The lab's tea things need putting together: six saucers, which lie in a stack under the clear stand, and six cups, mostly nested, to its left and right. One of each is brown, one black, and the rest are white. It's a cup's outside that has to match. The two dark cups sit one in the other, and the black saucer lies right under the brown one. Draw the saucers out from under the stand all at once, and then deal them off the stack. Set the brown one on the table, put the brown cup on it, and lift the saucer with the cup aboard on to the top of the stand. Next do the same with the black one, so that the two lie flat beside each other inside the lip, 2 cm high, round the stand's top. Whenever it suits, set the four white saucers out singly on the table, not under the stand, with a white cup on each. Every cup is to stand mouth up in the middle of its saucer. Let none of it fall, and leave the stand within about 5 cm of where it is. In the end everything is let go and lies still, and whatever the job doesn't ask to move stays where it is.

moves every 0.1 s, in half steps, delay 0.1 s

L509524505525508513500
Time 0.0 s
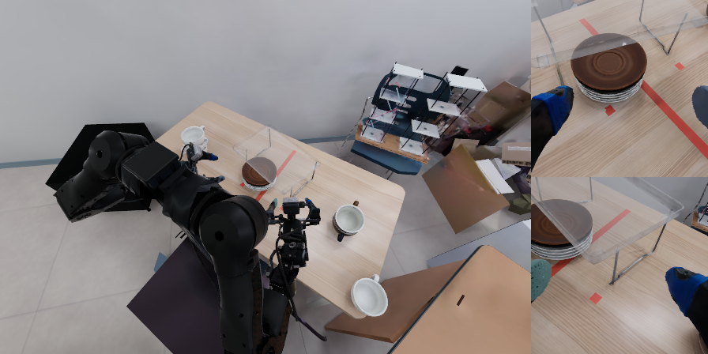C556 R518656333505531595599486499093e490622239 L457657366588534533536498407093e376623311

L516550510547516528500
L519560511552518532494
L519558511553520530494
L520558509553520530494
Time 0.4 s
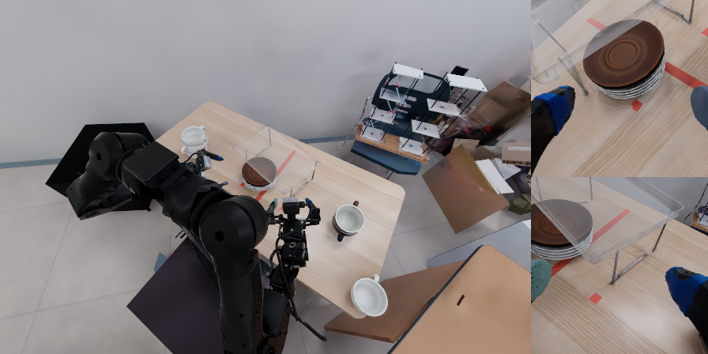C556 R518656333505531595599486499093e490622239 L460666369585539536521536409089e378627315

L520560509552518532500
L520560509552520532495
L520560509552520532500
L520562509552518532495
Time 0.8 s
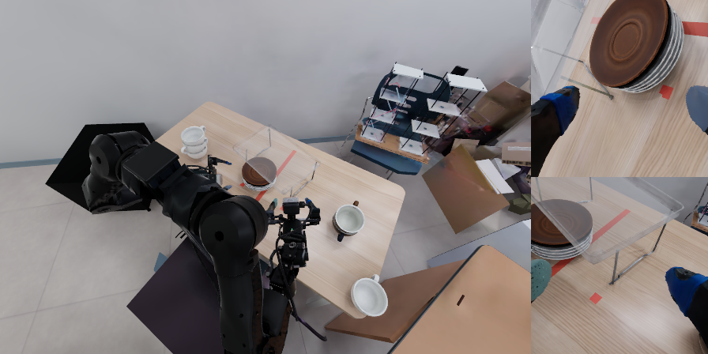C556 R518656333505531595599486499093e490622239 L464677372581543540495573432082e382632321

L521562508552518532500
L520562509554518532495
L520562509554520532500
L512540502527512518500
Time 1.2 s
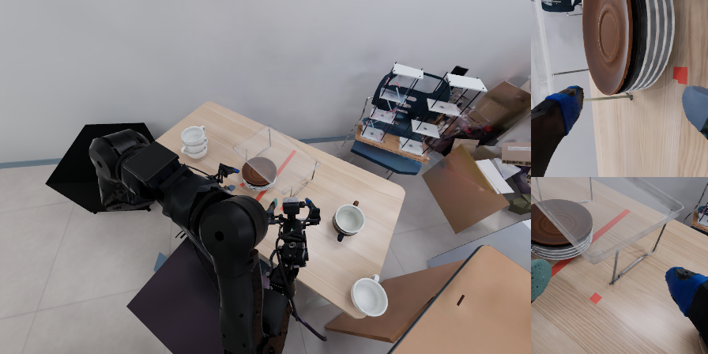C556 R518656333505531595599486499093e490622239 L469688374576543548468590470076e388637325

L503518497505502504500
L499504497
L499504496
L499504496
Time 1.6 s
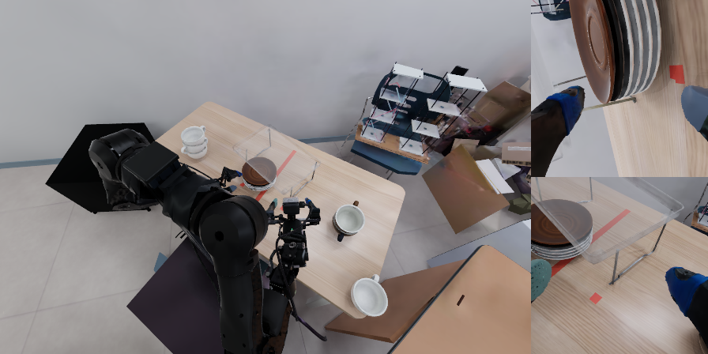C556 R518656333505531595599486499093e490622239 L469691375576543549463590478076e391638327

L499504496
L499504496
hold
hold
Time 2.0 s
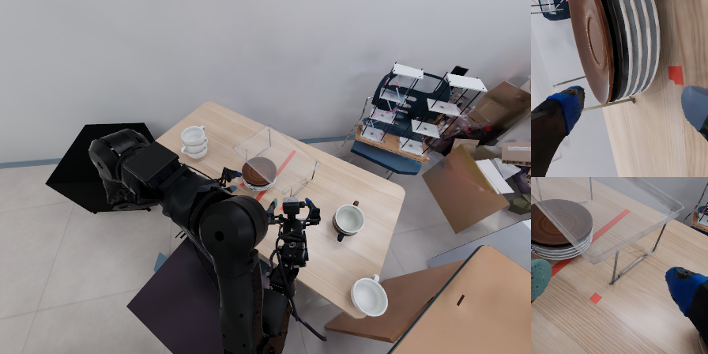C556 R518656333505531595599486499093e490622239 L470691375576543549463590478076e392639327

hold
L514508507
L531516515
L539512521
L536510519
L530506517e523506530
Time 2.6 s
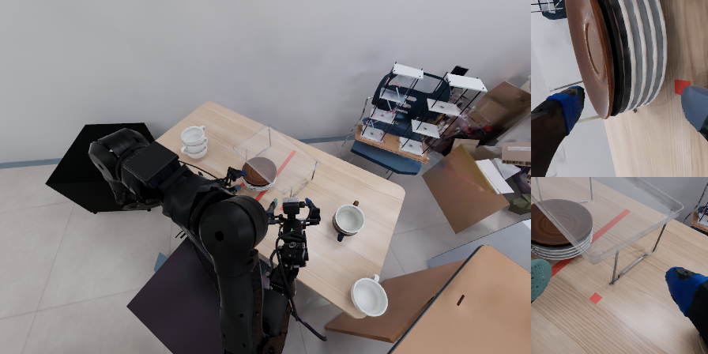C556 R518656333505531595599486499093e490622239 L475694378575542550464591477076e396641329

L528504517e519504530
L527500520
L526502522
L517500511498500499494
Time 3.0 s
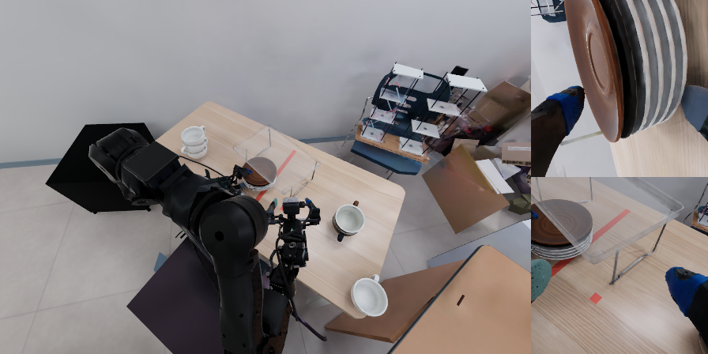C556 R518656333505531595599486499093e490622239 L480695381576543549463590478076e401642333

L507498505498500499494
L504496501500500500488
L504496501500500500488
L504492501501500498488
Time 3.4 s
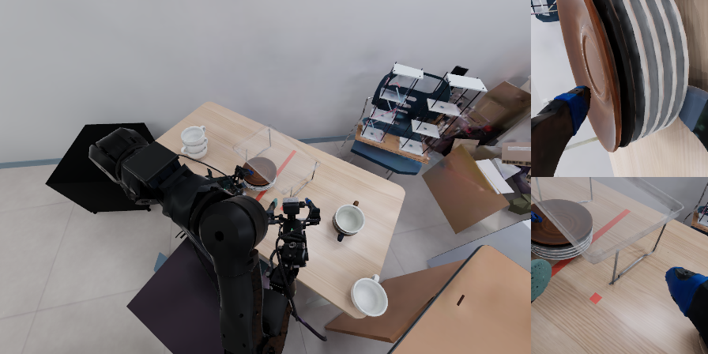C556 R518656333505531595599486499093e490622239 L481696381574546549461589476064e402643333

L506488502504500495488
L508488503504502495488
L507488505501500496488
L506490506501500496488
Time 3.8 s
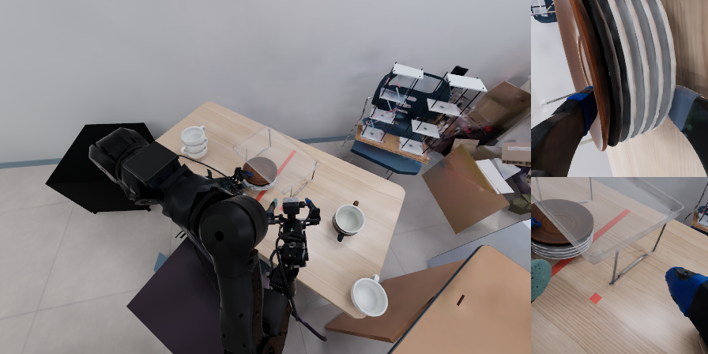C556 R518656333505531595599486499093e490622239 L481697381574546549461589476051e402643333

L506490506503500497494
L504494508503500499494
L502496505501500498494
L501496504501500498504
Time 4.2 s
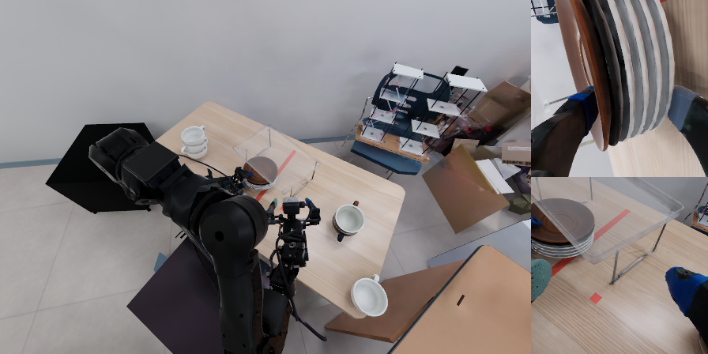C556 R518656333505531595599486499093e490622239 L481696381575545548462589476050e402643333

L492498499
L486498493
L475500482
L465506472
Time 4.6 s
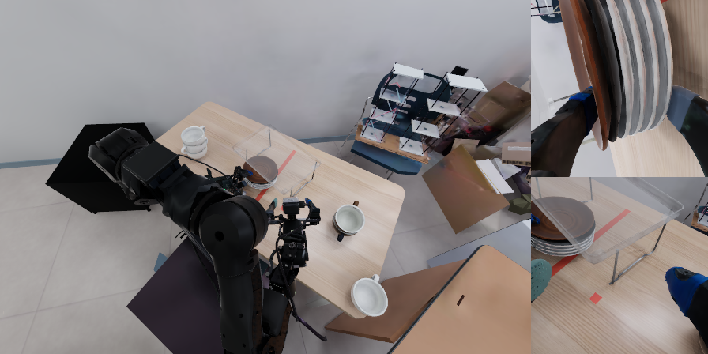C556 R518656333505531595599486499093e490622239 L481694381576543549463590477048e401642333

L455508465
L452508463e456482492
L449510460e455478494
L449508458
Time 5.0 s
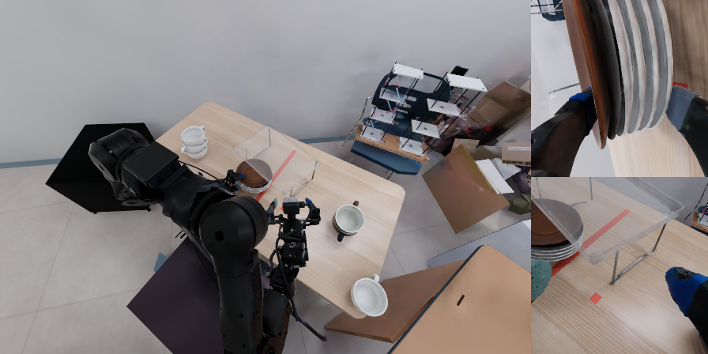C556 R518656333505531595599486499093e490622239 L474694377576542549464591477048e395640331

L450510456
L450510456
L448510456
L447510457
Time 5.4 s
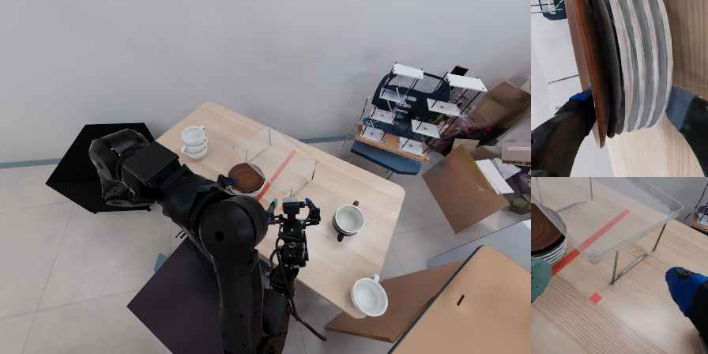C556 R518656333505531595599486499093e490622239 L465694370576542549465591478048e387636329

L447510457
L447512457496500505500
L447510459
L446510457
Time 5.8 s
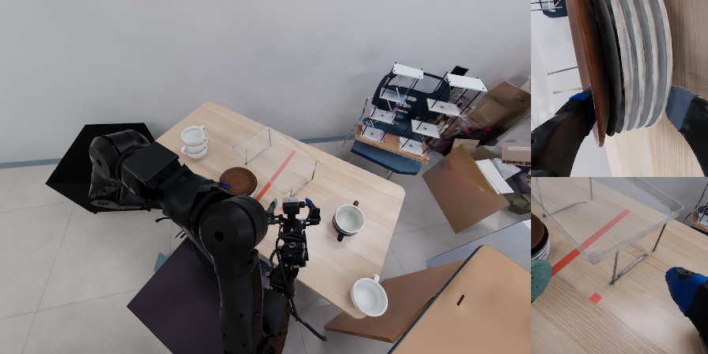C556 R518656333505531595599486499093e490622239 L456694364576542550465591477048e382632326

L462510469498502506500
L480512480498502506504
L491510488
L491510488
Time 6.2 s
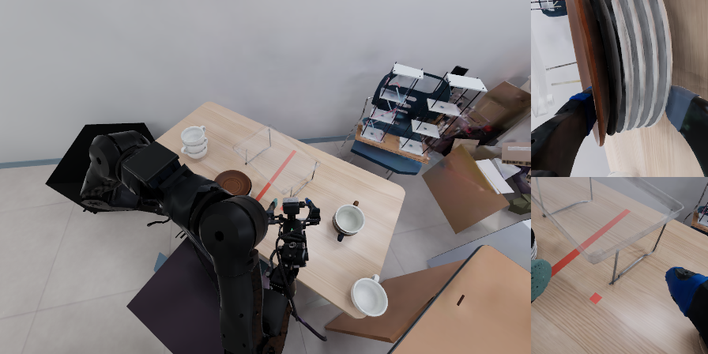C556 R518656333505531595599486499093e490622239 L451694361576542550465591477048e379629325

L490510488
L491510488
L493508491
L493508491
L493508491
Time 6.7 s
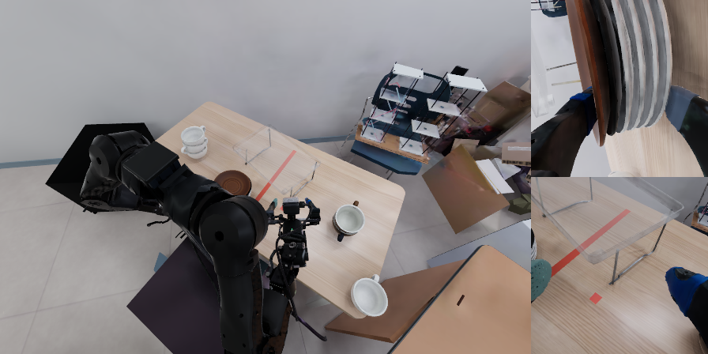C556 R518656333505531595599486499093e490622239 L451694361576542550464591478048e379629325

L494508494
L495506496
L496506499
L496504499
R476514506504482478490 L496504499497500501527
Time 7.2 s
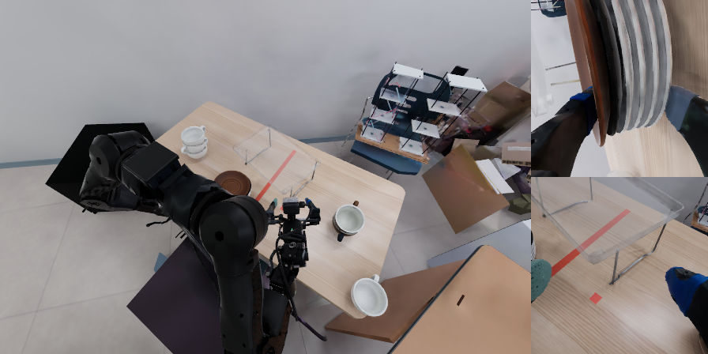C556 R518656333505531595599486499093e491622240 L451694360576542550464591478048e379629325

R454530511508464456490 L497502497497500501527
R444540514508456450484 L502494501501500496516
R448536515508456448489 L501498503
R447536517509456446484 L478498503500520500500
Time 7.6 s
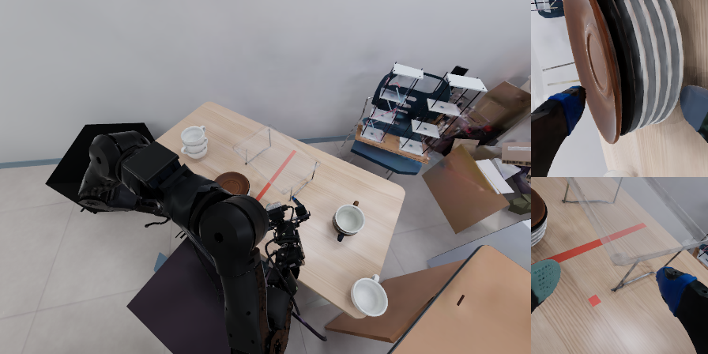C556 R508662335490527596588457521076e493623241 L450695359575543549464590476074e378628325

R447536517511456447489 L457498501500540500500
R449534518510456448484 L440496508503538503500
R449534518508456448489 L442490507503530503500
R448532519511456447484 L448476496501532503480
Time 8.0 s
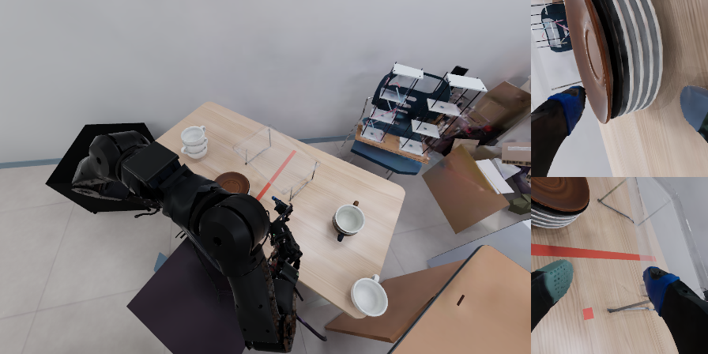C556 R497670337471530591555427541056e499626246 L442693358585543530460590486074e374622332

R448532519511456447489 L448466490501536503480
R450532520511456447485 L471464509501534504472e484460526
R450532520511456447489 L493466531500530506481e493470525
R452532521513456447484 L515464563503524510472
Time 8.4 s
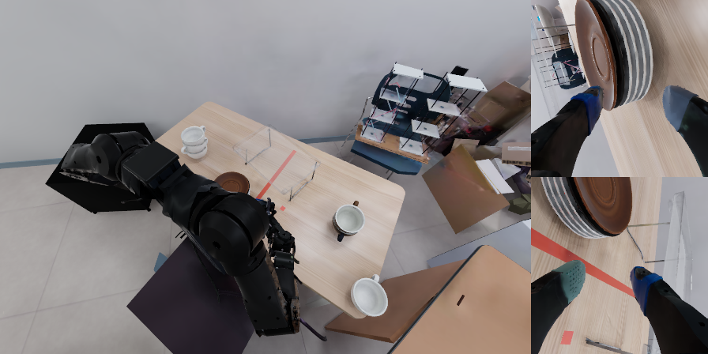C556 R485678339455539580507412547036e502630252 L433687357589546507454589496042e371614339

R449530522513456447489 L527468578505522515480
R472516518508476471495 L539468580506520513472
R491498514505494493500e530496517 L542472571504522512481
R502498507e534488512 L560476562503508520495
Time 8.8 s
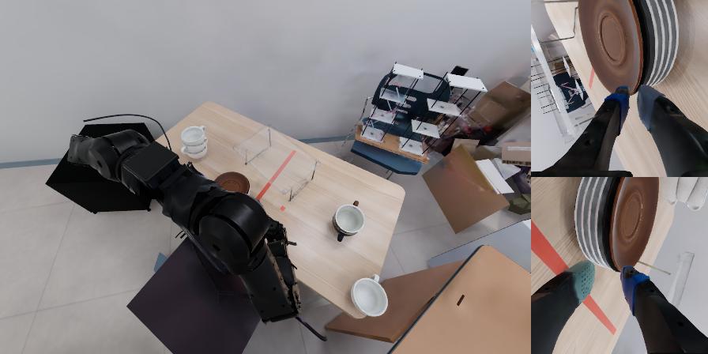C556 R477683341449548571473412540023e504633257 L437683368584554494446584505006e372611346

L578478560504492531500
R508498503 L561480526503494516500
R505498504 L531484509
hold
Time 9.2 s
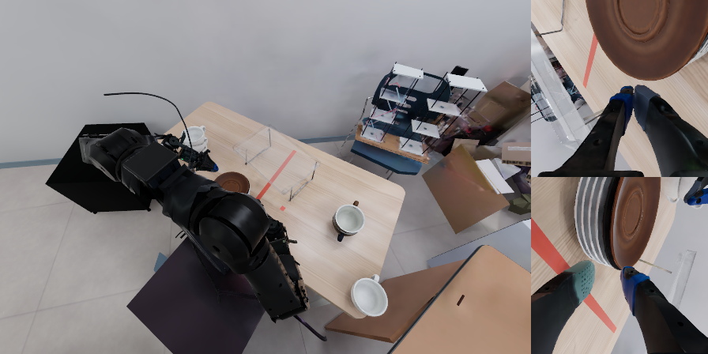C556 R478683342450549572472413540023e508631258 L449678379575566494434575507000e376614350

hold
hold
hold
hold
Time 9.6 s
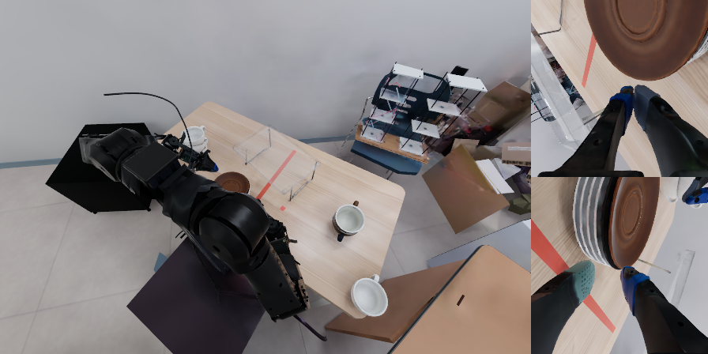C556 R478683342450548572472412539023e508631258 L449678379574567494434574507000e376614350

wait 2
L506518500
L513536500
L511538500
L508530501
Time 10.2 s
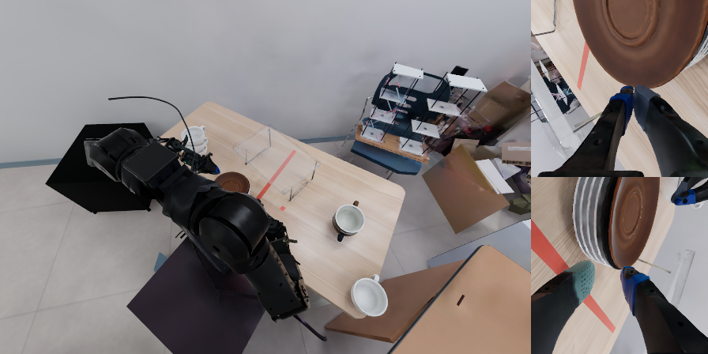C556 R478683342450548572472412539023e508631259 L450683378574567495433574506000e378618350

L504524501
L502522501
L499522502
L500522500
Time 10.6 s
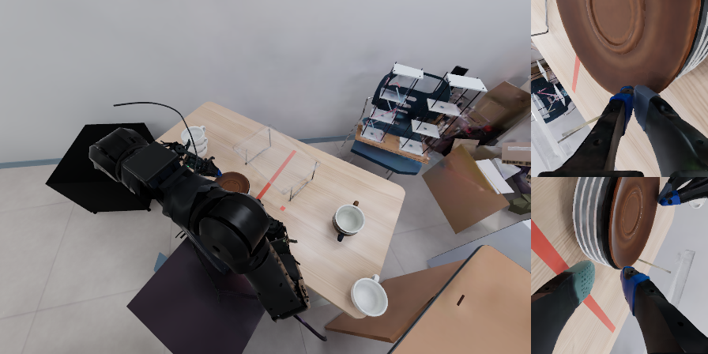C556 R478683342450548572472412539023e508631259 L451688378575566495434575507000e381622349

L496518501
L496510501
L494508500
L492508499
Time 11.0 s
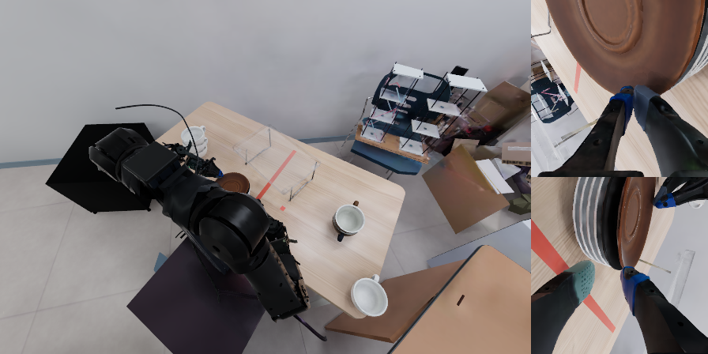C556 R478683342450548572472412539023e508631259 L452689379576565495435576507000e382623349

L492508499
L492508499
L492508499
L494508500
R491500512 L494506500
R483502524 L494506500
R476502532 L494506498
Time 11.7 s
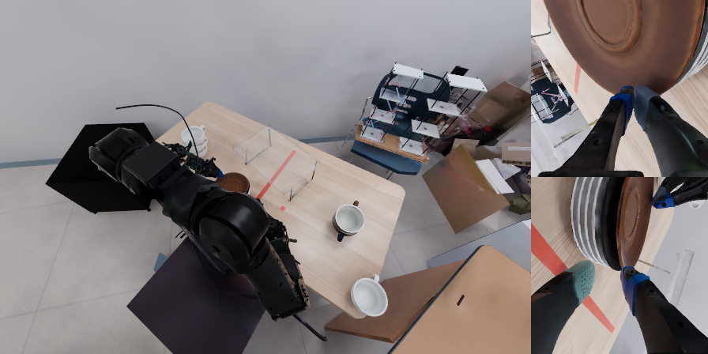C556 R477683343450548572472412539023e508631259 L452690379576565495435576507000e382623349

R476502532e509510533 L494504498
R478502530e516506533
R483502528
R492506527
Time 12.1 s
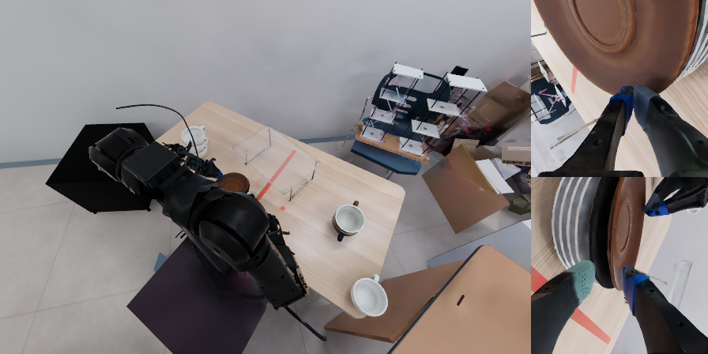C556 R472684348449547572473412539023e509634264 L451690379575566495434575507000e382623349

R487506523
R485510518e507504528
R485510518e511502529
R491506514501498498477
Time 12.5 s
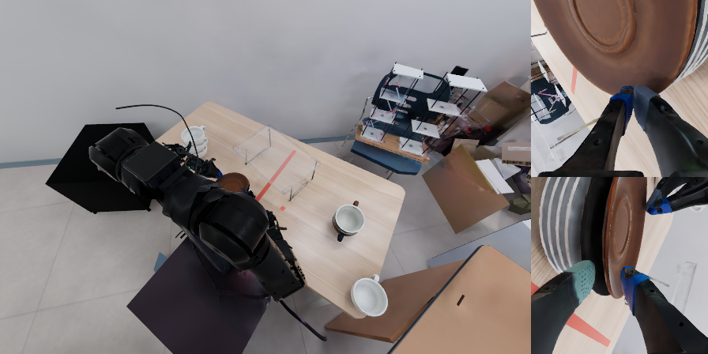C556 R470686352450548572473412540023e509635269 L451690379575566495434575507000e382623349

R495500513502500501477
R492494510503500503491
R494496504e505498508 L501504498
R494496506e505498508 L501504498
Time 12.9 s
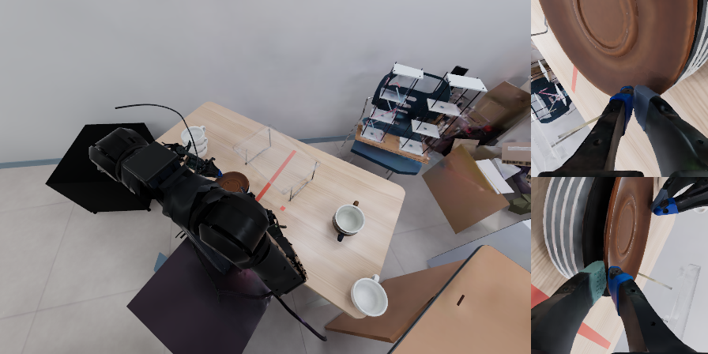C556 R470687353450549572472413540004e510636271 L451690379575566495434575507000e382623349

R494496504
R494496504
R494496504
R494496504
R494496504 L501502498
R494494504 L501482498
R494492504 L501460498
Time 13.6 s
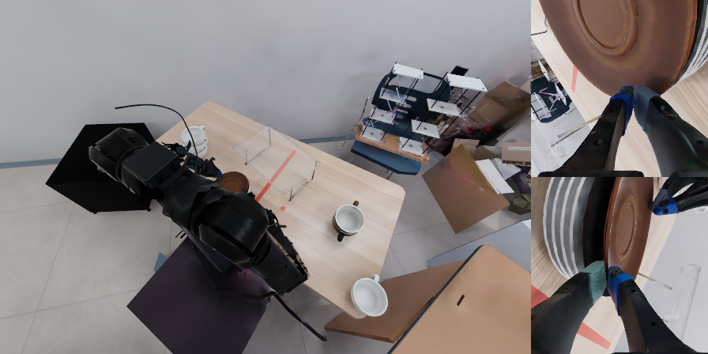C556 R470687354450549572472413540004e511635271 L451690379575566495434575507000e382623349

R496468501505500504498 L493446502
R498442499509500505498 L493438508503500492500
R503430491514500509498e530474477 L497460508503500492500
R511434483514500509498e531468473 L508478507503502492500
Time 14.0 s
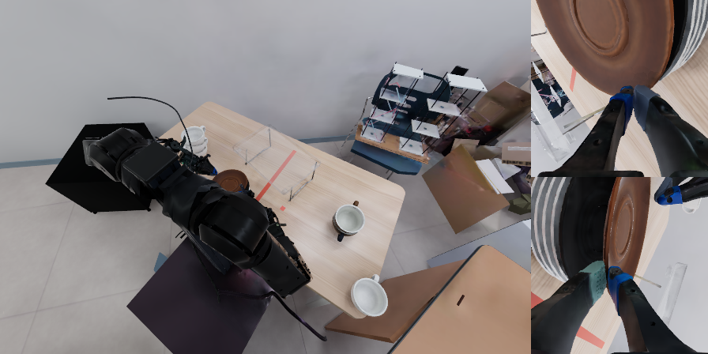C556 R470681353449546573474411538004e513633269 L446684378572569494431572505000e377616350

R525456443509500503498 L514486503501502492500
R538472414506502502498 L516486504501500492500
R545500393497522501498 L515486505503500492500
R548512392496542501498 L515486505503500492500
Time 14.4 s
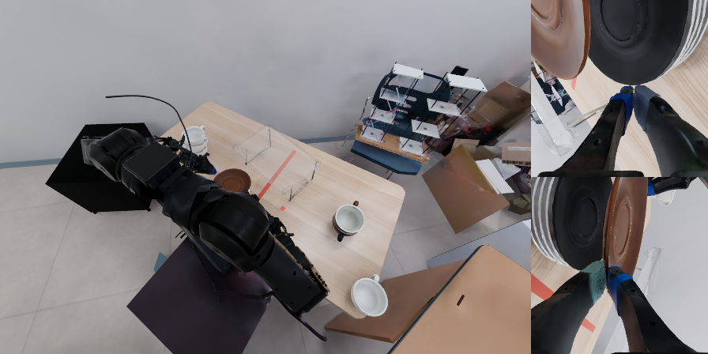C556 R476673343451540578478408533004e518625260 L446683378572569494431572506000e377615350

R542512385497556503498 L511490504
R539516376495562502498 L508492503
R544522384494564504498 L505494504
R550524397494564506498 L503496503
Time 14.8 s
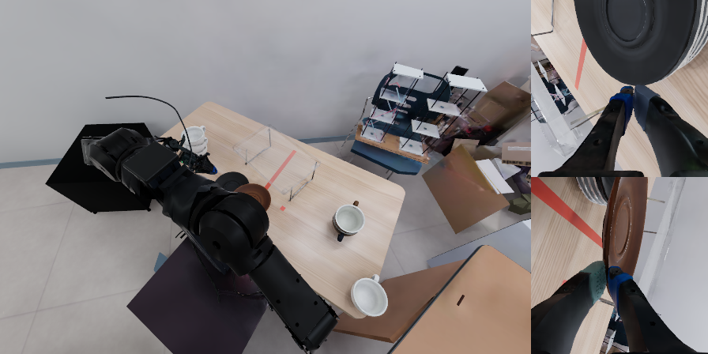C556 R486675326484539591490408538004e517615249 L447682378573568494433574506000e377616350

R575528427496566505498
R592530453499566504498
R602532482500564500498
R601530503503558499498e455534496
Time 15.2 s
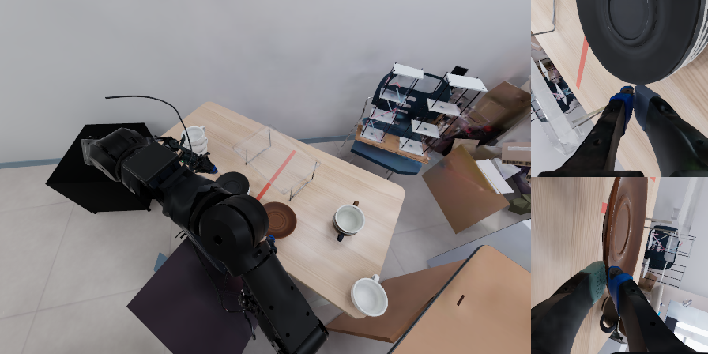C556 R502681310526543586512410541004e511614243 L447682378574567494433574506000e377616350

R571526515503538499498e458534499
R543526511500524500498
R512534507496508505498
R505532508496502505498
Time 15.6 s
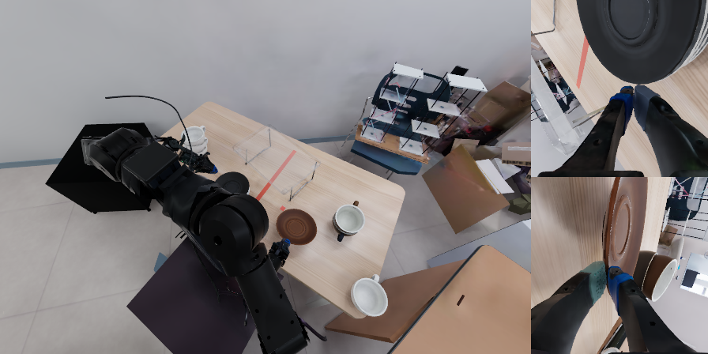C556 R517689309551546573524411539004e505620243 L447682379574567494433574506000e377616350

R505532510497498503498
R503534510497498503498e476520506
R505516510e478514501
R502504505
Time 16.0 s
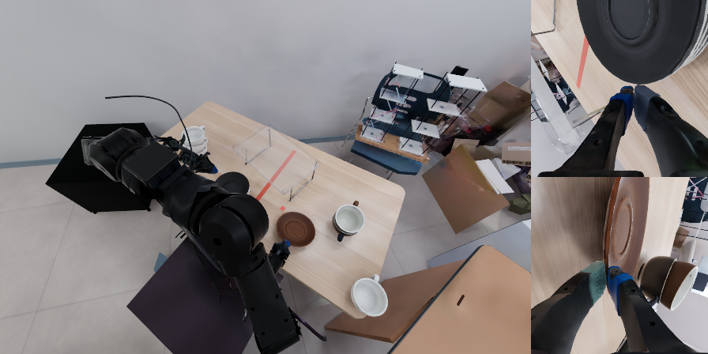C556 R517696310549551571528414542004e502624245 L447682379574567494433574506000e377616350

R498500499
hold
hold
R499500496498498499540 L463494520500480494500
R499500496498498499540 L426488539500460487500
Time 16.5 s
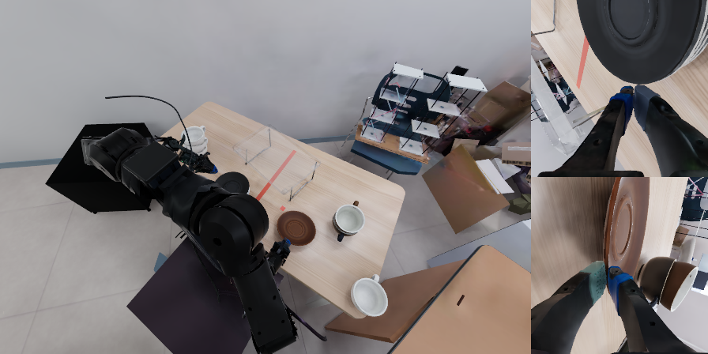C556 R518697311550550571529413541009e501625246 L447680379576565496435576504000e376615350

R498500495500498500540 L395498543499462496500
R497500497500500500524 L396498539499472497500
R499500496500500500511e482500491 L399494544501476498500
R498500495e480500491 L399494544500478500500
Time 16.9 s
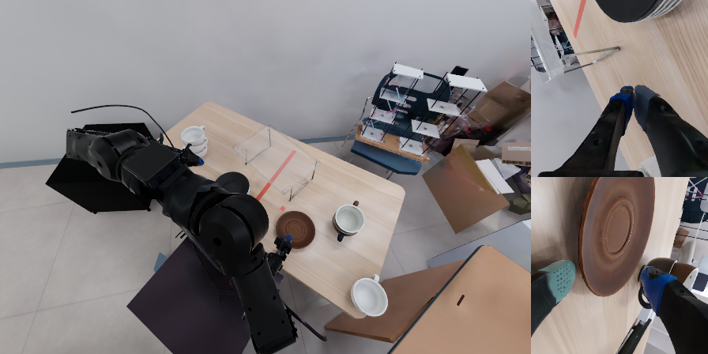C556 R518696311549550571528413541056e500625245 L430677389580558516443581490000e372607348

R482494472 L436500524499488502500
R467486456 L473506505
R496456471503512514500 L495504496
R531428496511524523500 L498504495
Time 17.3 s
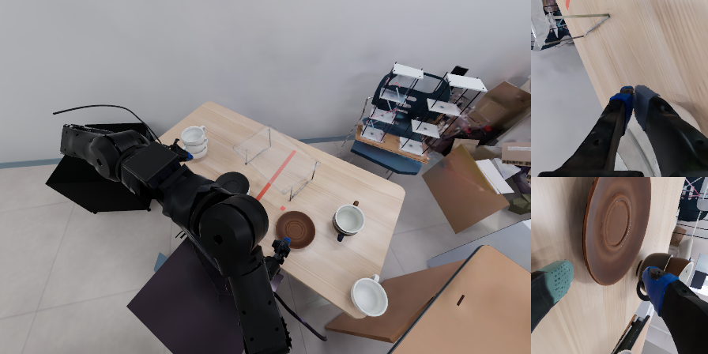C556 R515694307550550570531414540058e498622242 L420676394578558522444581486000e371604348

R571404526522536533491e526446475 L497504497
R590402539529544544491e526452482 L497502497
R599408543532550546488 L497502497
R599420543532548546492
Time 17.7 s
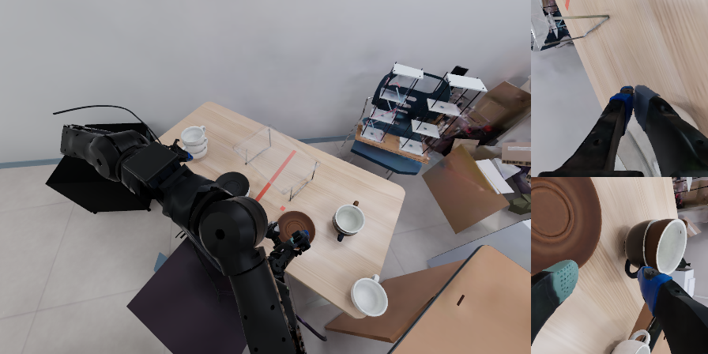C556 R528678310556553564558420516050e502614238 L420677393578558522444581486000e371604348

R606438543532548546493 Le499508491
R613452541535548545500 Le497508490
R619468537536552543495
R621482529536556543500
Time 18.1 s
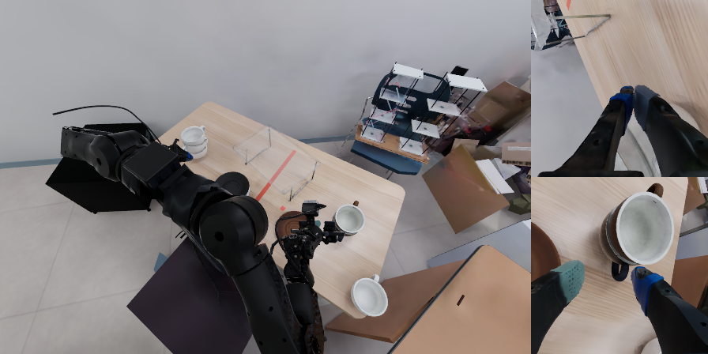C556 R550668318556562554582452470039e508614241 L420676394579558522444582486000e371605347

R617496523536554543500
R615504516536552543500
R612518502535554545500
R609526493537556545500
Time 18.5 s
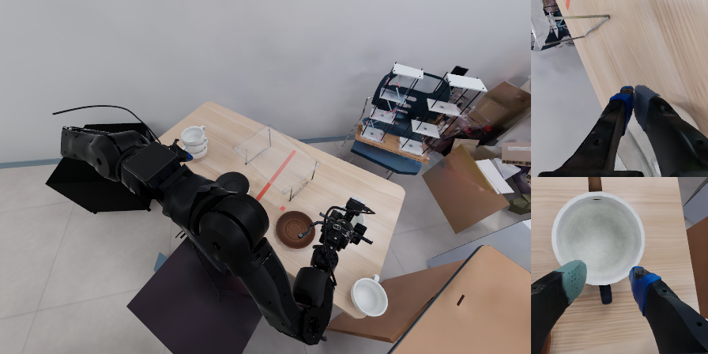C556 R572670319554570547573489433037e512623251 L420676393578558522444581486000e371605347

R566512499525534526500
R526494510511512506500
R502492513
R497498508
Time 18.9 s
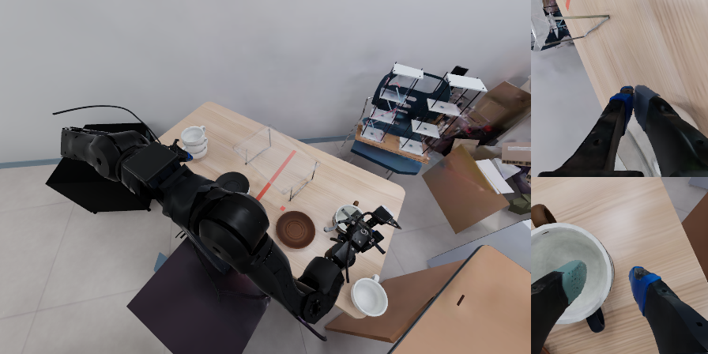C556 R583673317552573545558508419037e515627259 L420676393578558522444581486000e370605347

R498498506
R498498506
R499498504
hold
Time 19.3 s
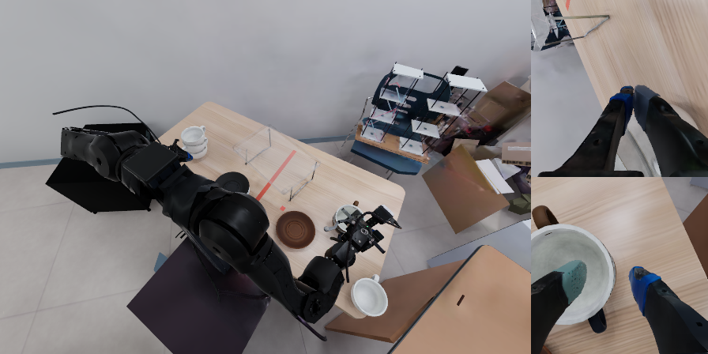C556 R583673318552572545558508419037e515627259 L420676393578558522444581486000e370605347

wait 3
R500520500
R501542498502500501500
R501552498
R504548501
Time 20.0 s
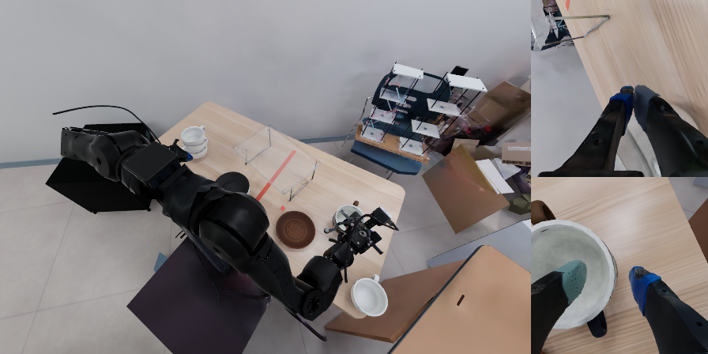C556 R583676318552572546559510420037e514628260 L420676393578558522444581486000e370605347

R505540508
R505538510
R504524508502500501464
R502512505502500501464
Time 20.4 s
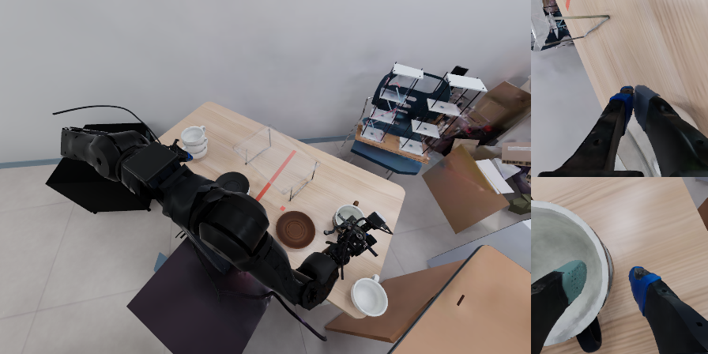C556 R583686319551573546558510419029e514630265 L420676393578558522444581486000e370605347

R504500501501500498479
R502500501499500497494
R501500498499500497494
R500500500501500498494
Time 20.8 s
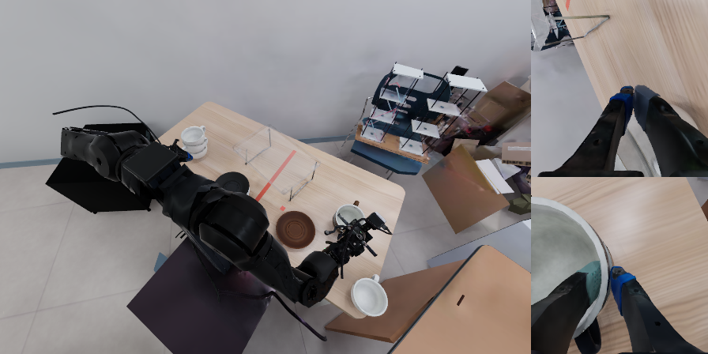C556 R583686319551572547558511419007e514631266 L420676393578558522444581486000e370605347

R499478497
R498456495
R500440494492498504494
R505432491483500506494
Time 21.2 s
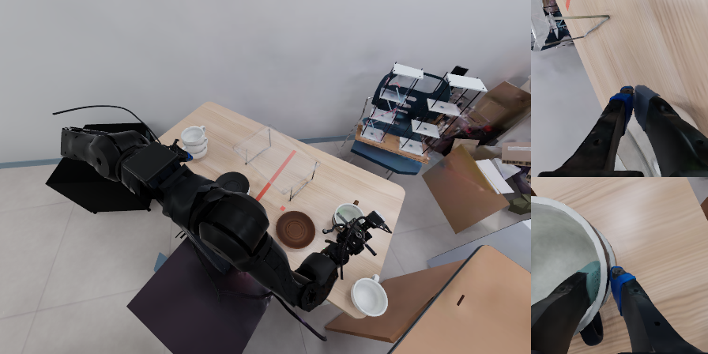C556 R581683319549575545558510419007e514630264 L420676393578558522444581486000e370605347

R501428496476500508494
R493428502471498511494
R454446511483498505494
R421464512
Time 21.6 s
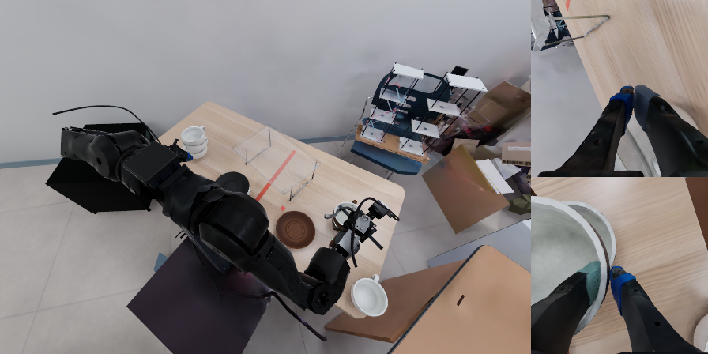C556 R577673317541586530557501418007e518625261 L420676393578558522444581486000e370605347

R382492504
R362510492
R362524494
R367536496
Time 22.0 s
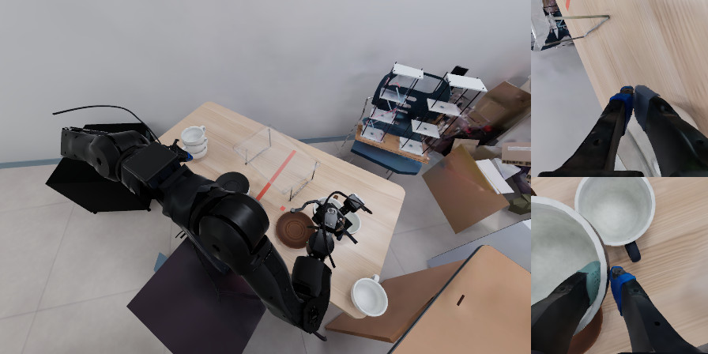C556 R556670319543585530557499418007e511626254 L420676393578558522444581486000e370605347

R375560497e406538485
R383578500e391542496
R423554500504502506494
R467522498502500505494
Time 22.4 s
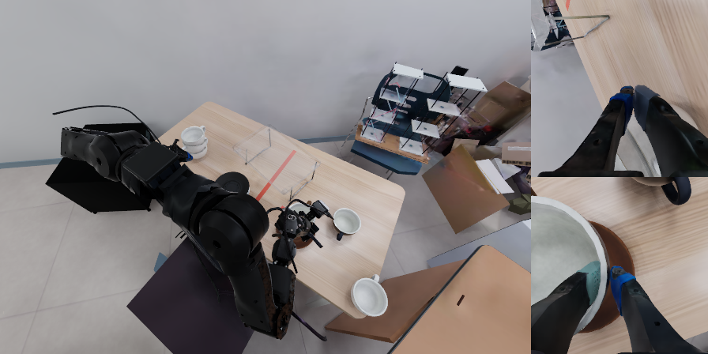C556 R534681318543586530558499419007e497632251 L420676393578558522444581486000e370605347

R505496498
R509494499
R506494500
R506494500
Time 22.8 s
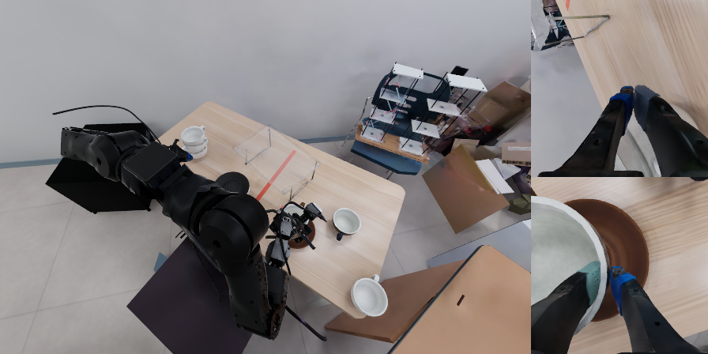C556 R531683318541586530559501419007e493633251 L420676393578558522444581486000e370605347

R504496499
R504496499
hold
hold
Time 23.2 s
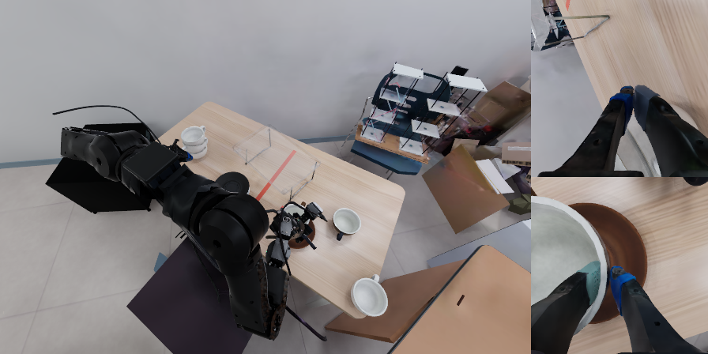C556 R532683318542585531559500419007e493632251 L420676393578558522444581486000e370605347

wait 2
R503512486502500501494
R508526473503502503494
R502536471
R497536480e463508503
R495532492e464514512
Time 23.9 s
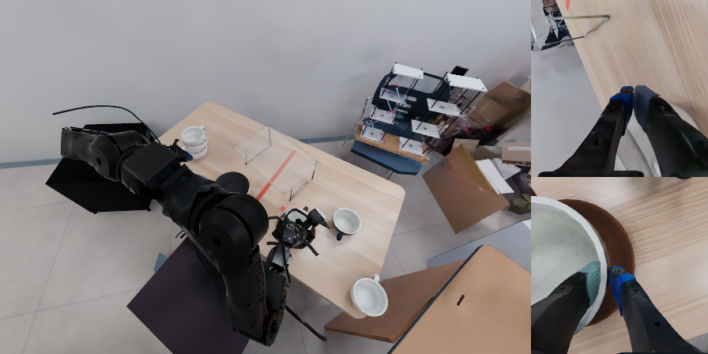C556 R534686315543585531558501419007e491632249 L420676393578558522444581486000e370605347

R495532496
R496524501
R498512506
R497504508
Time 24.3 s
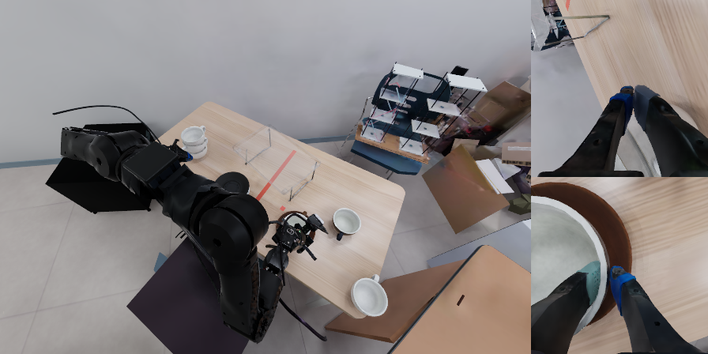C556 R534691313542586530557501418007e487633251 L420676393578558522444581486000e370605347

R497506508
R498504506502498501522
R496502505502498501522e487506506
R493470502501500503516e488500498
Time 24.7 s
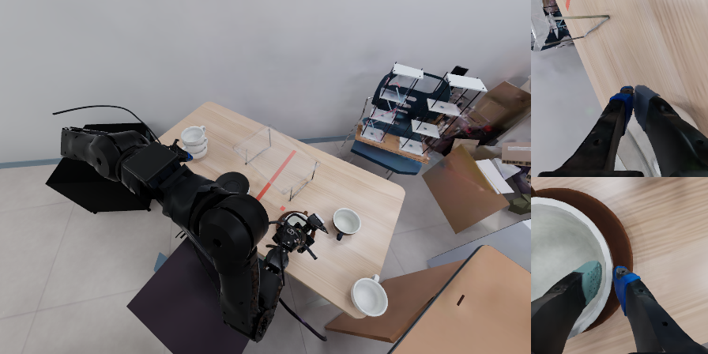C556 R534691313543585531558501418012e487633251 L420676393578558522444581486000e370605347

R492442499
R489434494495488492500
R481446482490478481500
R470474476482460468500e486462457
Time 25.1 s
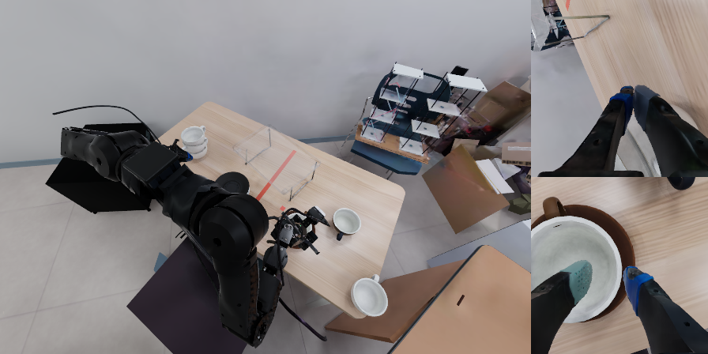C556 R534680315545583534562499421028e486631248 L420676393578558522444581486000e370605347

R461496473473446458500e485456454
R448512468469442457494
R447512466471440456494
R445522463469440457494
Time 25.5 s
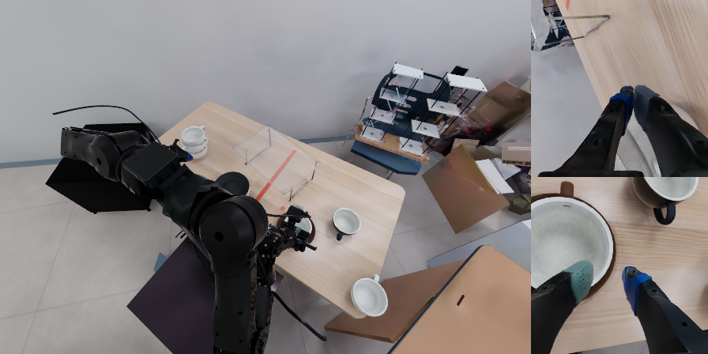C556 R528675312559570541578464450025e485623240 L420676393578558522444581486000e370605347

R447530459468442454500
R450540463468442454500
R452550463468442454500e482488491
R458562468470444453500e475506504
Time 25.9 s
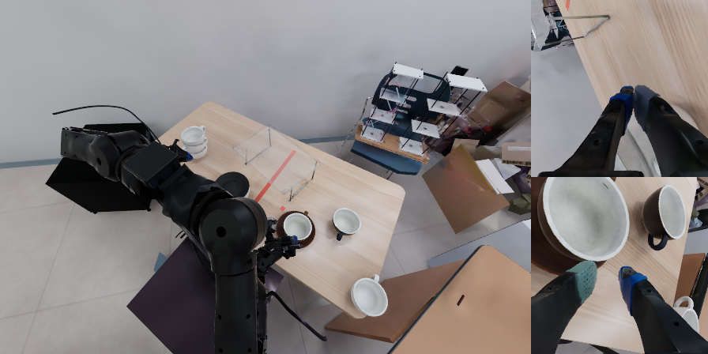C556 R521678308562558553573433487020e486617236 L420676393578558522444581486000e370605347

R463574467470448455500
R467580473470446453500
R473576482475444451500
R484552490484468473500e485530522
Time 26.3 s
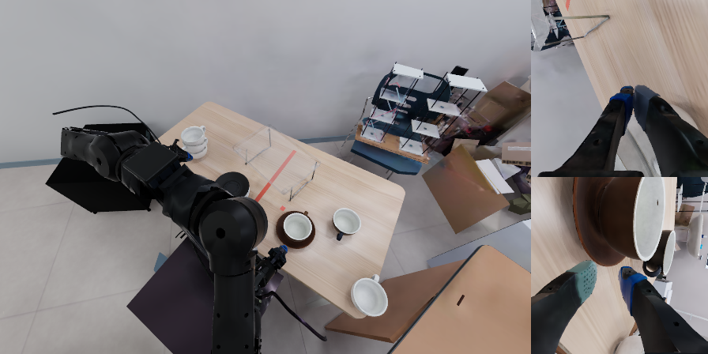C556 R512691302554547570535412532020e484620238 L420676393578558522444581486000e370605347

R499524497494494494500e486514510
R504504501
hold
R499504497
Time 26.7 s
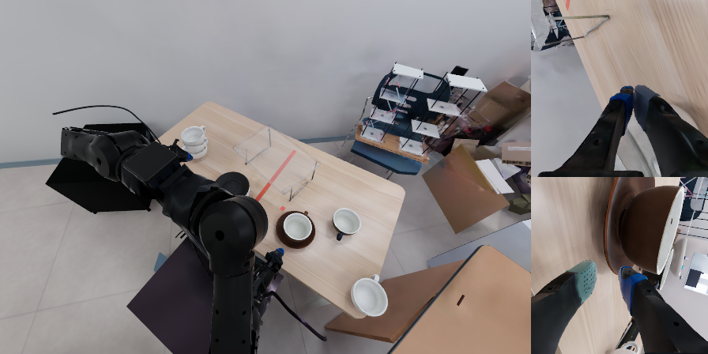C556 R511696302550546573526411538020e483623240 L420676393578558522444581486000e370605347

R501504498
R501504498
hold
hold
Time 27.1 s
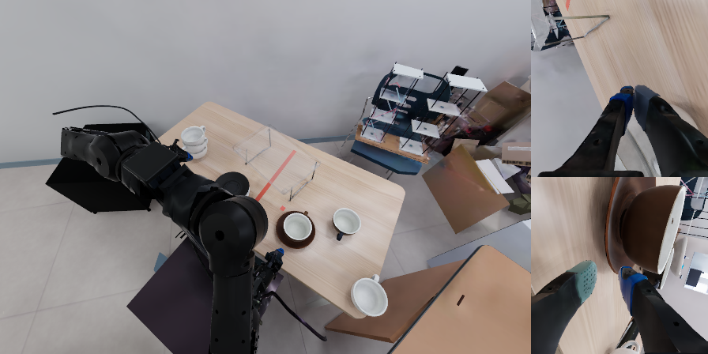C556 R511696301551546573526411538020e483623240 L420676393578558522444581486000e370605347

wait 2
R507512509
R515524518
R518526526
R519526528
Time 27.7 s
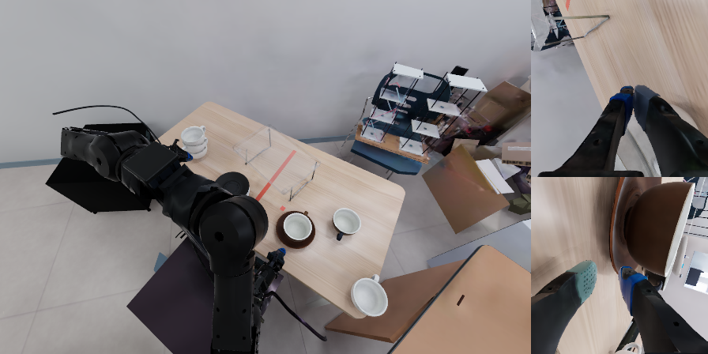C556 R513699303552546572525411538020e483626242 L420676393578558522444581486000e370605347

R516516527
R516506527e493514514
R514500526e491510512
R516500521
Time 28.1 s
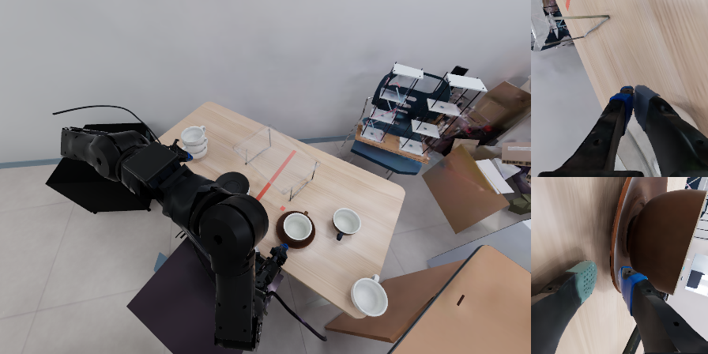C556 R516702307551546573525411538020e483629246 L420676393578558522444581486000e370605347

R515500523
R515500524
R511498517500500500480
R507498509500500500480
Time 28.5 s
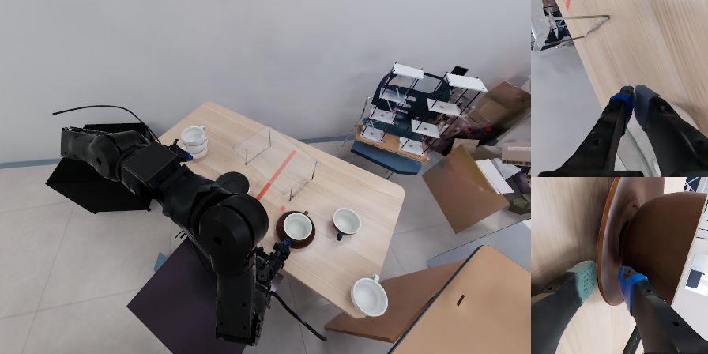C556 R518702311551546572526411538014e484631248 L420676393578558522444581486000e370605347

R503496503502500501494
R502492505
R503478503505500498500
R502464501508500495500
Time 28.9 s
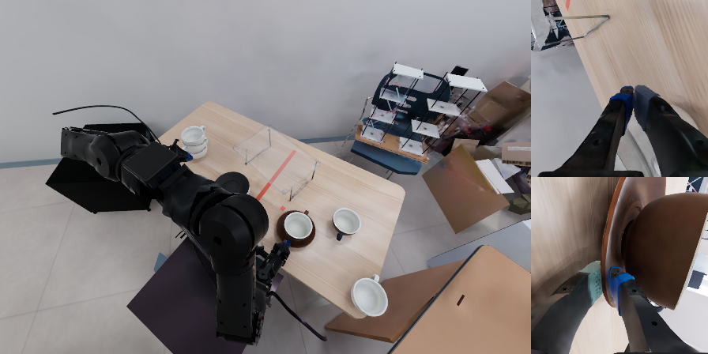C556 R519702312551546572526411538005e483631248 L420676393578558522444581486000e370605347

R501460498509500493497e485484484
R501456498512498491497e485484484
R503448503516500491498
R503440510519498490498
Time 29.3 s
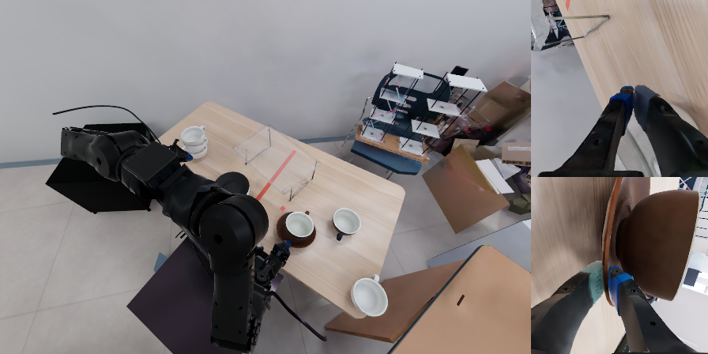C556 R519697311552544573524410537004e482629245 L420676393578558522444581486000e370605347

R505454510515500493498
R506472506511500493498
R508480507508500495498
R507478509508500495498
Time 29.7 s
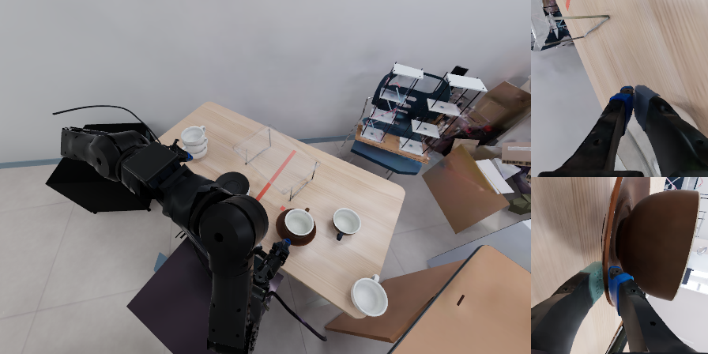C556 R518693311553540575523408533004e481627244 L420676393578558522444581486000e370605347

R507478509508500495498
R507478509508500495498
R505484508506500496498
R502492505
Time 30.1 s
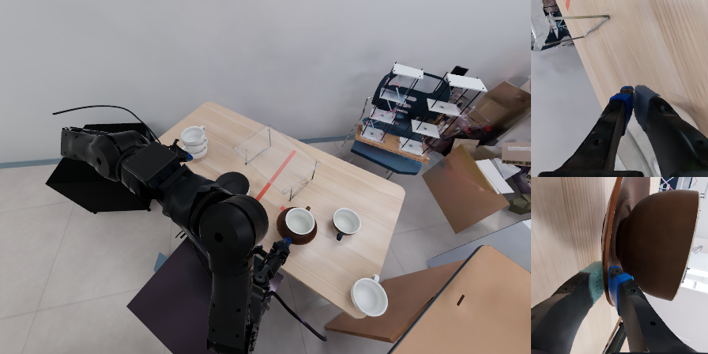C556 R518692312553538576521407531004e481627244 L420676393578558522444581486000e370605347

R501496503
R502496501
hold
hold
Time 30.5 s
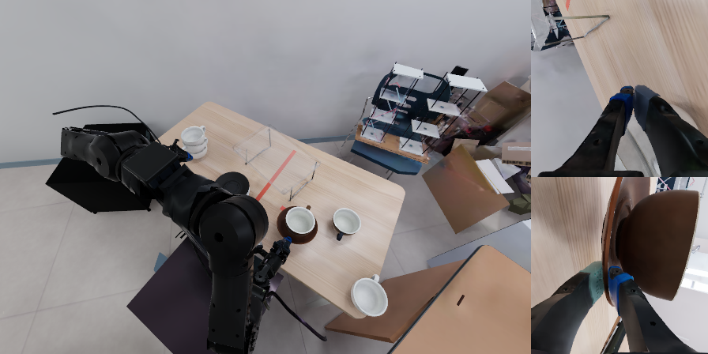C556 R519691312554537576521407530004e481627244 L420676393578558522444581486000e370605347

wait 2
R514466507
R529432515500504500498
R539410521503506499498
R537412520502506501498
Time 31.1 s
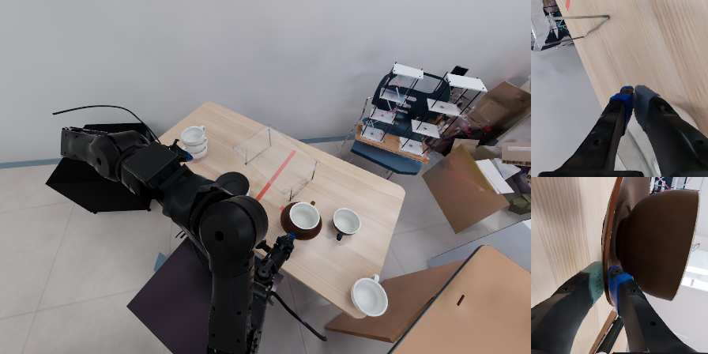C556 R523682314555537575521407530004e482624241 L420676393578558522444581486000e370605347

R531418520
R530416522500504500498
R524418534499504497498
R516420549501506498498
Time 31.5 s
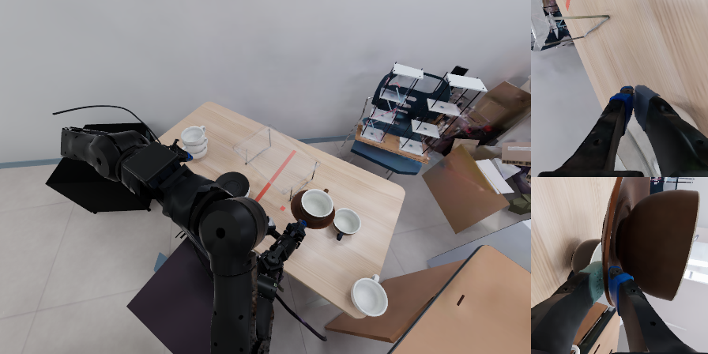C556 R529668318558537573523407529004e485619237 L420676393578558522444581486000e370605347

R501432566503506499498
R495436583505508498498
R482450596507506498498
R476458600508506496498
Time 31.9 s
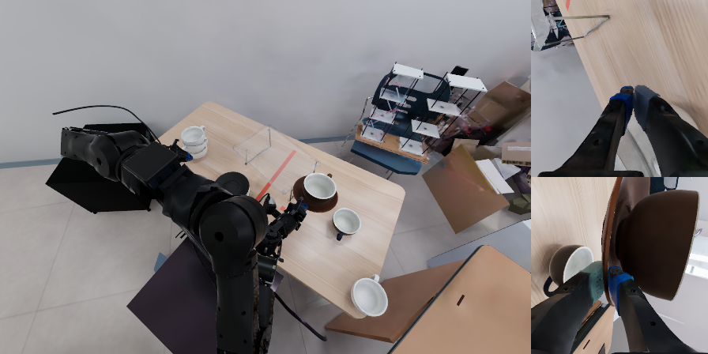C556 R529656330562540567525409531004e486626243 L420676393578558522444581486000e370605347

R474464601508508496498
R471470602508508496498
R469478602507506498498
R468482601507506498498e505540608
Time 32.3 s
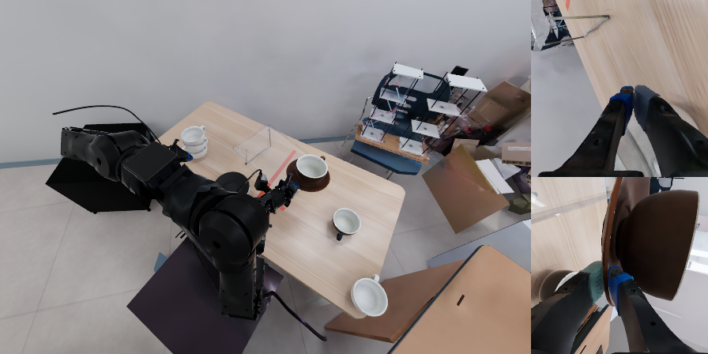C556 R523653347566539564526408529004e484638260 L420676393578558522444581486000e370605347

R468494599504504499498e513528605
R465500602
R464508600503500497498
R463514595
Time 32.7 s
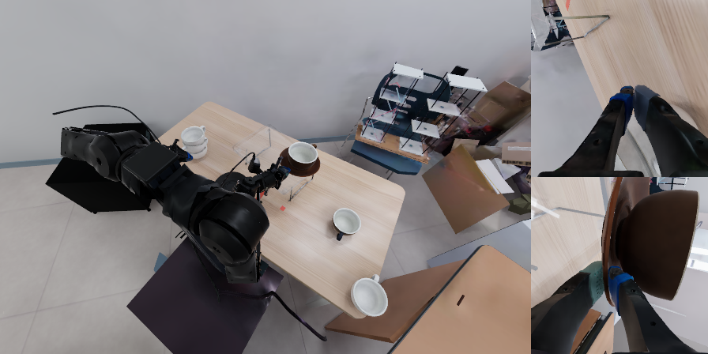C556 R517655364568539562528408527004e483643277 L420676393578558522444581486000e370605347

R476502561e511498564
R489488530e519498530
R503480514501498492498
R505486508498500493498
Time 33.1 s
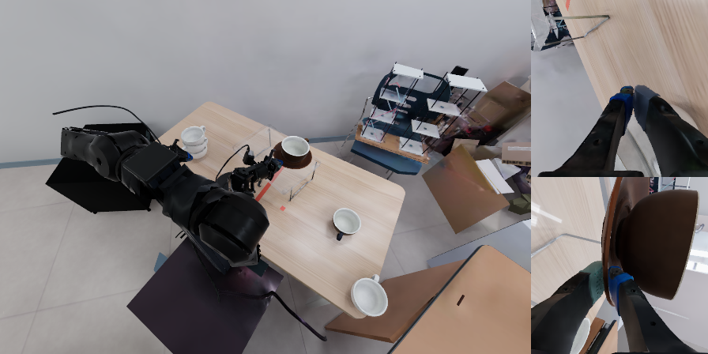C556 R513658373568539562530408525004e483644287 L420676393578558522444581486000e370605347

R500490506498500493498
R500490506498498493498
R500492506
R499496504
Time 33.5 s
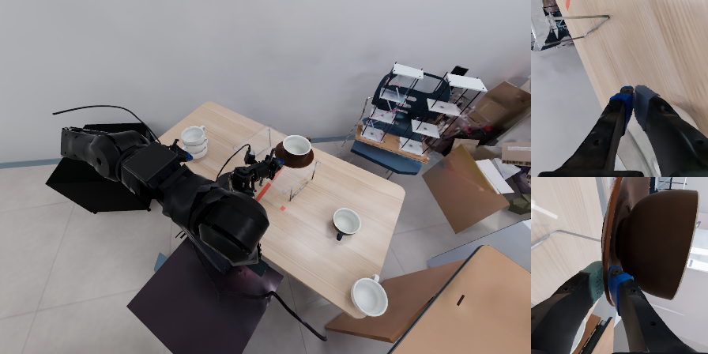C556 R514657374569538562528407526004e483644287 L420676393578558522444581486000e370605347

R497496503
R497498501
R497500501
hold
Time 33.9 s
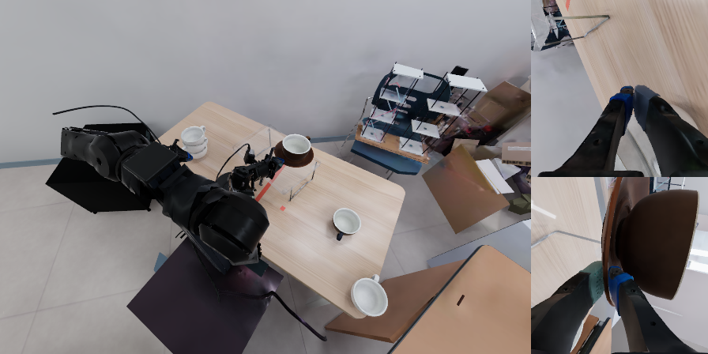C556 R513657374569537562527407526004e483644288 L420676393578558522444581486000e370605347

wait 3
R504512499
R509524499
R510530497497500503498
R508528496494502504498e531498503
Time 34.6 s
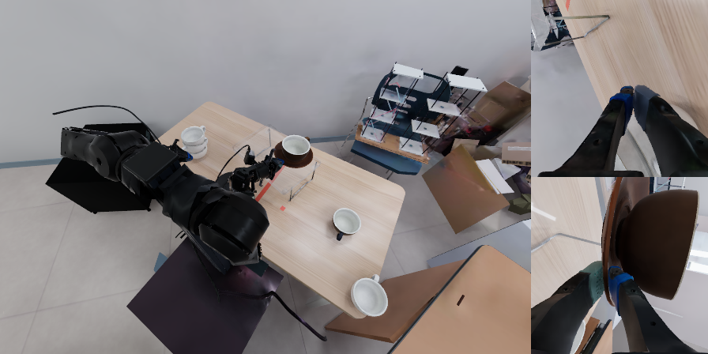C556 R513658374569537563527407526004e484644288 L420676393578558522444581486000e370605347

R505524498495502507498e535498504
R506518500
R506518500497500501498
R503524497494500504498
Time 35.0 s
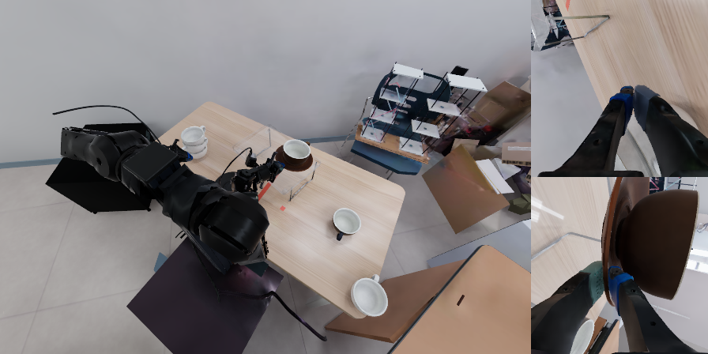C556 R514663374568541561530409528004e488643288 L420676393578558522444581486000e370605347

R501518498496500505498e516498504
R501512498e516498502
R501510496
R501510496
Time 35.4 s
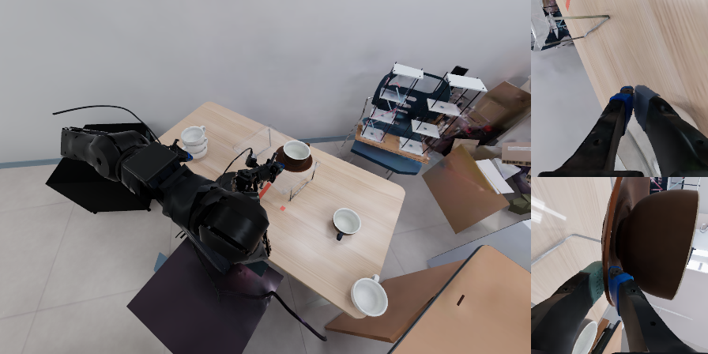C556 R514665374567542561531409528004e490643289 L420676393578558522444581486000e370605347

R501510496
R501510496
R499510496
R499510496
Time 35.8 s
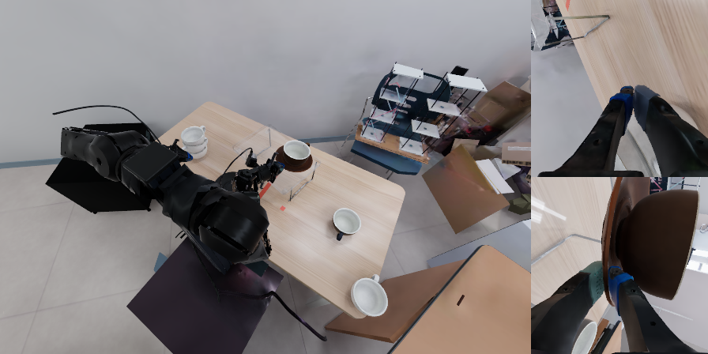C556 R514665374567542561531409528004e490643289 L420676393578558522444581486000e371605347

R499510496
R499508496
R499508497
R499506497
R499504497
R499504497
R499504497
R499504497
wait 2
R498500499498500499514 L537506481499514504500
R497500497498500499510 L576512462499528508500
R491498490501500498505 L599508455500532506500
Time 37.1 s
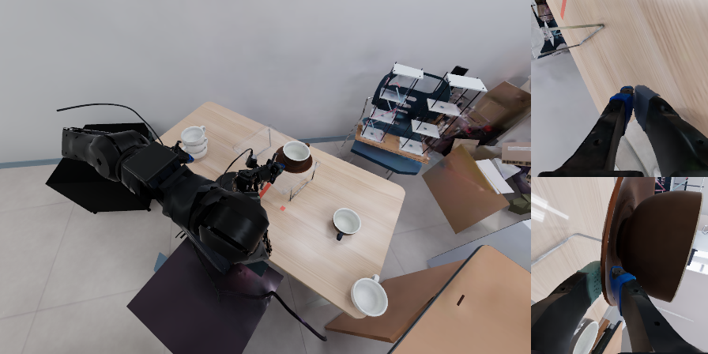C556 R514666374567544560532410530010e490643289 L423678391577562516439579489000e371606347

R483494488 L599506455500532506500
R478496484e510500489 L599506455500532506500
R477498481e513500488 L599506455501532504500
R481496482 L563500474500518500500
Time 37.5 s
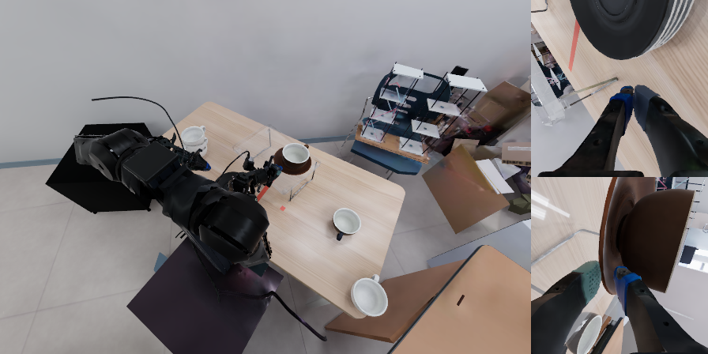C556 R511666371567544560531410530013e490643287 L442681381574567499433574503000e374613348

R481494482 L524496492
R468488471
R460474464
R457464467499488502500
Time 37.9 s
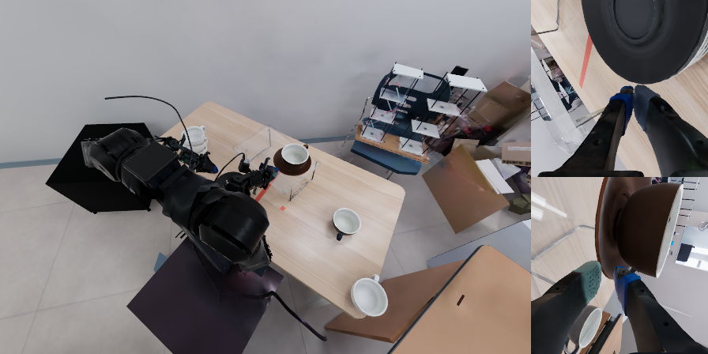C556 R507663367568542560530409528013e490643283 L448681379575566495434575506000e377617349

R458462470499478504500
R461476473497456501500
R460494477496434501500
R459516466492426497504
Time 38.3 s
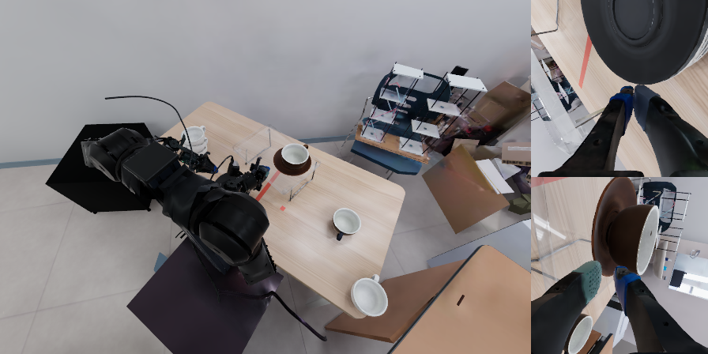C556 R498656363551542575525409534013e495641275 L448681378575566494434575506000e377617349

R460526458493426495500
R460550451493426495500
R465566451493426495500
R469588446492426493500
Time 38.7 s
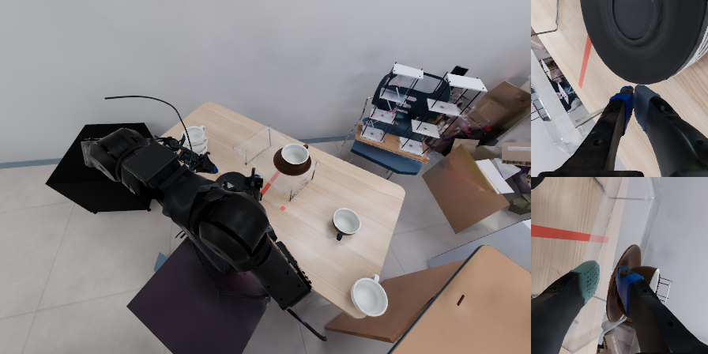C556 R488659357510543590507410543016e511632264 L448681378575566494434575506000e377617349

R472594447495428492500
R471604445495428492506
R470604449496428494506
R488564474498460495500
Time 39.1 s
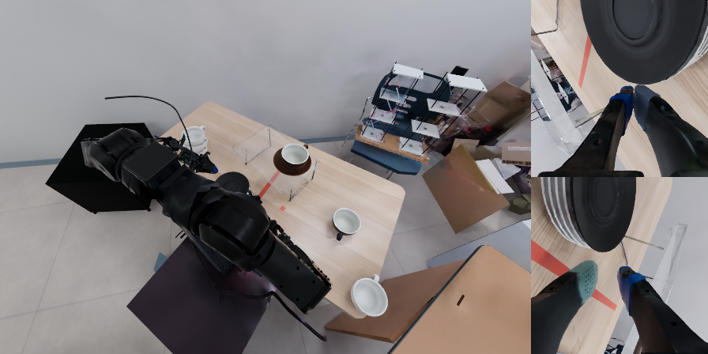C556 R478680344457547577478412541020e520625264 L448681378575566494434575506000e377617349

R501520503501492496500
R498494510
R498498506
R501498504
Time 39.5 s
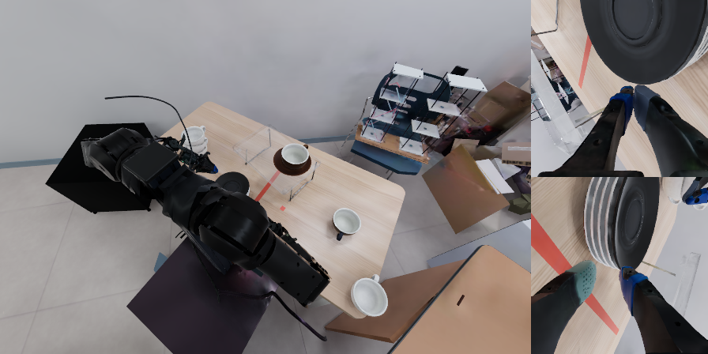C556 R477686342450548572473412540021e520626266 L448681378575566494434575506000e377617349

R501498504
R501498504
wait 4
R494500511 L509516503
R490500522 L517532506
R491498518 L518534504
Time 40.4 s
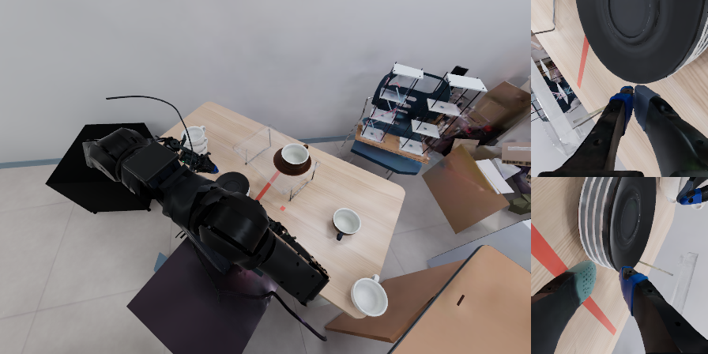C556 R476685344450547572473412539021e520627267 L449683379574567495433574507000e378618349

R495498507 L511530504
L506524502
L503522499
L501524498
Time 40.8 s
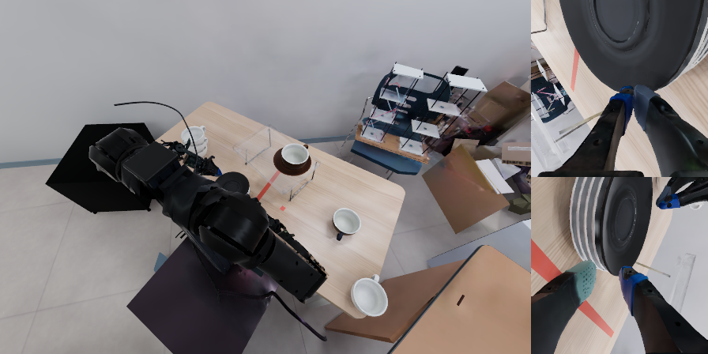C556 R475685345450547573473412538021e519628268 L450689380574567495433574506000e381623349

L503524499
L501516498
L497510497
L497508497
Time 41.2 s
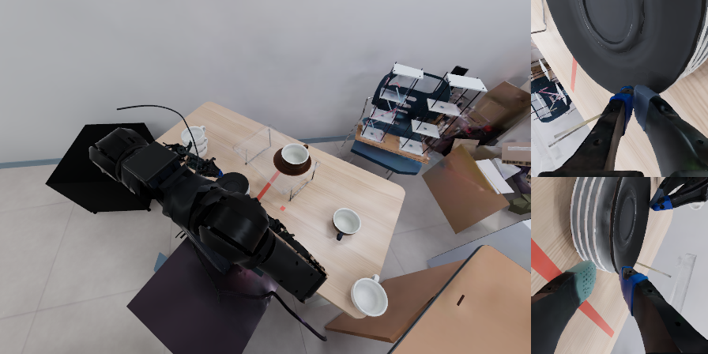C556 R475685345450547573473412538021e519628269 L451691380575565495435576507000e383625349

L495508496
L495508496
L495508496
L495506496
L495506496
L495506496
R491504514 L495506496
R483506528 L497504497
R477504539 L496504499
R475502540 L496504499
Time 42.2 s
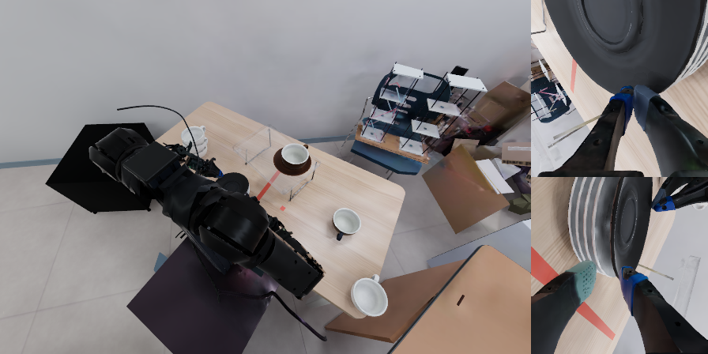C556 R474686348450548572473412539021e518630271 L451692380575565495435576507000e383625349

R478504532 L496504499
R482506527 L496504499
R485508524 L496504499
R485508522 L496504499
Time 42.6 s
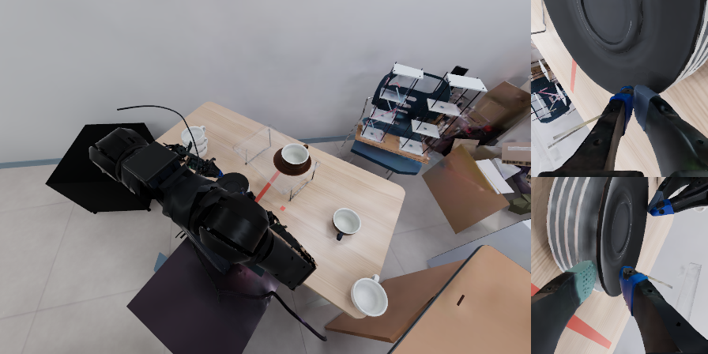C556 R470688354450547573473412539021e515633275 L451692380575566495435576507000e383625349

R488504517500498500479e484512509 L496504499
R492502510500498500479e487508502 L496504499
R496498505501502503492
R496500501
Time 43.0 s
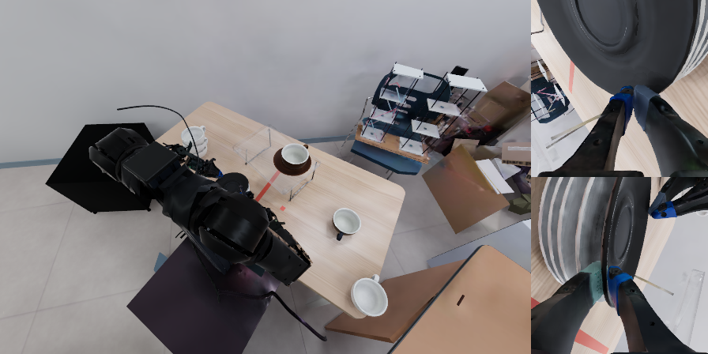C556 R469689356450548572471412539003e513635277 L451692380575566495434575507000e383625349

R496500501
R496498501
R496498501
R496498501
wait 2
R497496501 L498480499
R497494501 L498458499
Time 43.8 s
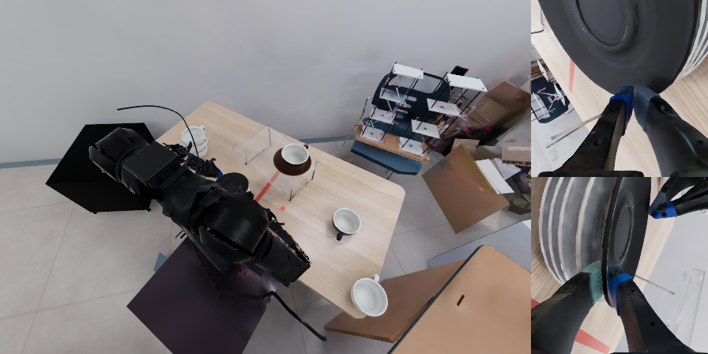C556 R469689356450548572472412539003e513635276 L451692380574567495434574506000e383625349

R498468499505500504498 L494444504
R499442497510498508498 L497436509503502491500
R509430488512498509498 L499456508503502492500
R518432479512500507498 L511474506503502492500
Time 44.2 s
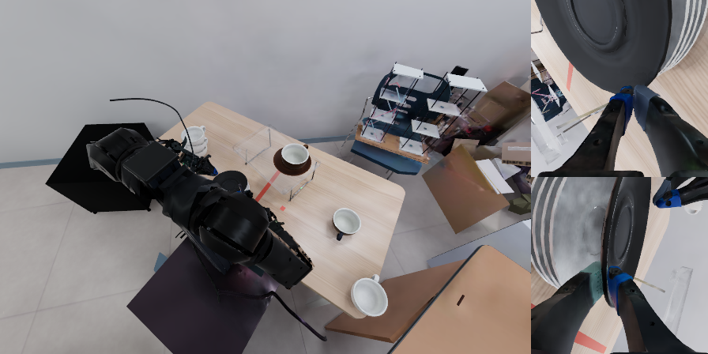C556 R468684355449545573475411537003e514633274 L446686379572570494431572505000e378619349

R539452444509500503498 L516482504503502491500
R554470411 L516482504503500491500
R567496392499518497498 L518482504501500492500
R567504392496536499498 L517480506503500492500
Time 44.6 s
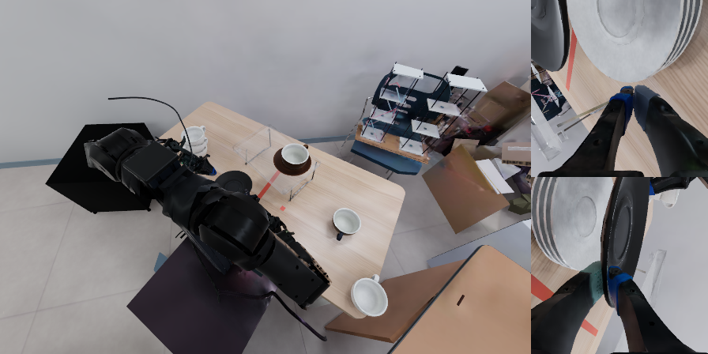C556 R476675344450540577478408533003e520625264 L445686379572570494431572505000e378618349

R561508386496554501498 L512484507503500492500
R559512379496564501498 L508492503
R556516376495566502498 L503496503
R553518379496566505498 L501496503
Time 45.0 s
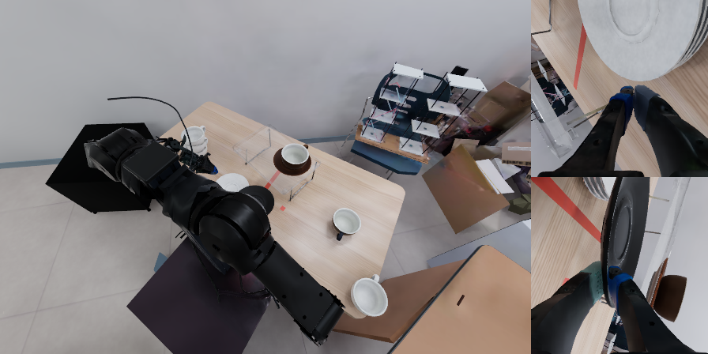C556 R491677324487540591492408539003e520614251 L447684379574567494433574506000e378618349

R558522404496564505498e458494457
R560522428497562503498e452506461
R578526473499564502498
R591534508501562503498
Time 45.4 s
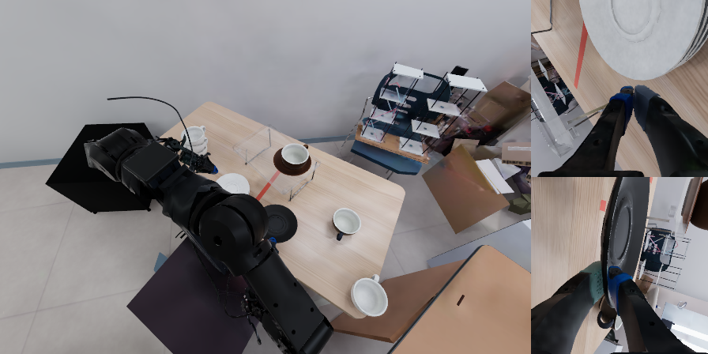C556 R503680308525541588509409541003e514613244 L447684380574567494433574506000e378618349

R572528530504542499498
R550524537504524499498
R524528528499508502498e471528504
R513530522497500501498e470522502
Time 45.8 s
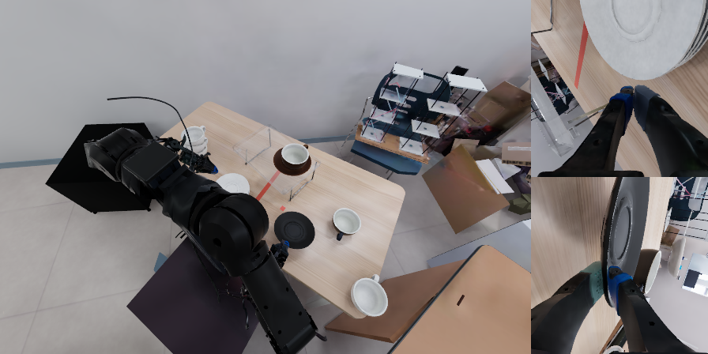C556 R516690308551547572525412540003e508621246 L447683380574567494433574506000e378618349

R507530509497502503498
R501538503494500506498
R506516513
R507500515
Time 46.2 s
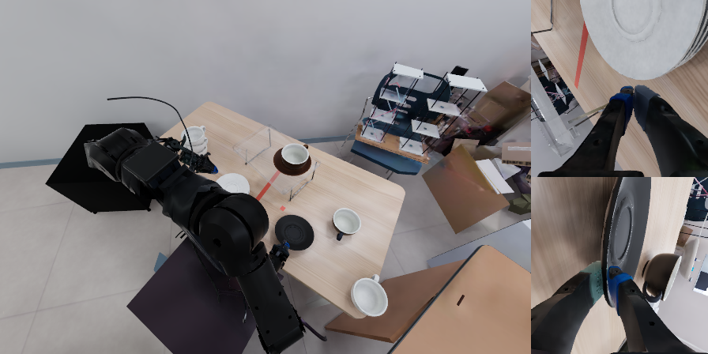C556 R517697308550552569529415543003e504624246 L447683380574567494433574506000e378618349

R504496506
R504496506
R504498506
R505498504e494500498
R503496503
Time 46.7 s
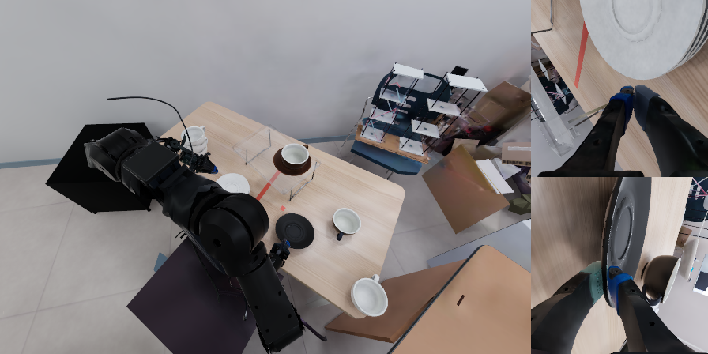C556 R518698310549551570529414542003e504625247 L447683380574567494433574506000e378618349

hold
hold
hold
hold
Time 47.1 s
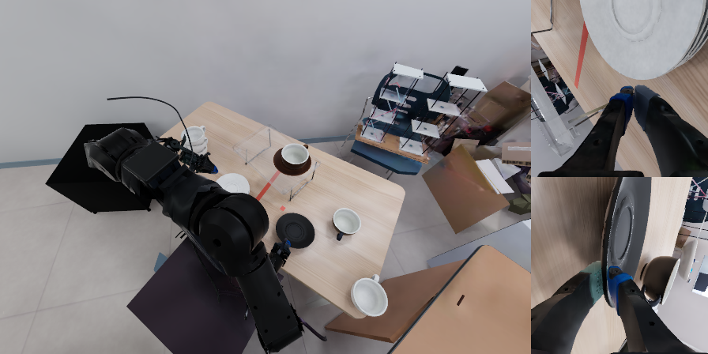C556 R518698310549551570529414543003e503625247 L447683380574567494433574506000e378618349

hold
hold
hold
hold
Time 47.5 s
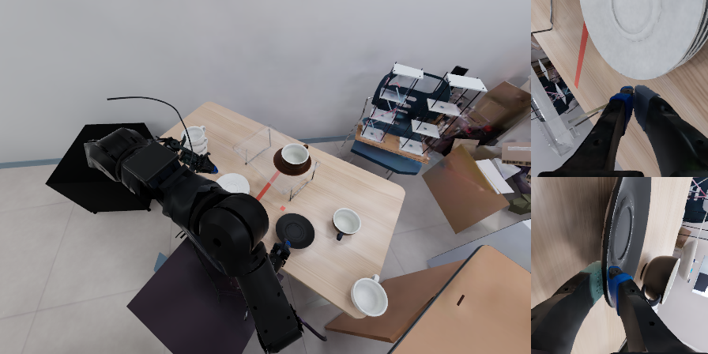C556 R518697310549551570529414543003e503625246 L447683380574567494433574506000e377617349

hold
R499500502500500500540 L463492519501488496500
R498500499500500500540 L428484535501474492500
R498504495498500499540 L401488543501468496500
R496504494498500499524 L403488539499468496500
R496504492497500501511e480500491 L402486541499468496500
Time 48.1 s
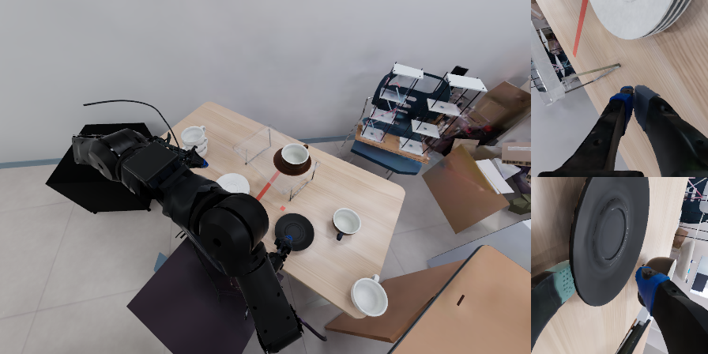C556 R518697311549550571528414542047e503625246 L437679386578562506438579497000e373612348

R497504490e476500489 L400486542499468496500
R484498469 L439496522501482498500
R466490454 L476506502
R494466464502514513500 L499502496
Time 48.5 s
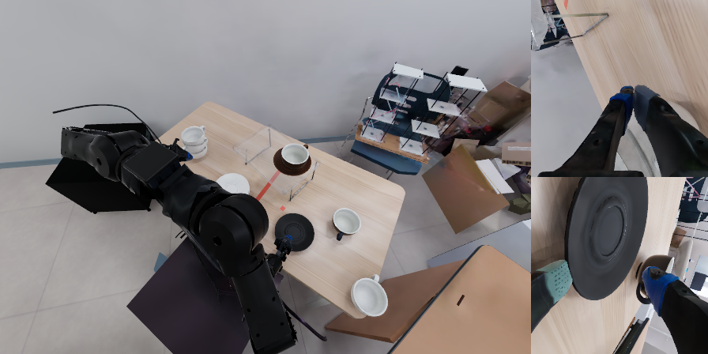C556 R517696310550549571527413541058e500624244 L420676394578559522443581485000e371605347

R530444481506528524500 L499502496
R574436501513542535492e522452476
R593444508518552545492e519460483 L499502496
R600454511520556544490
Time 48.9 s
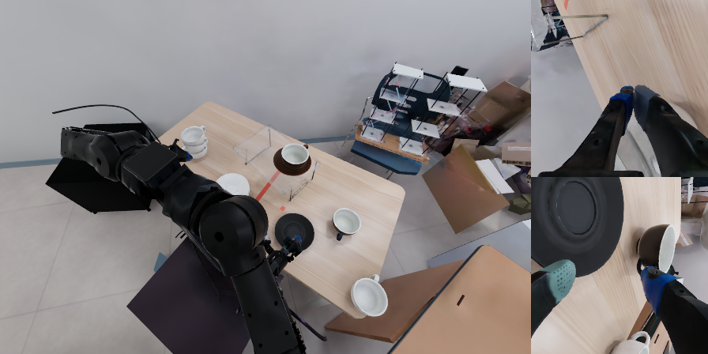C556 R522686307555553565549417527055e503617240 L420677394578559522443581485000e370605347

R596466518520554544493
R601478522522554544492
R609482529525554543495 Le499508491
R611490530523556542492e510546538 Le499508491
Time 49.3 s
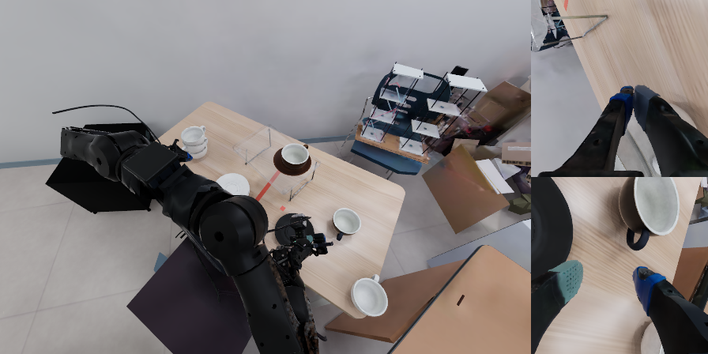C556 R544680310558566547580442483042e507615241 L420676393578559522443581486000e370605347

R613494528523560542494e511558553
R614498533527560542500
R620500539528560540500
R622504540529560543500
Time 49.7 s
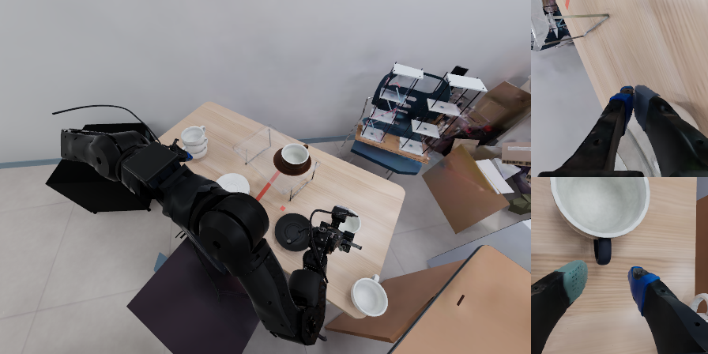C556 R562681312553578535579470447035e510623249 L420676394578558522444581486000e370606346

R620502546531560543500
R574494536521536525500
R530488530512512509500
R504494518
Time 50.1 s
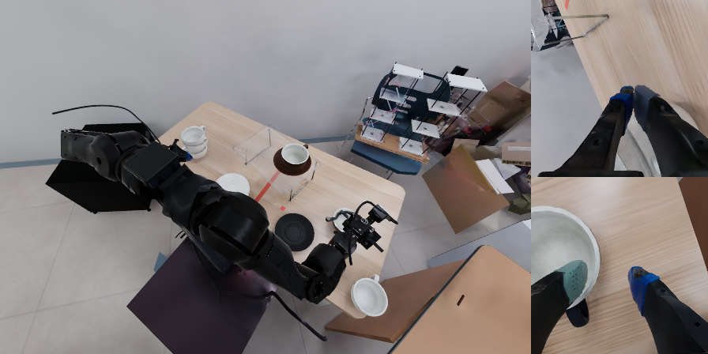C556 R583682317545585529557498418035e518629268 L420676393578558522443581486000e370606346

R495504507
R494504504
R495504502
R495504502
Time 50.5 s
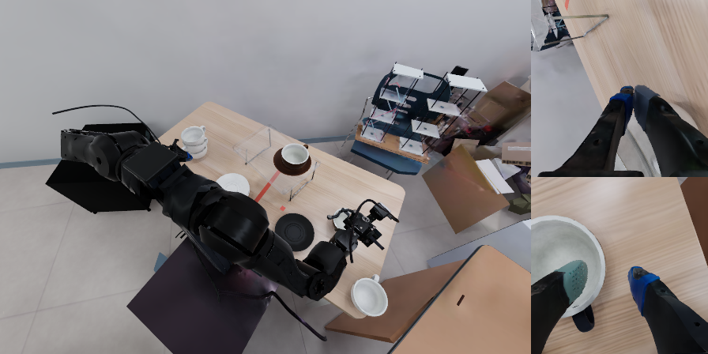C556 R584682318544585530557499418035e519629269 L420676393578558522443581486000e370606346

R497502501
hold
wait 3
R502518505
R503538510
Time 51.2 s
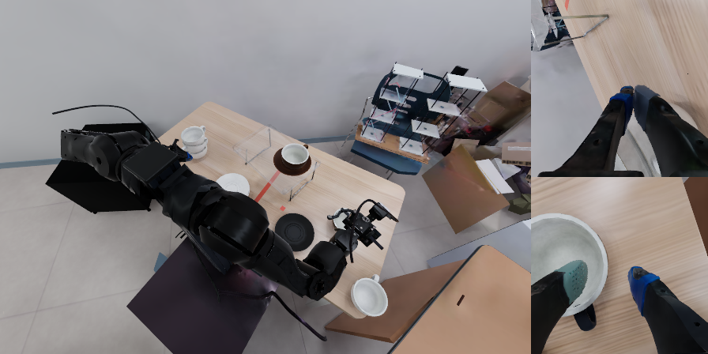C556 R583683318543585530558500418035e519629269 L420676393578558522443581486000e370606346

R500544511
R498540510
R502536505
R501538503
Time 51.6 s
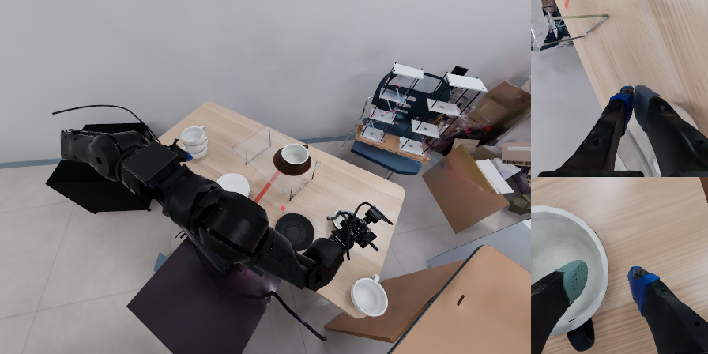C556 R583691319543585530558500418035e518630274 L420676393578558522443581486000e370606346

R501524503502500501465
R499510504502500501465
R503498503501500498481
R503498503501500498494
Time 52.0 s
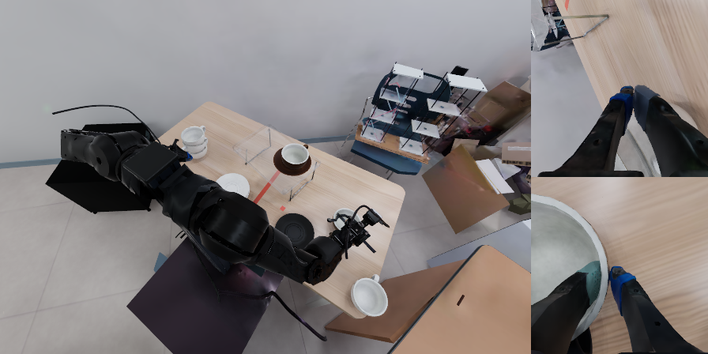C556 R583695319542586531558501418007e518631276 L420676393578558522443581486000e370606346

R501498503501500498494
R501496503501500498494
R499466502
R497436501
R467428503501480496494
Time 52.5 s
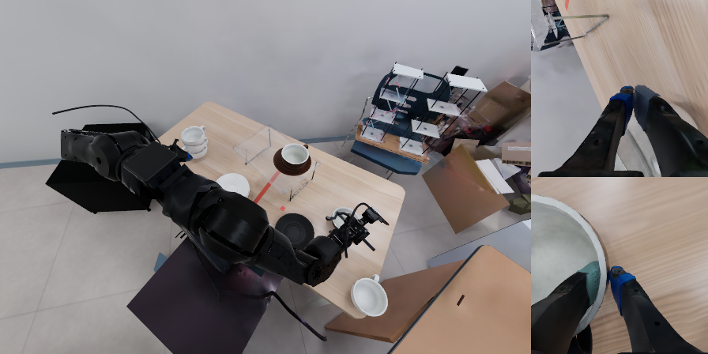C556 R581692320540586530559501419007e518630274 L420676393578558522443581486000e370606346

R435434502499460496494
R393464502498444499494
R375482497496438499494
R369496497496436499494
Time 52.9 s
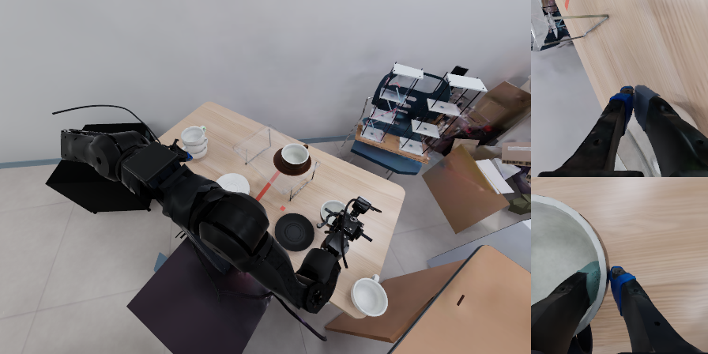C556 R570681323534585541576501435007e516628263 L420676393578558522443581486000e370606346

R368504499498434499494
R368512499497436501494
R366518500497436501494
R417512500497462501494
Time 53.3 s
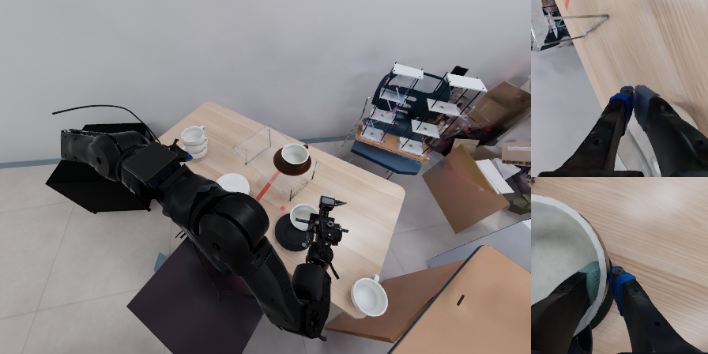C556 R544681325513585551597500475007e512624252 L420676393578558522443581486000e370606346

R471504498499488502494
R504496499
R506494502
R504496501
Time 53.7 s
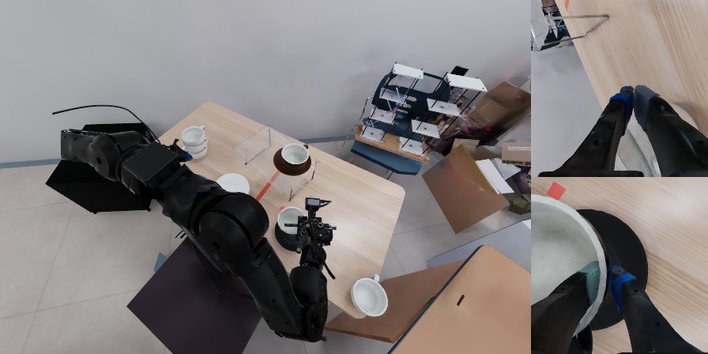C556 R533683324503586551600501493007e512622250 L420676393578558522443581486000e370606346

R504496501
R502496501
hold
hold
hold
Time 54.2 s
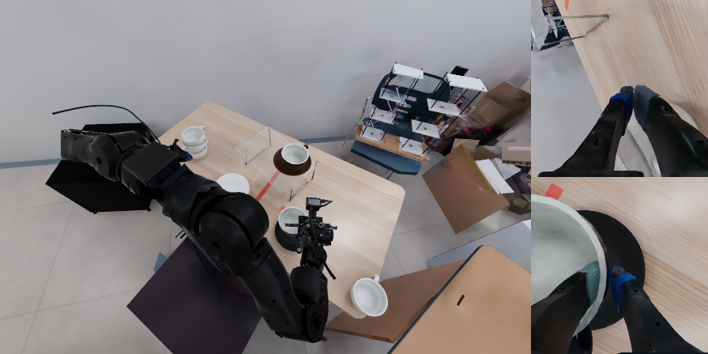C556 R534683324503585552600500493007e512622250 L420676393578558522443581486000e370606346

hold
R505514491499502502495
R512528479501502504494
R511538476
R505538481
R498532493
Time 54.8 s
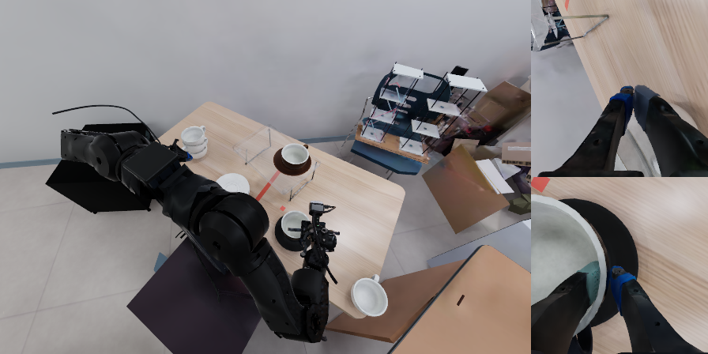C556 R537687321504585552600501491007e511622250 L420676393578558522443581486000e370606346

R497530501
R500518506
R498508506
R500504506
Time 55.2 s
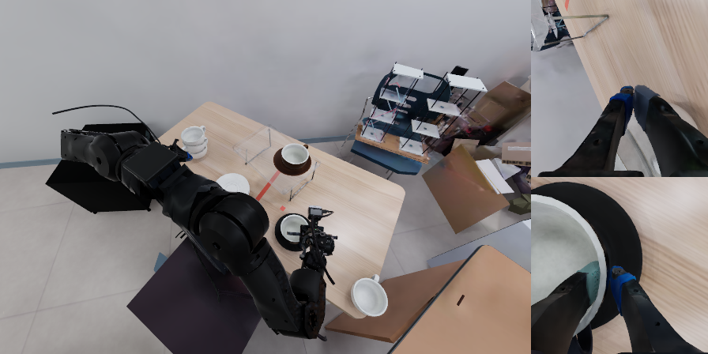C556 R536692320503586551600502491007e511624251 L420676393578558522443581486000e370606346

R499506504
R499502504499498502523
R499500502499498502523
R500472500498498499516
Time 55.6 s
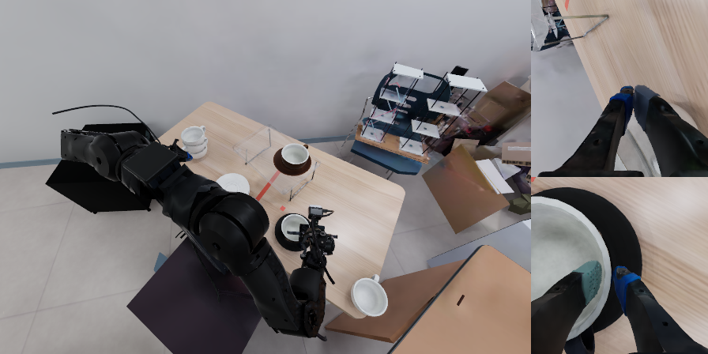C556 R536692321503585552600502491013e511624251 L420676393578558522443581486000e370606346

R498446495
R495430490498494489500
R489432479494488481500
R469458463493480468496
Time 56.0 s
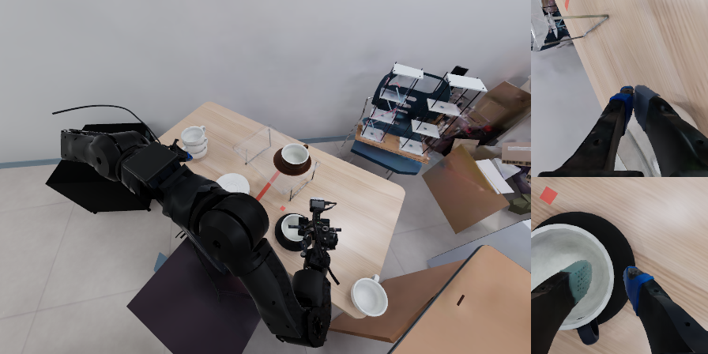C556 R536679323505583555600498494028e511619247 L420676393578558522443581486000e370606346

R456484452492476457500
R433508437491472450494
R425514430493470444500
R420528428493470444495
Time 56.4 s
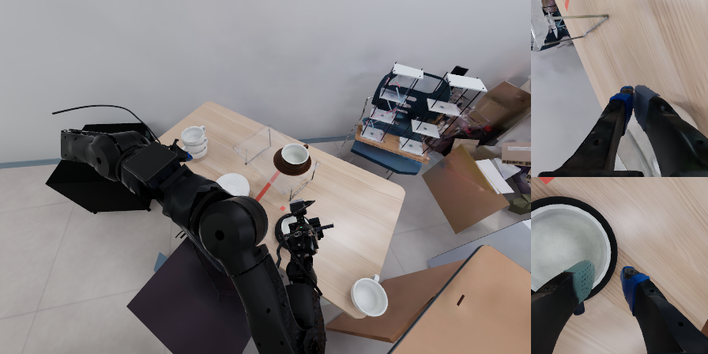C556 R531672317528576558590459511023e506611239 L420676393578558522443581486000e370606346

R420542428490470445500
R425566432490472445500
R433584437493472444500
R439608446495472443500
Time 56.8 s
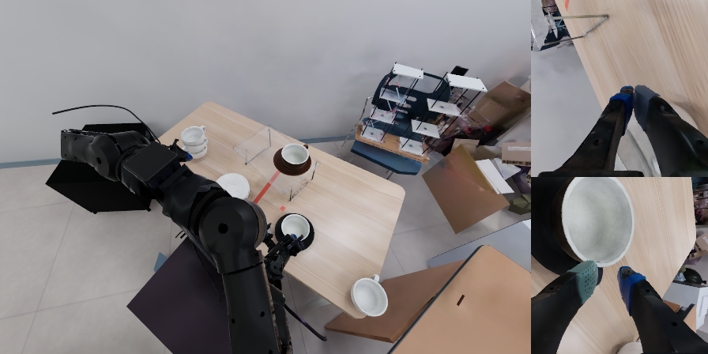C556 R518679306545560566557424531019e495610234 L420676393578558522443581486000e370606346

R451616459498472440500
R471580479497486467500
R489536500498498489500
R499504508e485510507
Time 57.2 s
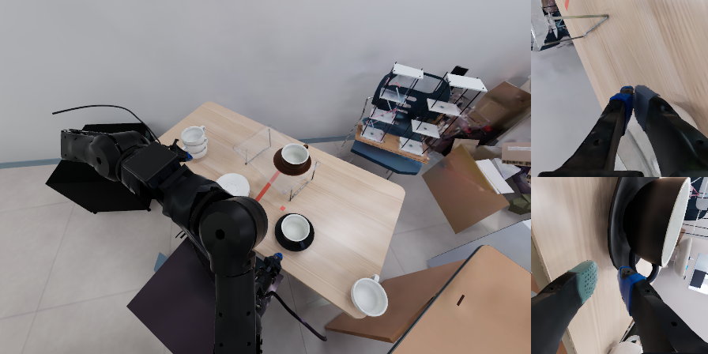C556 R509696298550548573527412539019e485621238 L420676393578558522443581486000e370606346

hold
R496504499
R494504498
R496504499
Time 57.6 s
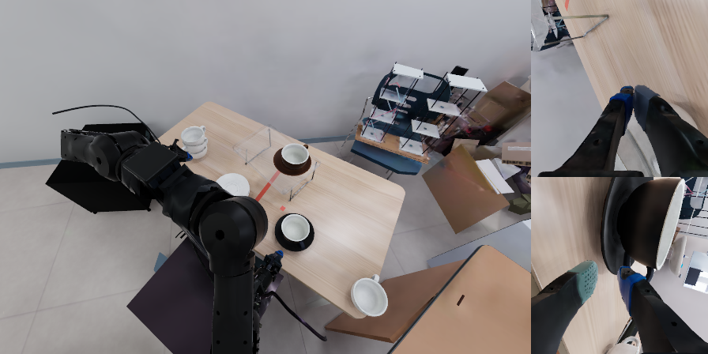C556 R510695300551545573525411538019e483622239 L420676393578558522443581486000e370606346

R497504497
hold
hold
hold
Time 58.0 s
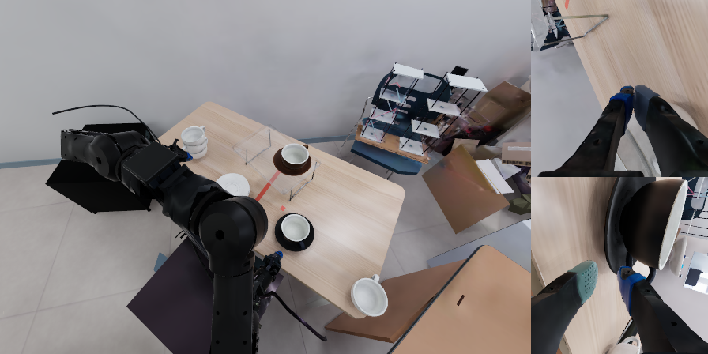C556 R510696299551546573525411538019e483622239 L420676393578558522443581486000e370606346

hold
R505512508
R513526517
R518530526
R519528528
R519516530
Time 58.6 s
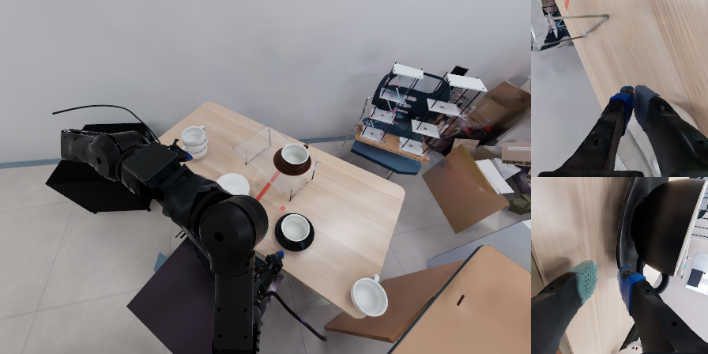C556 R512701301551547572525412540019e483626243 L420676393578558522443581486000e370606346

R517506530e489516517
R515500529e487512512
R517502523
R516502525
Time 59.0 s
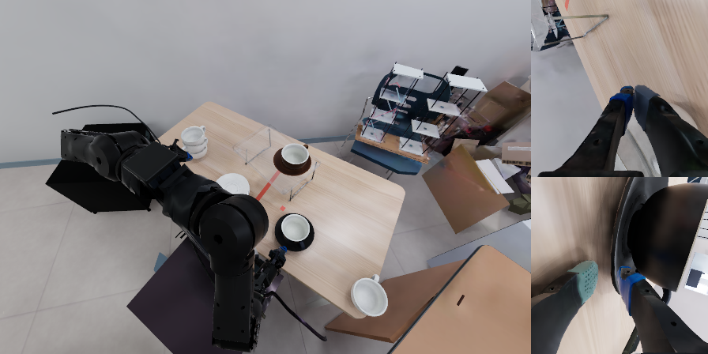C556 R515702306551546573525411538018e482629246 L420676393578558522443581486000e370606346

R516502525
R511502517499500502482
R507502509499500502482
R504496506502500501495
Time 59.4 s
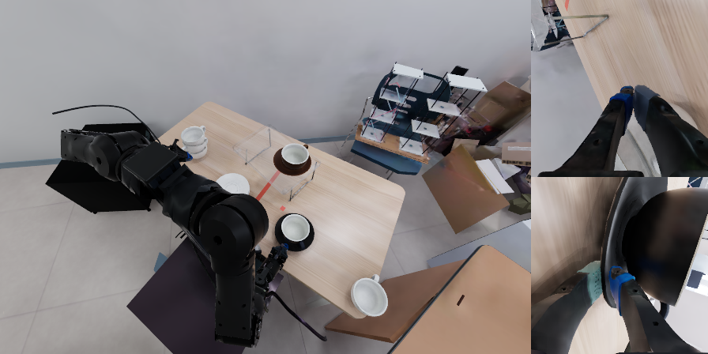C556 R517702309551546573525411538005e483631247 L420676393578558522443581486000e370606346

R501498503
R502484501503500499500e488494493
R502468501508500496500e485488488
R501460498510502495497
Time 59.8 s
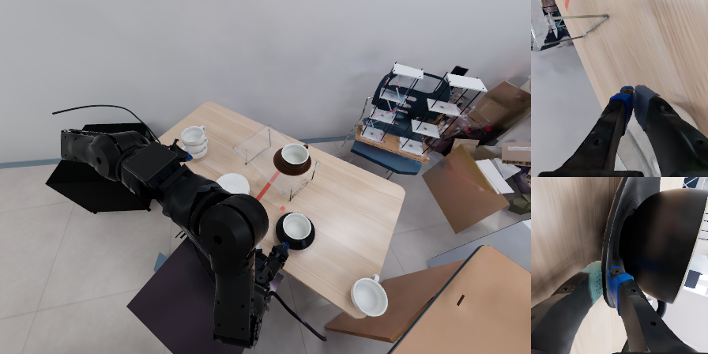C556 R518700310552544573524410537004e482630247 L420676393578558522443581486000e370606346

R497462497510500495500
R501452504514498490500
R507442509517500487500
R512452513516500491498
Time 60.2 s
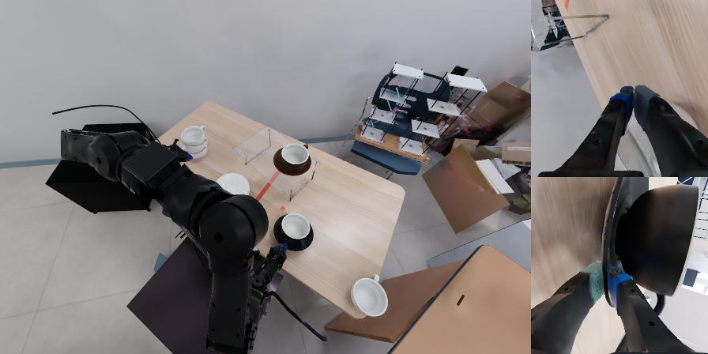C556 R515697308551544574524410536003e480627244 L420676393578558522443581486000e370606346

R509470510511500493498
R509478510508500495498
R509478512508500495498
R509478512508500495498
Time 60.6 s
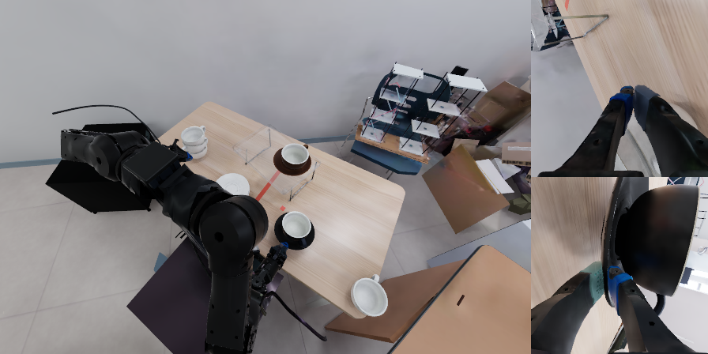C556 R516694308553541575523409534003e480626243 L420676393578558522443581486000e370606346

R509478512510500495498
R505482508508500496498
R504492506
R503496503
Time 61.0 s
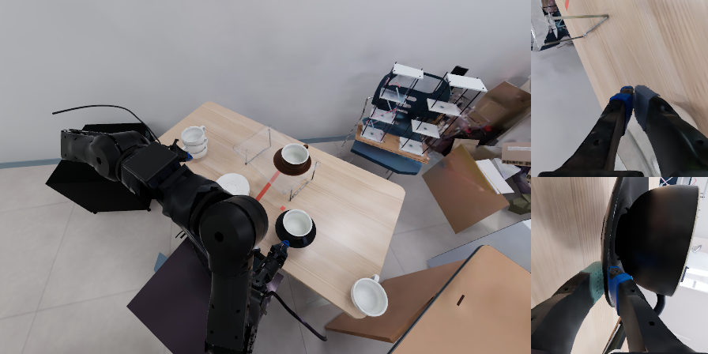C556 R517692309554537576521407531003e480626243 L420676393578558522443581486000e370606346

hold
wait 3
R495464490501488498498
R489430479501474498498
R482410468500468500498
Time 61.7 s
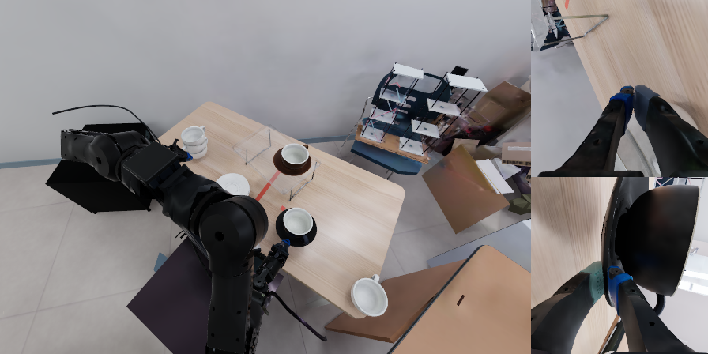C556 R517687309550535579518406530003e482623240 L420676393578558522443581486000e370606346

R476418459495468502498
R473420458495466502498e524398458
R474418461496466501498e515398469
R476420466496468501498
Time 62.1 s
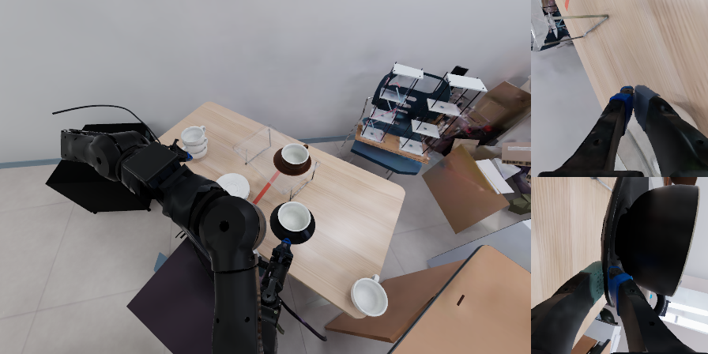C556 R514669304531534589511406532003e487606231 L420676393578558522443581486000e370606346

R476424472495468502498
R470434493495474502498e371490504
R484436509497490501498e393504512
R485448546
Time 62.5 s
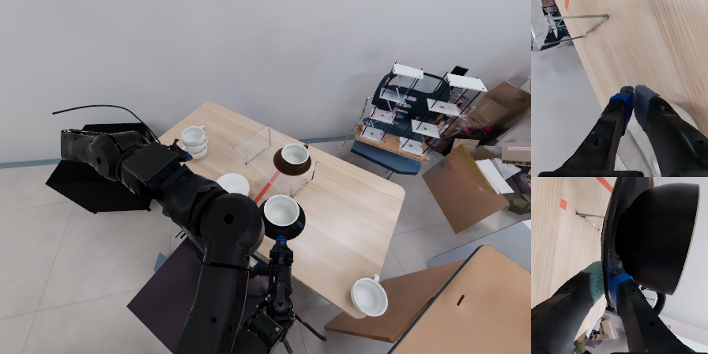C556 R508655302507537593503407537003e476597229 L420676393578558522443581486000e370606346

R478458573504502501498
R470472587505502504498
R473480592505500504498e478568524
R474484595507500505498e487580529
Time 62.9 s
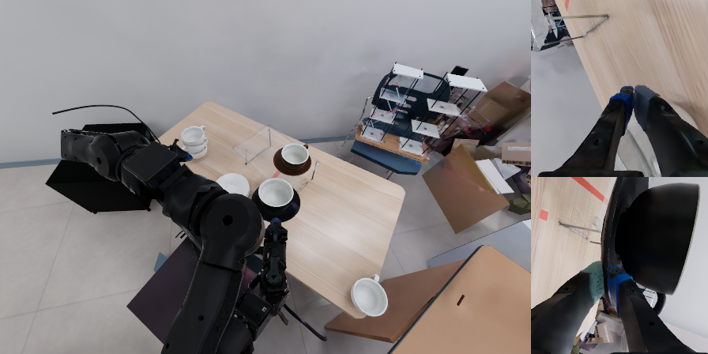C556 R503650314506540591501408540003e470602232 L420676393578558522443581486000e370606346

R478476601509502503498
R476474602510502502498
R471474602510498502498
R471474602511498504498e555582548
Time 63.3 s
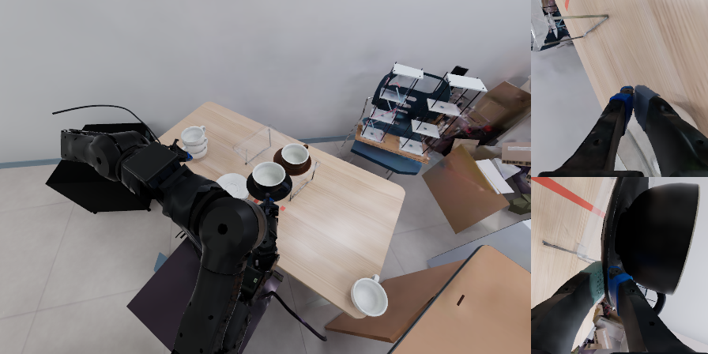C556 R498650332506541591501409541003e471617238 L420676393578558522443581486000e370606346

R471472602511498504498e562580557
R468474599508494501498
R466478598506494500498
R473472603509498499498e538566599
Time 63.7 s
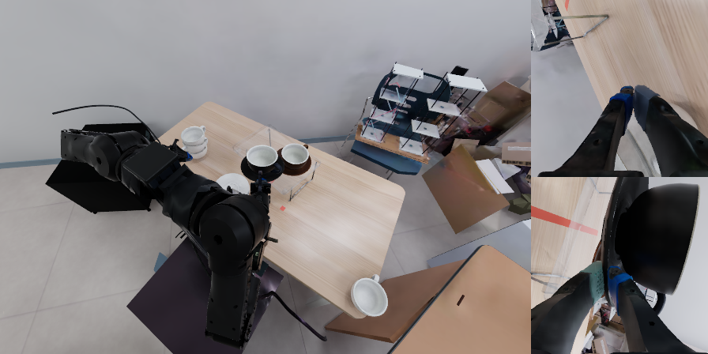C556 R493649350505541591502409541003e479632250 L420676393578558522443581486000e370606346

R471472602509496499498
R469472602508496501498
R469472602506498502498
R469472602506498500498e515522610
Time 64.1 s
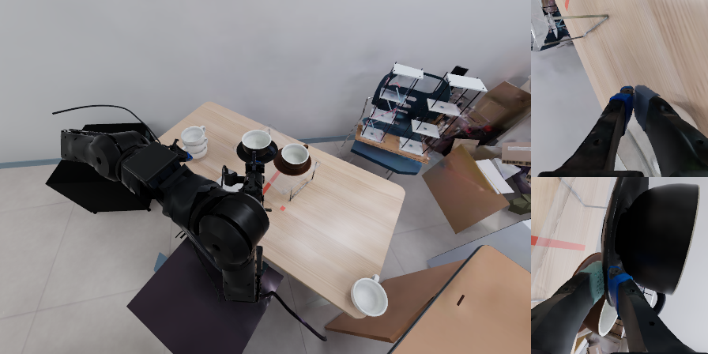C556 R488648365504540592501408540003e484641265 L420676393578558522443581486000e370606346

R468470601508496501498e519510607
R467476597506494500498
R468484593504496499498
R475492568504510501498
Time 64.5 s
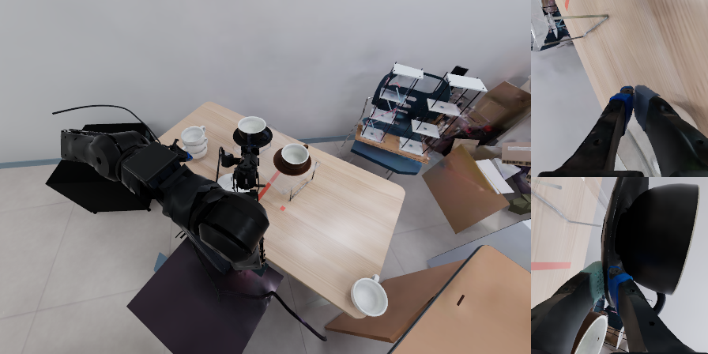C556 R484647383503540592501408540003e486644284 L420676393578558522443581486000e370606346

R484494545506524500498e479494546
R485502522506530502498e478496524
R486512510502528501498
R490518498502528501498
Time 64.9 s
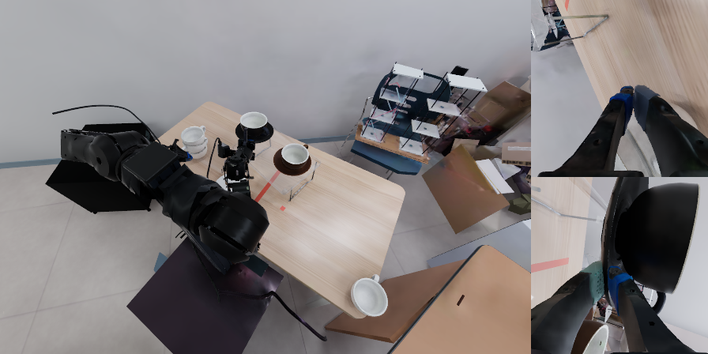C556 R483649392520538590507408538003e482643293 L420676393578558522443581486000e370606346

R491526490502530501498
R490532486500528500498
R492530486499528497498
R494506498501514496498
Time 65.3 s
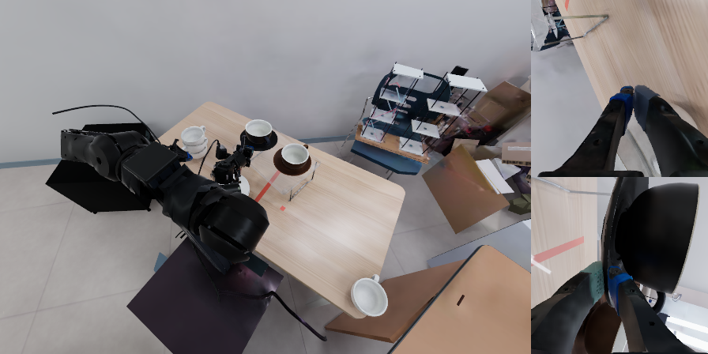C556 R484657389540539583518408535003e480643294 L420676393578558522443581486000e370606346

R493486508502500494498
R492478510504496495498
R493482508502498494498
R494484506
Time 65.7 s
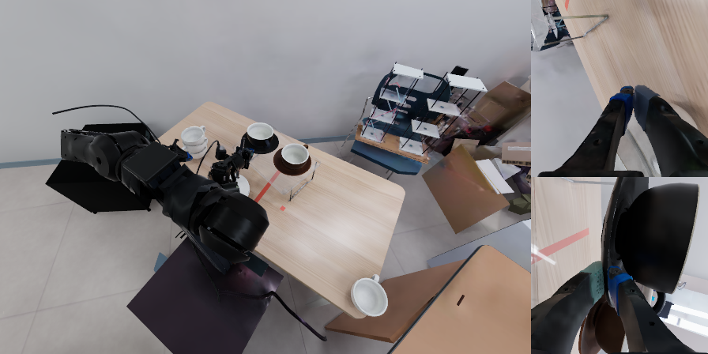C556 R484658389544539581519408534003e481642296 L420676393578558522443581486000e370606346

R492486505
R494490504
R497492503
R499496502
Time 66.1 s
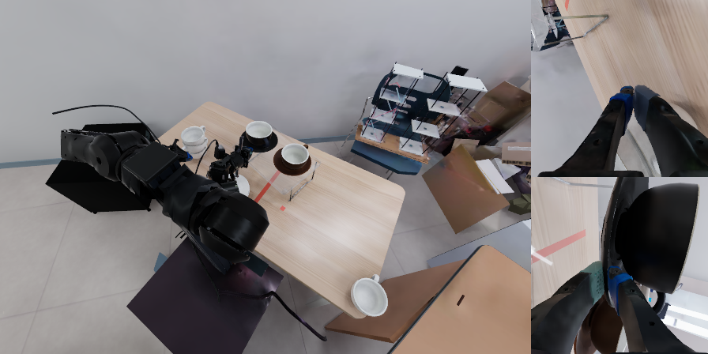C556 R483657389544538581517408534003e481642297 L420676393578558522443581486000e370606346

hold
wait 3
R502512501
R503524503
R503530503497500503498
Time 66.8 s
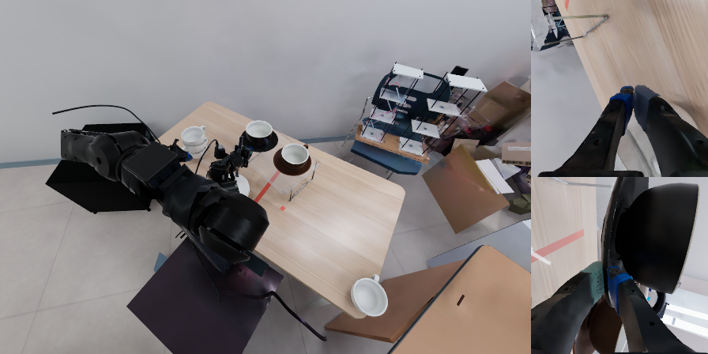C556 R483657390545537581517407533003e481642297 L420676393578558522443581486000e370606346

R502528501494498504498e526496511
R500524500494500504498e531496515
R506520502494498498498
R508520503496500501498
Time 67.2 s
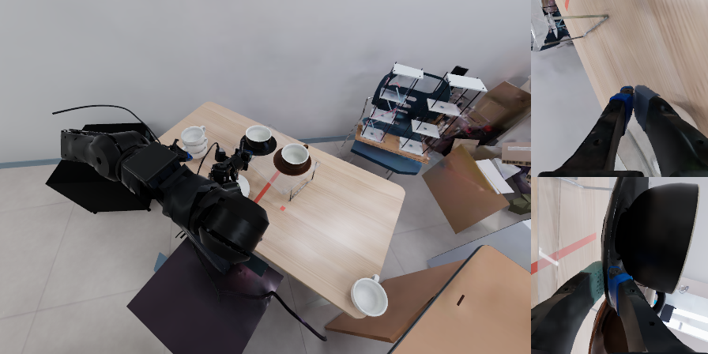C556 R482663390543541580519409537003e484642299 L420676393578558522443581486000e370606346

R506524500495500502498
R503518499
R503508499e512498507
R502504501e512498507
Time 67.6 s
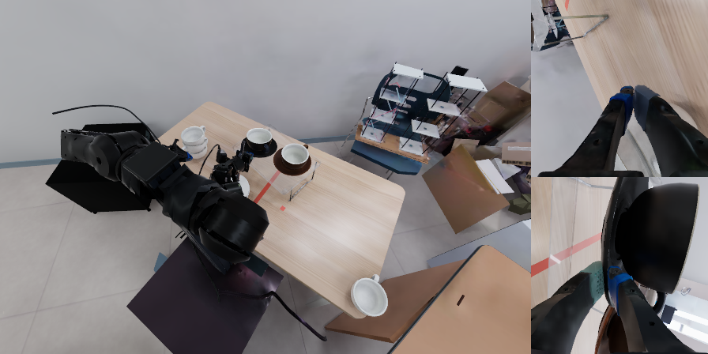C556 R483666390543544579519410539003e485641300 L420676393578558522443581486000e370606346

R504502501
R504502499
R503504499
R501504498
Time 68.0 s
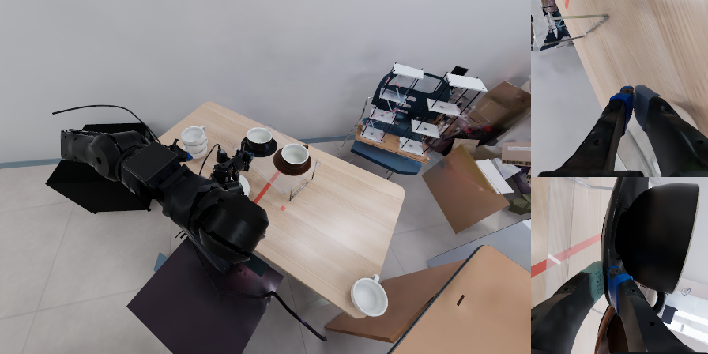C556 R483665390542543579519410539003e486641300 L420676393578558522443581486000e370606346

hold
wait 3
R501502498500500500514
R499502496500500500510
R493506485496500501506
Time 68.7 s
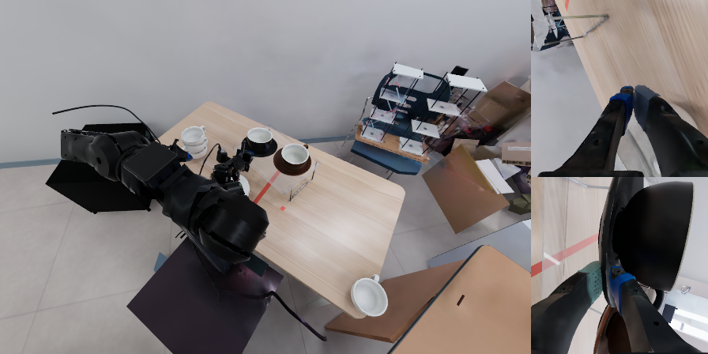C556 R483665391543542580519409537010e486641300 L420676393578558522443581486000e370606346

R487510472e512502490
R483512466493500502500e516502487 L538510484499512504500
R483514466494498500500 L574518465499526508500
R485510465 L600514460501532504500
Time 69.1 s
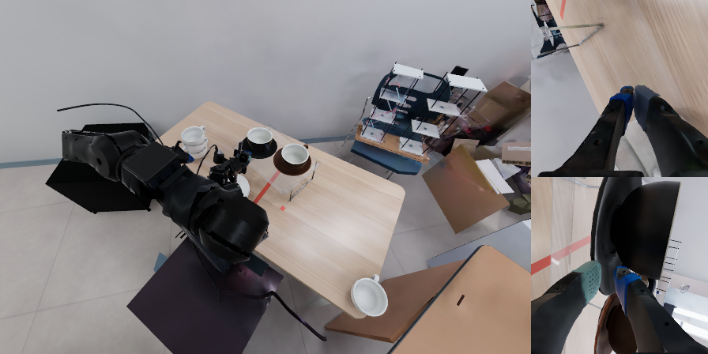C556 R481662387543541580519409536013e488641299 L423679391577562516439579489000e371608346

R483516460491498501500 L600514460500532506500
R479508446489494502500 L600516460500532506500
R482494434489492502500 L598514459500532506500
R504502429489462500500e584496428 L562506476499518502500
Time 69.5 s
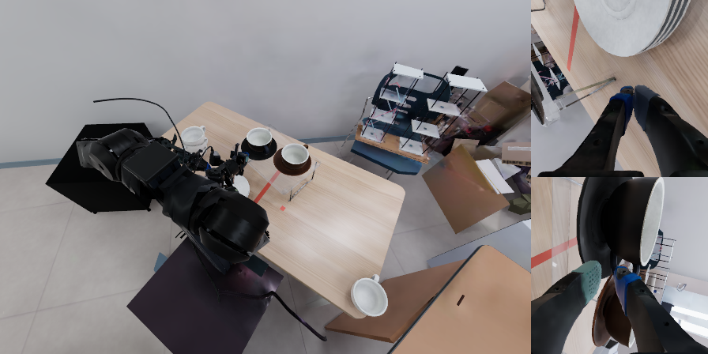C556 R479659383543539582519408534013e488642296 L440683383575566501433575501000e375615347

R530518430487432500500 L525496494499506497500
R543548405484426492505
R535562387487426489505
R511606381484424490505
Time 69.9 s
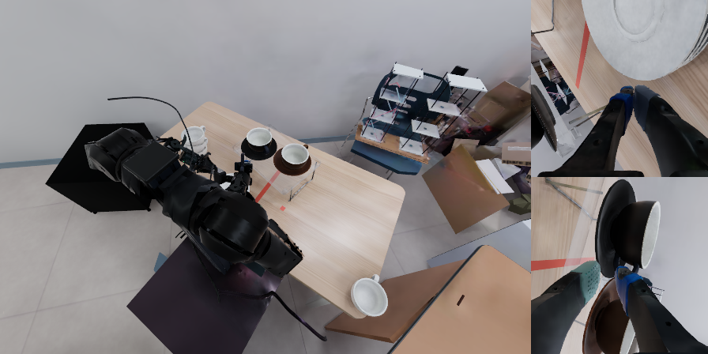C556 R479657369501539592503408539016e511636280 L448683380574567494434575506000e378619349

R509638386481428487500e545444435
R506654396481434487500e509480465
R500656400483440494500
R501606432484468498500
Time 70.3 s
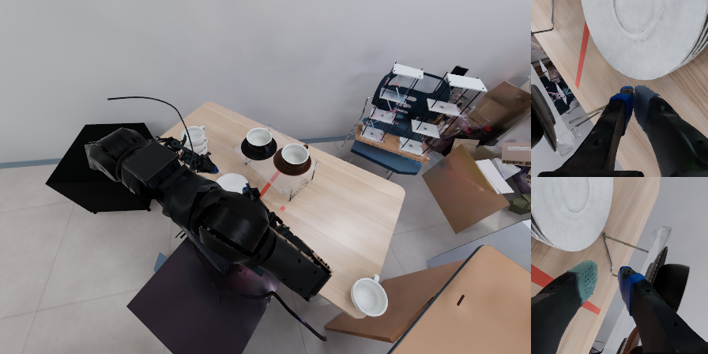C556 R477678350456542579476409535019e521626269 L448683380574567494434574506000e378619349

R506550472486496497500
R501510496496504501500
R503512492493502502500
R505514491493502502500
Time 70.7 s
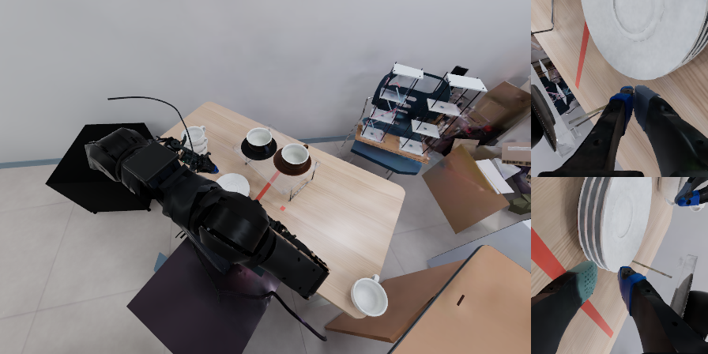C556 R476687344449546572472411536019e521627270 L448683380574567494434574506000e378619349

R505512493494504500500
R502510494494504500500
R500506494
R499504496
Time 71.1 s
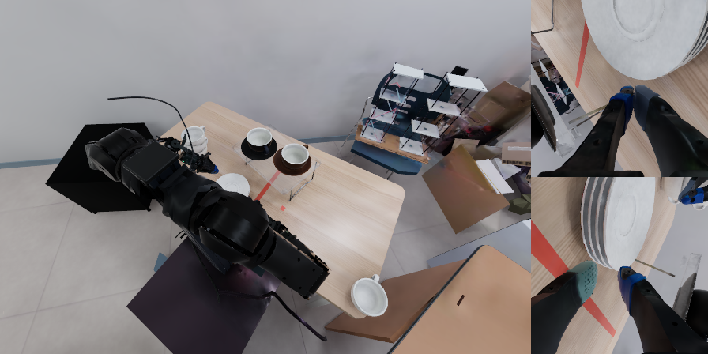C556 R477687344450547572472412538019e521627270 L448683380574567494434574506000e378619349

R499504496
hold
hold
hold
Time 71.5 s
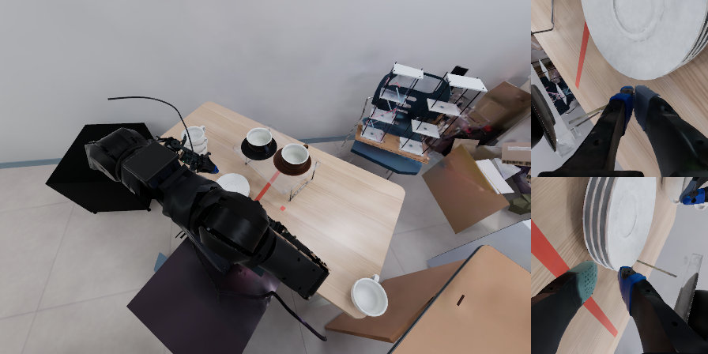C556 R477688344450548572472412539019e521627270 L448683380574567494434574506000e378619349

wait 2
L506518500
L515534499
L518538496
L513532498
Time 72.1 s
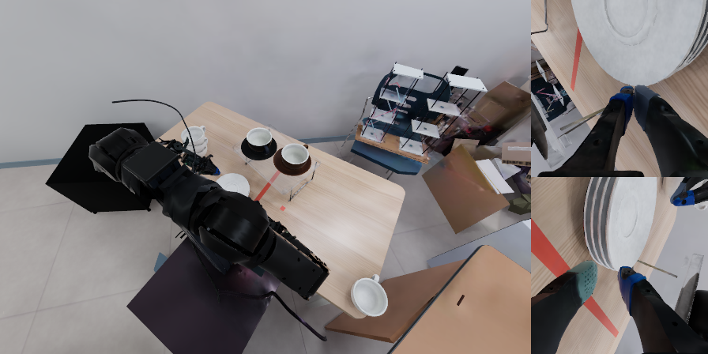C556 R477688344450548572472412539019e521627270 L449688380574567494433574506000e380622349

L506526502
L502524501
L502524501
L502524501
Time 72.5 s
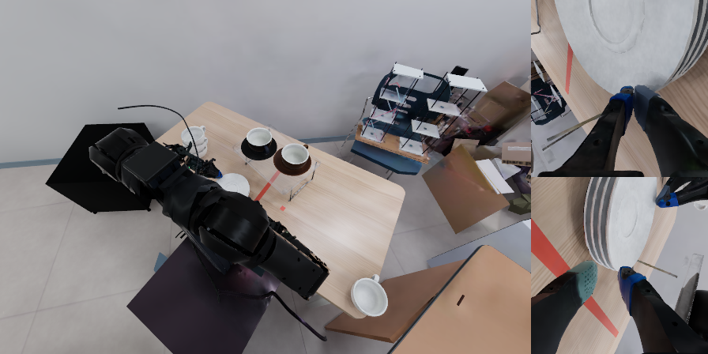C556 R477688344450548572472412539019e521627270 L451693380574567494434574506000e384626348

L498516499
L494510498
L492508497
L492508497
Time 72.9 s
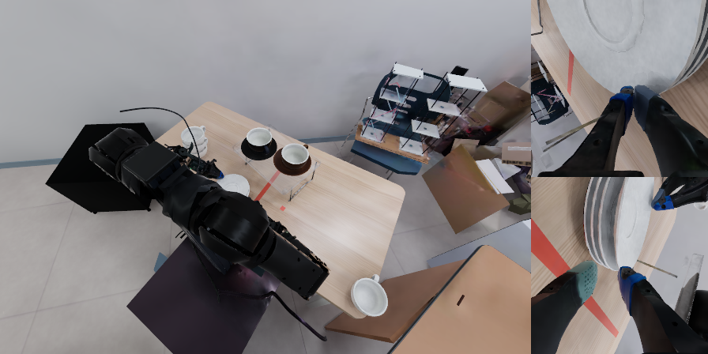C556 R477688344450548572472412539019e520627270 L452694380575565494435576506000e385628348

L492508497
L494508498
L494508498
L492508497
R490502516 L494508498
R481504529 L494508498
R472502541 L492508497
R475500544e468530518 L494506498
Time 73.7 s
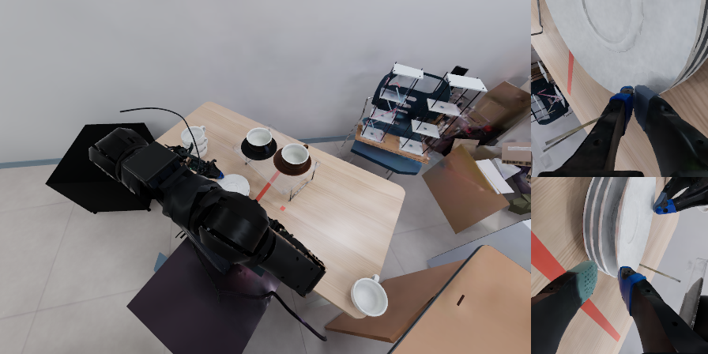C556 R474689346450549571473413540019e519629272 L452694380575565494435576506000e385628348

R479502539e467528514 L494506498
R478508526 L494506498
R475514516 L494506498
R478512520 L494506498
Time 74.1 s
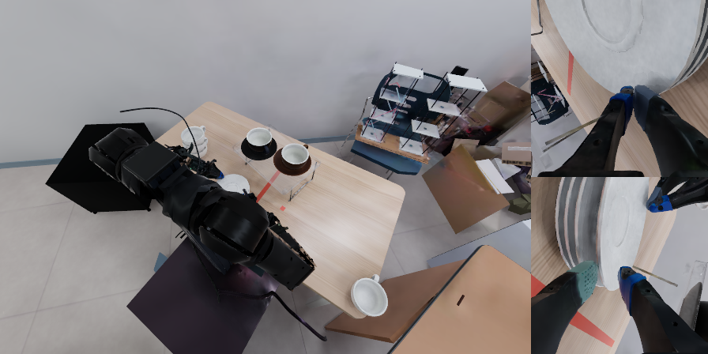C556 R471690353451548573473412539019e514634275 L452694380575565494435576506000e385628348

R486506514502498501481 L494506498
R492500510503496499481 L494506498
R498498506503498499494 L494506498
R498496506 L497504497
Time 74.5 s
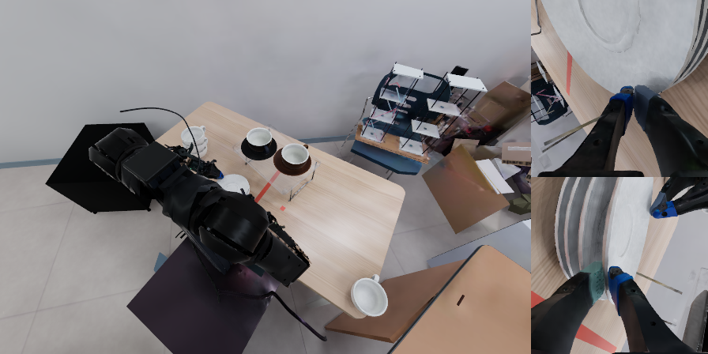C556 R469692355450548572473412540004e512635277 L451695380575566494434575507000e385628348

R496498505 L497504497
R497498503 L497504497
R497496503 L495504496
R496496505 L497504497
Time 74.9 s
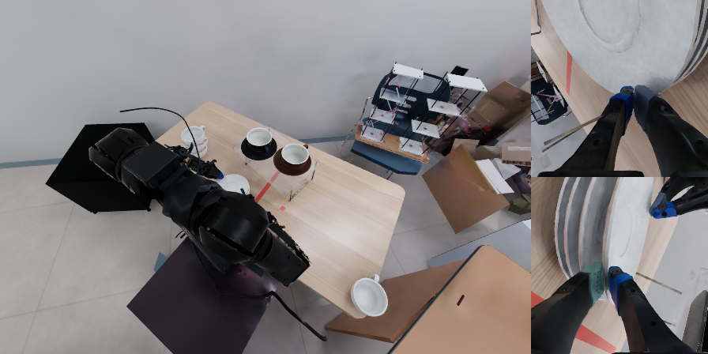C556 R469692355450548572473412540004e512635277 L451695380575566494434575507000e385627348

R497498503 L497504497
R497496503 L497504497
R497496503 L495482496
R497494503 L495462496
R499466502505498504498 L489448500
R503438499511498506498 L491438507503502492500
R512432483514500509498 L496460505503502492500
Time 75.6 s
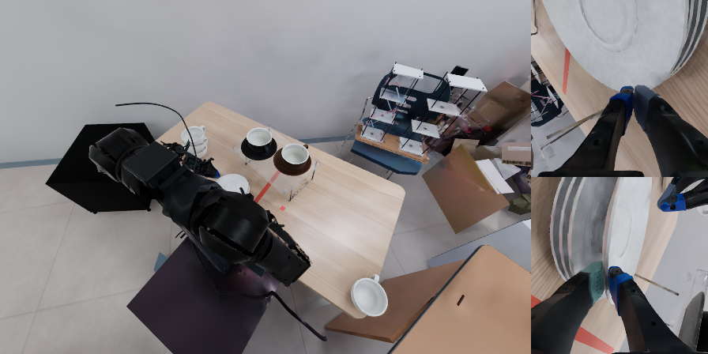C556 R468689355449547572473412539004e513634276 L447690379572569494431572505000e381623348

R525442471512504509498 L508478503503500492500
R543472435507508505498 L513486498501500492500
R557494408502512501498 L515484501501500492500
R561506390496540501498 L514484503501500492500
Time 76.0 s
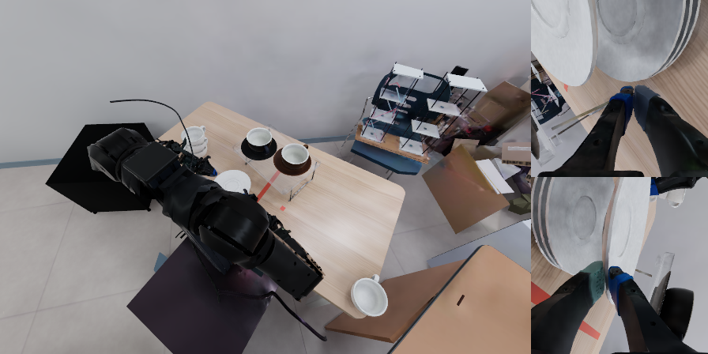C556 R472680350449539576477408532004e518629269 L445688379572570494431572506000e379621348

R557502389496566501498 L513484505500500494500
R544496378496574505498 L509490505
R538498367495572507498 L508492503
R546504380495570507498e457474436 L504494501
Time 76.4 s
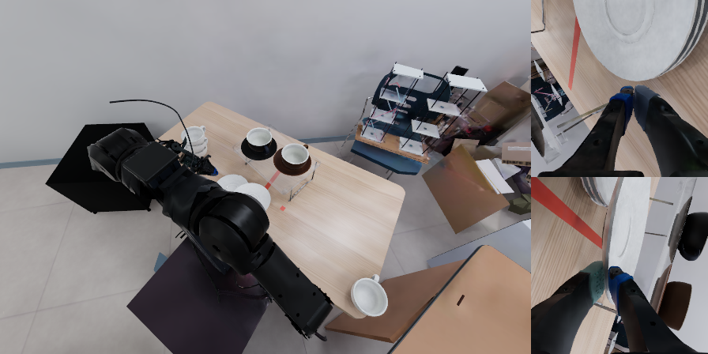C556 R486680331484540590490408538004e518620254 L447687380573568494432573505000e379621348

R548506396495568507498e451484446 L502496501
R574520420496570505498
R590532439497568503498
R580536467497552501498
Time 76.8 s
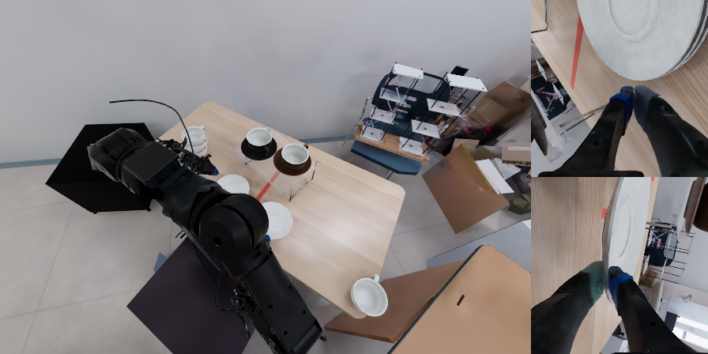C556 R501683309534543584515410540004e509618244 L447686380574567494433574506000e379621348

R555534488500536500498
R526534503499516504498e470520500
R516534510496504505498e475516499
R508536503494500504498
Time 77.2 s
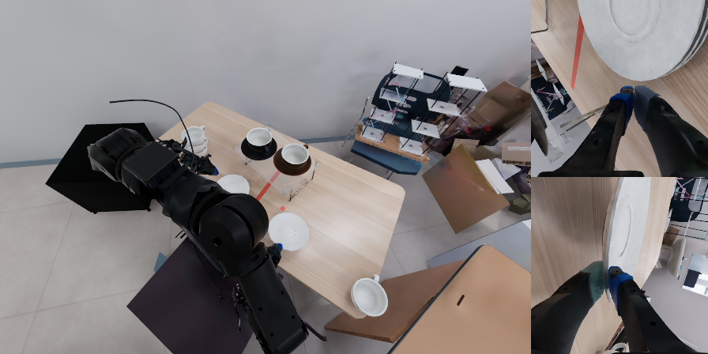C556 R510691306551546573525411539004e504622244 L447686380574567494433574506000e379621348

R503540497492500505498
R505520504
R505502510e491504501
R506500502e492500497
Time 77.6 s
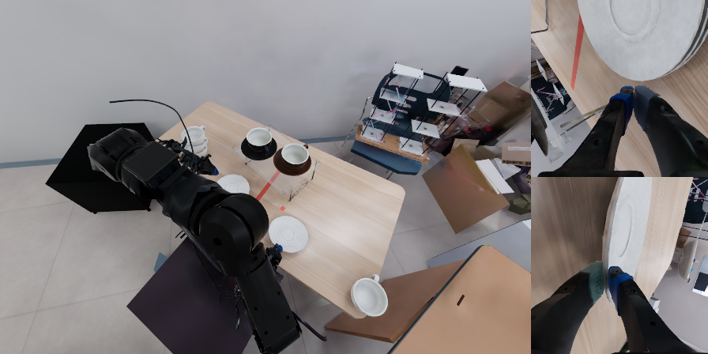C556 R511697306549551570529414542004e502625245 L447686380574567494433574506000e379621348

R503498497
R502498494
R502500494
hold
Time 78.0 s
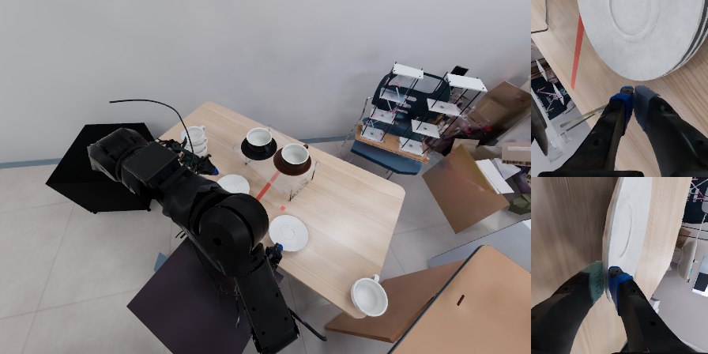C556 R511697307549551571529414542004e501625245 L447686380574567494433574506000e379620348

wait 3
R501498498500500500540 L473494486500506487514
R499498497500500500540 L446486472499510474514
R497500497500500500540 L416524461494510475518
R496500499500500500524e482500491 L413552458494510470510
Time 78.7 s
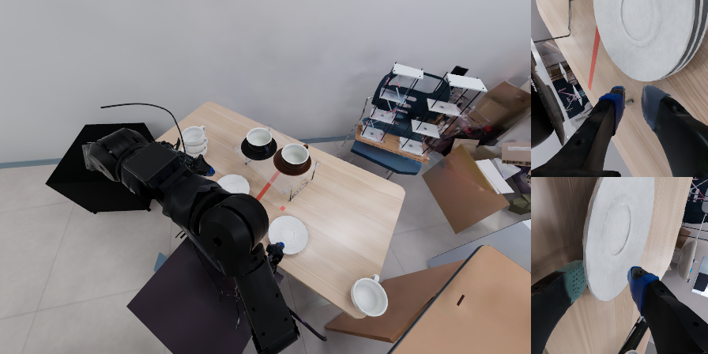C556 R511697306549551571529414542034e501625245 L444683377581558491442581509013e377619347

R497500497500500500511e478500490 L444546473494504483505
R496502494 L477526494
R479498475 L501500509
R468490461 Le500508487
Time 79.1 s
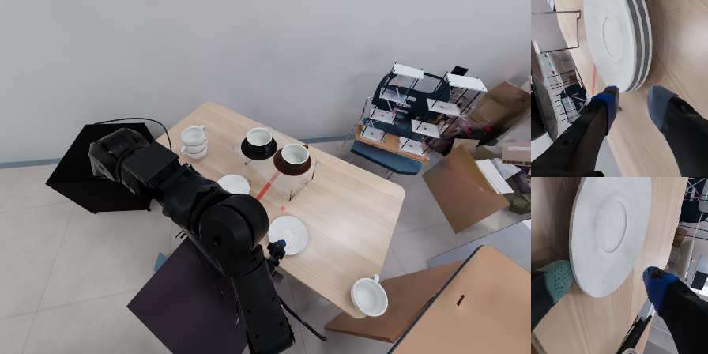C556 R511696305550549571528413541058e499623243 L433690372587547484454588509022e380624344

R469460474495496502494 Le502510484
R475430497495490502494e507442462 L499504496
R470440542495472502484e514462479 L496504494
R456472567489460502486 L497502497
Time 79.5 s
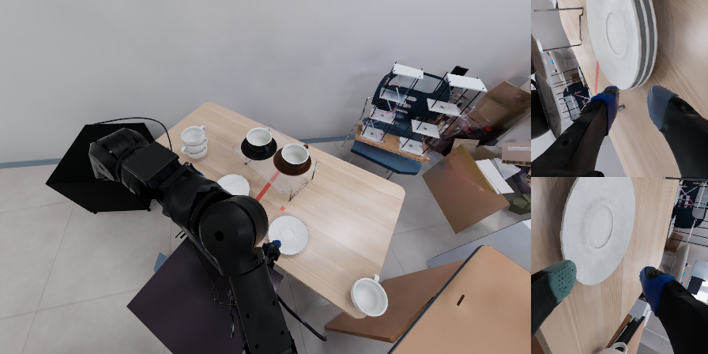C556 R507688303547550573526413542053e499618239 L433689373588546485455589509022e380625344

R447488600489448502477
R446488625493442502483
R450486637496442501477 Le504512484
R451486640496444499484 Le504512482
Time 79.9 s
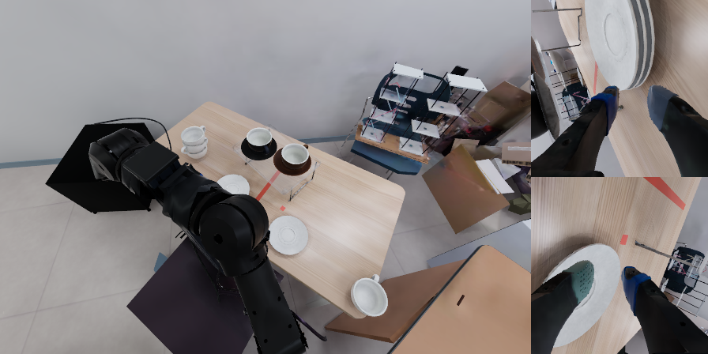C556 R494687321514561578507421561021e504621244 L433690372587547485454588509022e380626343

R452486644498446499484 L503498503
R451484646499448502492
R453486647500448500500
R452486651500446500500
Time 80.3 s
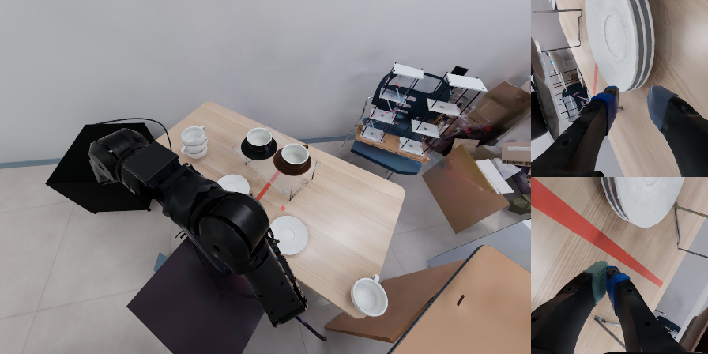C556 R482688344482568571483426565000e508632259 L433690372587546485455589509022e381627341

R473484603503468497500
R498478557508492496500 Le502508490
R499492515 Le502506490
hold
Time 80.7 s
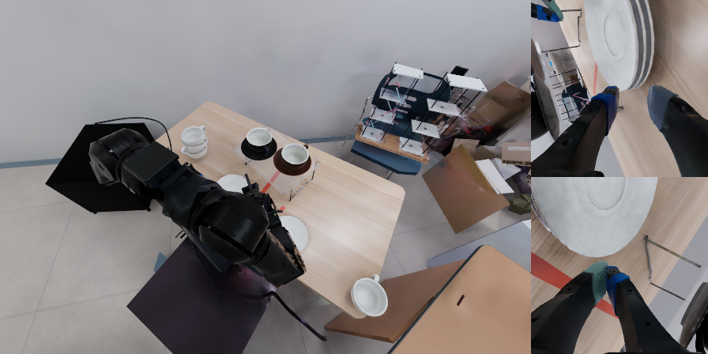C556 R478686360469567568472426561000e509637275 L433689372587546485454589509022e381628341

hold
hold
hold
hold
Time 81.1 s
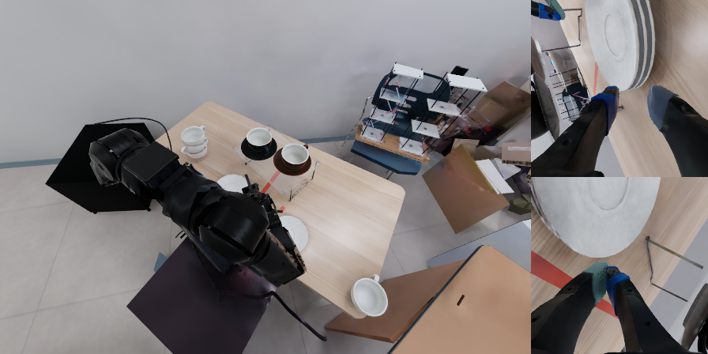C556 R477686360469567567471426561000e509637276 L433689372587546485455589509022e381628341

hold
hold
hold
R495516509
R492532516
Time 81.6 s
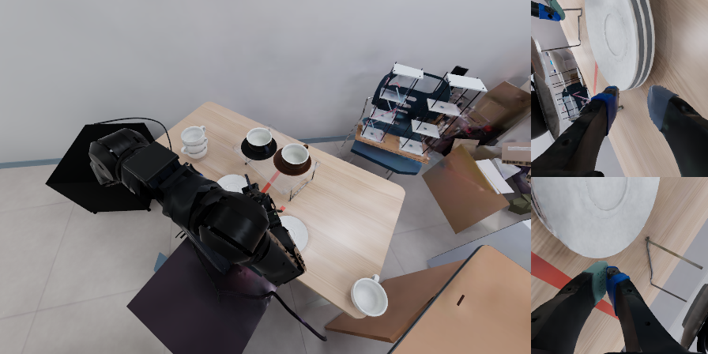C556 R477687361469568567471426561000e509637276 L433689372587546485455589509022e381628341

R490532516
R493526512
R497524509e504500518
R499524504e506498517
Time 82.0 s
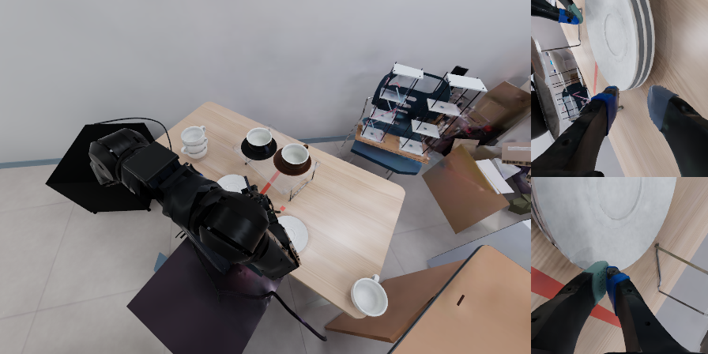C556 R476693362469568567472427562000e507638279 L433689372587546485455589509022e381628341

R503522503
R508524501
R508522496
R506514494
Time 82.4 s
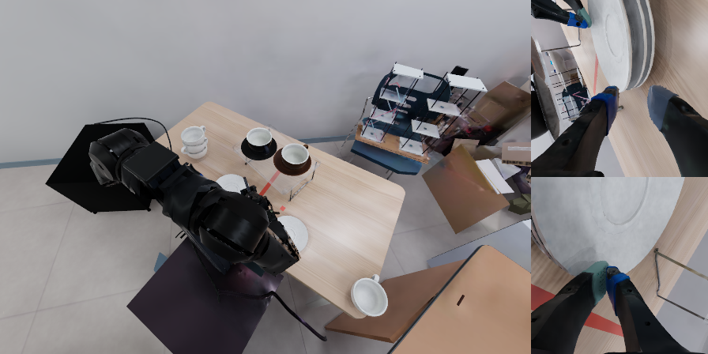C556 R475696364467565568473424559000e507639282 L433689372587546485455589509022e381628341

R506512494
R507510492
R507510492
R507510492
R507510492
R506508494
R506508494
R506508494 L516504497
R506508494 L534508495
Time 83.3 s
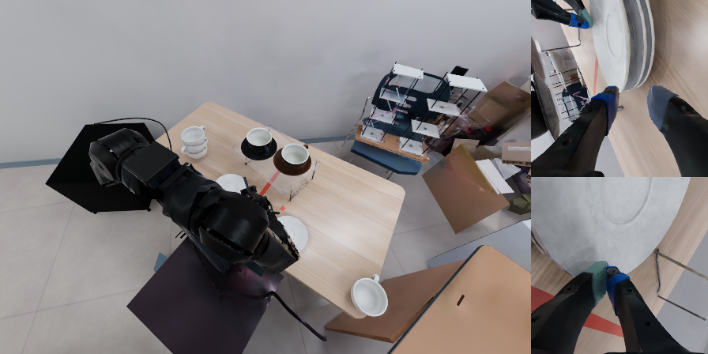C556 R474696364467565568472424559000e507639283 L433689372587546485455589509022e381628341

R506508494 L546508497
R506508494 L546506497
R506508494 L539506499
R506508494 L533508497
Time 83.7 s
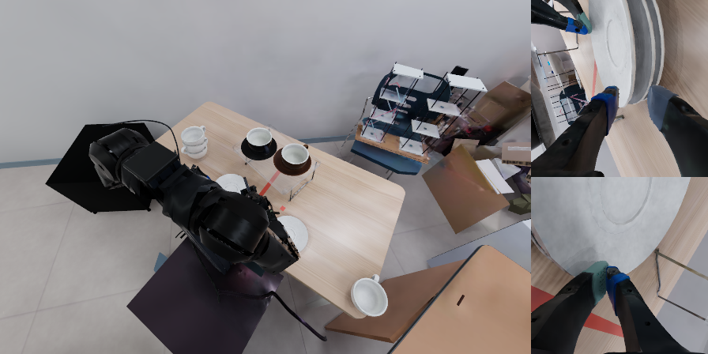C556 R474696364467565568472424559000e507639283 L440692371587547485454588508022e384631340

R506508494 L529508498
R506508494 L526508499
R506508494 L517506500502498501478
R506508494 L510502502502498501478
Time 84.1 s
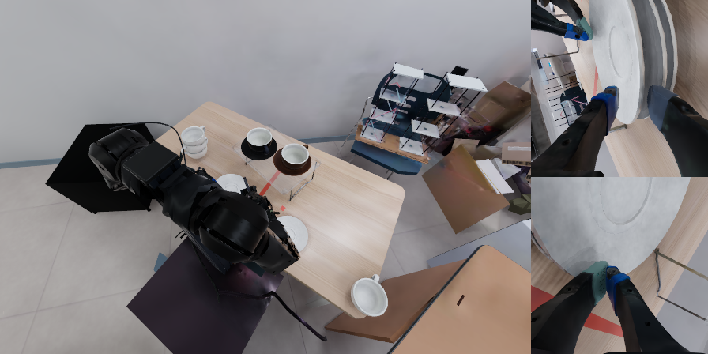C556 R475696364467565568472424559000e507639283 L445694370587547485454588509016e386632340

R506508494 L506498502500500500491
R503506497 L504498501
R503504497
R501504496
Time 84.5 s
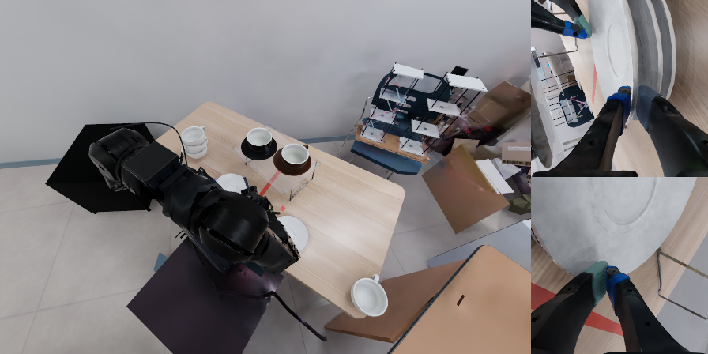C556 R475696364468566568472425560000e507638282 L446694370587547486453588508003e386633340

R501504496
R503504497
R501504496
R501504496
R501484496 L502498501
R502464494 L502496501
R503450491 L498468499500500494498
R500440489509500505500 L496442501500500487498
R495458496509500505500 L480434503501492485498
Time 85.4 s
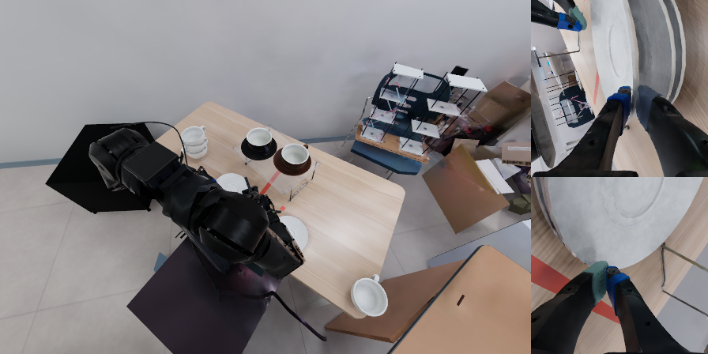C556 R477694361471570565469429563000e509637280 L446693370587547485454588507003e385632340

R490476503506500506500 L469436508501484485498
R486484508504500508500 L427462503501462492498
R486482510506498506500 L390484498503442497498
R485480512508498507500 L367500492499434502498
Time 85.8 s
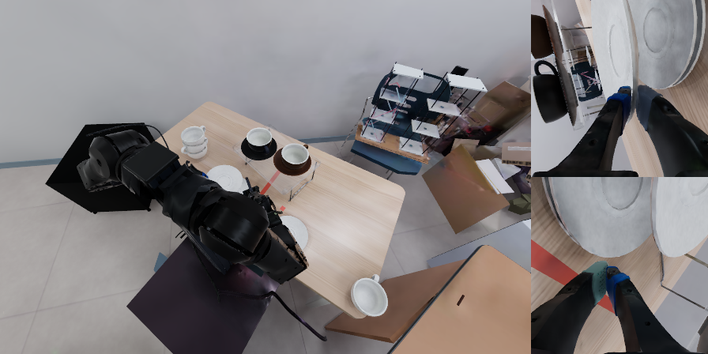C556 R479691359472570565469429563000e511636277 L436682370592539503461592499003e376624332

R485480512508498507500 L364496493500432500498e481468406
R488488509504500506500 L364494506503430499498e501486409
R494492506 L359496513504430501498
R494494504e507496505 L359498519503434503498
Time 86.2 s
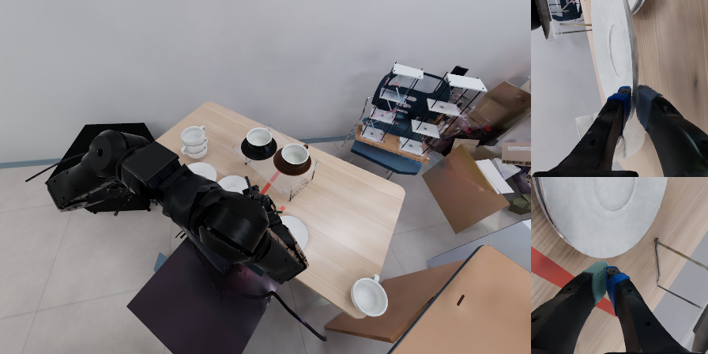C556 R478690360470569566471427562000e511636277 L409683369580541544466591478003e372618315

R496496501e507496505 L358500523504434501498
L369502544505434504498e525526473
R507498505 L382504561505434504498e528534482
R503500503 L416496601508436501498
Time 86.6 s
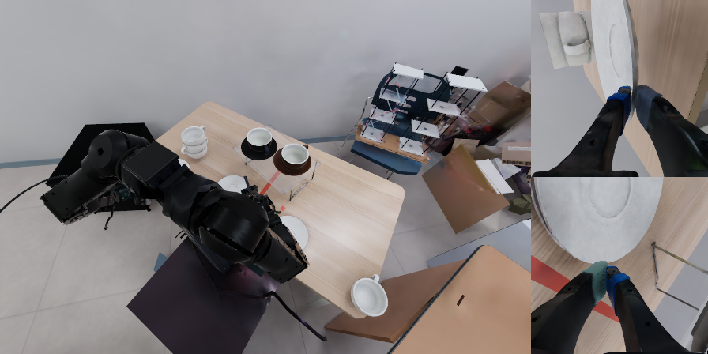C556 R476689360469568566472427562000e511636278 L385685372555544571475590464003e374619308

L442494626508442501498
L476498606508462501498
L490504579506476502498
L494522540497488503498
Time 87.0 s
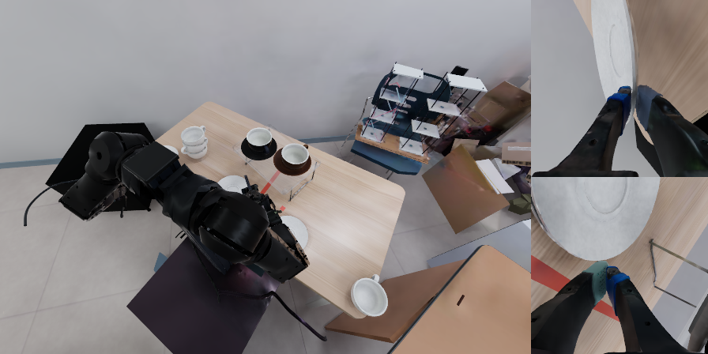C556 R477689361469568567472426561000e511636278 L372688392522543588490590458003e378625312

L493530519495496502498
L491532512495500502498
L493532512494500504498
L495512513
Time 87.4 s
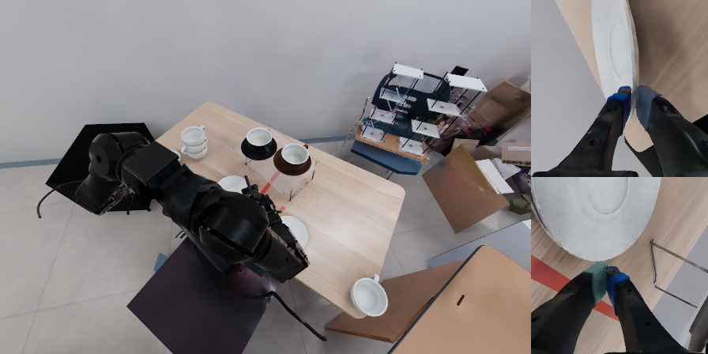C556 R477689360469568567472426562000e511636278 L371697395517550585491587451003e380630319

L496498511
L494496504
L495496502
L495494502
L495494502
L495496502
L495498502
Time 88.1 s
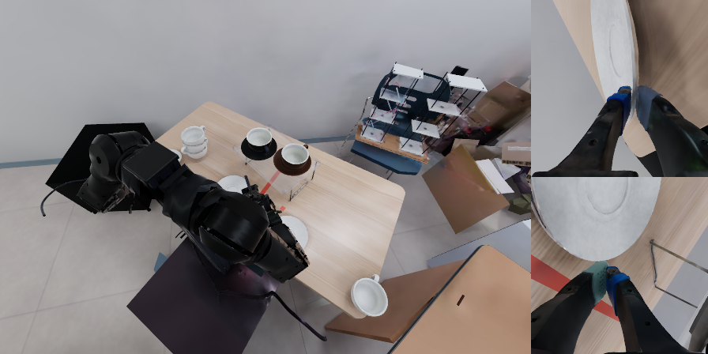C556 R477689360469568567472426562000e511636278 L371697397517550585491587451003e381631321

L497498501
hold
hold
hold
L498498499500500500540
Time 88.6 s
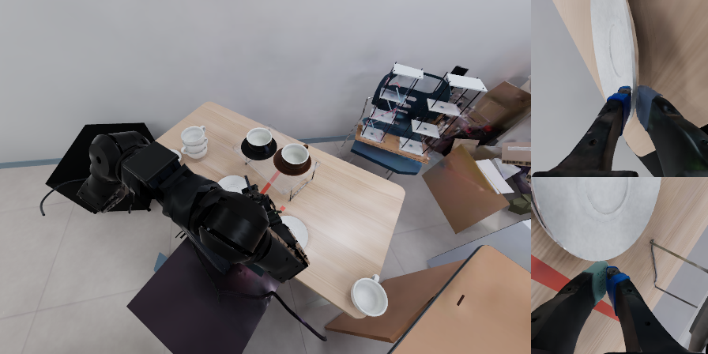C556 R477689360469568567472426562000e511636278 L371697397516550585490586451003e381631321

L499498497500500500540
L499500497501500498540
L499502496501500498525
L499502496500500500512
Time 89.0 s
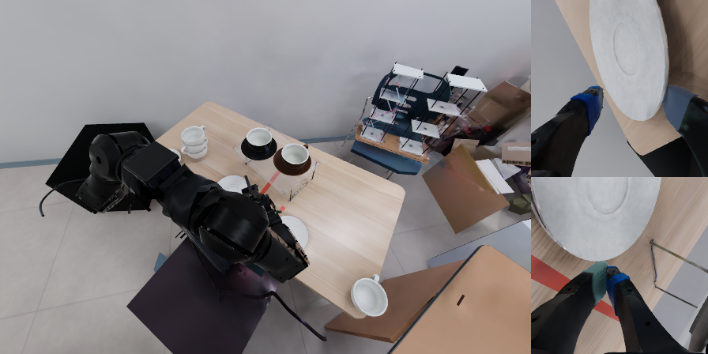C556 R477689360469568567472426562000e511636278 L370697397516549585490587452051e381630320

L502504494
L499498472
L492492450
L512480449496504499500
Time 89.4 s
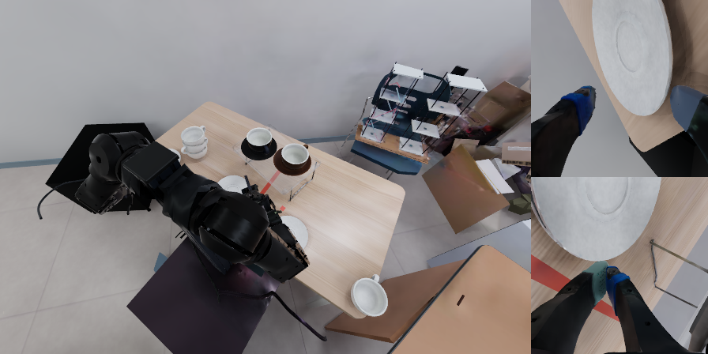C556 R477689360469568567472426562000e511636278 L370696396516548586490588453058e380630319

L538464467496510499500
L568472478499534497493
L579492476501556498493
R500514513 L592506470498568499489
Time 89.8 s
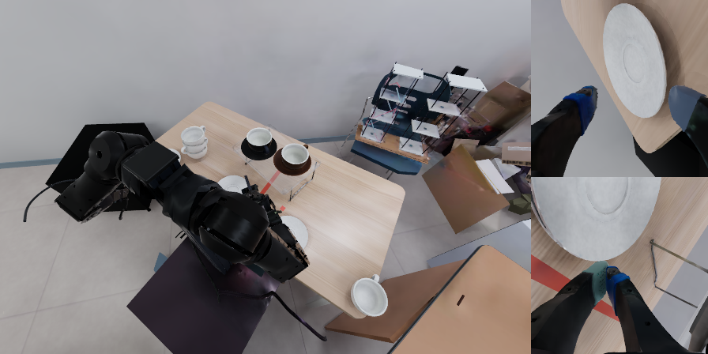C556 R477689360469568567472426562000e511636278 L376690389525548584486588454056e377624311

R498528523 L602508465498570499492
R495530526 L615504465499572497489
R492526521 L617504464498574499493
R493524512 L617504464499574497490
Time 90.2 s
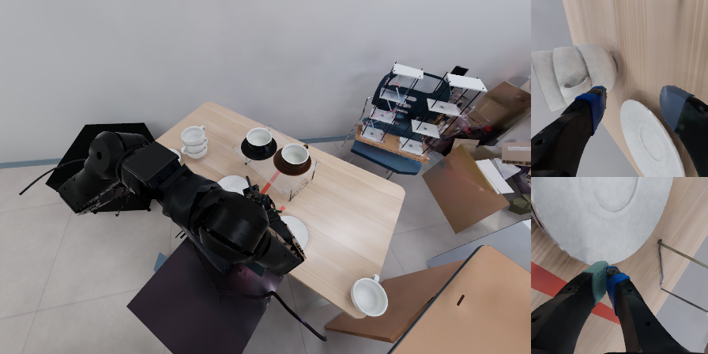C556 R478694364470568567472427562000e510637282 L399690381566548557463587469040e375624317

R494522506 L621500465499574496493e515524542
R493522502 L610502468501574498489e521528548
R496524501 L599498474501572496492
R499520497 L587504476501558498494
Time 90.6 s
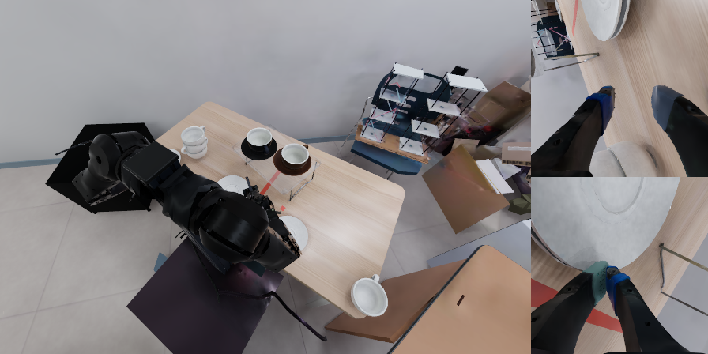C556 R477698366469566568473425560000e508638284 L423690374587547515454588492027e378627326

R499510496 L578514477500542500500
R499510491 L547510483498522499500
R499510491 L518504492496506499500
R499510491 L500504494
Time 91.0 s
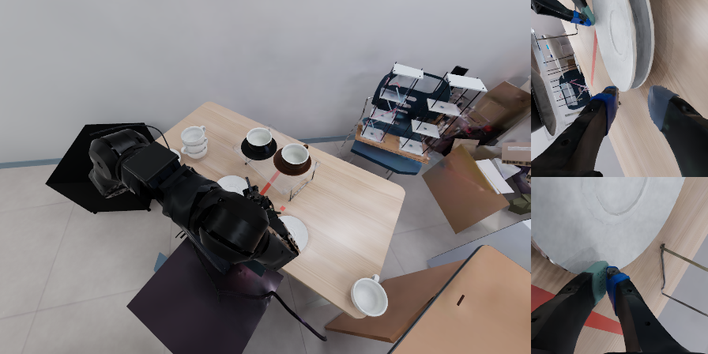C556 R477698366469566569473425560000e507639285 L435691371589546494454589506023e382631333

R499508491 L499506496
R500508494 L499504496
R500508494 L499504496
R500506494 L499502496
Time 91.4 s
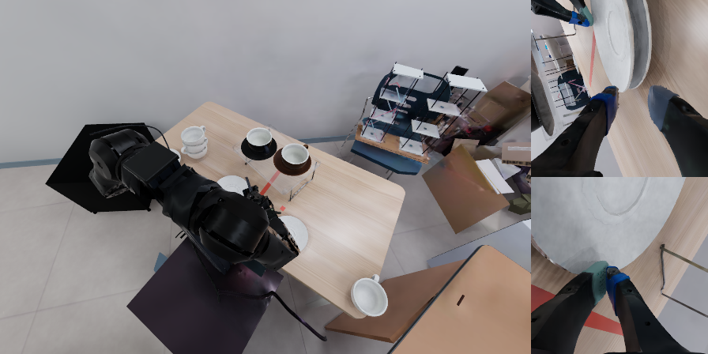C556 R477699366469566569473425560000e507639285 L435692370588546494454589505023e382631333

R500506494
R500506494
R500506494
R499506496 L516504497
R499506496 L531508496
R499504496 L540508495
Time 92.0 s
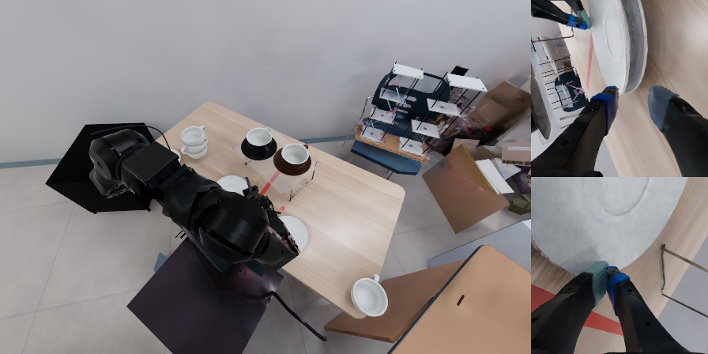C556 R477699366469566569472425560000e507639285 L436693370588547493453588504023e383632333

R499504496 L539506499
R499504496 L532506501
R501504496 L527506501e504500512
R499504496 L523508500e502498513
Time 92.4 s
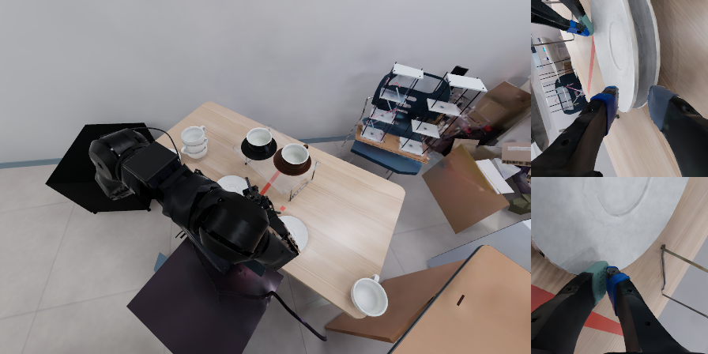C556 R476699366469566568472425560000e507639285 L443695369588547493454588504023e385634333

R499504496 L522508499
R499504496 L514504503502500501478
R501504496 L508502503502500501478
R501502496 L504500501500500500491
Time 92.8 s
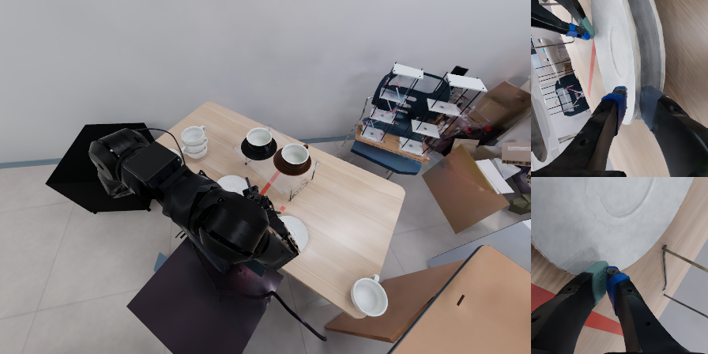C556 R477699366469567568472425560000e507639285 L446696369588547493453588505007e386634335

L506500502
L506500502
L504498501
L504498501
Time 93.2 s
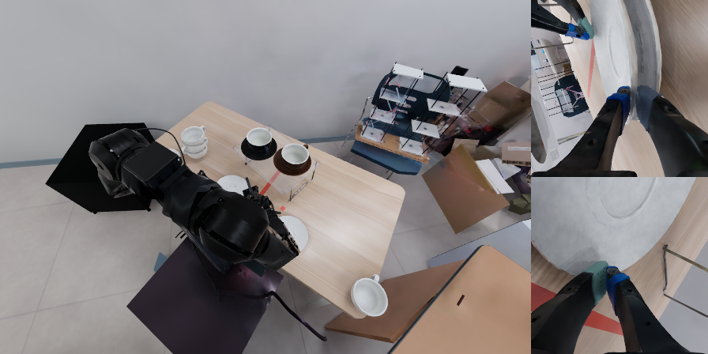C556 R477699366469567568472425561000e507639285 L446696369588547492453588505004e386634335

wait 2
R499482497 L504498501
R499460497 L502496501
R504446495 L499470502500500494497
R508438495509500503500 L495446502500500489497
R509460499508502501500 L485434505503496486497
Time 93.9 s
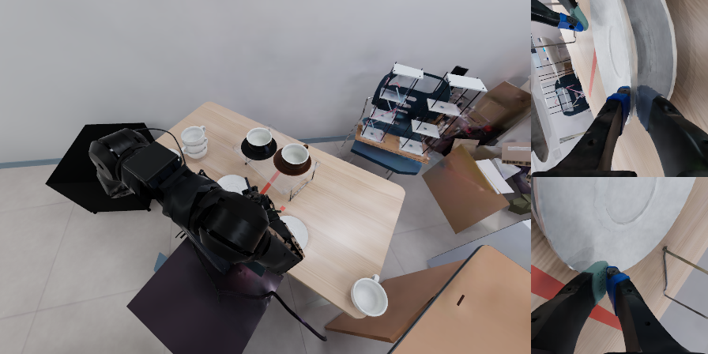C556 R477695362469570565470428563000e510637282 L446693368589546492454589503004e385633334

R506478506506502500500 L478434507503492486497e459464489
R498486510506502502500 L445454516502470490497e455458471
R495484513508502503500 L411478523504452495497
R495482515508500503500 L384496521502440501497
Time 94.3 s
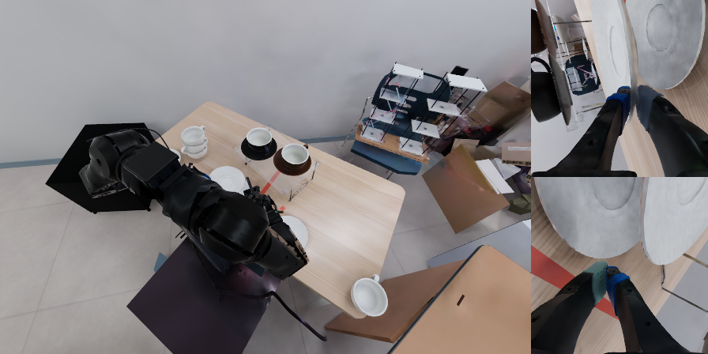C556 R479693361470570565470428563000e511636280 L438684371591540507460592497004e377626329

R496482516508500503500 L380498520501434503497
R497486514506500502500 L385500524502436501497
R498490510 L392502522503444499497
R499492508 L425514518501462503497e518514462
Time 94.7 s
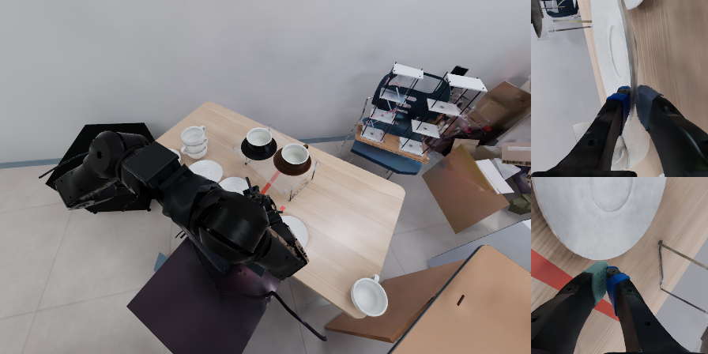C556 R478692361470569565470428563000e511636279 L417685374581542541463591480004e373621319

R500494506 L453522513500474506497e523524472
R501498504 L483526511499488504497
L493528512500498506497
L500530513500500506497
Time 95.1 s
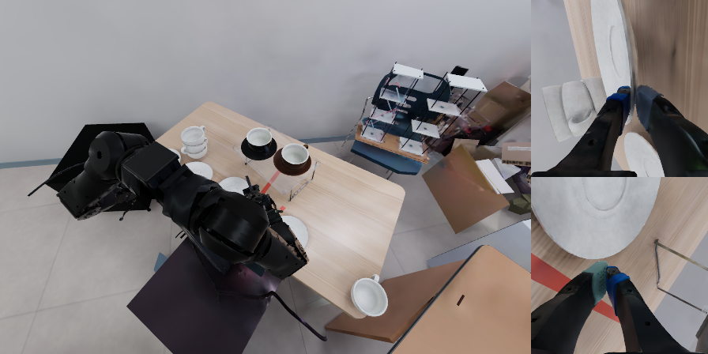C556 R478691362469568566470427562000e511636280 L406691375569547556465589470004e376624313

L499532508498500506497
L502516507
L501500509e507508498
L499496504
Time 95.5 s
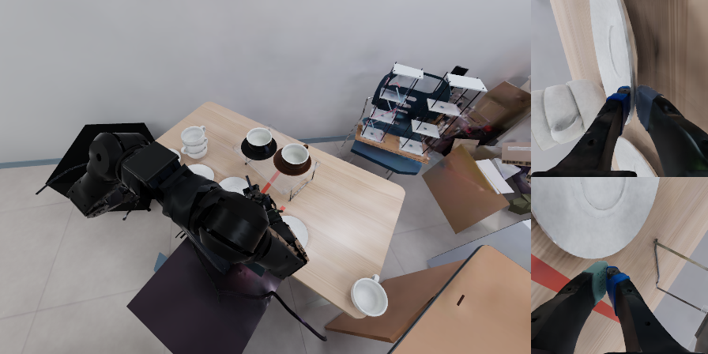C556 R478691362469568566470427561000e511636280 L406697377567550555461587468004e378627316

L499496504
L497496503
L499496502
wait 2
R542496462498530516514 L497498501500500500540
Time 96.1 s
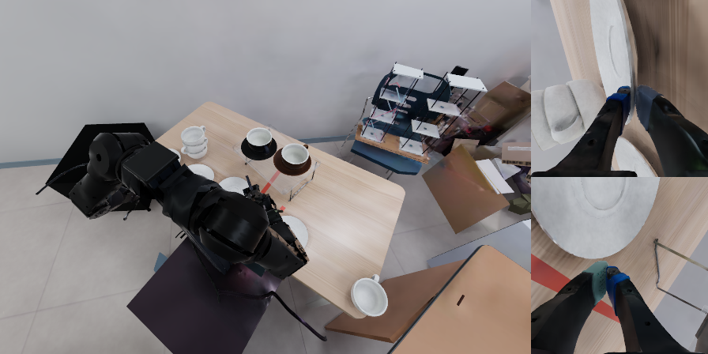C556 R478691362469568566470427561000e511636278 L406697377567550555461587468004e379628315

R582490426498560533507 L498498499500500500540
R607506388491570535505 L497500497500502500540
R603516376487568536500 L497500497500502500524
R598510378489566536505 L494500498500500500511
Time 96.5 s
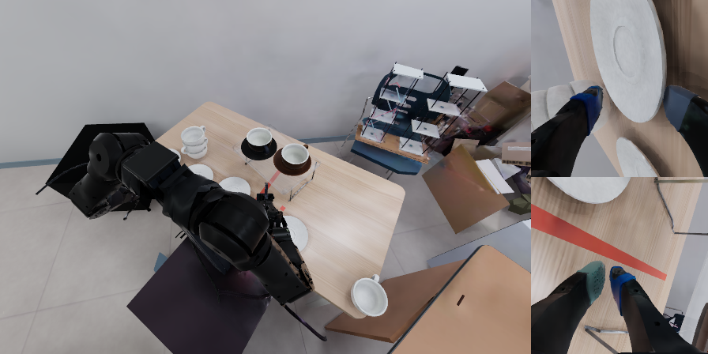C556 R494687352483560578514423563007e512631264 L406697377568549555461587469051e379628315

R599508381491566537500 L494502498e508506490
R596508382489568536506 L476496483e502498482
R594508383488566538500 L462488469
R591504384490564539506 L476462489488486498500
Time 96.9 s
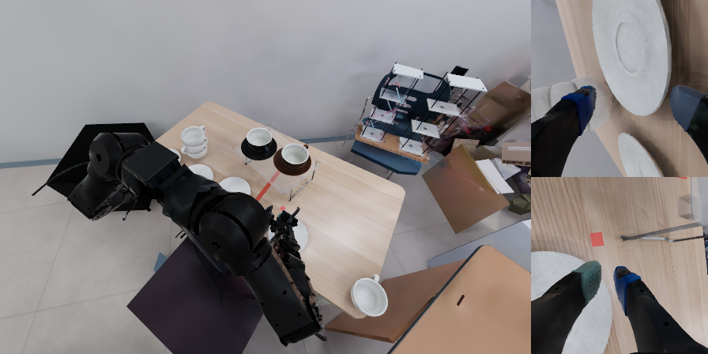C556 R515686332507560580563436544014e512621249 L404695376568548555462588471058e379627314

R593504385491564537505e493442455 L504438518480476491500
R592504387491564537506e490448462 L539420557473462480491
R592504387490566539500 L549426575465450474491
R590502388490566539506 L558426581463448472488
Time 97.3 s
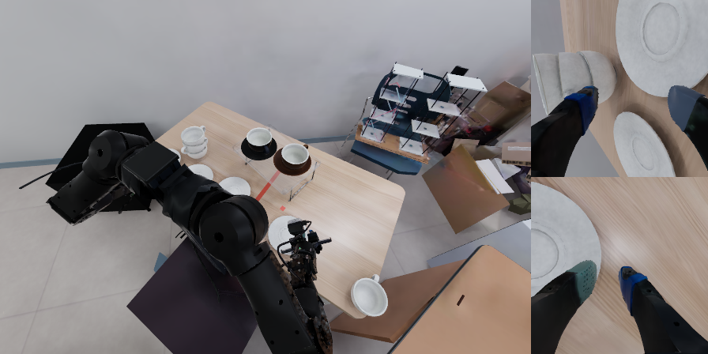C556 R536684313526565571591459504021e511611241 L404684382558553561480583447052e376622308

R591500390491566537505 L558426581463446474492
R591500390491566537506 L557430583463446472490
R595498392493566538500 L553434581463448472493
R596496394493566538506 L545448576465446472495e554566573
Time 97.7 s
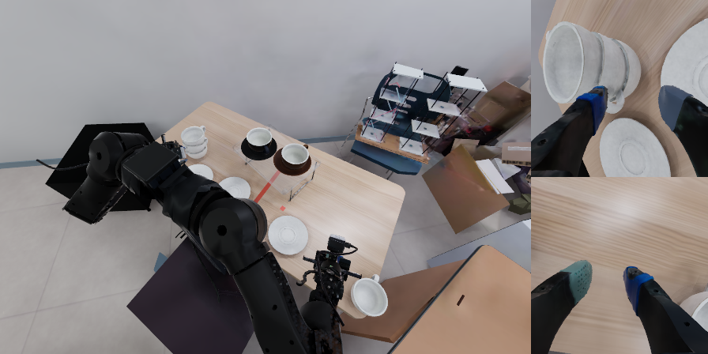C556 R556683293537576553590486458029e511604238 L414671398542563565523562425038e382629312

R599494398493566536505 L543456575467446473500e553550589
R562494442495536519500 L534480565462448476500
R526492488499508502500 L532486565463448472500
R501496509e494512500 L524498556462444471500e547508592
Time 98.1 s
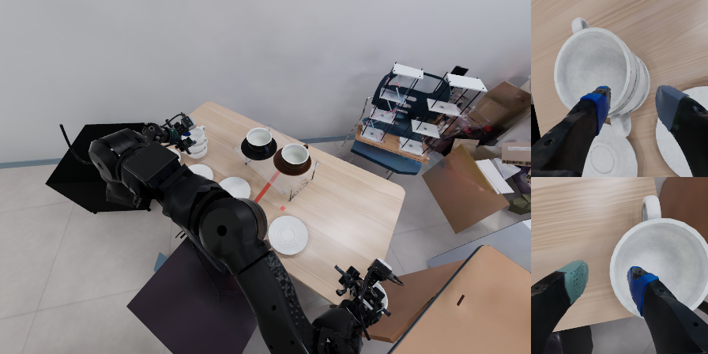C556 R571682276538585536570499429034e513604239 L420664412529573562564534431035e394640329

R497500503e490512498 L522500551461444473500e538494588
R499500504 L517502547466458481500
R497502503 L523500549475468482500
L513502528486482491500
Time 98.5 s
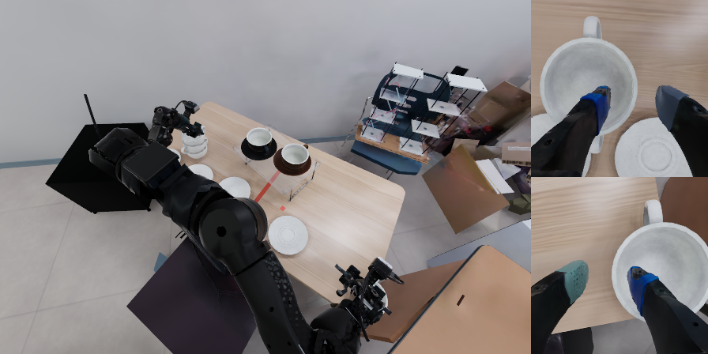C556 R571682277537585537571500429034e512605239 L424664422523583552589504454035e403640344

L505502508494496498500
L499504497
L501504498
hold
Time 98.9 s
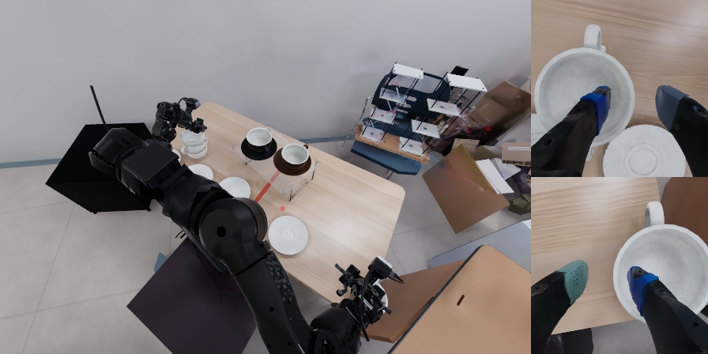C556 R571682277537585537571500430034e512605239 L425664425523584549591500459035e406639349

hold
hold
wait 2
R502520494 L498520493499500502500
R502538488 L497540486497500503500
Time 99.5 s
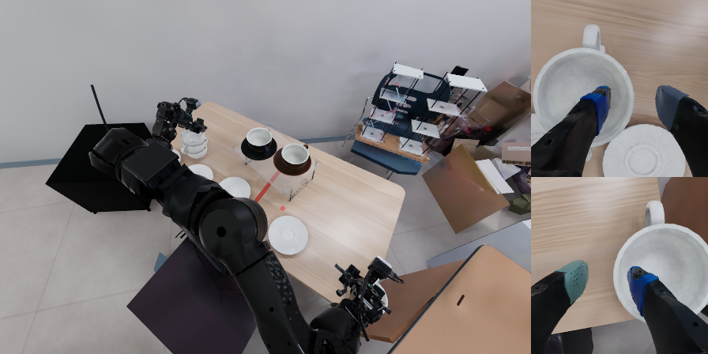C556 R571682277537585537571500430034e512605239 L425664425523584549591500458035e406639349

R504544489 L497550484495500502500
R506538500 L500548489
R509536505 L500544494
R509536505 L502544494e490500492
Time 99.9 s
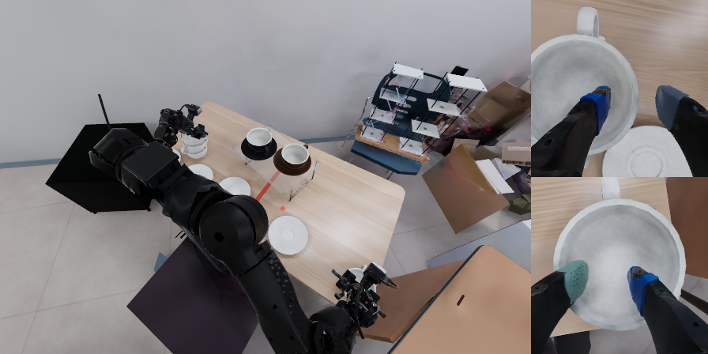C556 R570691275536586537572500430034e513610242 L424672424521585548591501459035e406640346

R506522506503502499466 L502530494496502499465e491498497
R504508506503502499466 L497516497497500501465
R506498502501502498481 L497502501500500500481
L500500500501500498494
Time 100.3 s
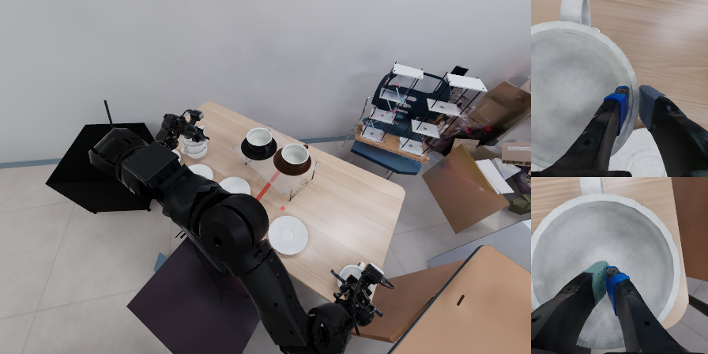C556 R571695276536585537571500430000e513614244 L425677423521586547591500458007e405640346

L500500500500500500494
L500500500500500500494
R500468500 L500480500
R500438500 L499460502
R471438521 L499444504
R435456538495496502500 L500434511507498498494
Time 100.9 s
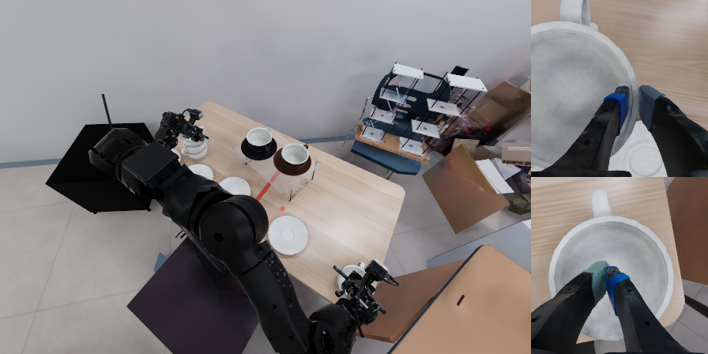C556 R572687279539584538570500429000e513610241 L424674421521588544590500457007e404639346

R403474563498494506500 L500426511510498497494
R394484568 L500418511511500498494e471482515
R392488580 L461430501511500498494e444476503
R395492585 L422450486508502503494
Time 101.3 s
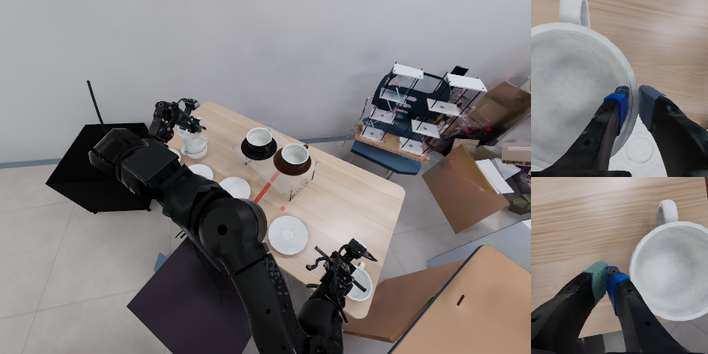C556 R555681291538585537571499430000e509605238 L424661422523585547591498458007e401637348

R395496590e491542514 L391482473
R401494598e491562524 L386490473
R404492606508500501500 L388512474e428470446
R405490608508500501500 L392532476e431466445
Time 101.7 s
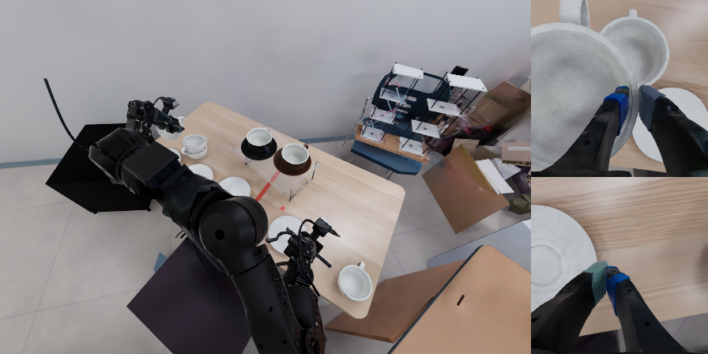C556 R535682306537586534571497430000e507613240 L404659416523585548590499457007e390634342

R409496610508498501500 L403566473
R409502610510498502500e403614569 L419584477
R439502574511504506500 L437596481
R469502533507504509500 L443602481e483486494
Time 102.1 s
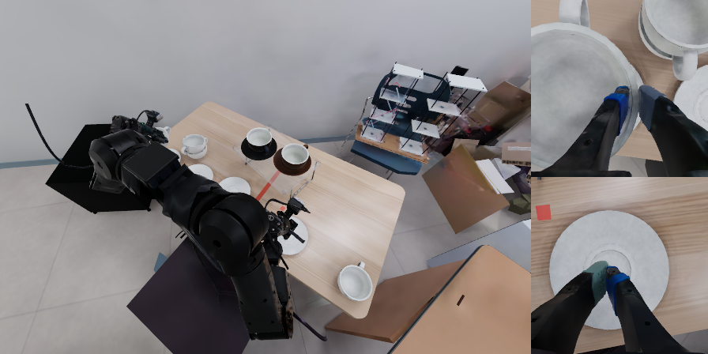C556 R520682321540585535572495431000e499629249 L388670412522585548590501457007e382631334

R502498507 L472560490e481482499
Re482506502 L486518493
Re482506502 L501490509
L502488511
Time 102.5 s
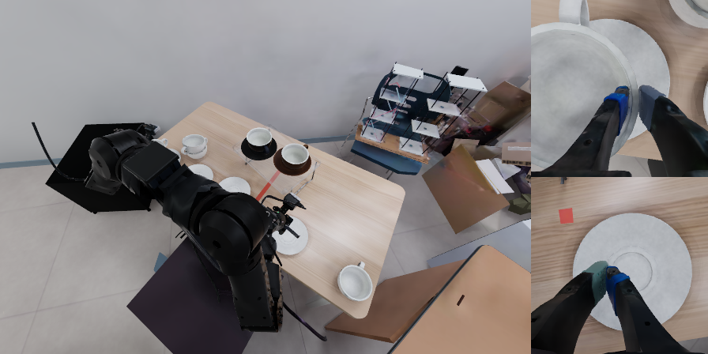C556 R516682326537585538572500430000e495633252 L380684409521586546591500458007e380629332

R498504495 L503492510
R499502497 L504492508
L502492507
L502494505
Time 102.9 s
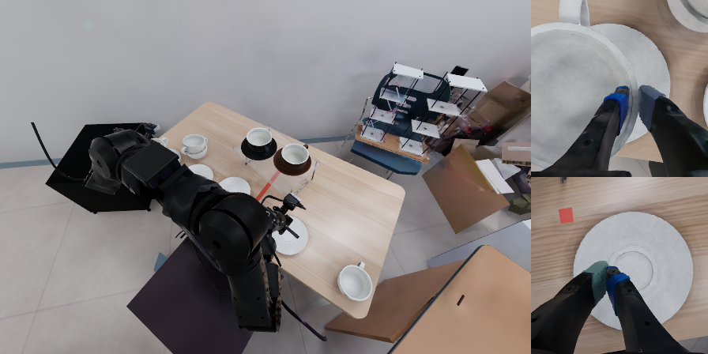C556 R516682326536585538571500430000e494633252 L380683410522585547591501458007e380629333

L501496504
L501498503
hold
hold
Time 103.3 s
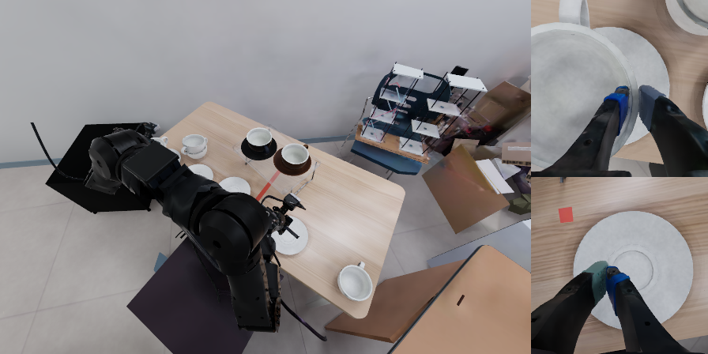C556 R516682326537585537571500430000e493633251 L381683410522585548591501458007e380629332

hold
R542500460500504500514 L516510491
R584500420500508500508 L530522481501500503494
R610500391496510494507e493446438 L532534477
R604504389495508496500e491450450 L521538478e495496490
R601506386496512501508 L507534488e489490500
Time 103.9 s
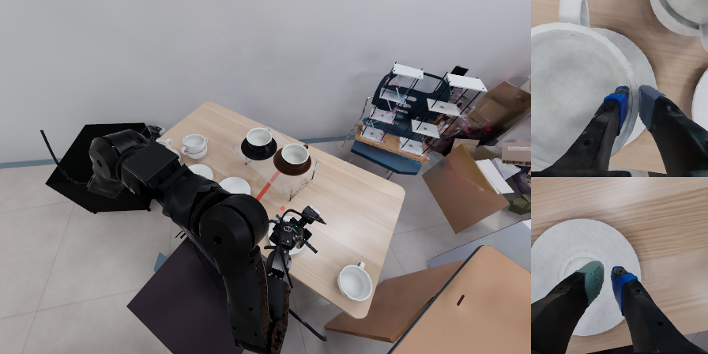C556 R529681315538584538570501428009e494627245 L385685408522584549590502457007e382631330

R605504387494510498507 L498534493
R608502390494510498509 L496528494
R607502394496510499507 L498516495
R608498397497510497509 L499510496
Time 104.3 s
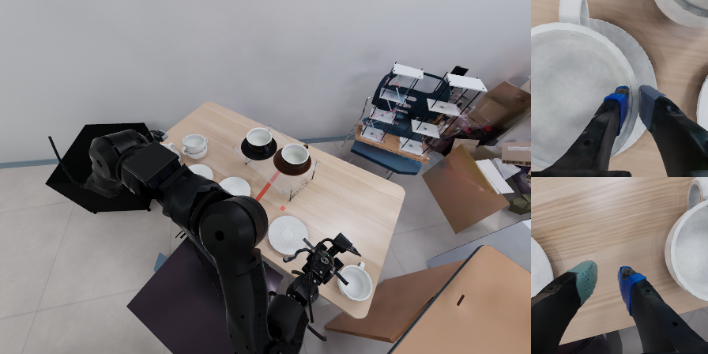C556 R549682294539585535565501424019e495619238 L386691407521585549590502457007e381630330

R608496397499510497506 L499512496e490490503
R611496400499510497509 L499508496497500501522e489488502
R615494401499510497507 L496504492497500503522
R576488449501506496500 L497478490497500503516
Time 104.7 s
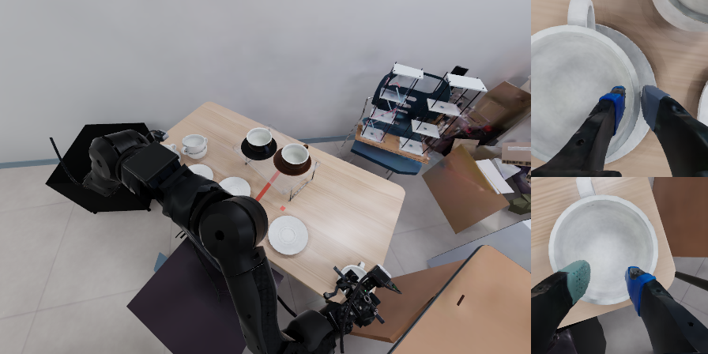C556 R571684270540586531560501420032e503615239 L387691409522584550590502457019e379629331

R539486491502504494500 L497458486
R511492517 L502440488495498502500
R505496510 L508436484494496504500
R504496508 L531426479489494507500e478474490
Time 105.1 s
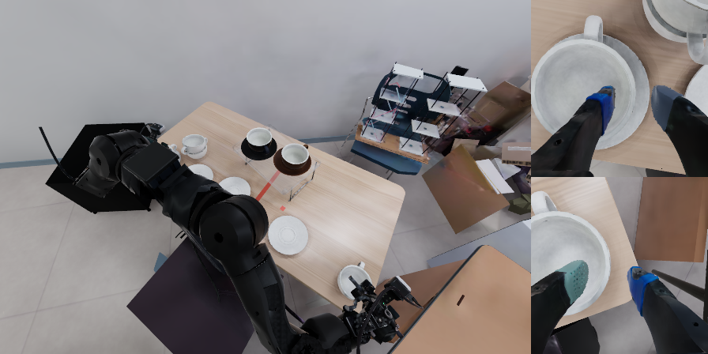C556 R578682265542586529558500418034e508615241 L387680408520584550591502459028e377626330

R504496508 L550414480486492510500e481474506
R504498506 L581442506486492510505
R502498505 L602478529485490507505
L610514544485492507500
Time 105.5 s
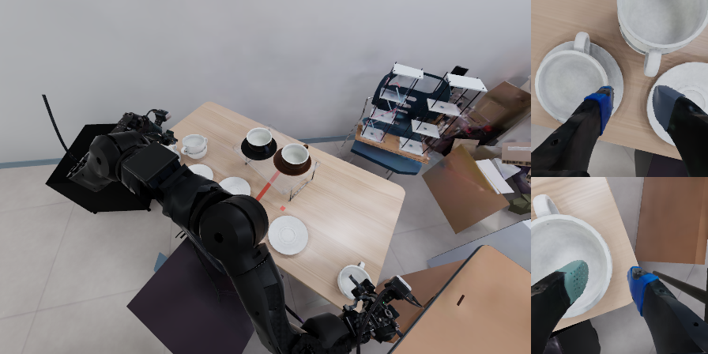C556 R578682266542585530558500418034e508615241 L399666409512589544594504467031e376623335

L604528555486492508500
L594544558484490509500
L594546564485490507500
L558534534486494503500e566506554
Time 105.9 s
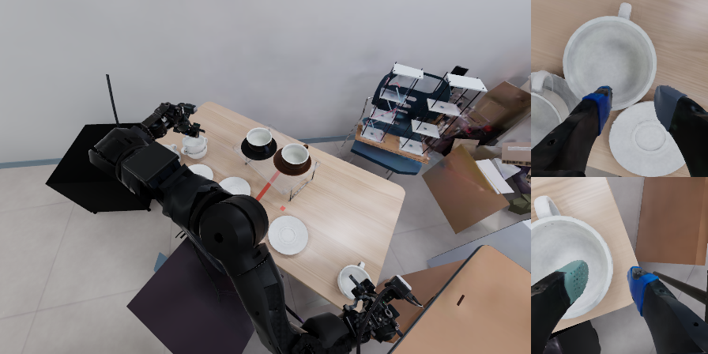C556 R578682266542585530558500418034e508615241 L420670422505592539596507472033e387625354

L519516505491498501500e518496519
L489510494
L495512492
L497512490
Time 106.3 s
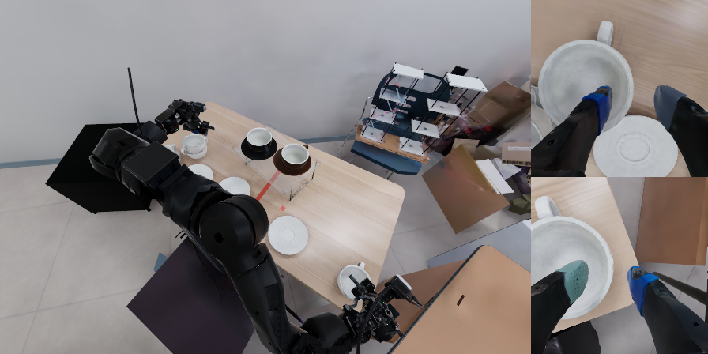C556 R578682266542585531558500419034e508615241 L425672425504593536596506474033e395626360

L497512490
L499510491
L498506495
L499504496
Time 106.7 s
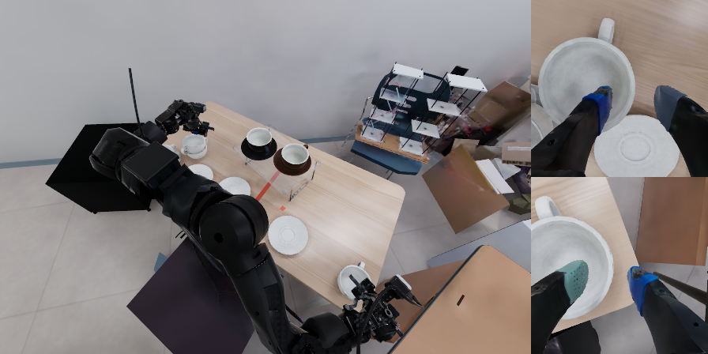C556 R578682266542585531558500419034e508615241 L425672425504593535596506474033e395626360

L501504496
L501502498
hold
hold
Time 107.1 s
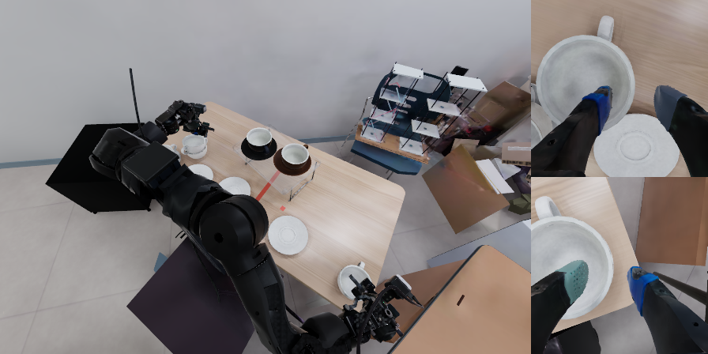C556 R578682266542585531558500419034e508615241 L425673424503594535596506474033e395626360

hold
R503520499 L500522500
R504538499 L503544499497500501500
R504544499 L500552494
R506538506502500501500 L498546493
R504538506 L496542494
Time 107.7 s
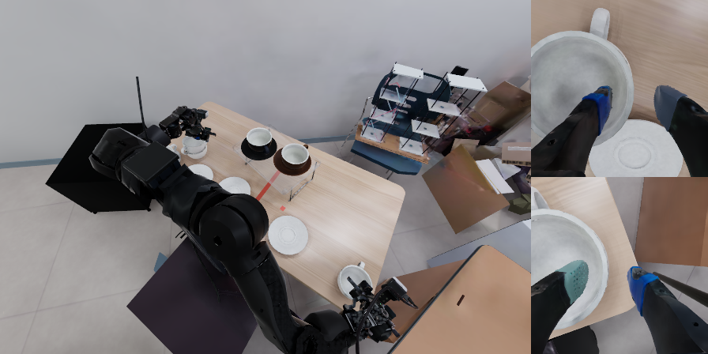C556 R579689266542585530558500419034e509618244 L425681424503594533596506474033e397628359

R501538504 L495544490
R501524504502502501466 L498528493500500500468
R501512504502502501466 L497512497499500502468
R501504503500500500481 L501500503500502500482
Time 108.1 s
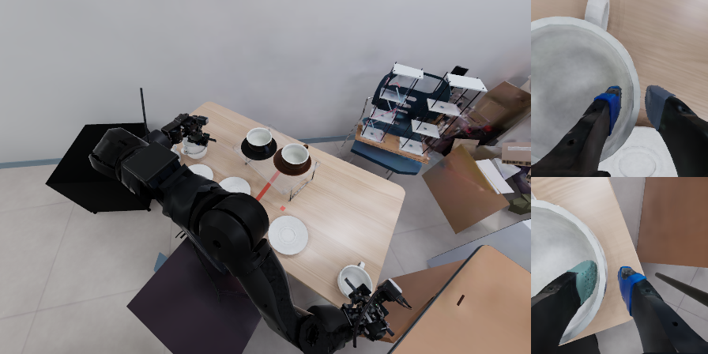C556 R579694266542585531558501418020e511621248 L424687422502594533596507474019e398630357

R499502502500500500495
R498502499500500500495
R498502499500500500495
R498472499 L501480504
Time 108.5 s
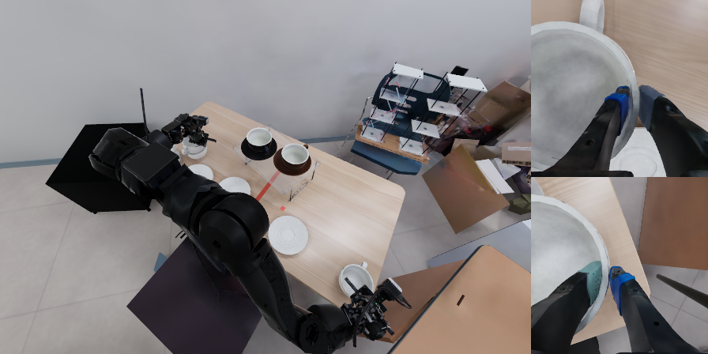C556 R579694267542585532558502419006e511621248 L424688422502594533596507474006e398630358

R497442501498500499495e492456459 L502460505
R475436521e476452449 L505446510507500498496
R451444542494494498495 L506438517513500494496
R417464565 L503436514527500484496
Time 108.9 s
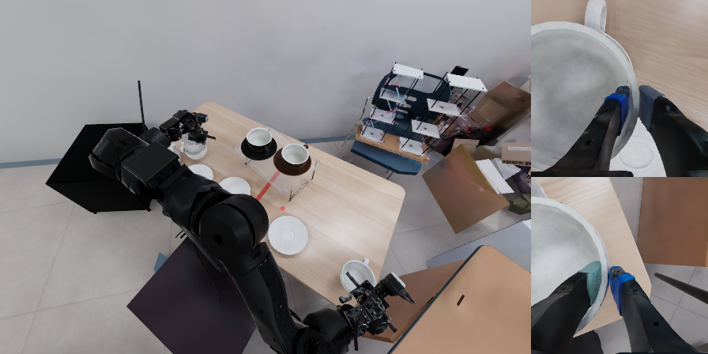C556 R577685270544585529556499417006e508616242 L424682421503595532596506473006e395628357

R403476573 L501434509542500479496
R398484580 L499444480533494486496
R402488583 L502452454515488493496
R400492589 L506460426508482496496
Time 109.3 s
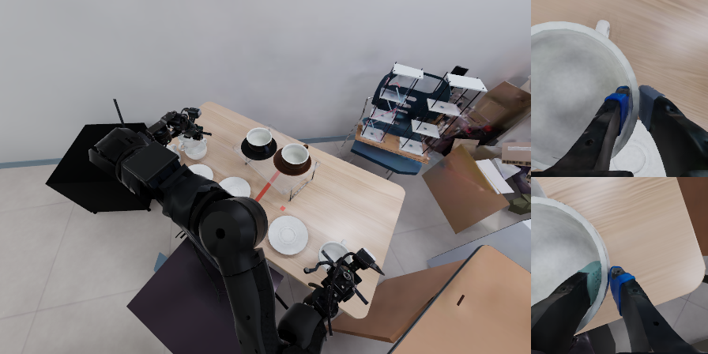C556 R561681283543586529558499418006e500614237 L424673420510587549597501477006e387628351

R403494590 L504468406507476498496
R406494595506498500495 L505504400504476499496e500536417
R409490599507498498495 L505534404504476499496e542568385
R410498601507496498495 L507566415501476496496
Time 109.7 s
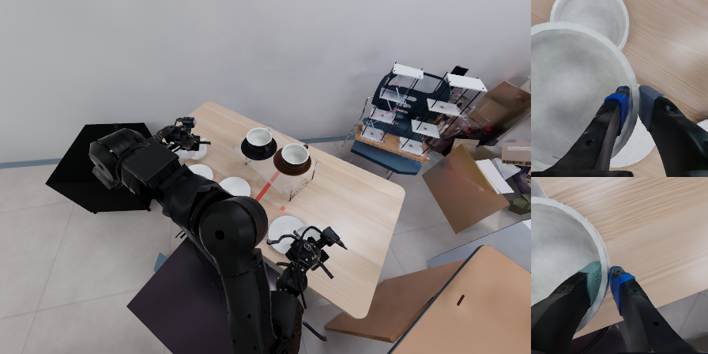C556 R541682297542587527557498418006e496618238 L423669403501585553600502494006e383630339

R412504602509496499495e463572555 L504580429501476496496
R451500570509498499495e464554540 L499546468503488499496
R484492539510502502495 L500514489
R509488512504502495495 L495490515508500503496
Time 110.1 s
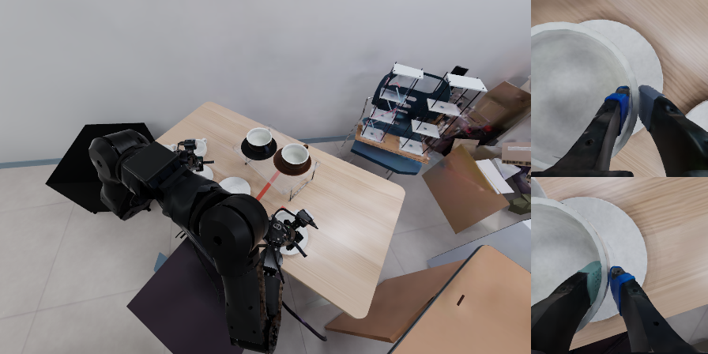C556 R524684313540587529559500419006e491628245 L425684387496586550600499509006e393639319

R506492506 L495490513508500503496
R506492506 L498490512506500502496
R506492506 L498490510
R502494505 L500492506
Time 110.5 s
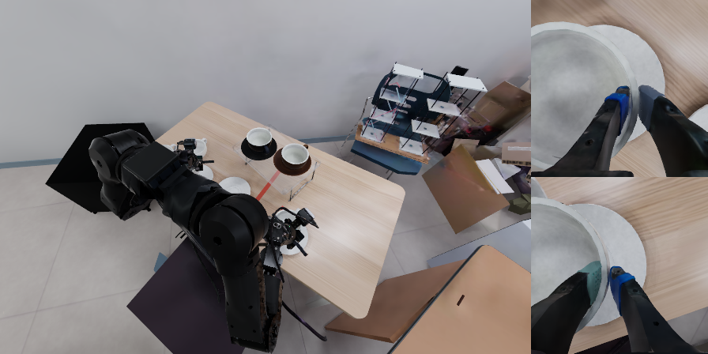C556 R525683313542586529558499419006e491629246 L424683388495586552600500509006e393639319

R503496503 L501496504
L499496504
L499498504
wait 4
R503510486502500501495 L512514496499500502496
R508520473504500501495 L527528491501500504496
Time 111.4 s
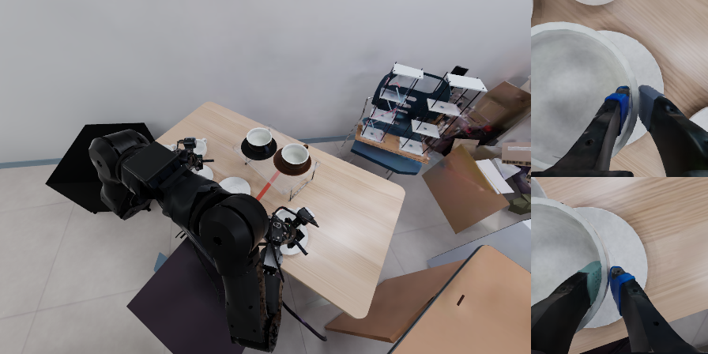C556 R526682314543585531559500419006e491629246 L424683390495584553600501509006e394640319

R502532467 L529536485e548518479
R493538472496502505495e452506502 L520536486e546516474
R492534486e451516512 L506532496
R493534489498506506495 L501530498
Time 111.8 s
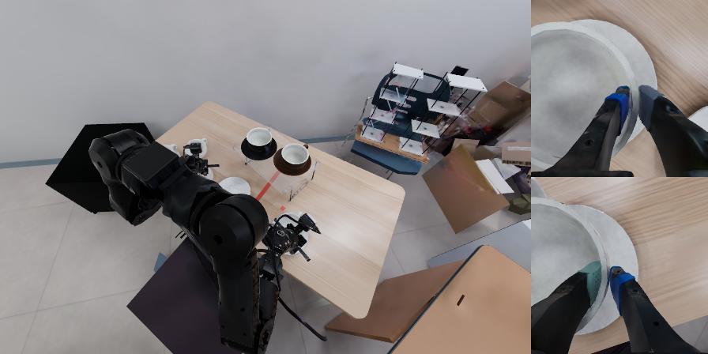C556 R527687311543584532559501419006e487628245 L428689388494584553600502509006e400642316

R494524494 L501522496
R498512499 L502514494e531506484
R497506501e480506508 L503508497e534506483
R496508501e478508509 L503508497
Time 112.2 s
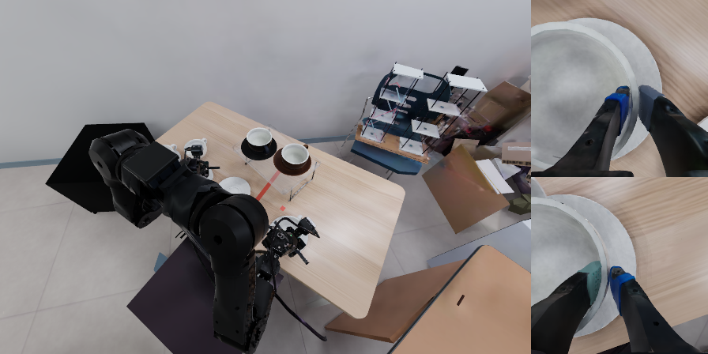C556 R527690310542585531558501419006e483630246 L428692388493584554600503508006e404643314

R496506499501502503523 L501504498497498501524
R496504499499500502523 L501500498497500501524
R497476497499500502516 L505472493496500499516
R493450495 L504446489e502500494
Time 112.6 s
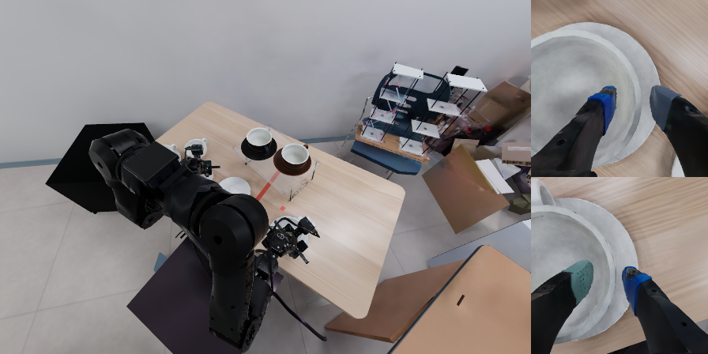C556 R527690310543584532558501419026e481631247 L428691389492583555600503509026e406643314

R508434495e497492490 L501434520501510498500e497502514
R519436490e503498497 L499442538498520495500
R536434494 L488464587499540497506
R543434499 L483488622501558498506
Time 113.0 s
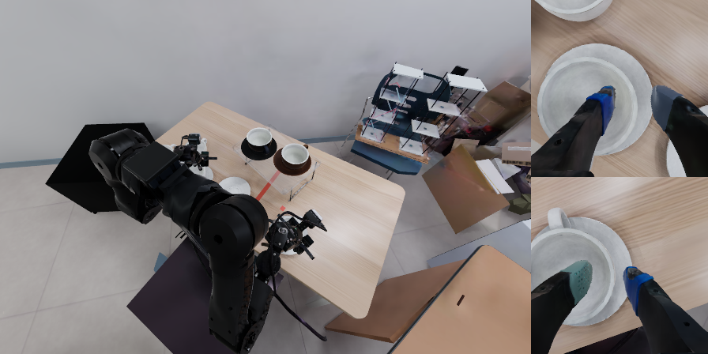C556 R530676310542585532558502418028e482630246 L428679395501585553600502497029e403643320

R533458503 L470516636500556500500
R514484503 L471534632498550499500
R496504499e491508507 L479530575496526501500
R495506496e488508509 L489518517493504502500
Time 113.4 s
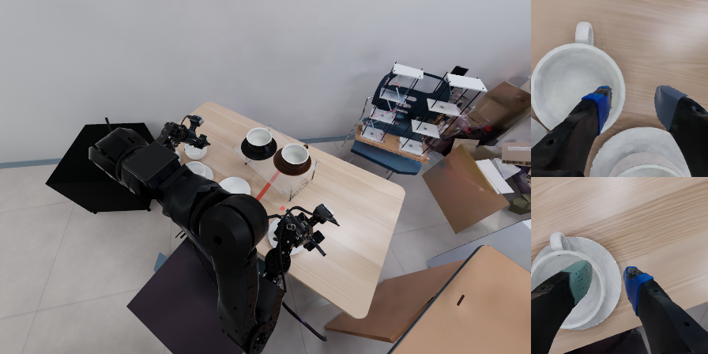C556 R536669311544584532558501418028e487630246 L425680419521583552592501460034e398639341

R497504497 L504514489494502500500
R497506497 L503510491
R497504497 L501508492
R497502497 L501508492
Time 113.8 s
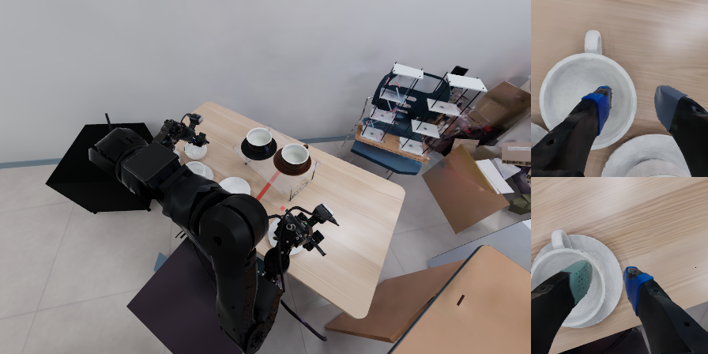C556 R535669311543584532558502419028e485630247 L424681423522583551591502458034e398638344

R498502499 L502506494
L502506494
L501504496
hold
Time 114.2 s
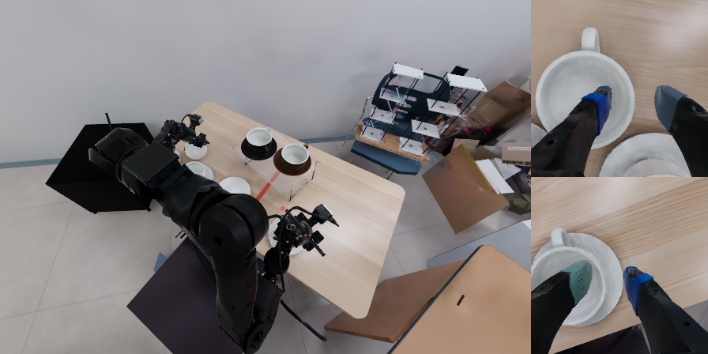C556 R535669311542585532558502419028e485631247 L424681422522584550591501458034e398638344

hold
L499520491
L497540484497500501500
L495550483
L496544492
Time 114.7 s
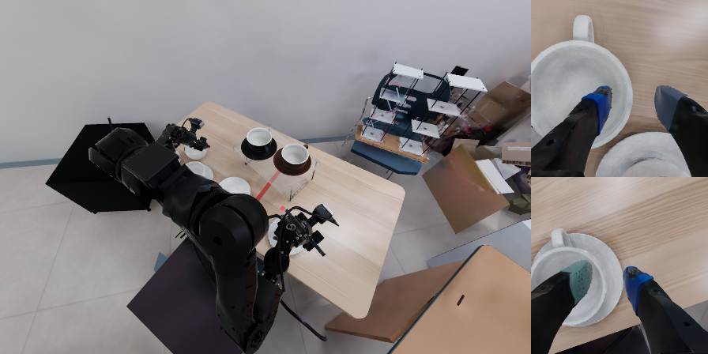C556 R535669311542585532558502419028e485631247 L424687420522585549591500458034e398639342

L496540499
L500540500
L501524503500500500467
L501508503500500500467
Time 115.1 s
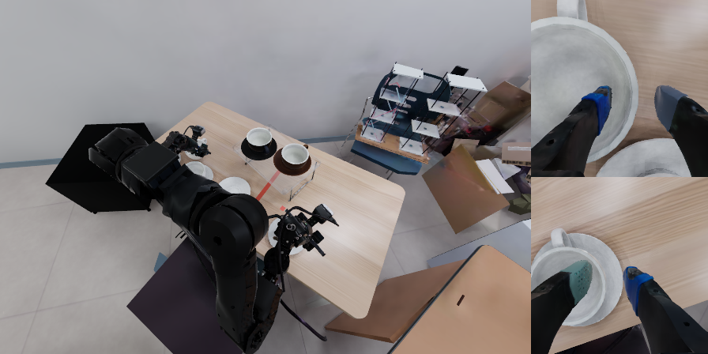C556 R535669311542585532558502419028e485631247 L423695419522585548591500458026e400639342

L500496506502500501482
L501496504500500500494
L501496504500500500494
L501496504502500501494
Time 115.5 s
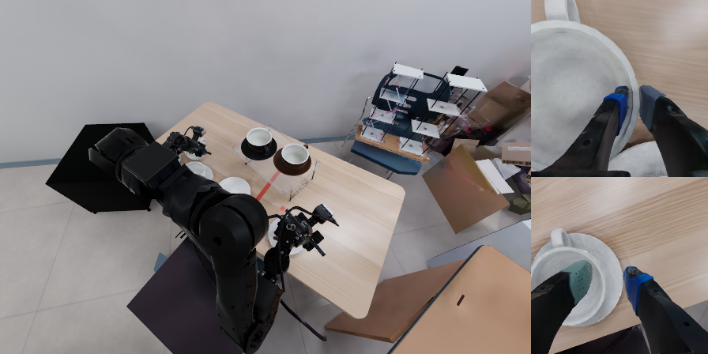C556 R535669311542585532558502419028e485631247 L423696419521585547591501458007e400639342

L501466503
L500436500503500499494
L507408488508506496494
L508394473509510499494
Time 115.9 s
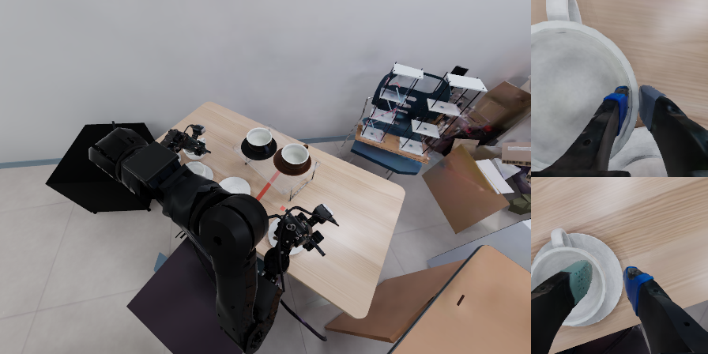C556 R535669311542585532558502419028e485631247 L424692416522587544590499457007e399639341

L518396445506516500494
L523398430506518500494
L534416412509524499494
L539438399509528499494
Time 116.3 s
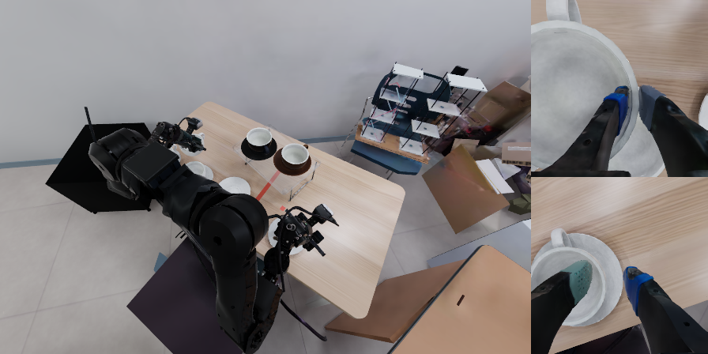C556 R535669311542585532558502419028e485631247 L428671403527586543585500447007e391638332

L544468384504530499494e459476436
L548484381503528499494e459470436
L562502388502532501494
L574514395503534499494
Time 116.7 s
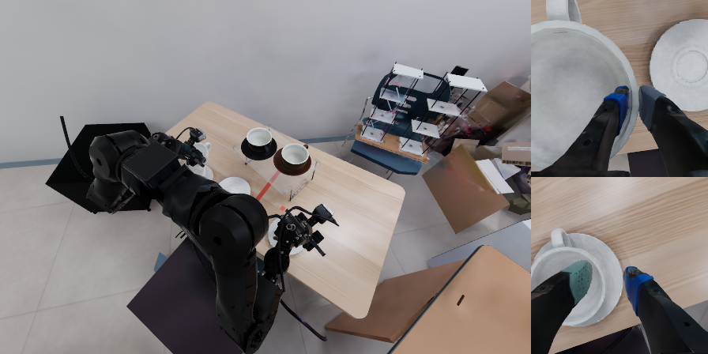C556 R535669311542585532558502419028e485631247 L436666383535585539574500433007e385634321

L591534418501536496494
L601550439501538496494
L607562464501536496494
L608568473501534496494
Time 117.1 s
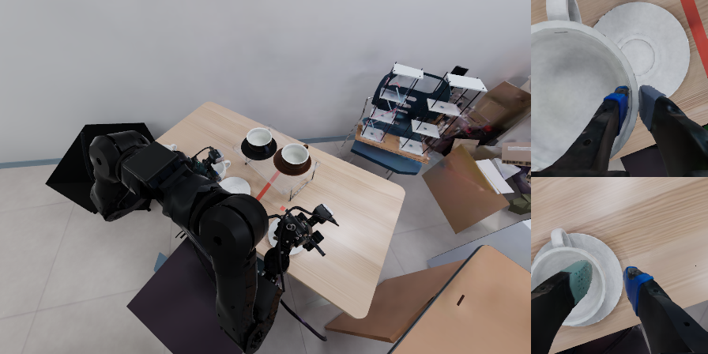C556 R535669311542585532558502419028e485631247 L455676364544585528553501415007e388636317

L565540490501520498494
L522510497501506498494
L501496509
L502496507
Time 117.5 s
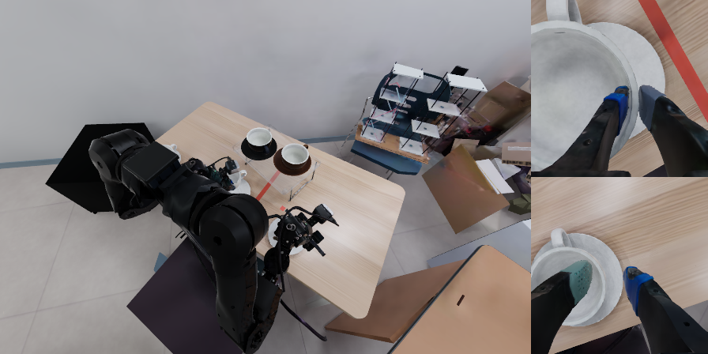C556 R535669311542585532558502419028e485631247 L465683361547585521542499409007e395640321

L502496507
L502496507
L501496504
L501496504
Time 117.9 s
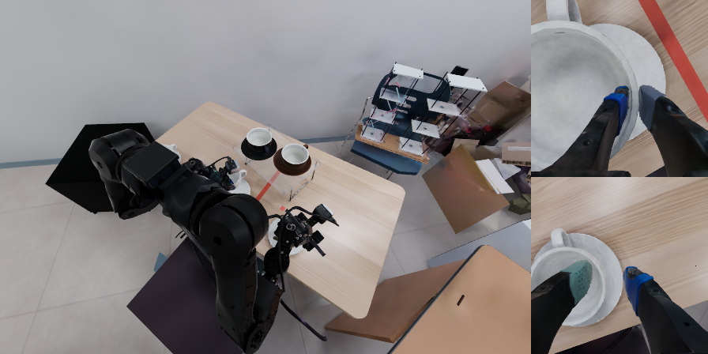C556 R535669311542585532558502419028e485631247 L466683361548585522542500409007e395640321

L501496503
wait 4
L507512486502500501494
L515526471504500501494
L516536463
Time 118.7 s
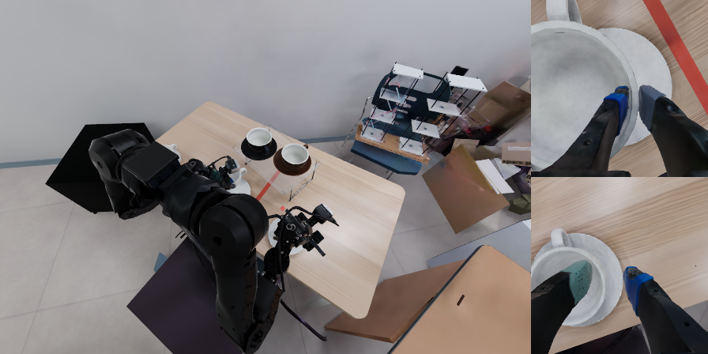C556 R535669311542585532558502419028e485631247 L466683362547584526543504410007e395640320

L509538469497502503494
L502536488
L501534492
L501524492
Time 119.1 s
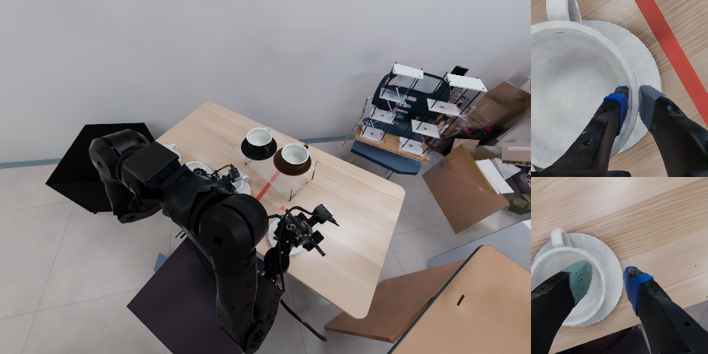C556 R535669311542585532558502419028e485631247 L468689358547584526543504410007e396641318

L500514494
L504508495
L503506497
L503504497498500499522
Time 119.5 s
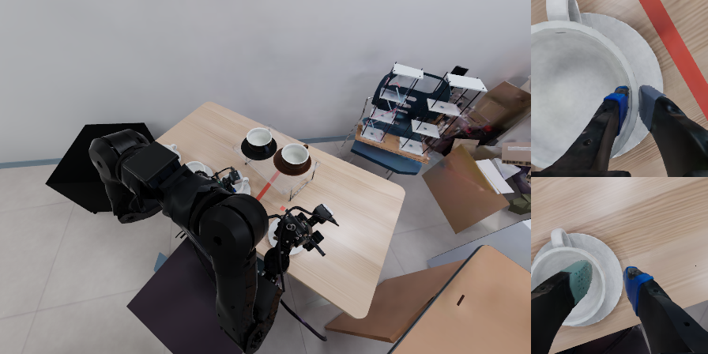C556 R535669311542585532558502419028e485631247 L468693358546585525543504410007e397641318

L503500497498500499522
L500476494497502501516
L499454491
L498438493
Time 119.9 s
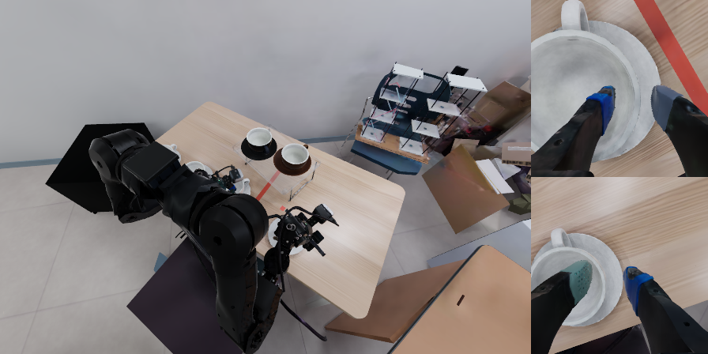C556 R535669311542585532558502419028e485631247 L469689358547584526543504410028e397641318

L496438494
L498432495
L498428493
L501454496
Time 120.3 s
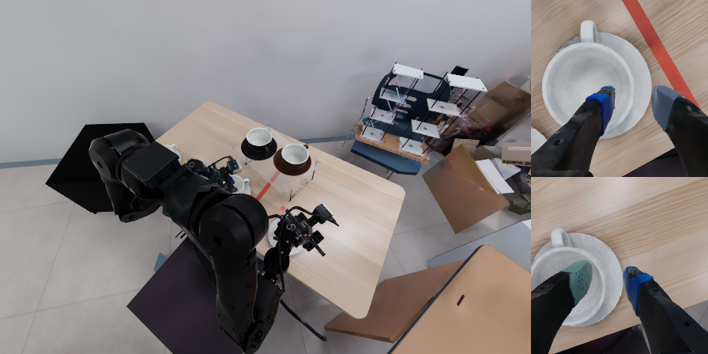C556 R535669311542585532558502419028e485631247 L468675358547585526542504409028e397641319

L501488496
L496508492
L496508492
L496508492
L496508492
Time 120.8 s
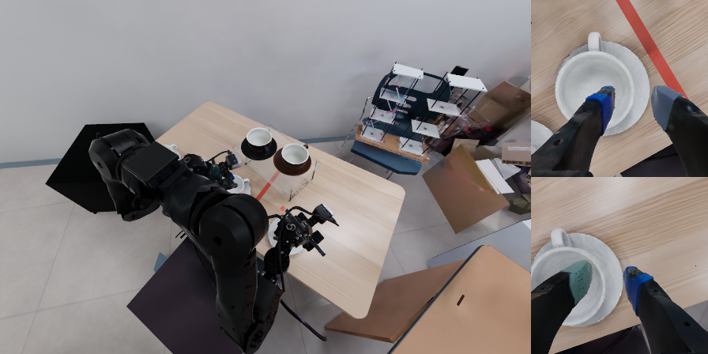C556 R535669311542585532558502419028e485631247 L469670358548584527542505409028e398642320

L498506493
L498504495
hold
hold
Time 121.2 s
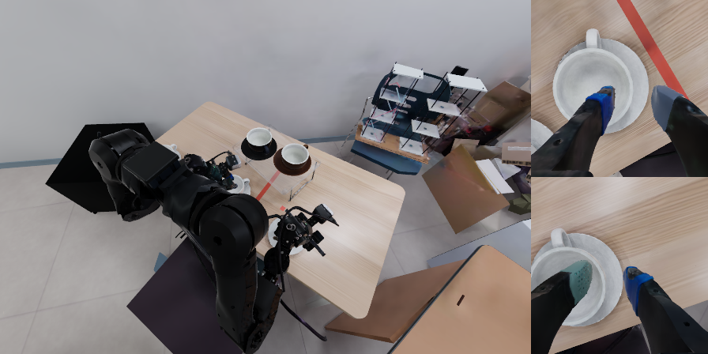C556 R535669311542585532558502419028e485631247 L468671358547584526542504409028e398642320

hold
hold
hold
hold
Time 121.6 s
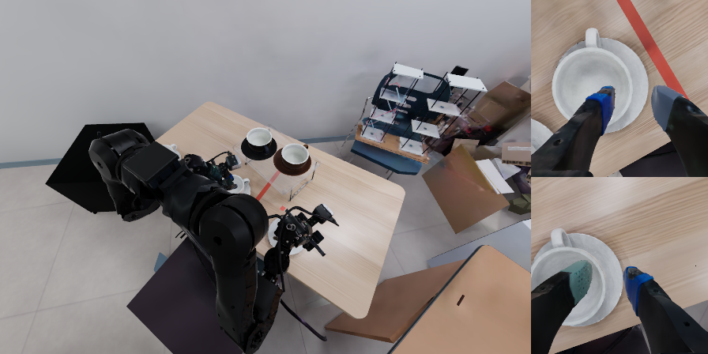C556 R535669311542585532558502419028e485631247 L468671358547584526542504409028e398642320

hold
hold
hold
hold
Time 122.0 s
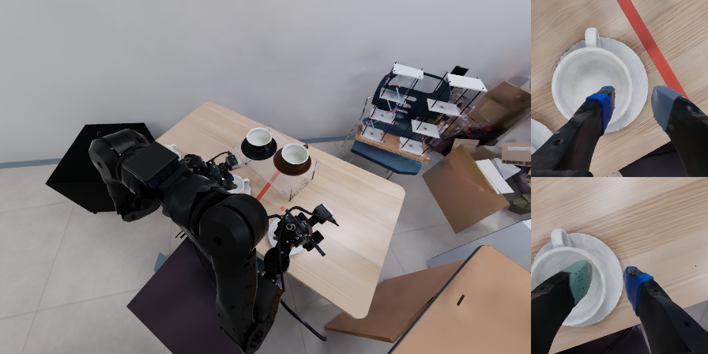C556 R535669311542585532558502419028e485631247 L468671357547584525542504409028e398642320

hold
hold
hold
hold
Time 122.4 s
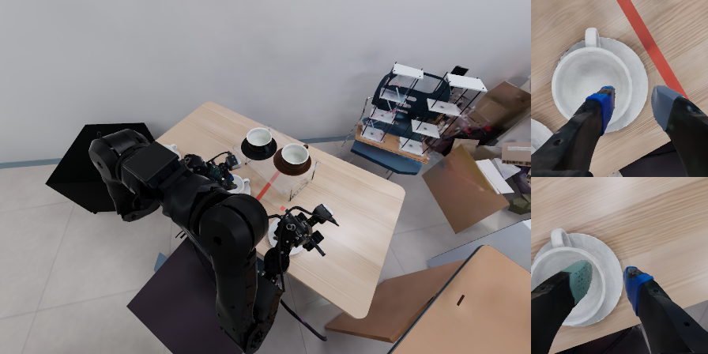C556 R535669311542585532558502419028e485631247 L468671357547584525542504409028e398642320

done
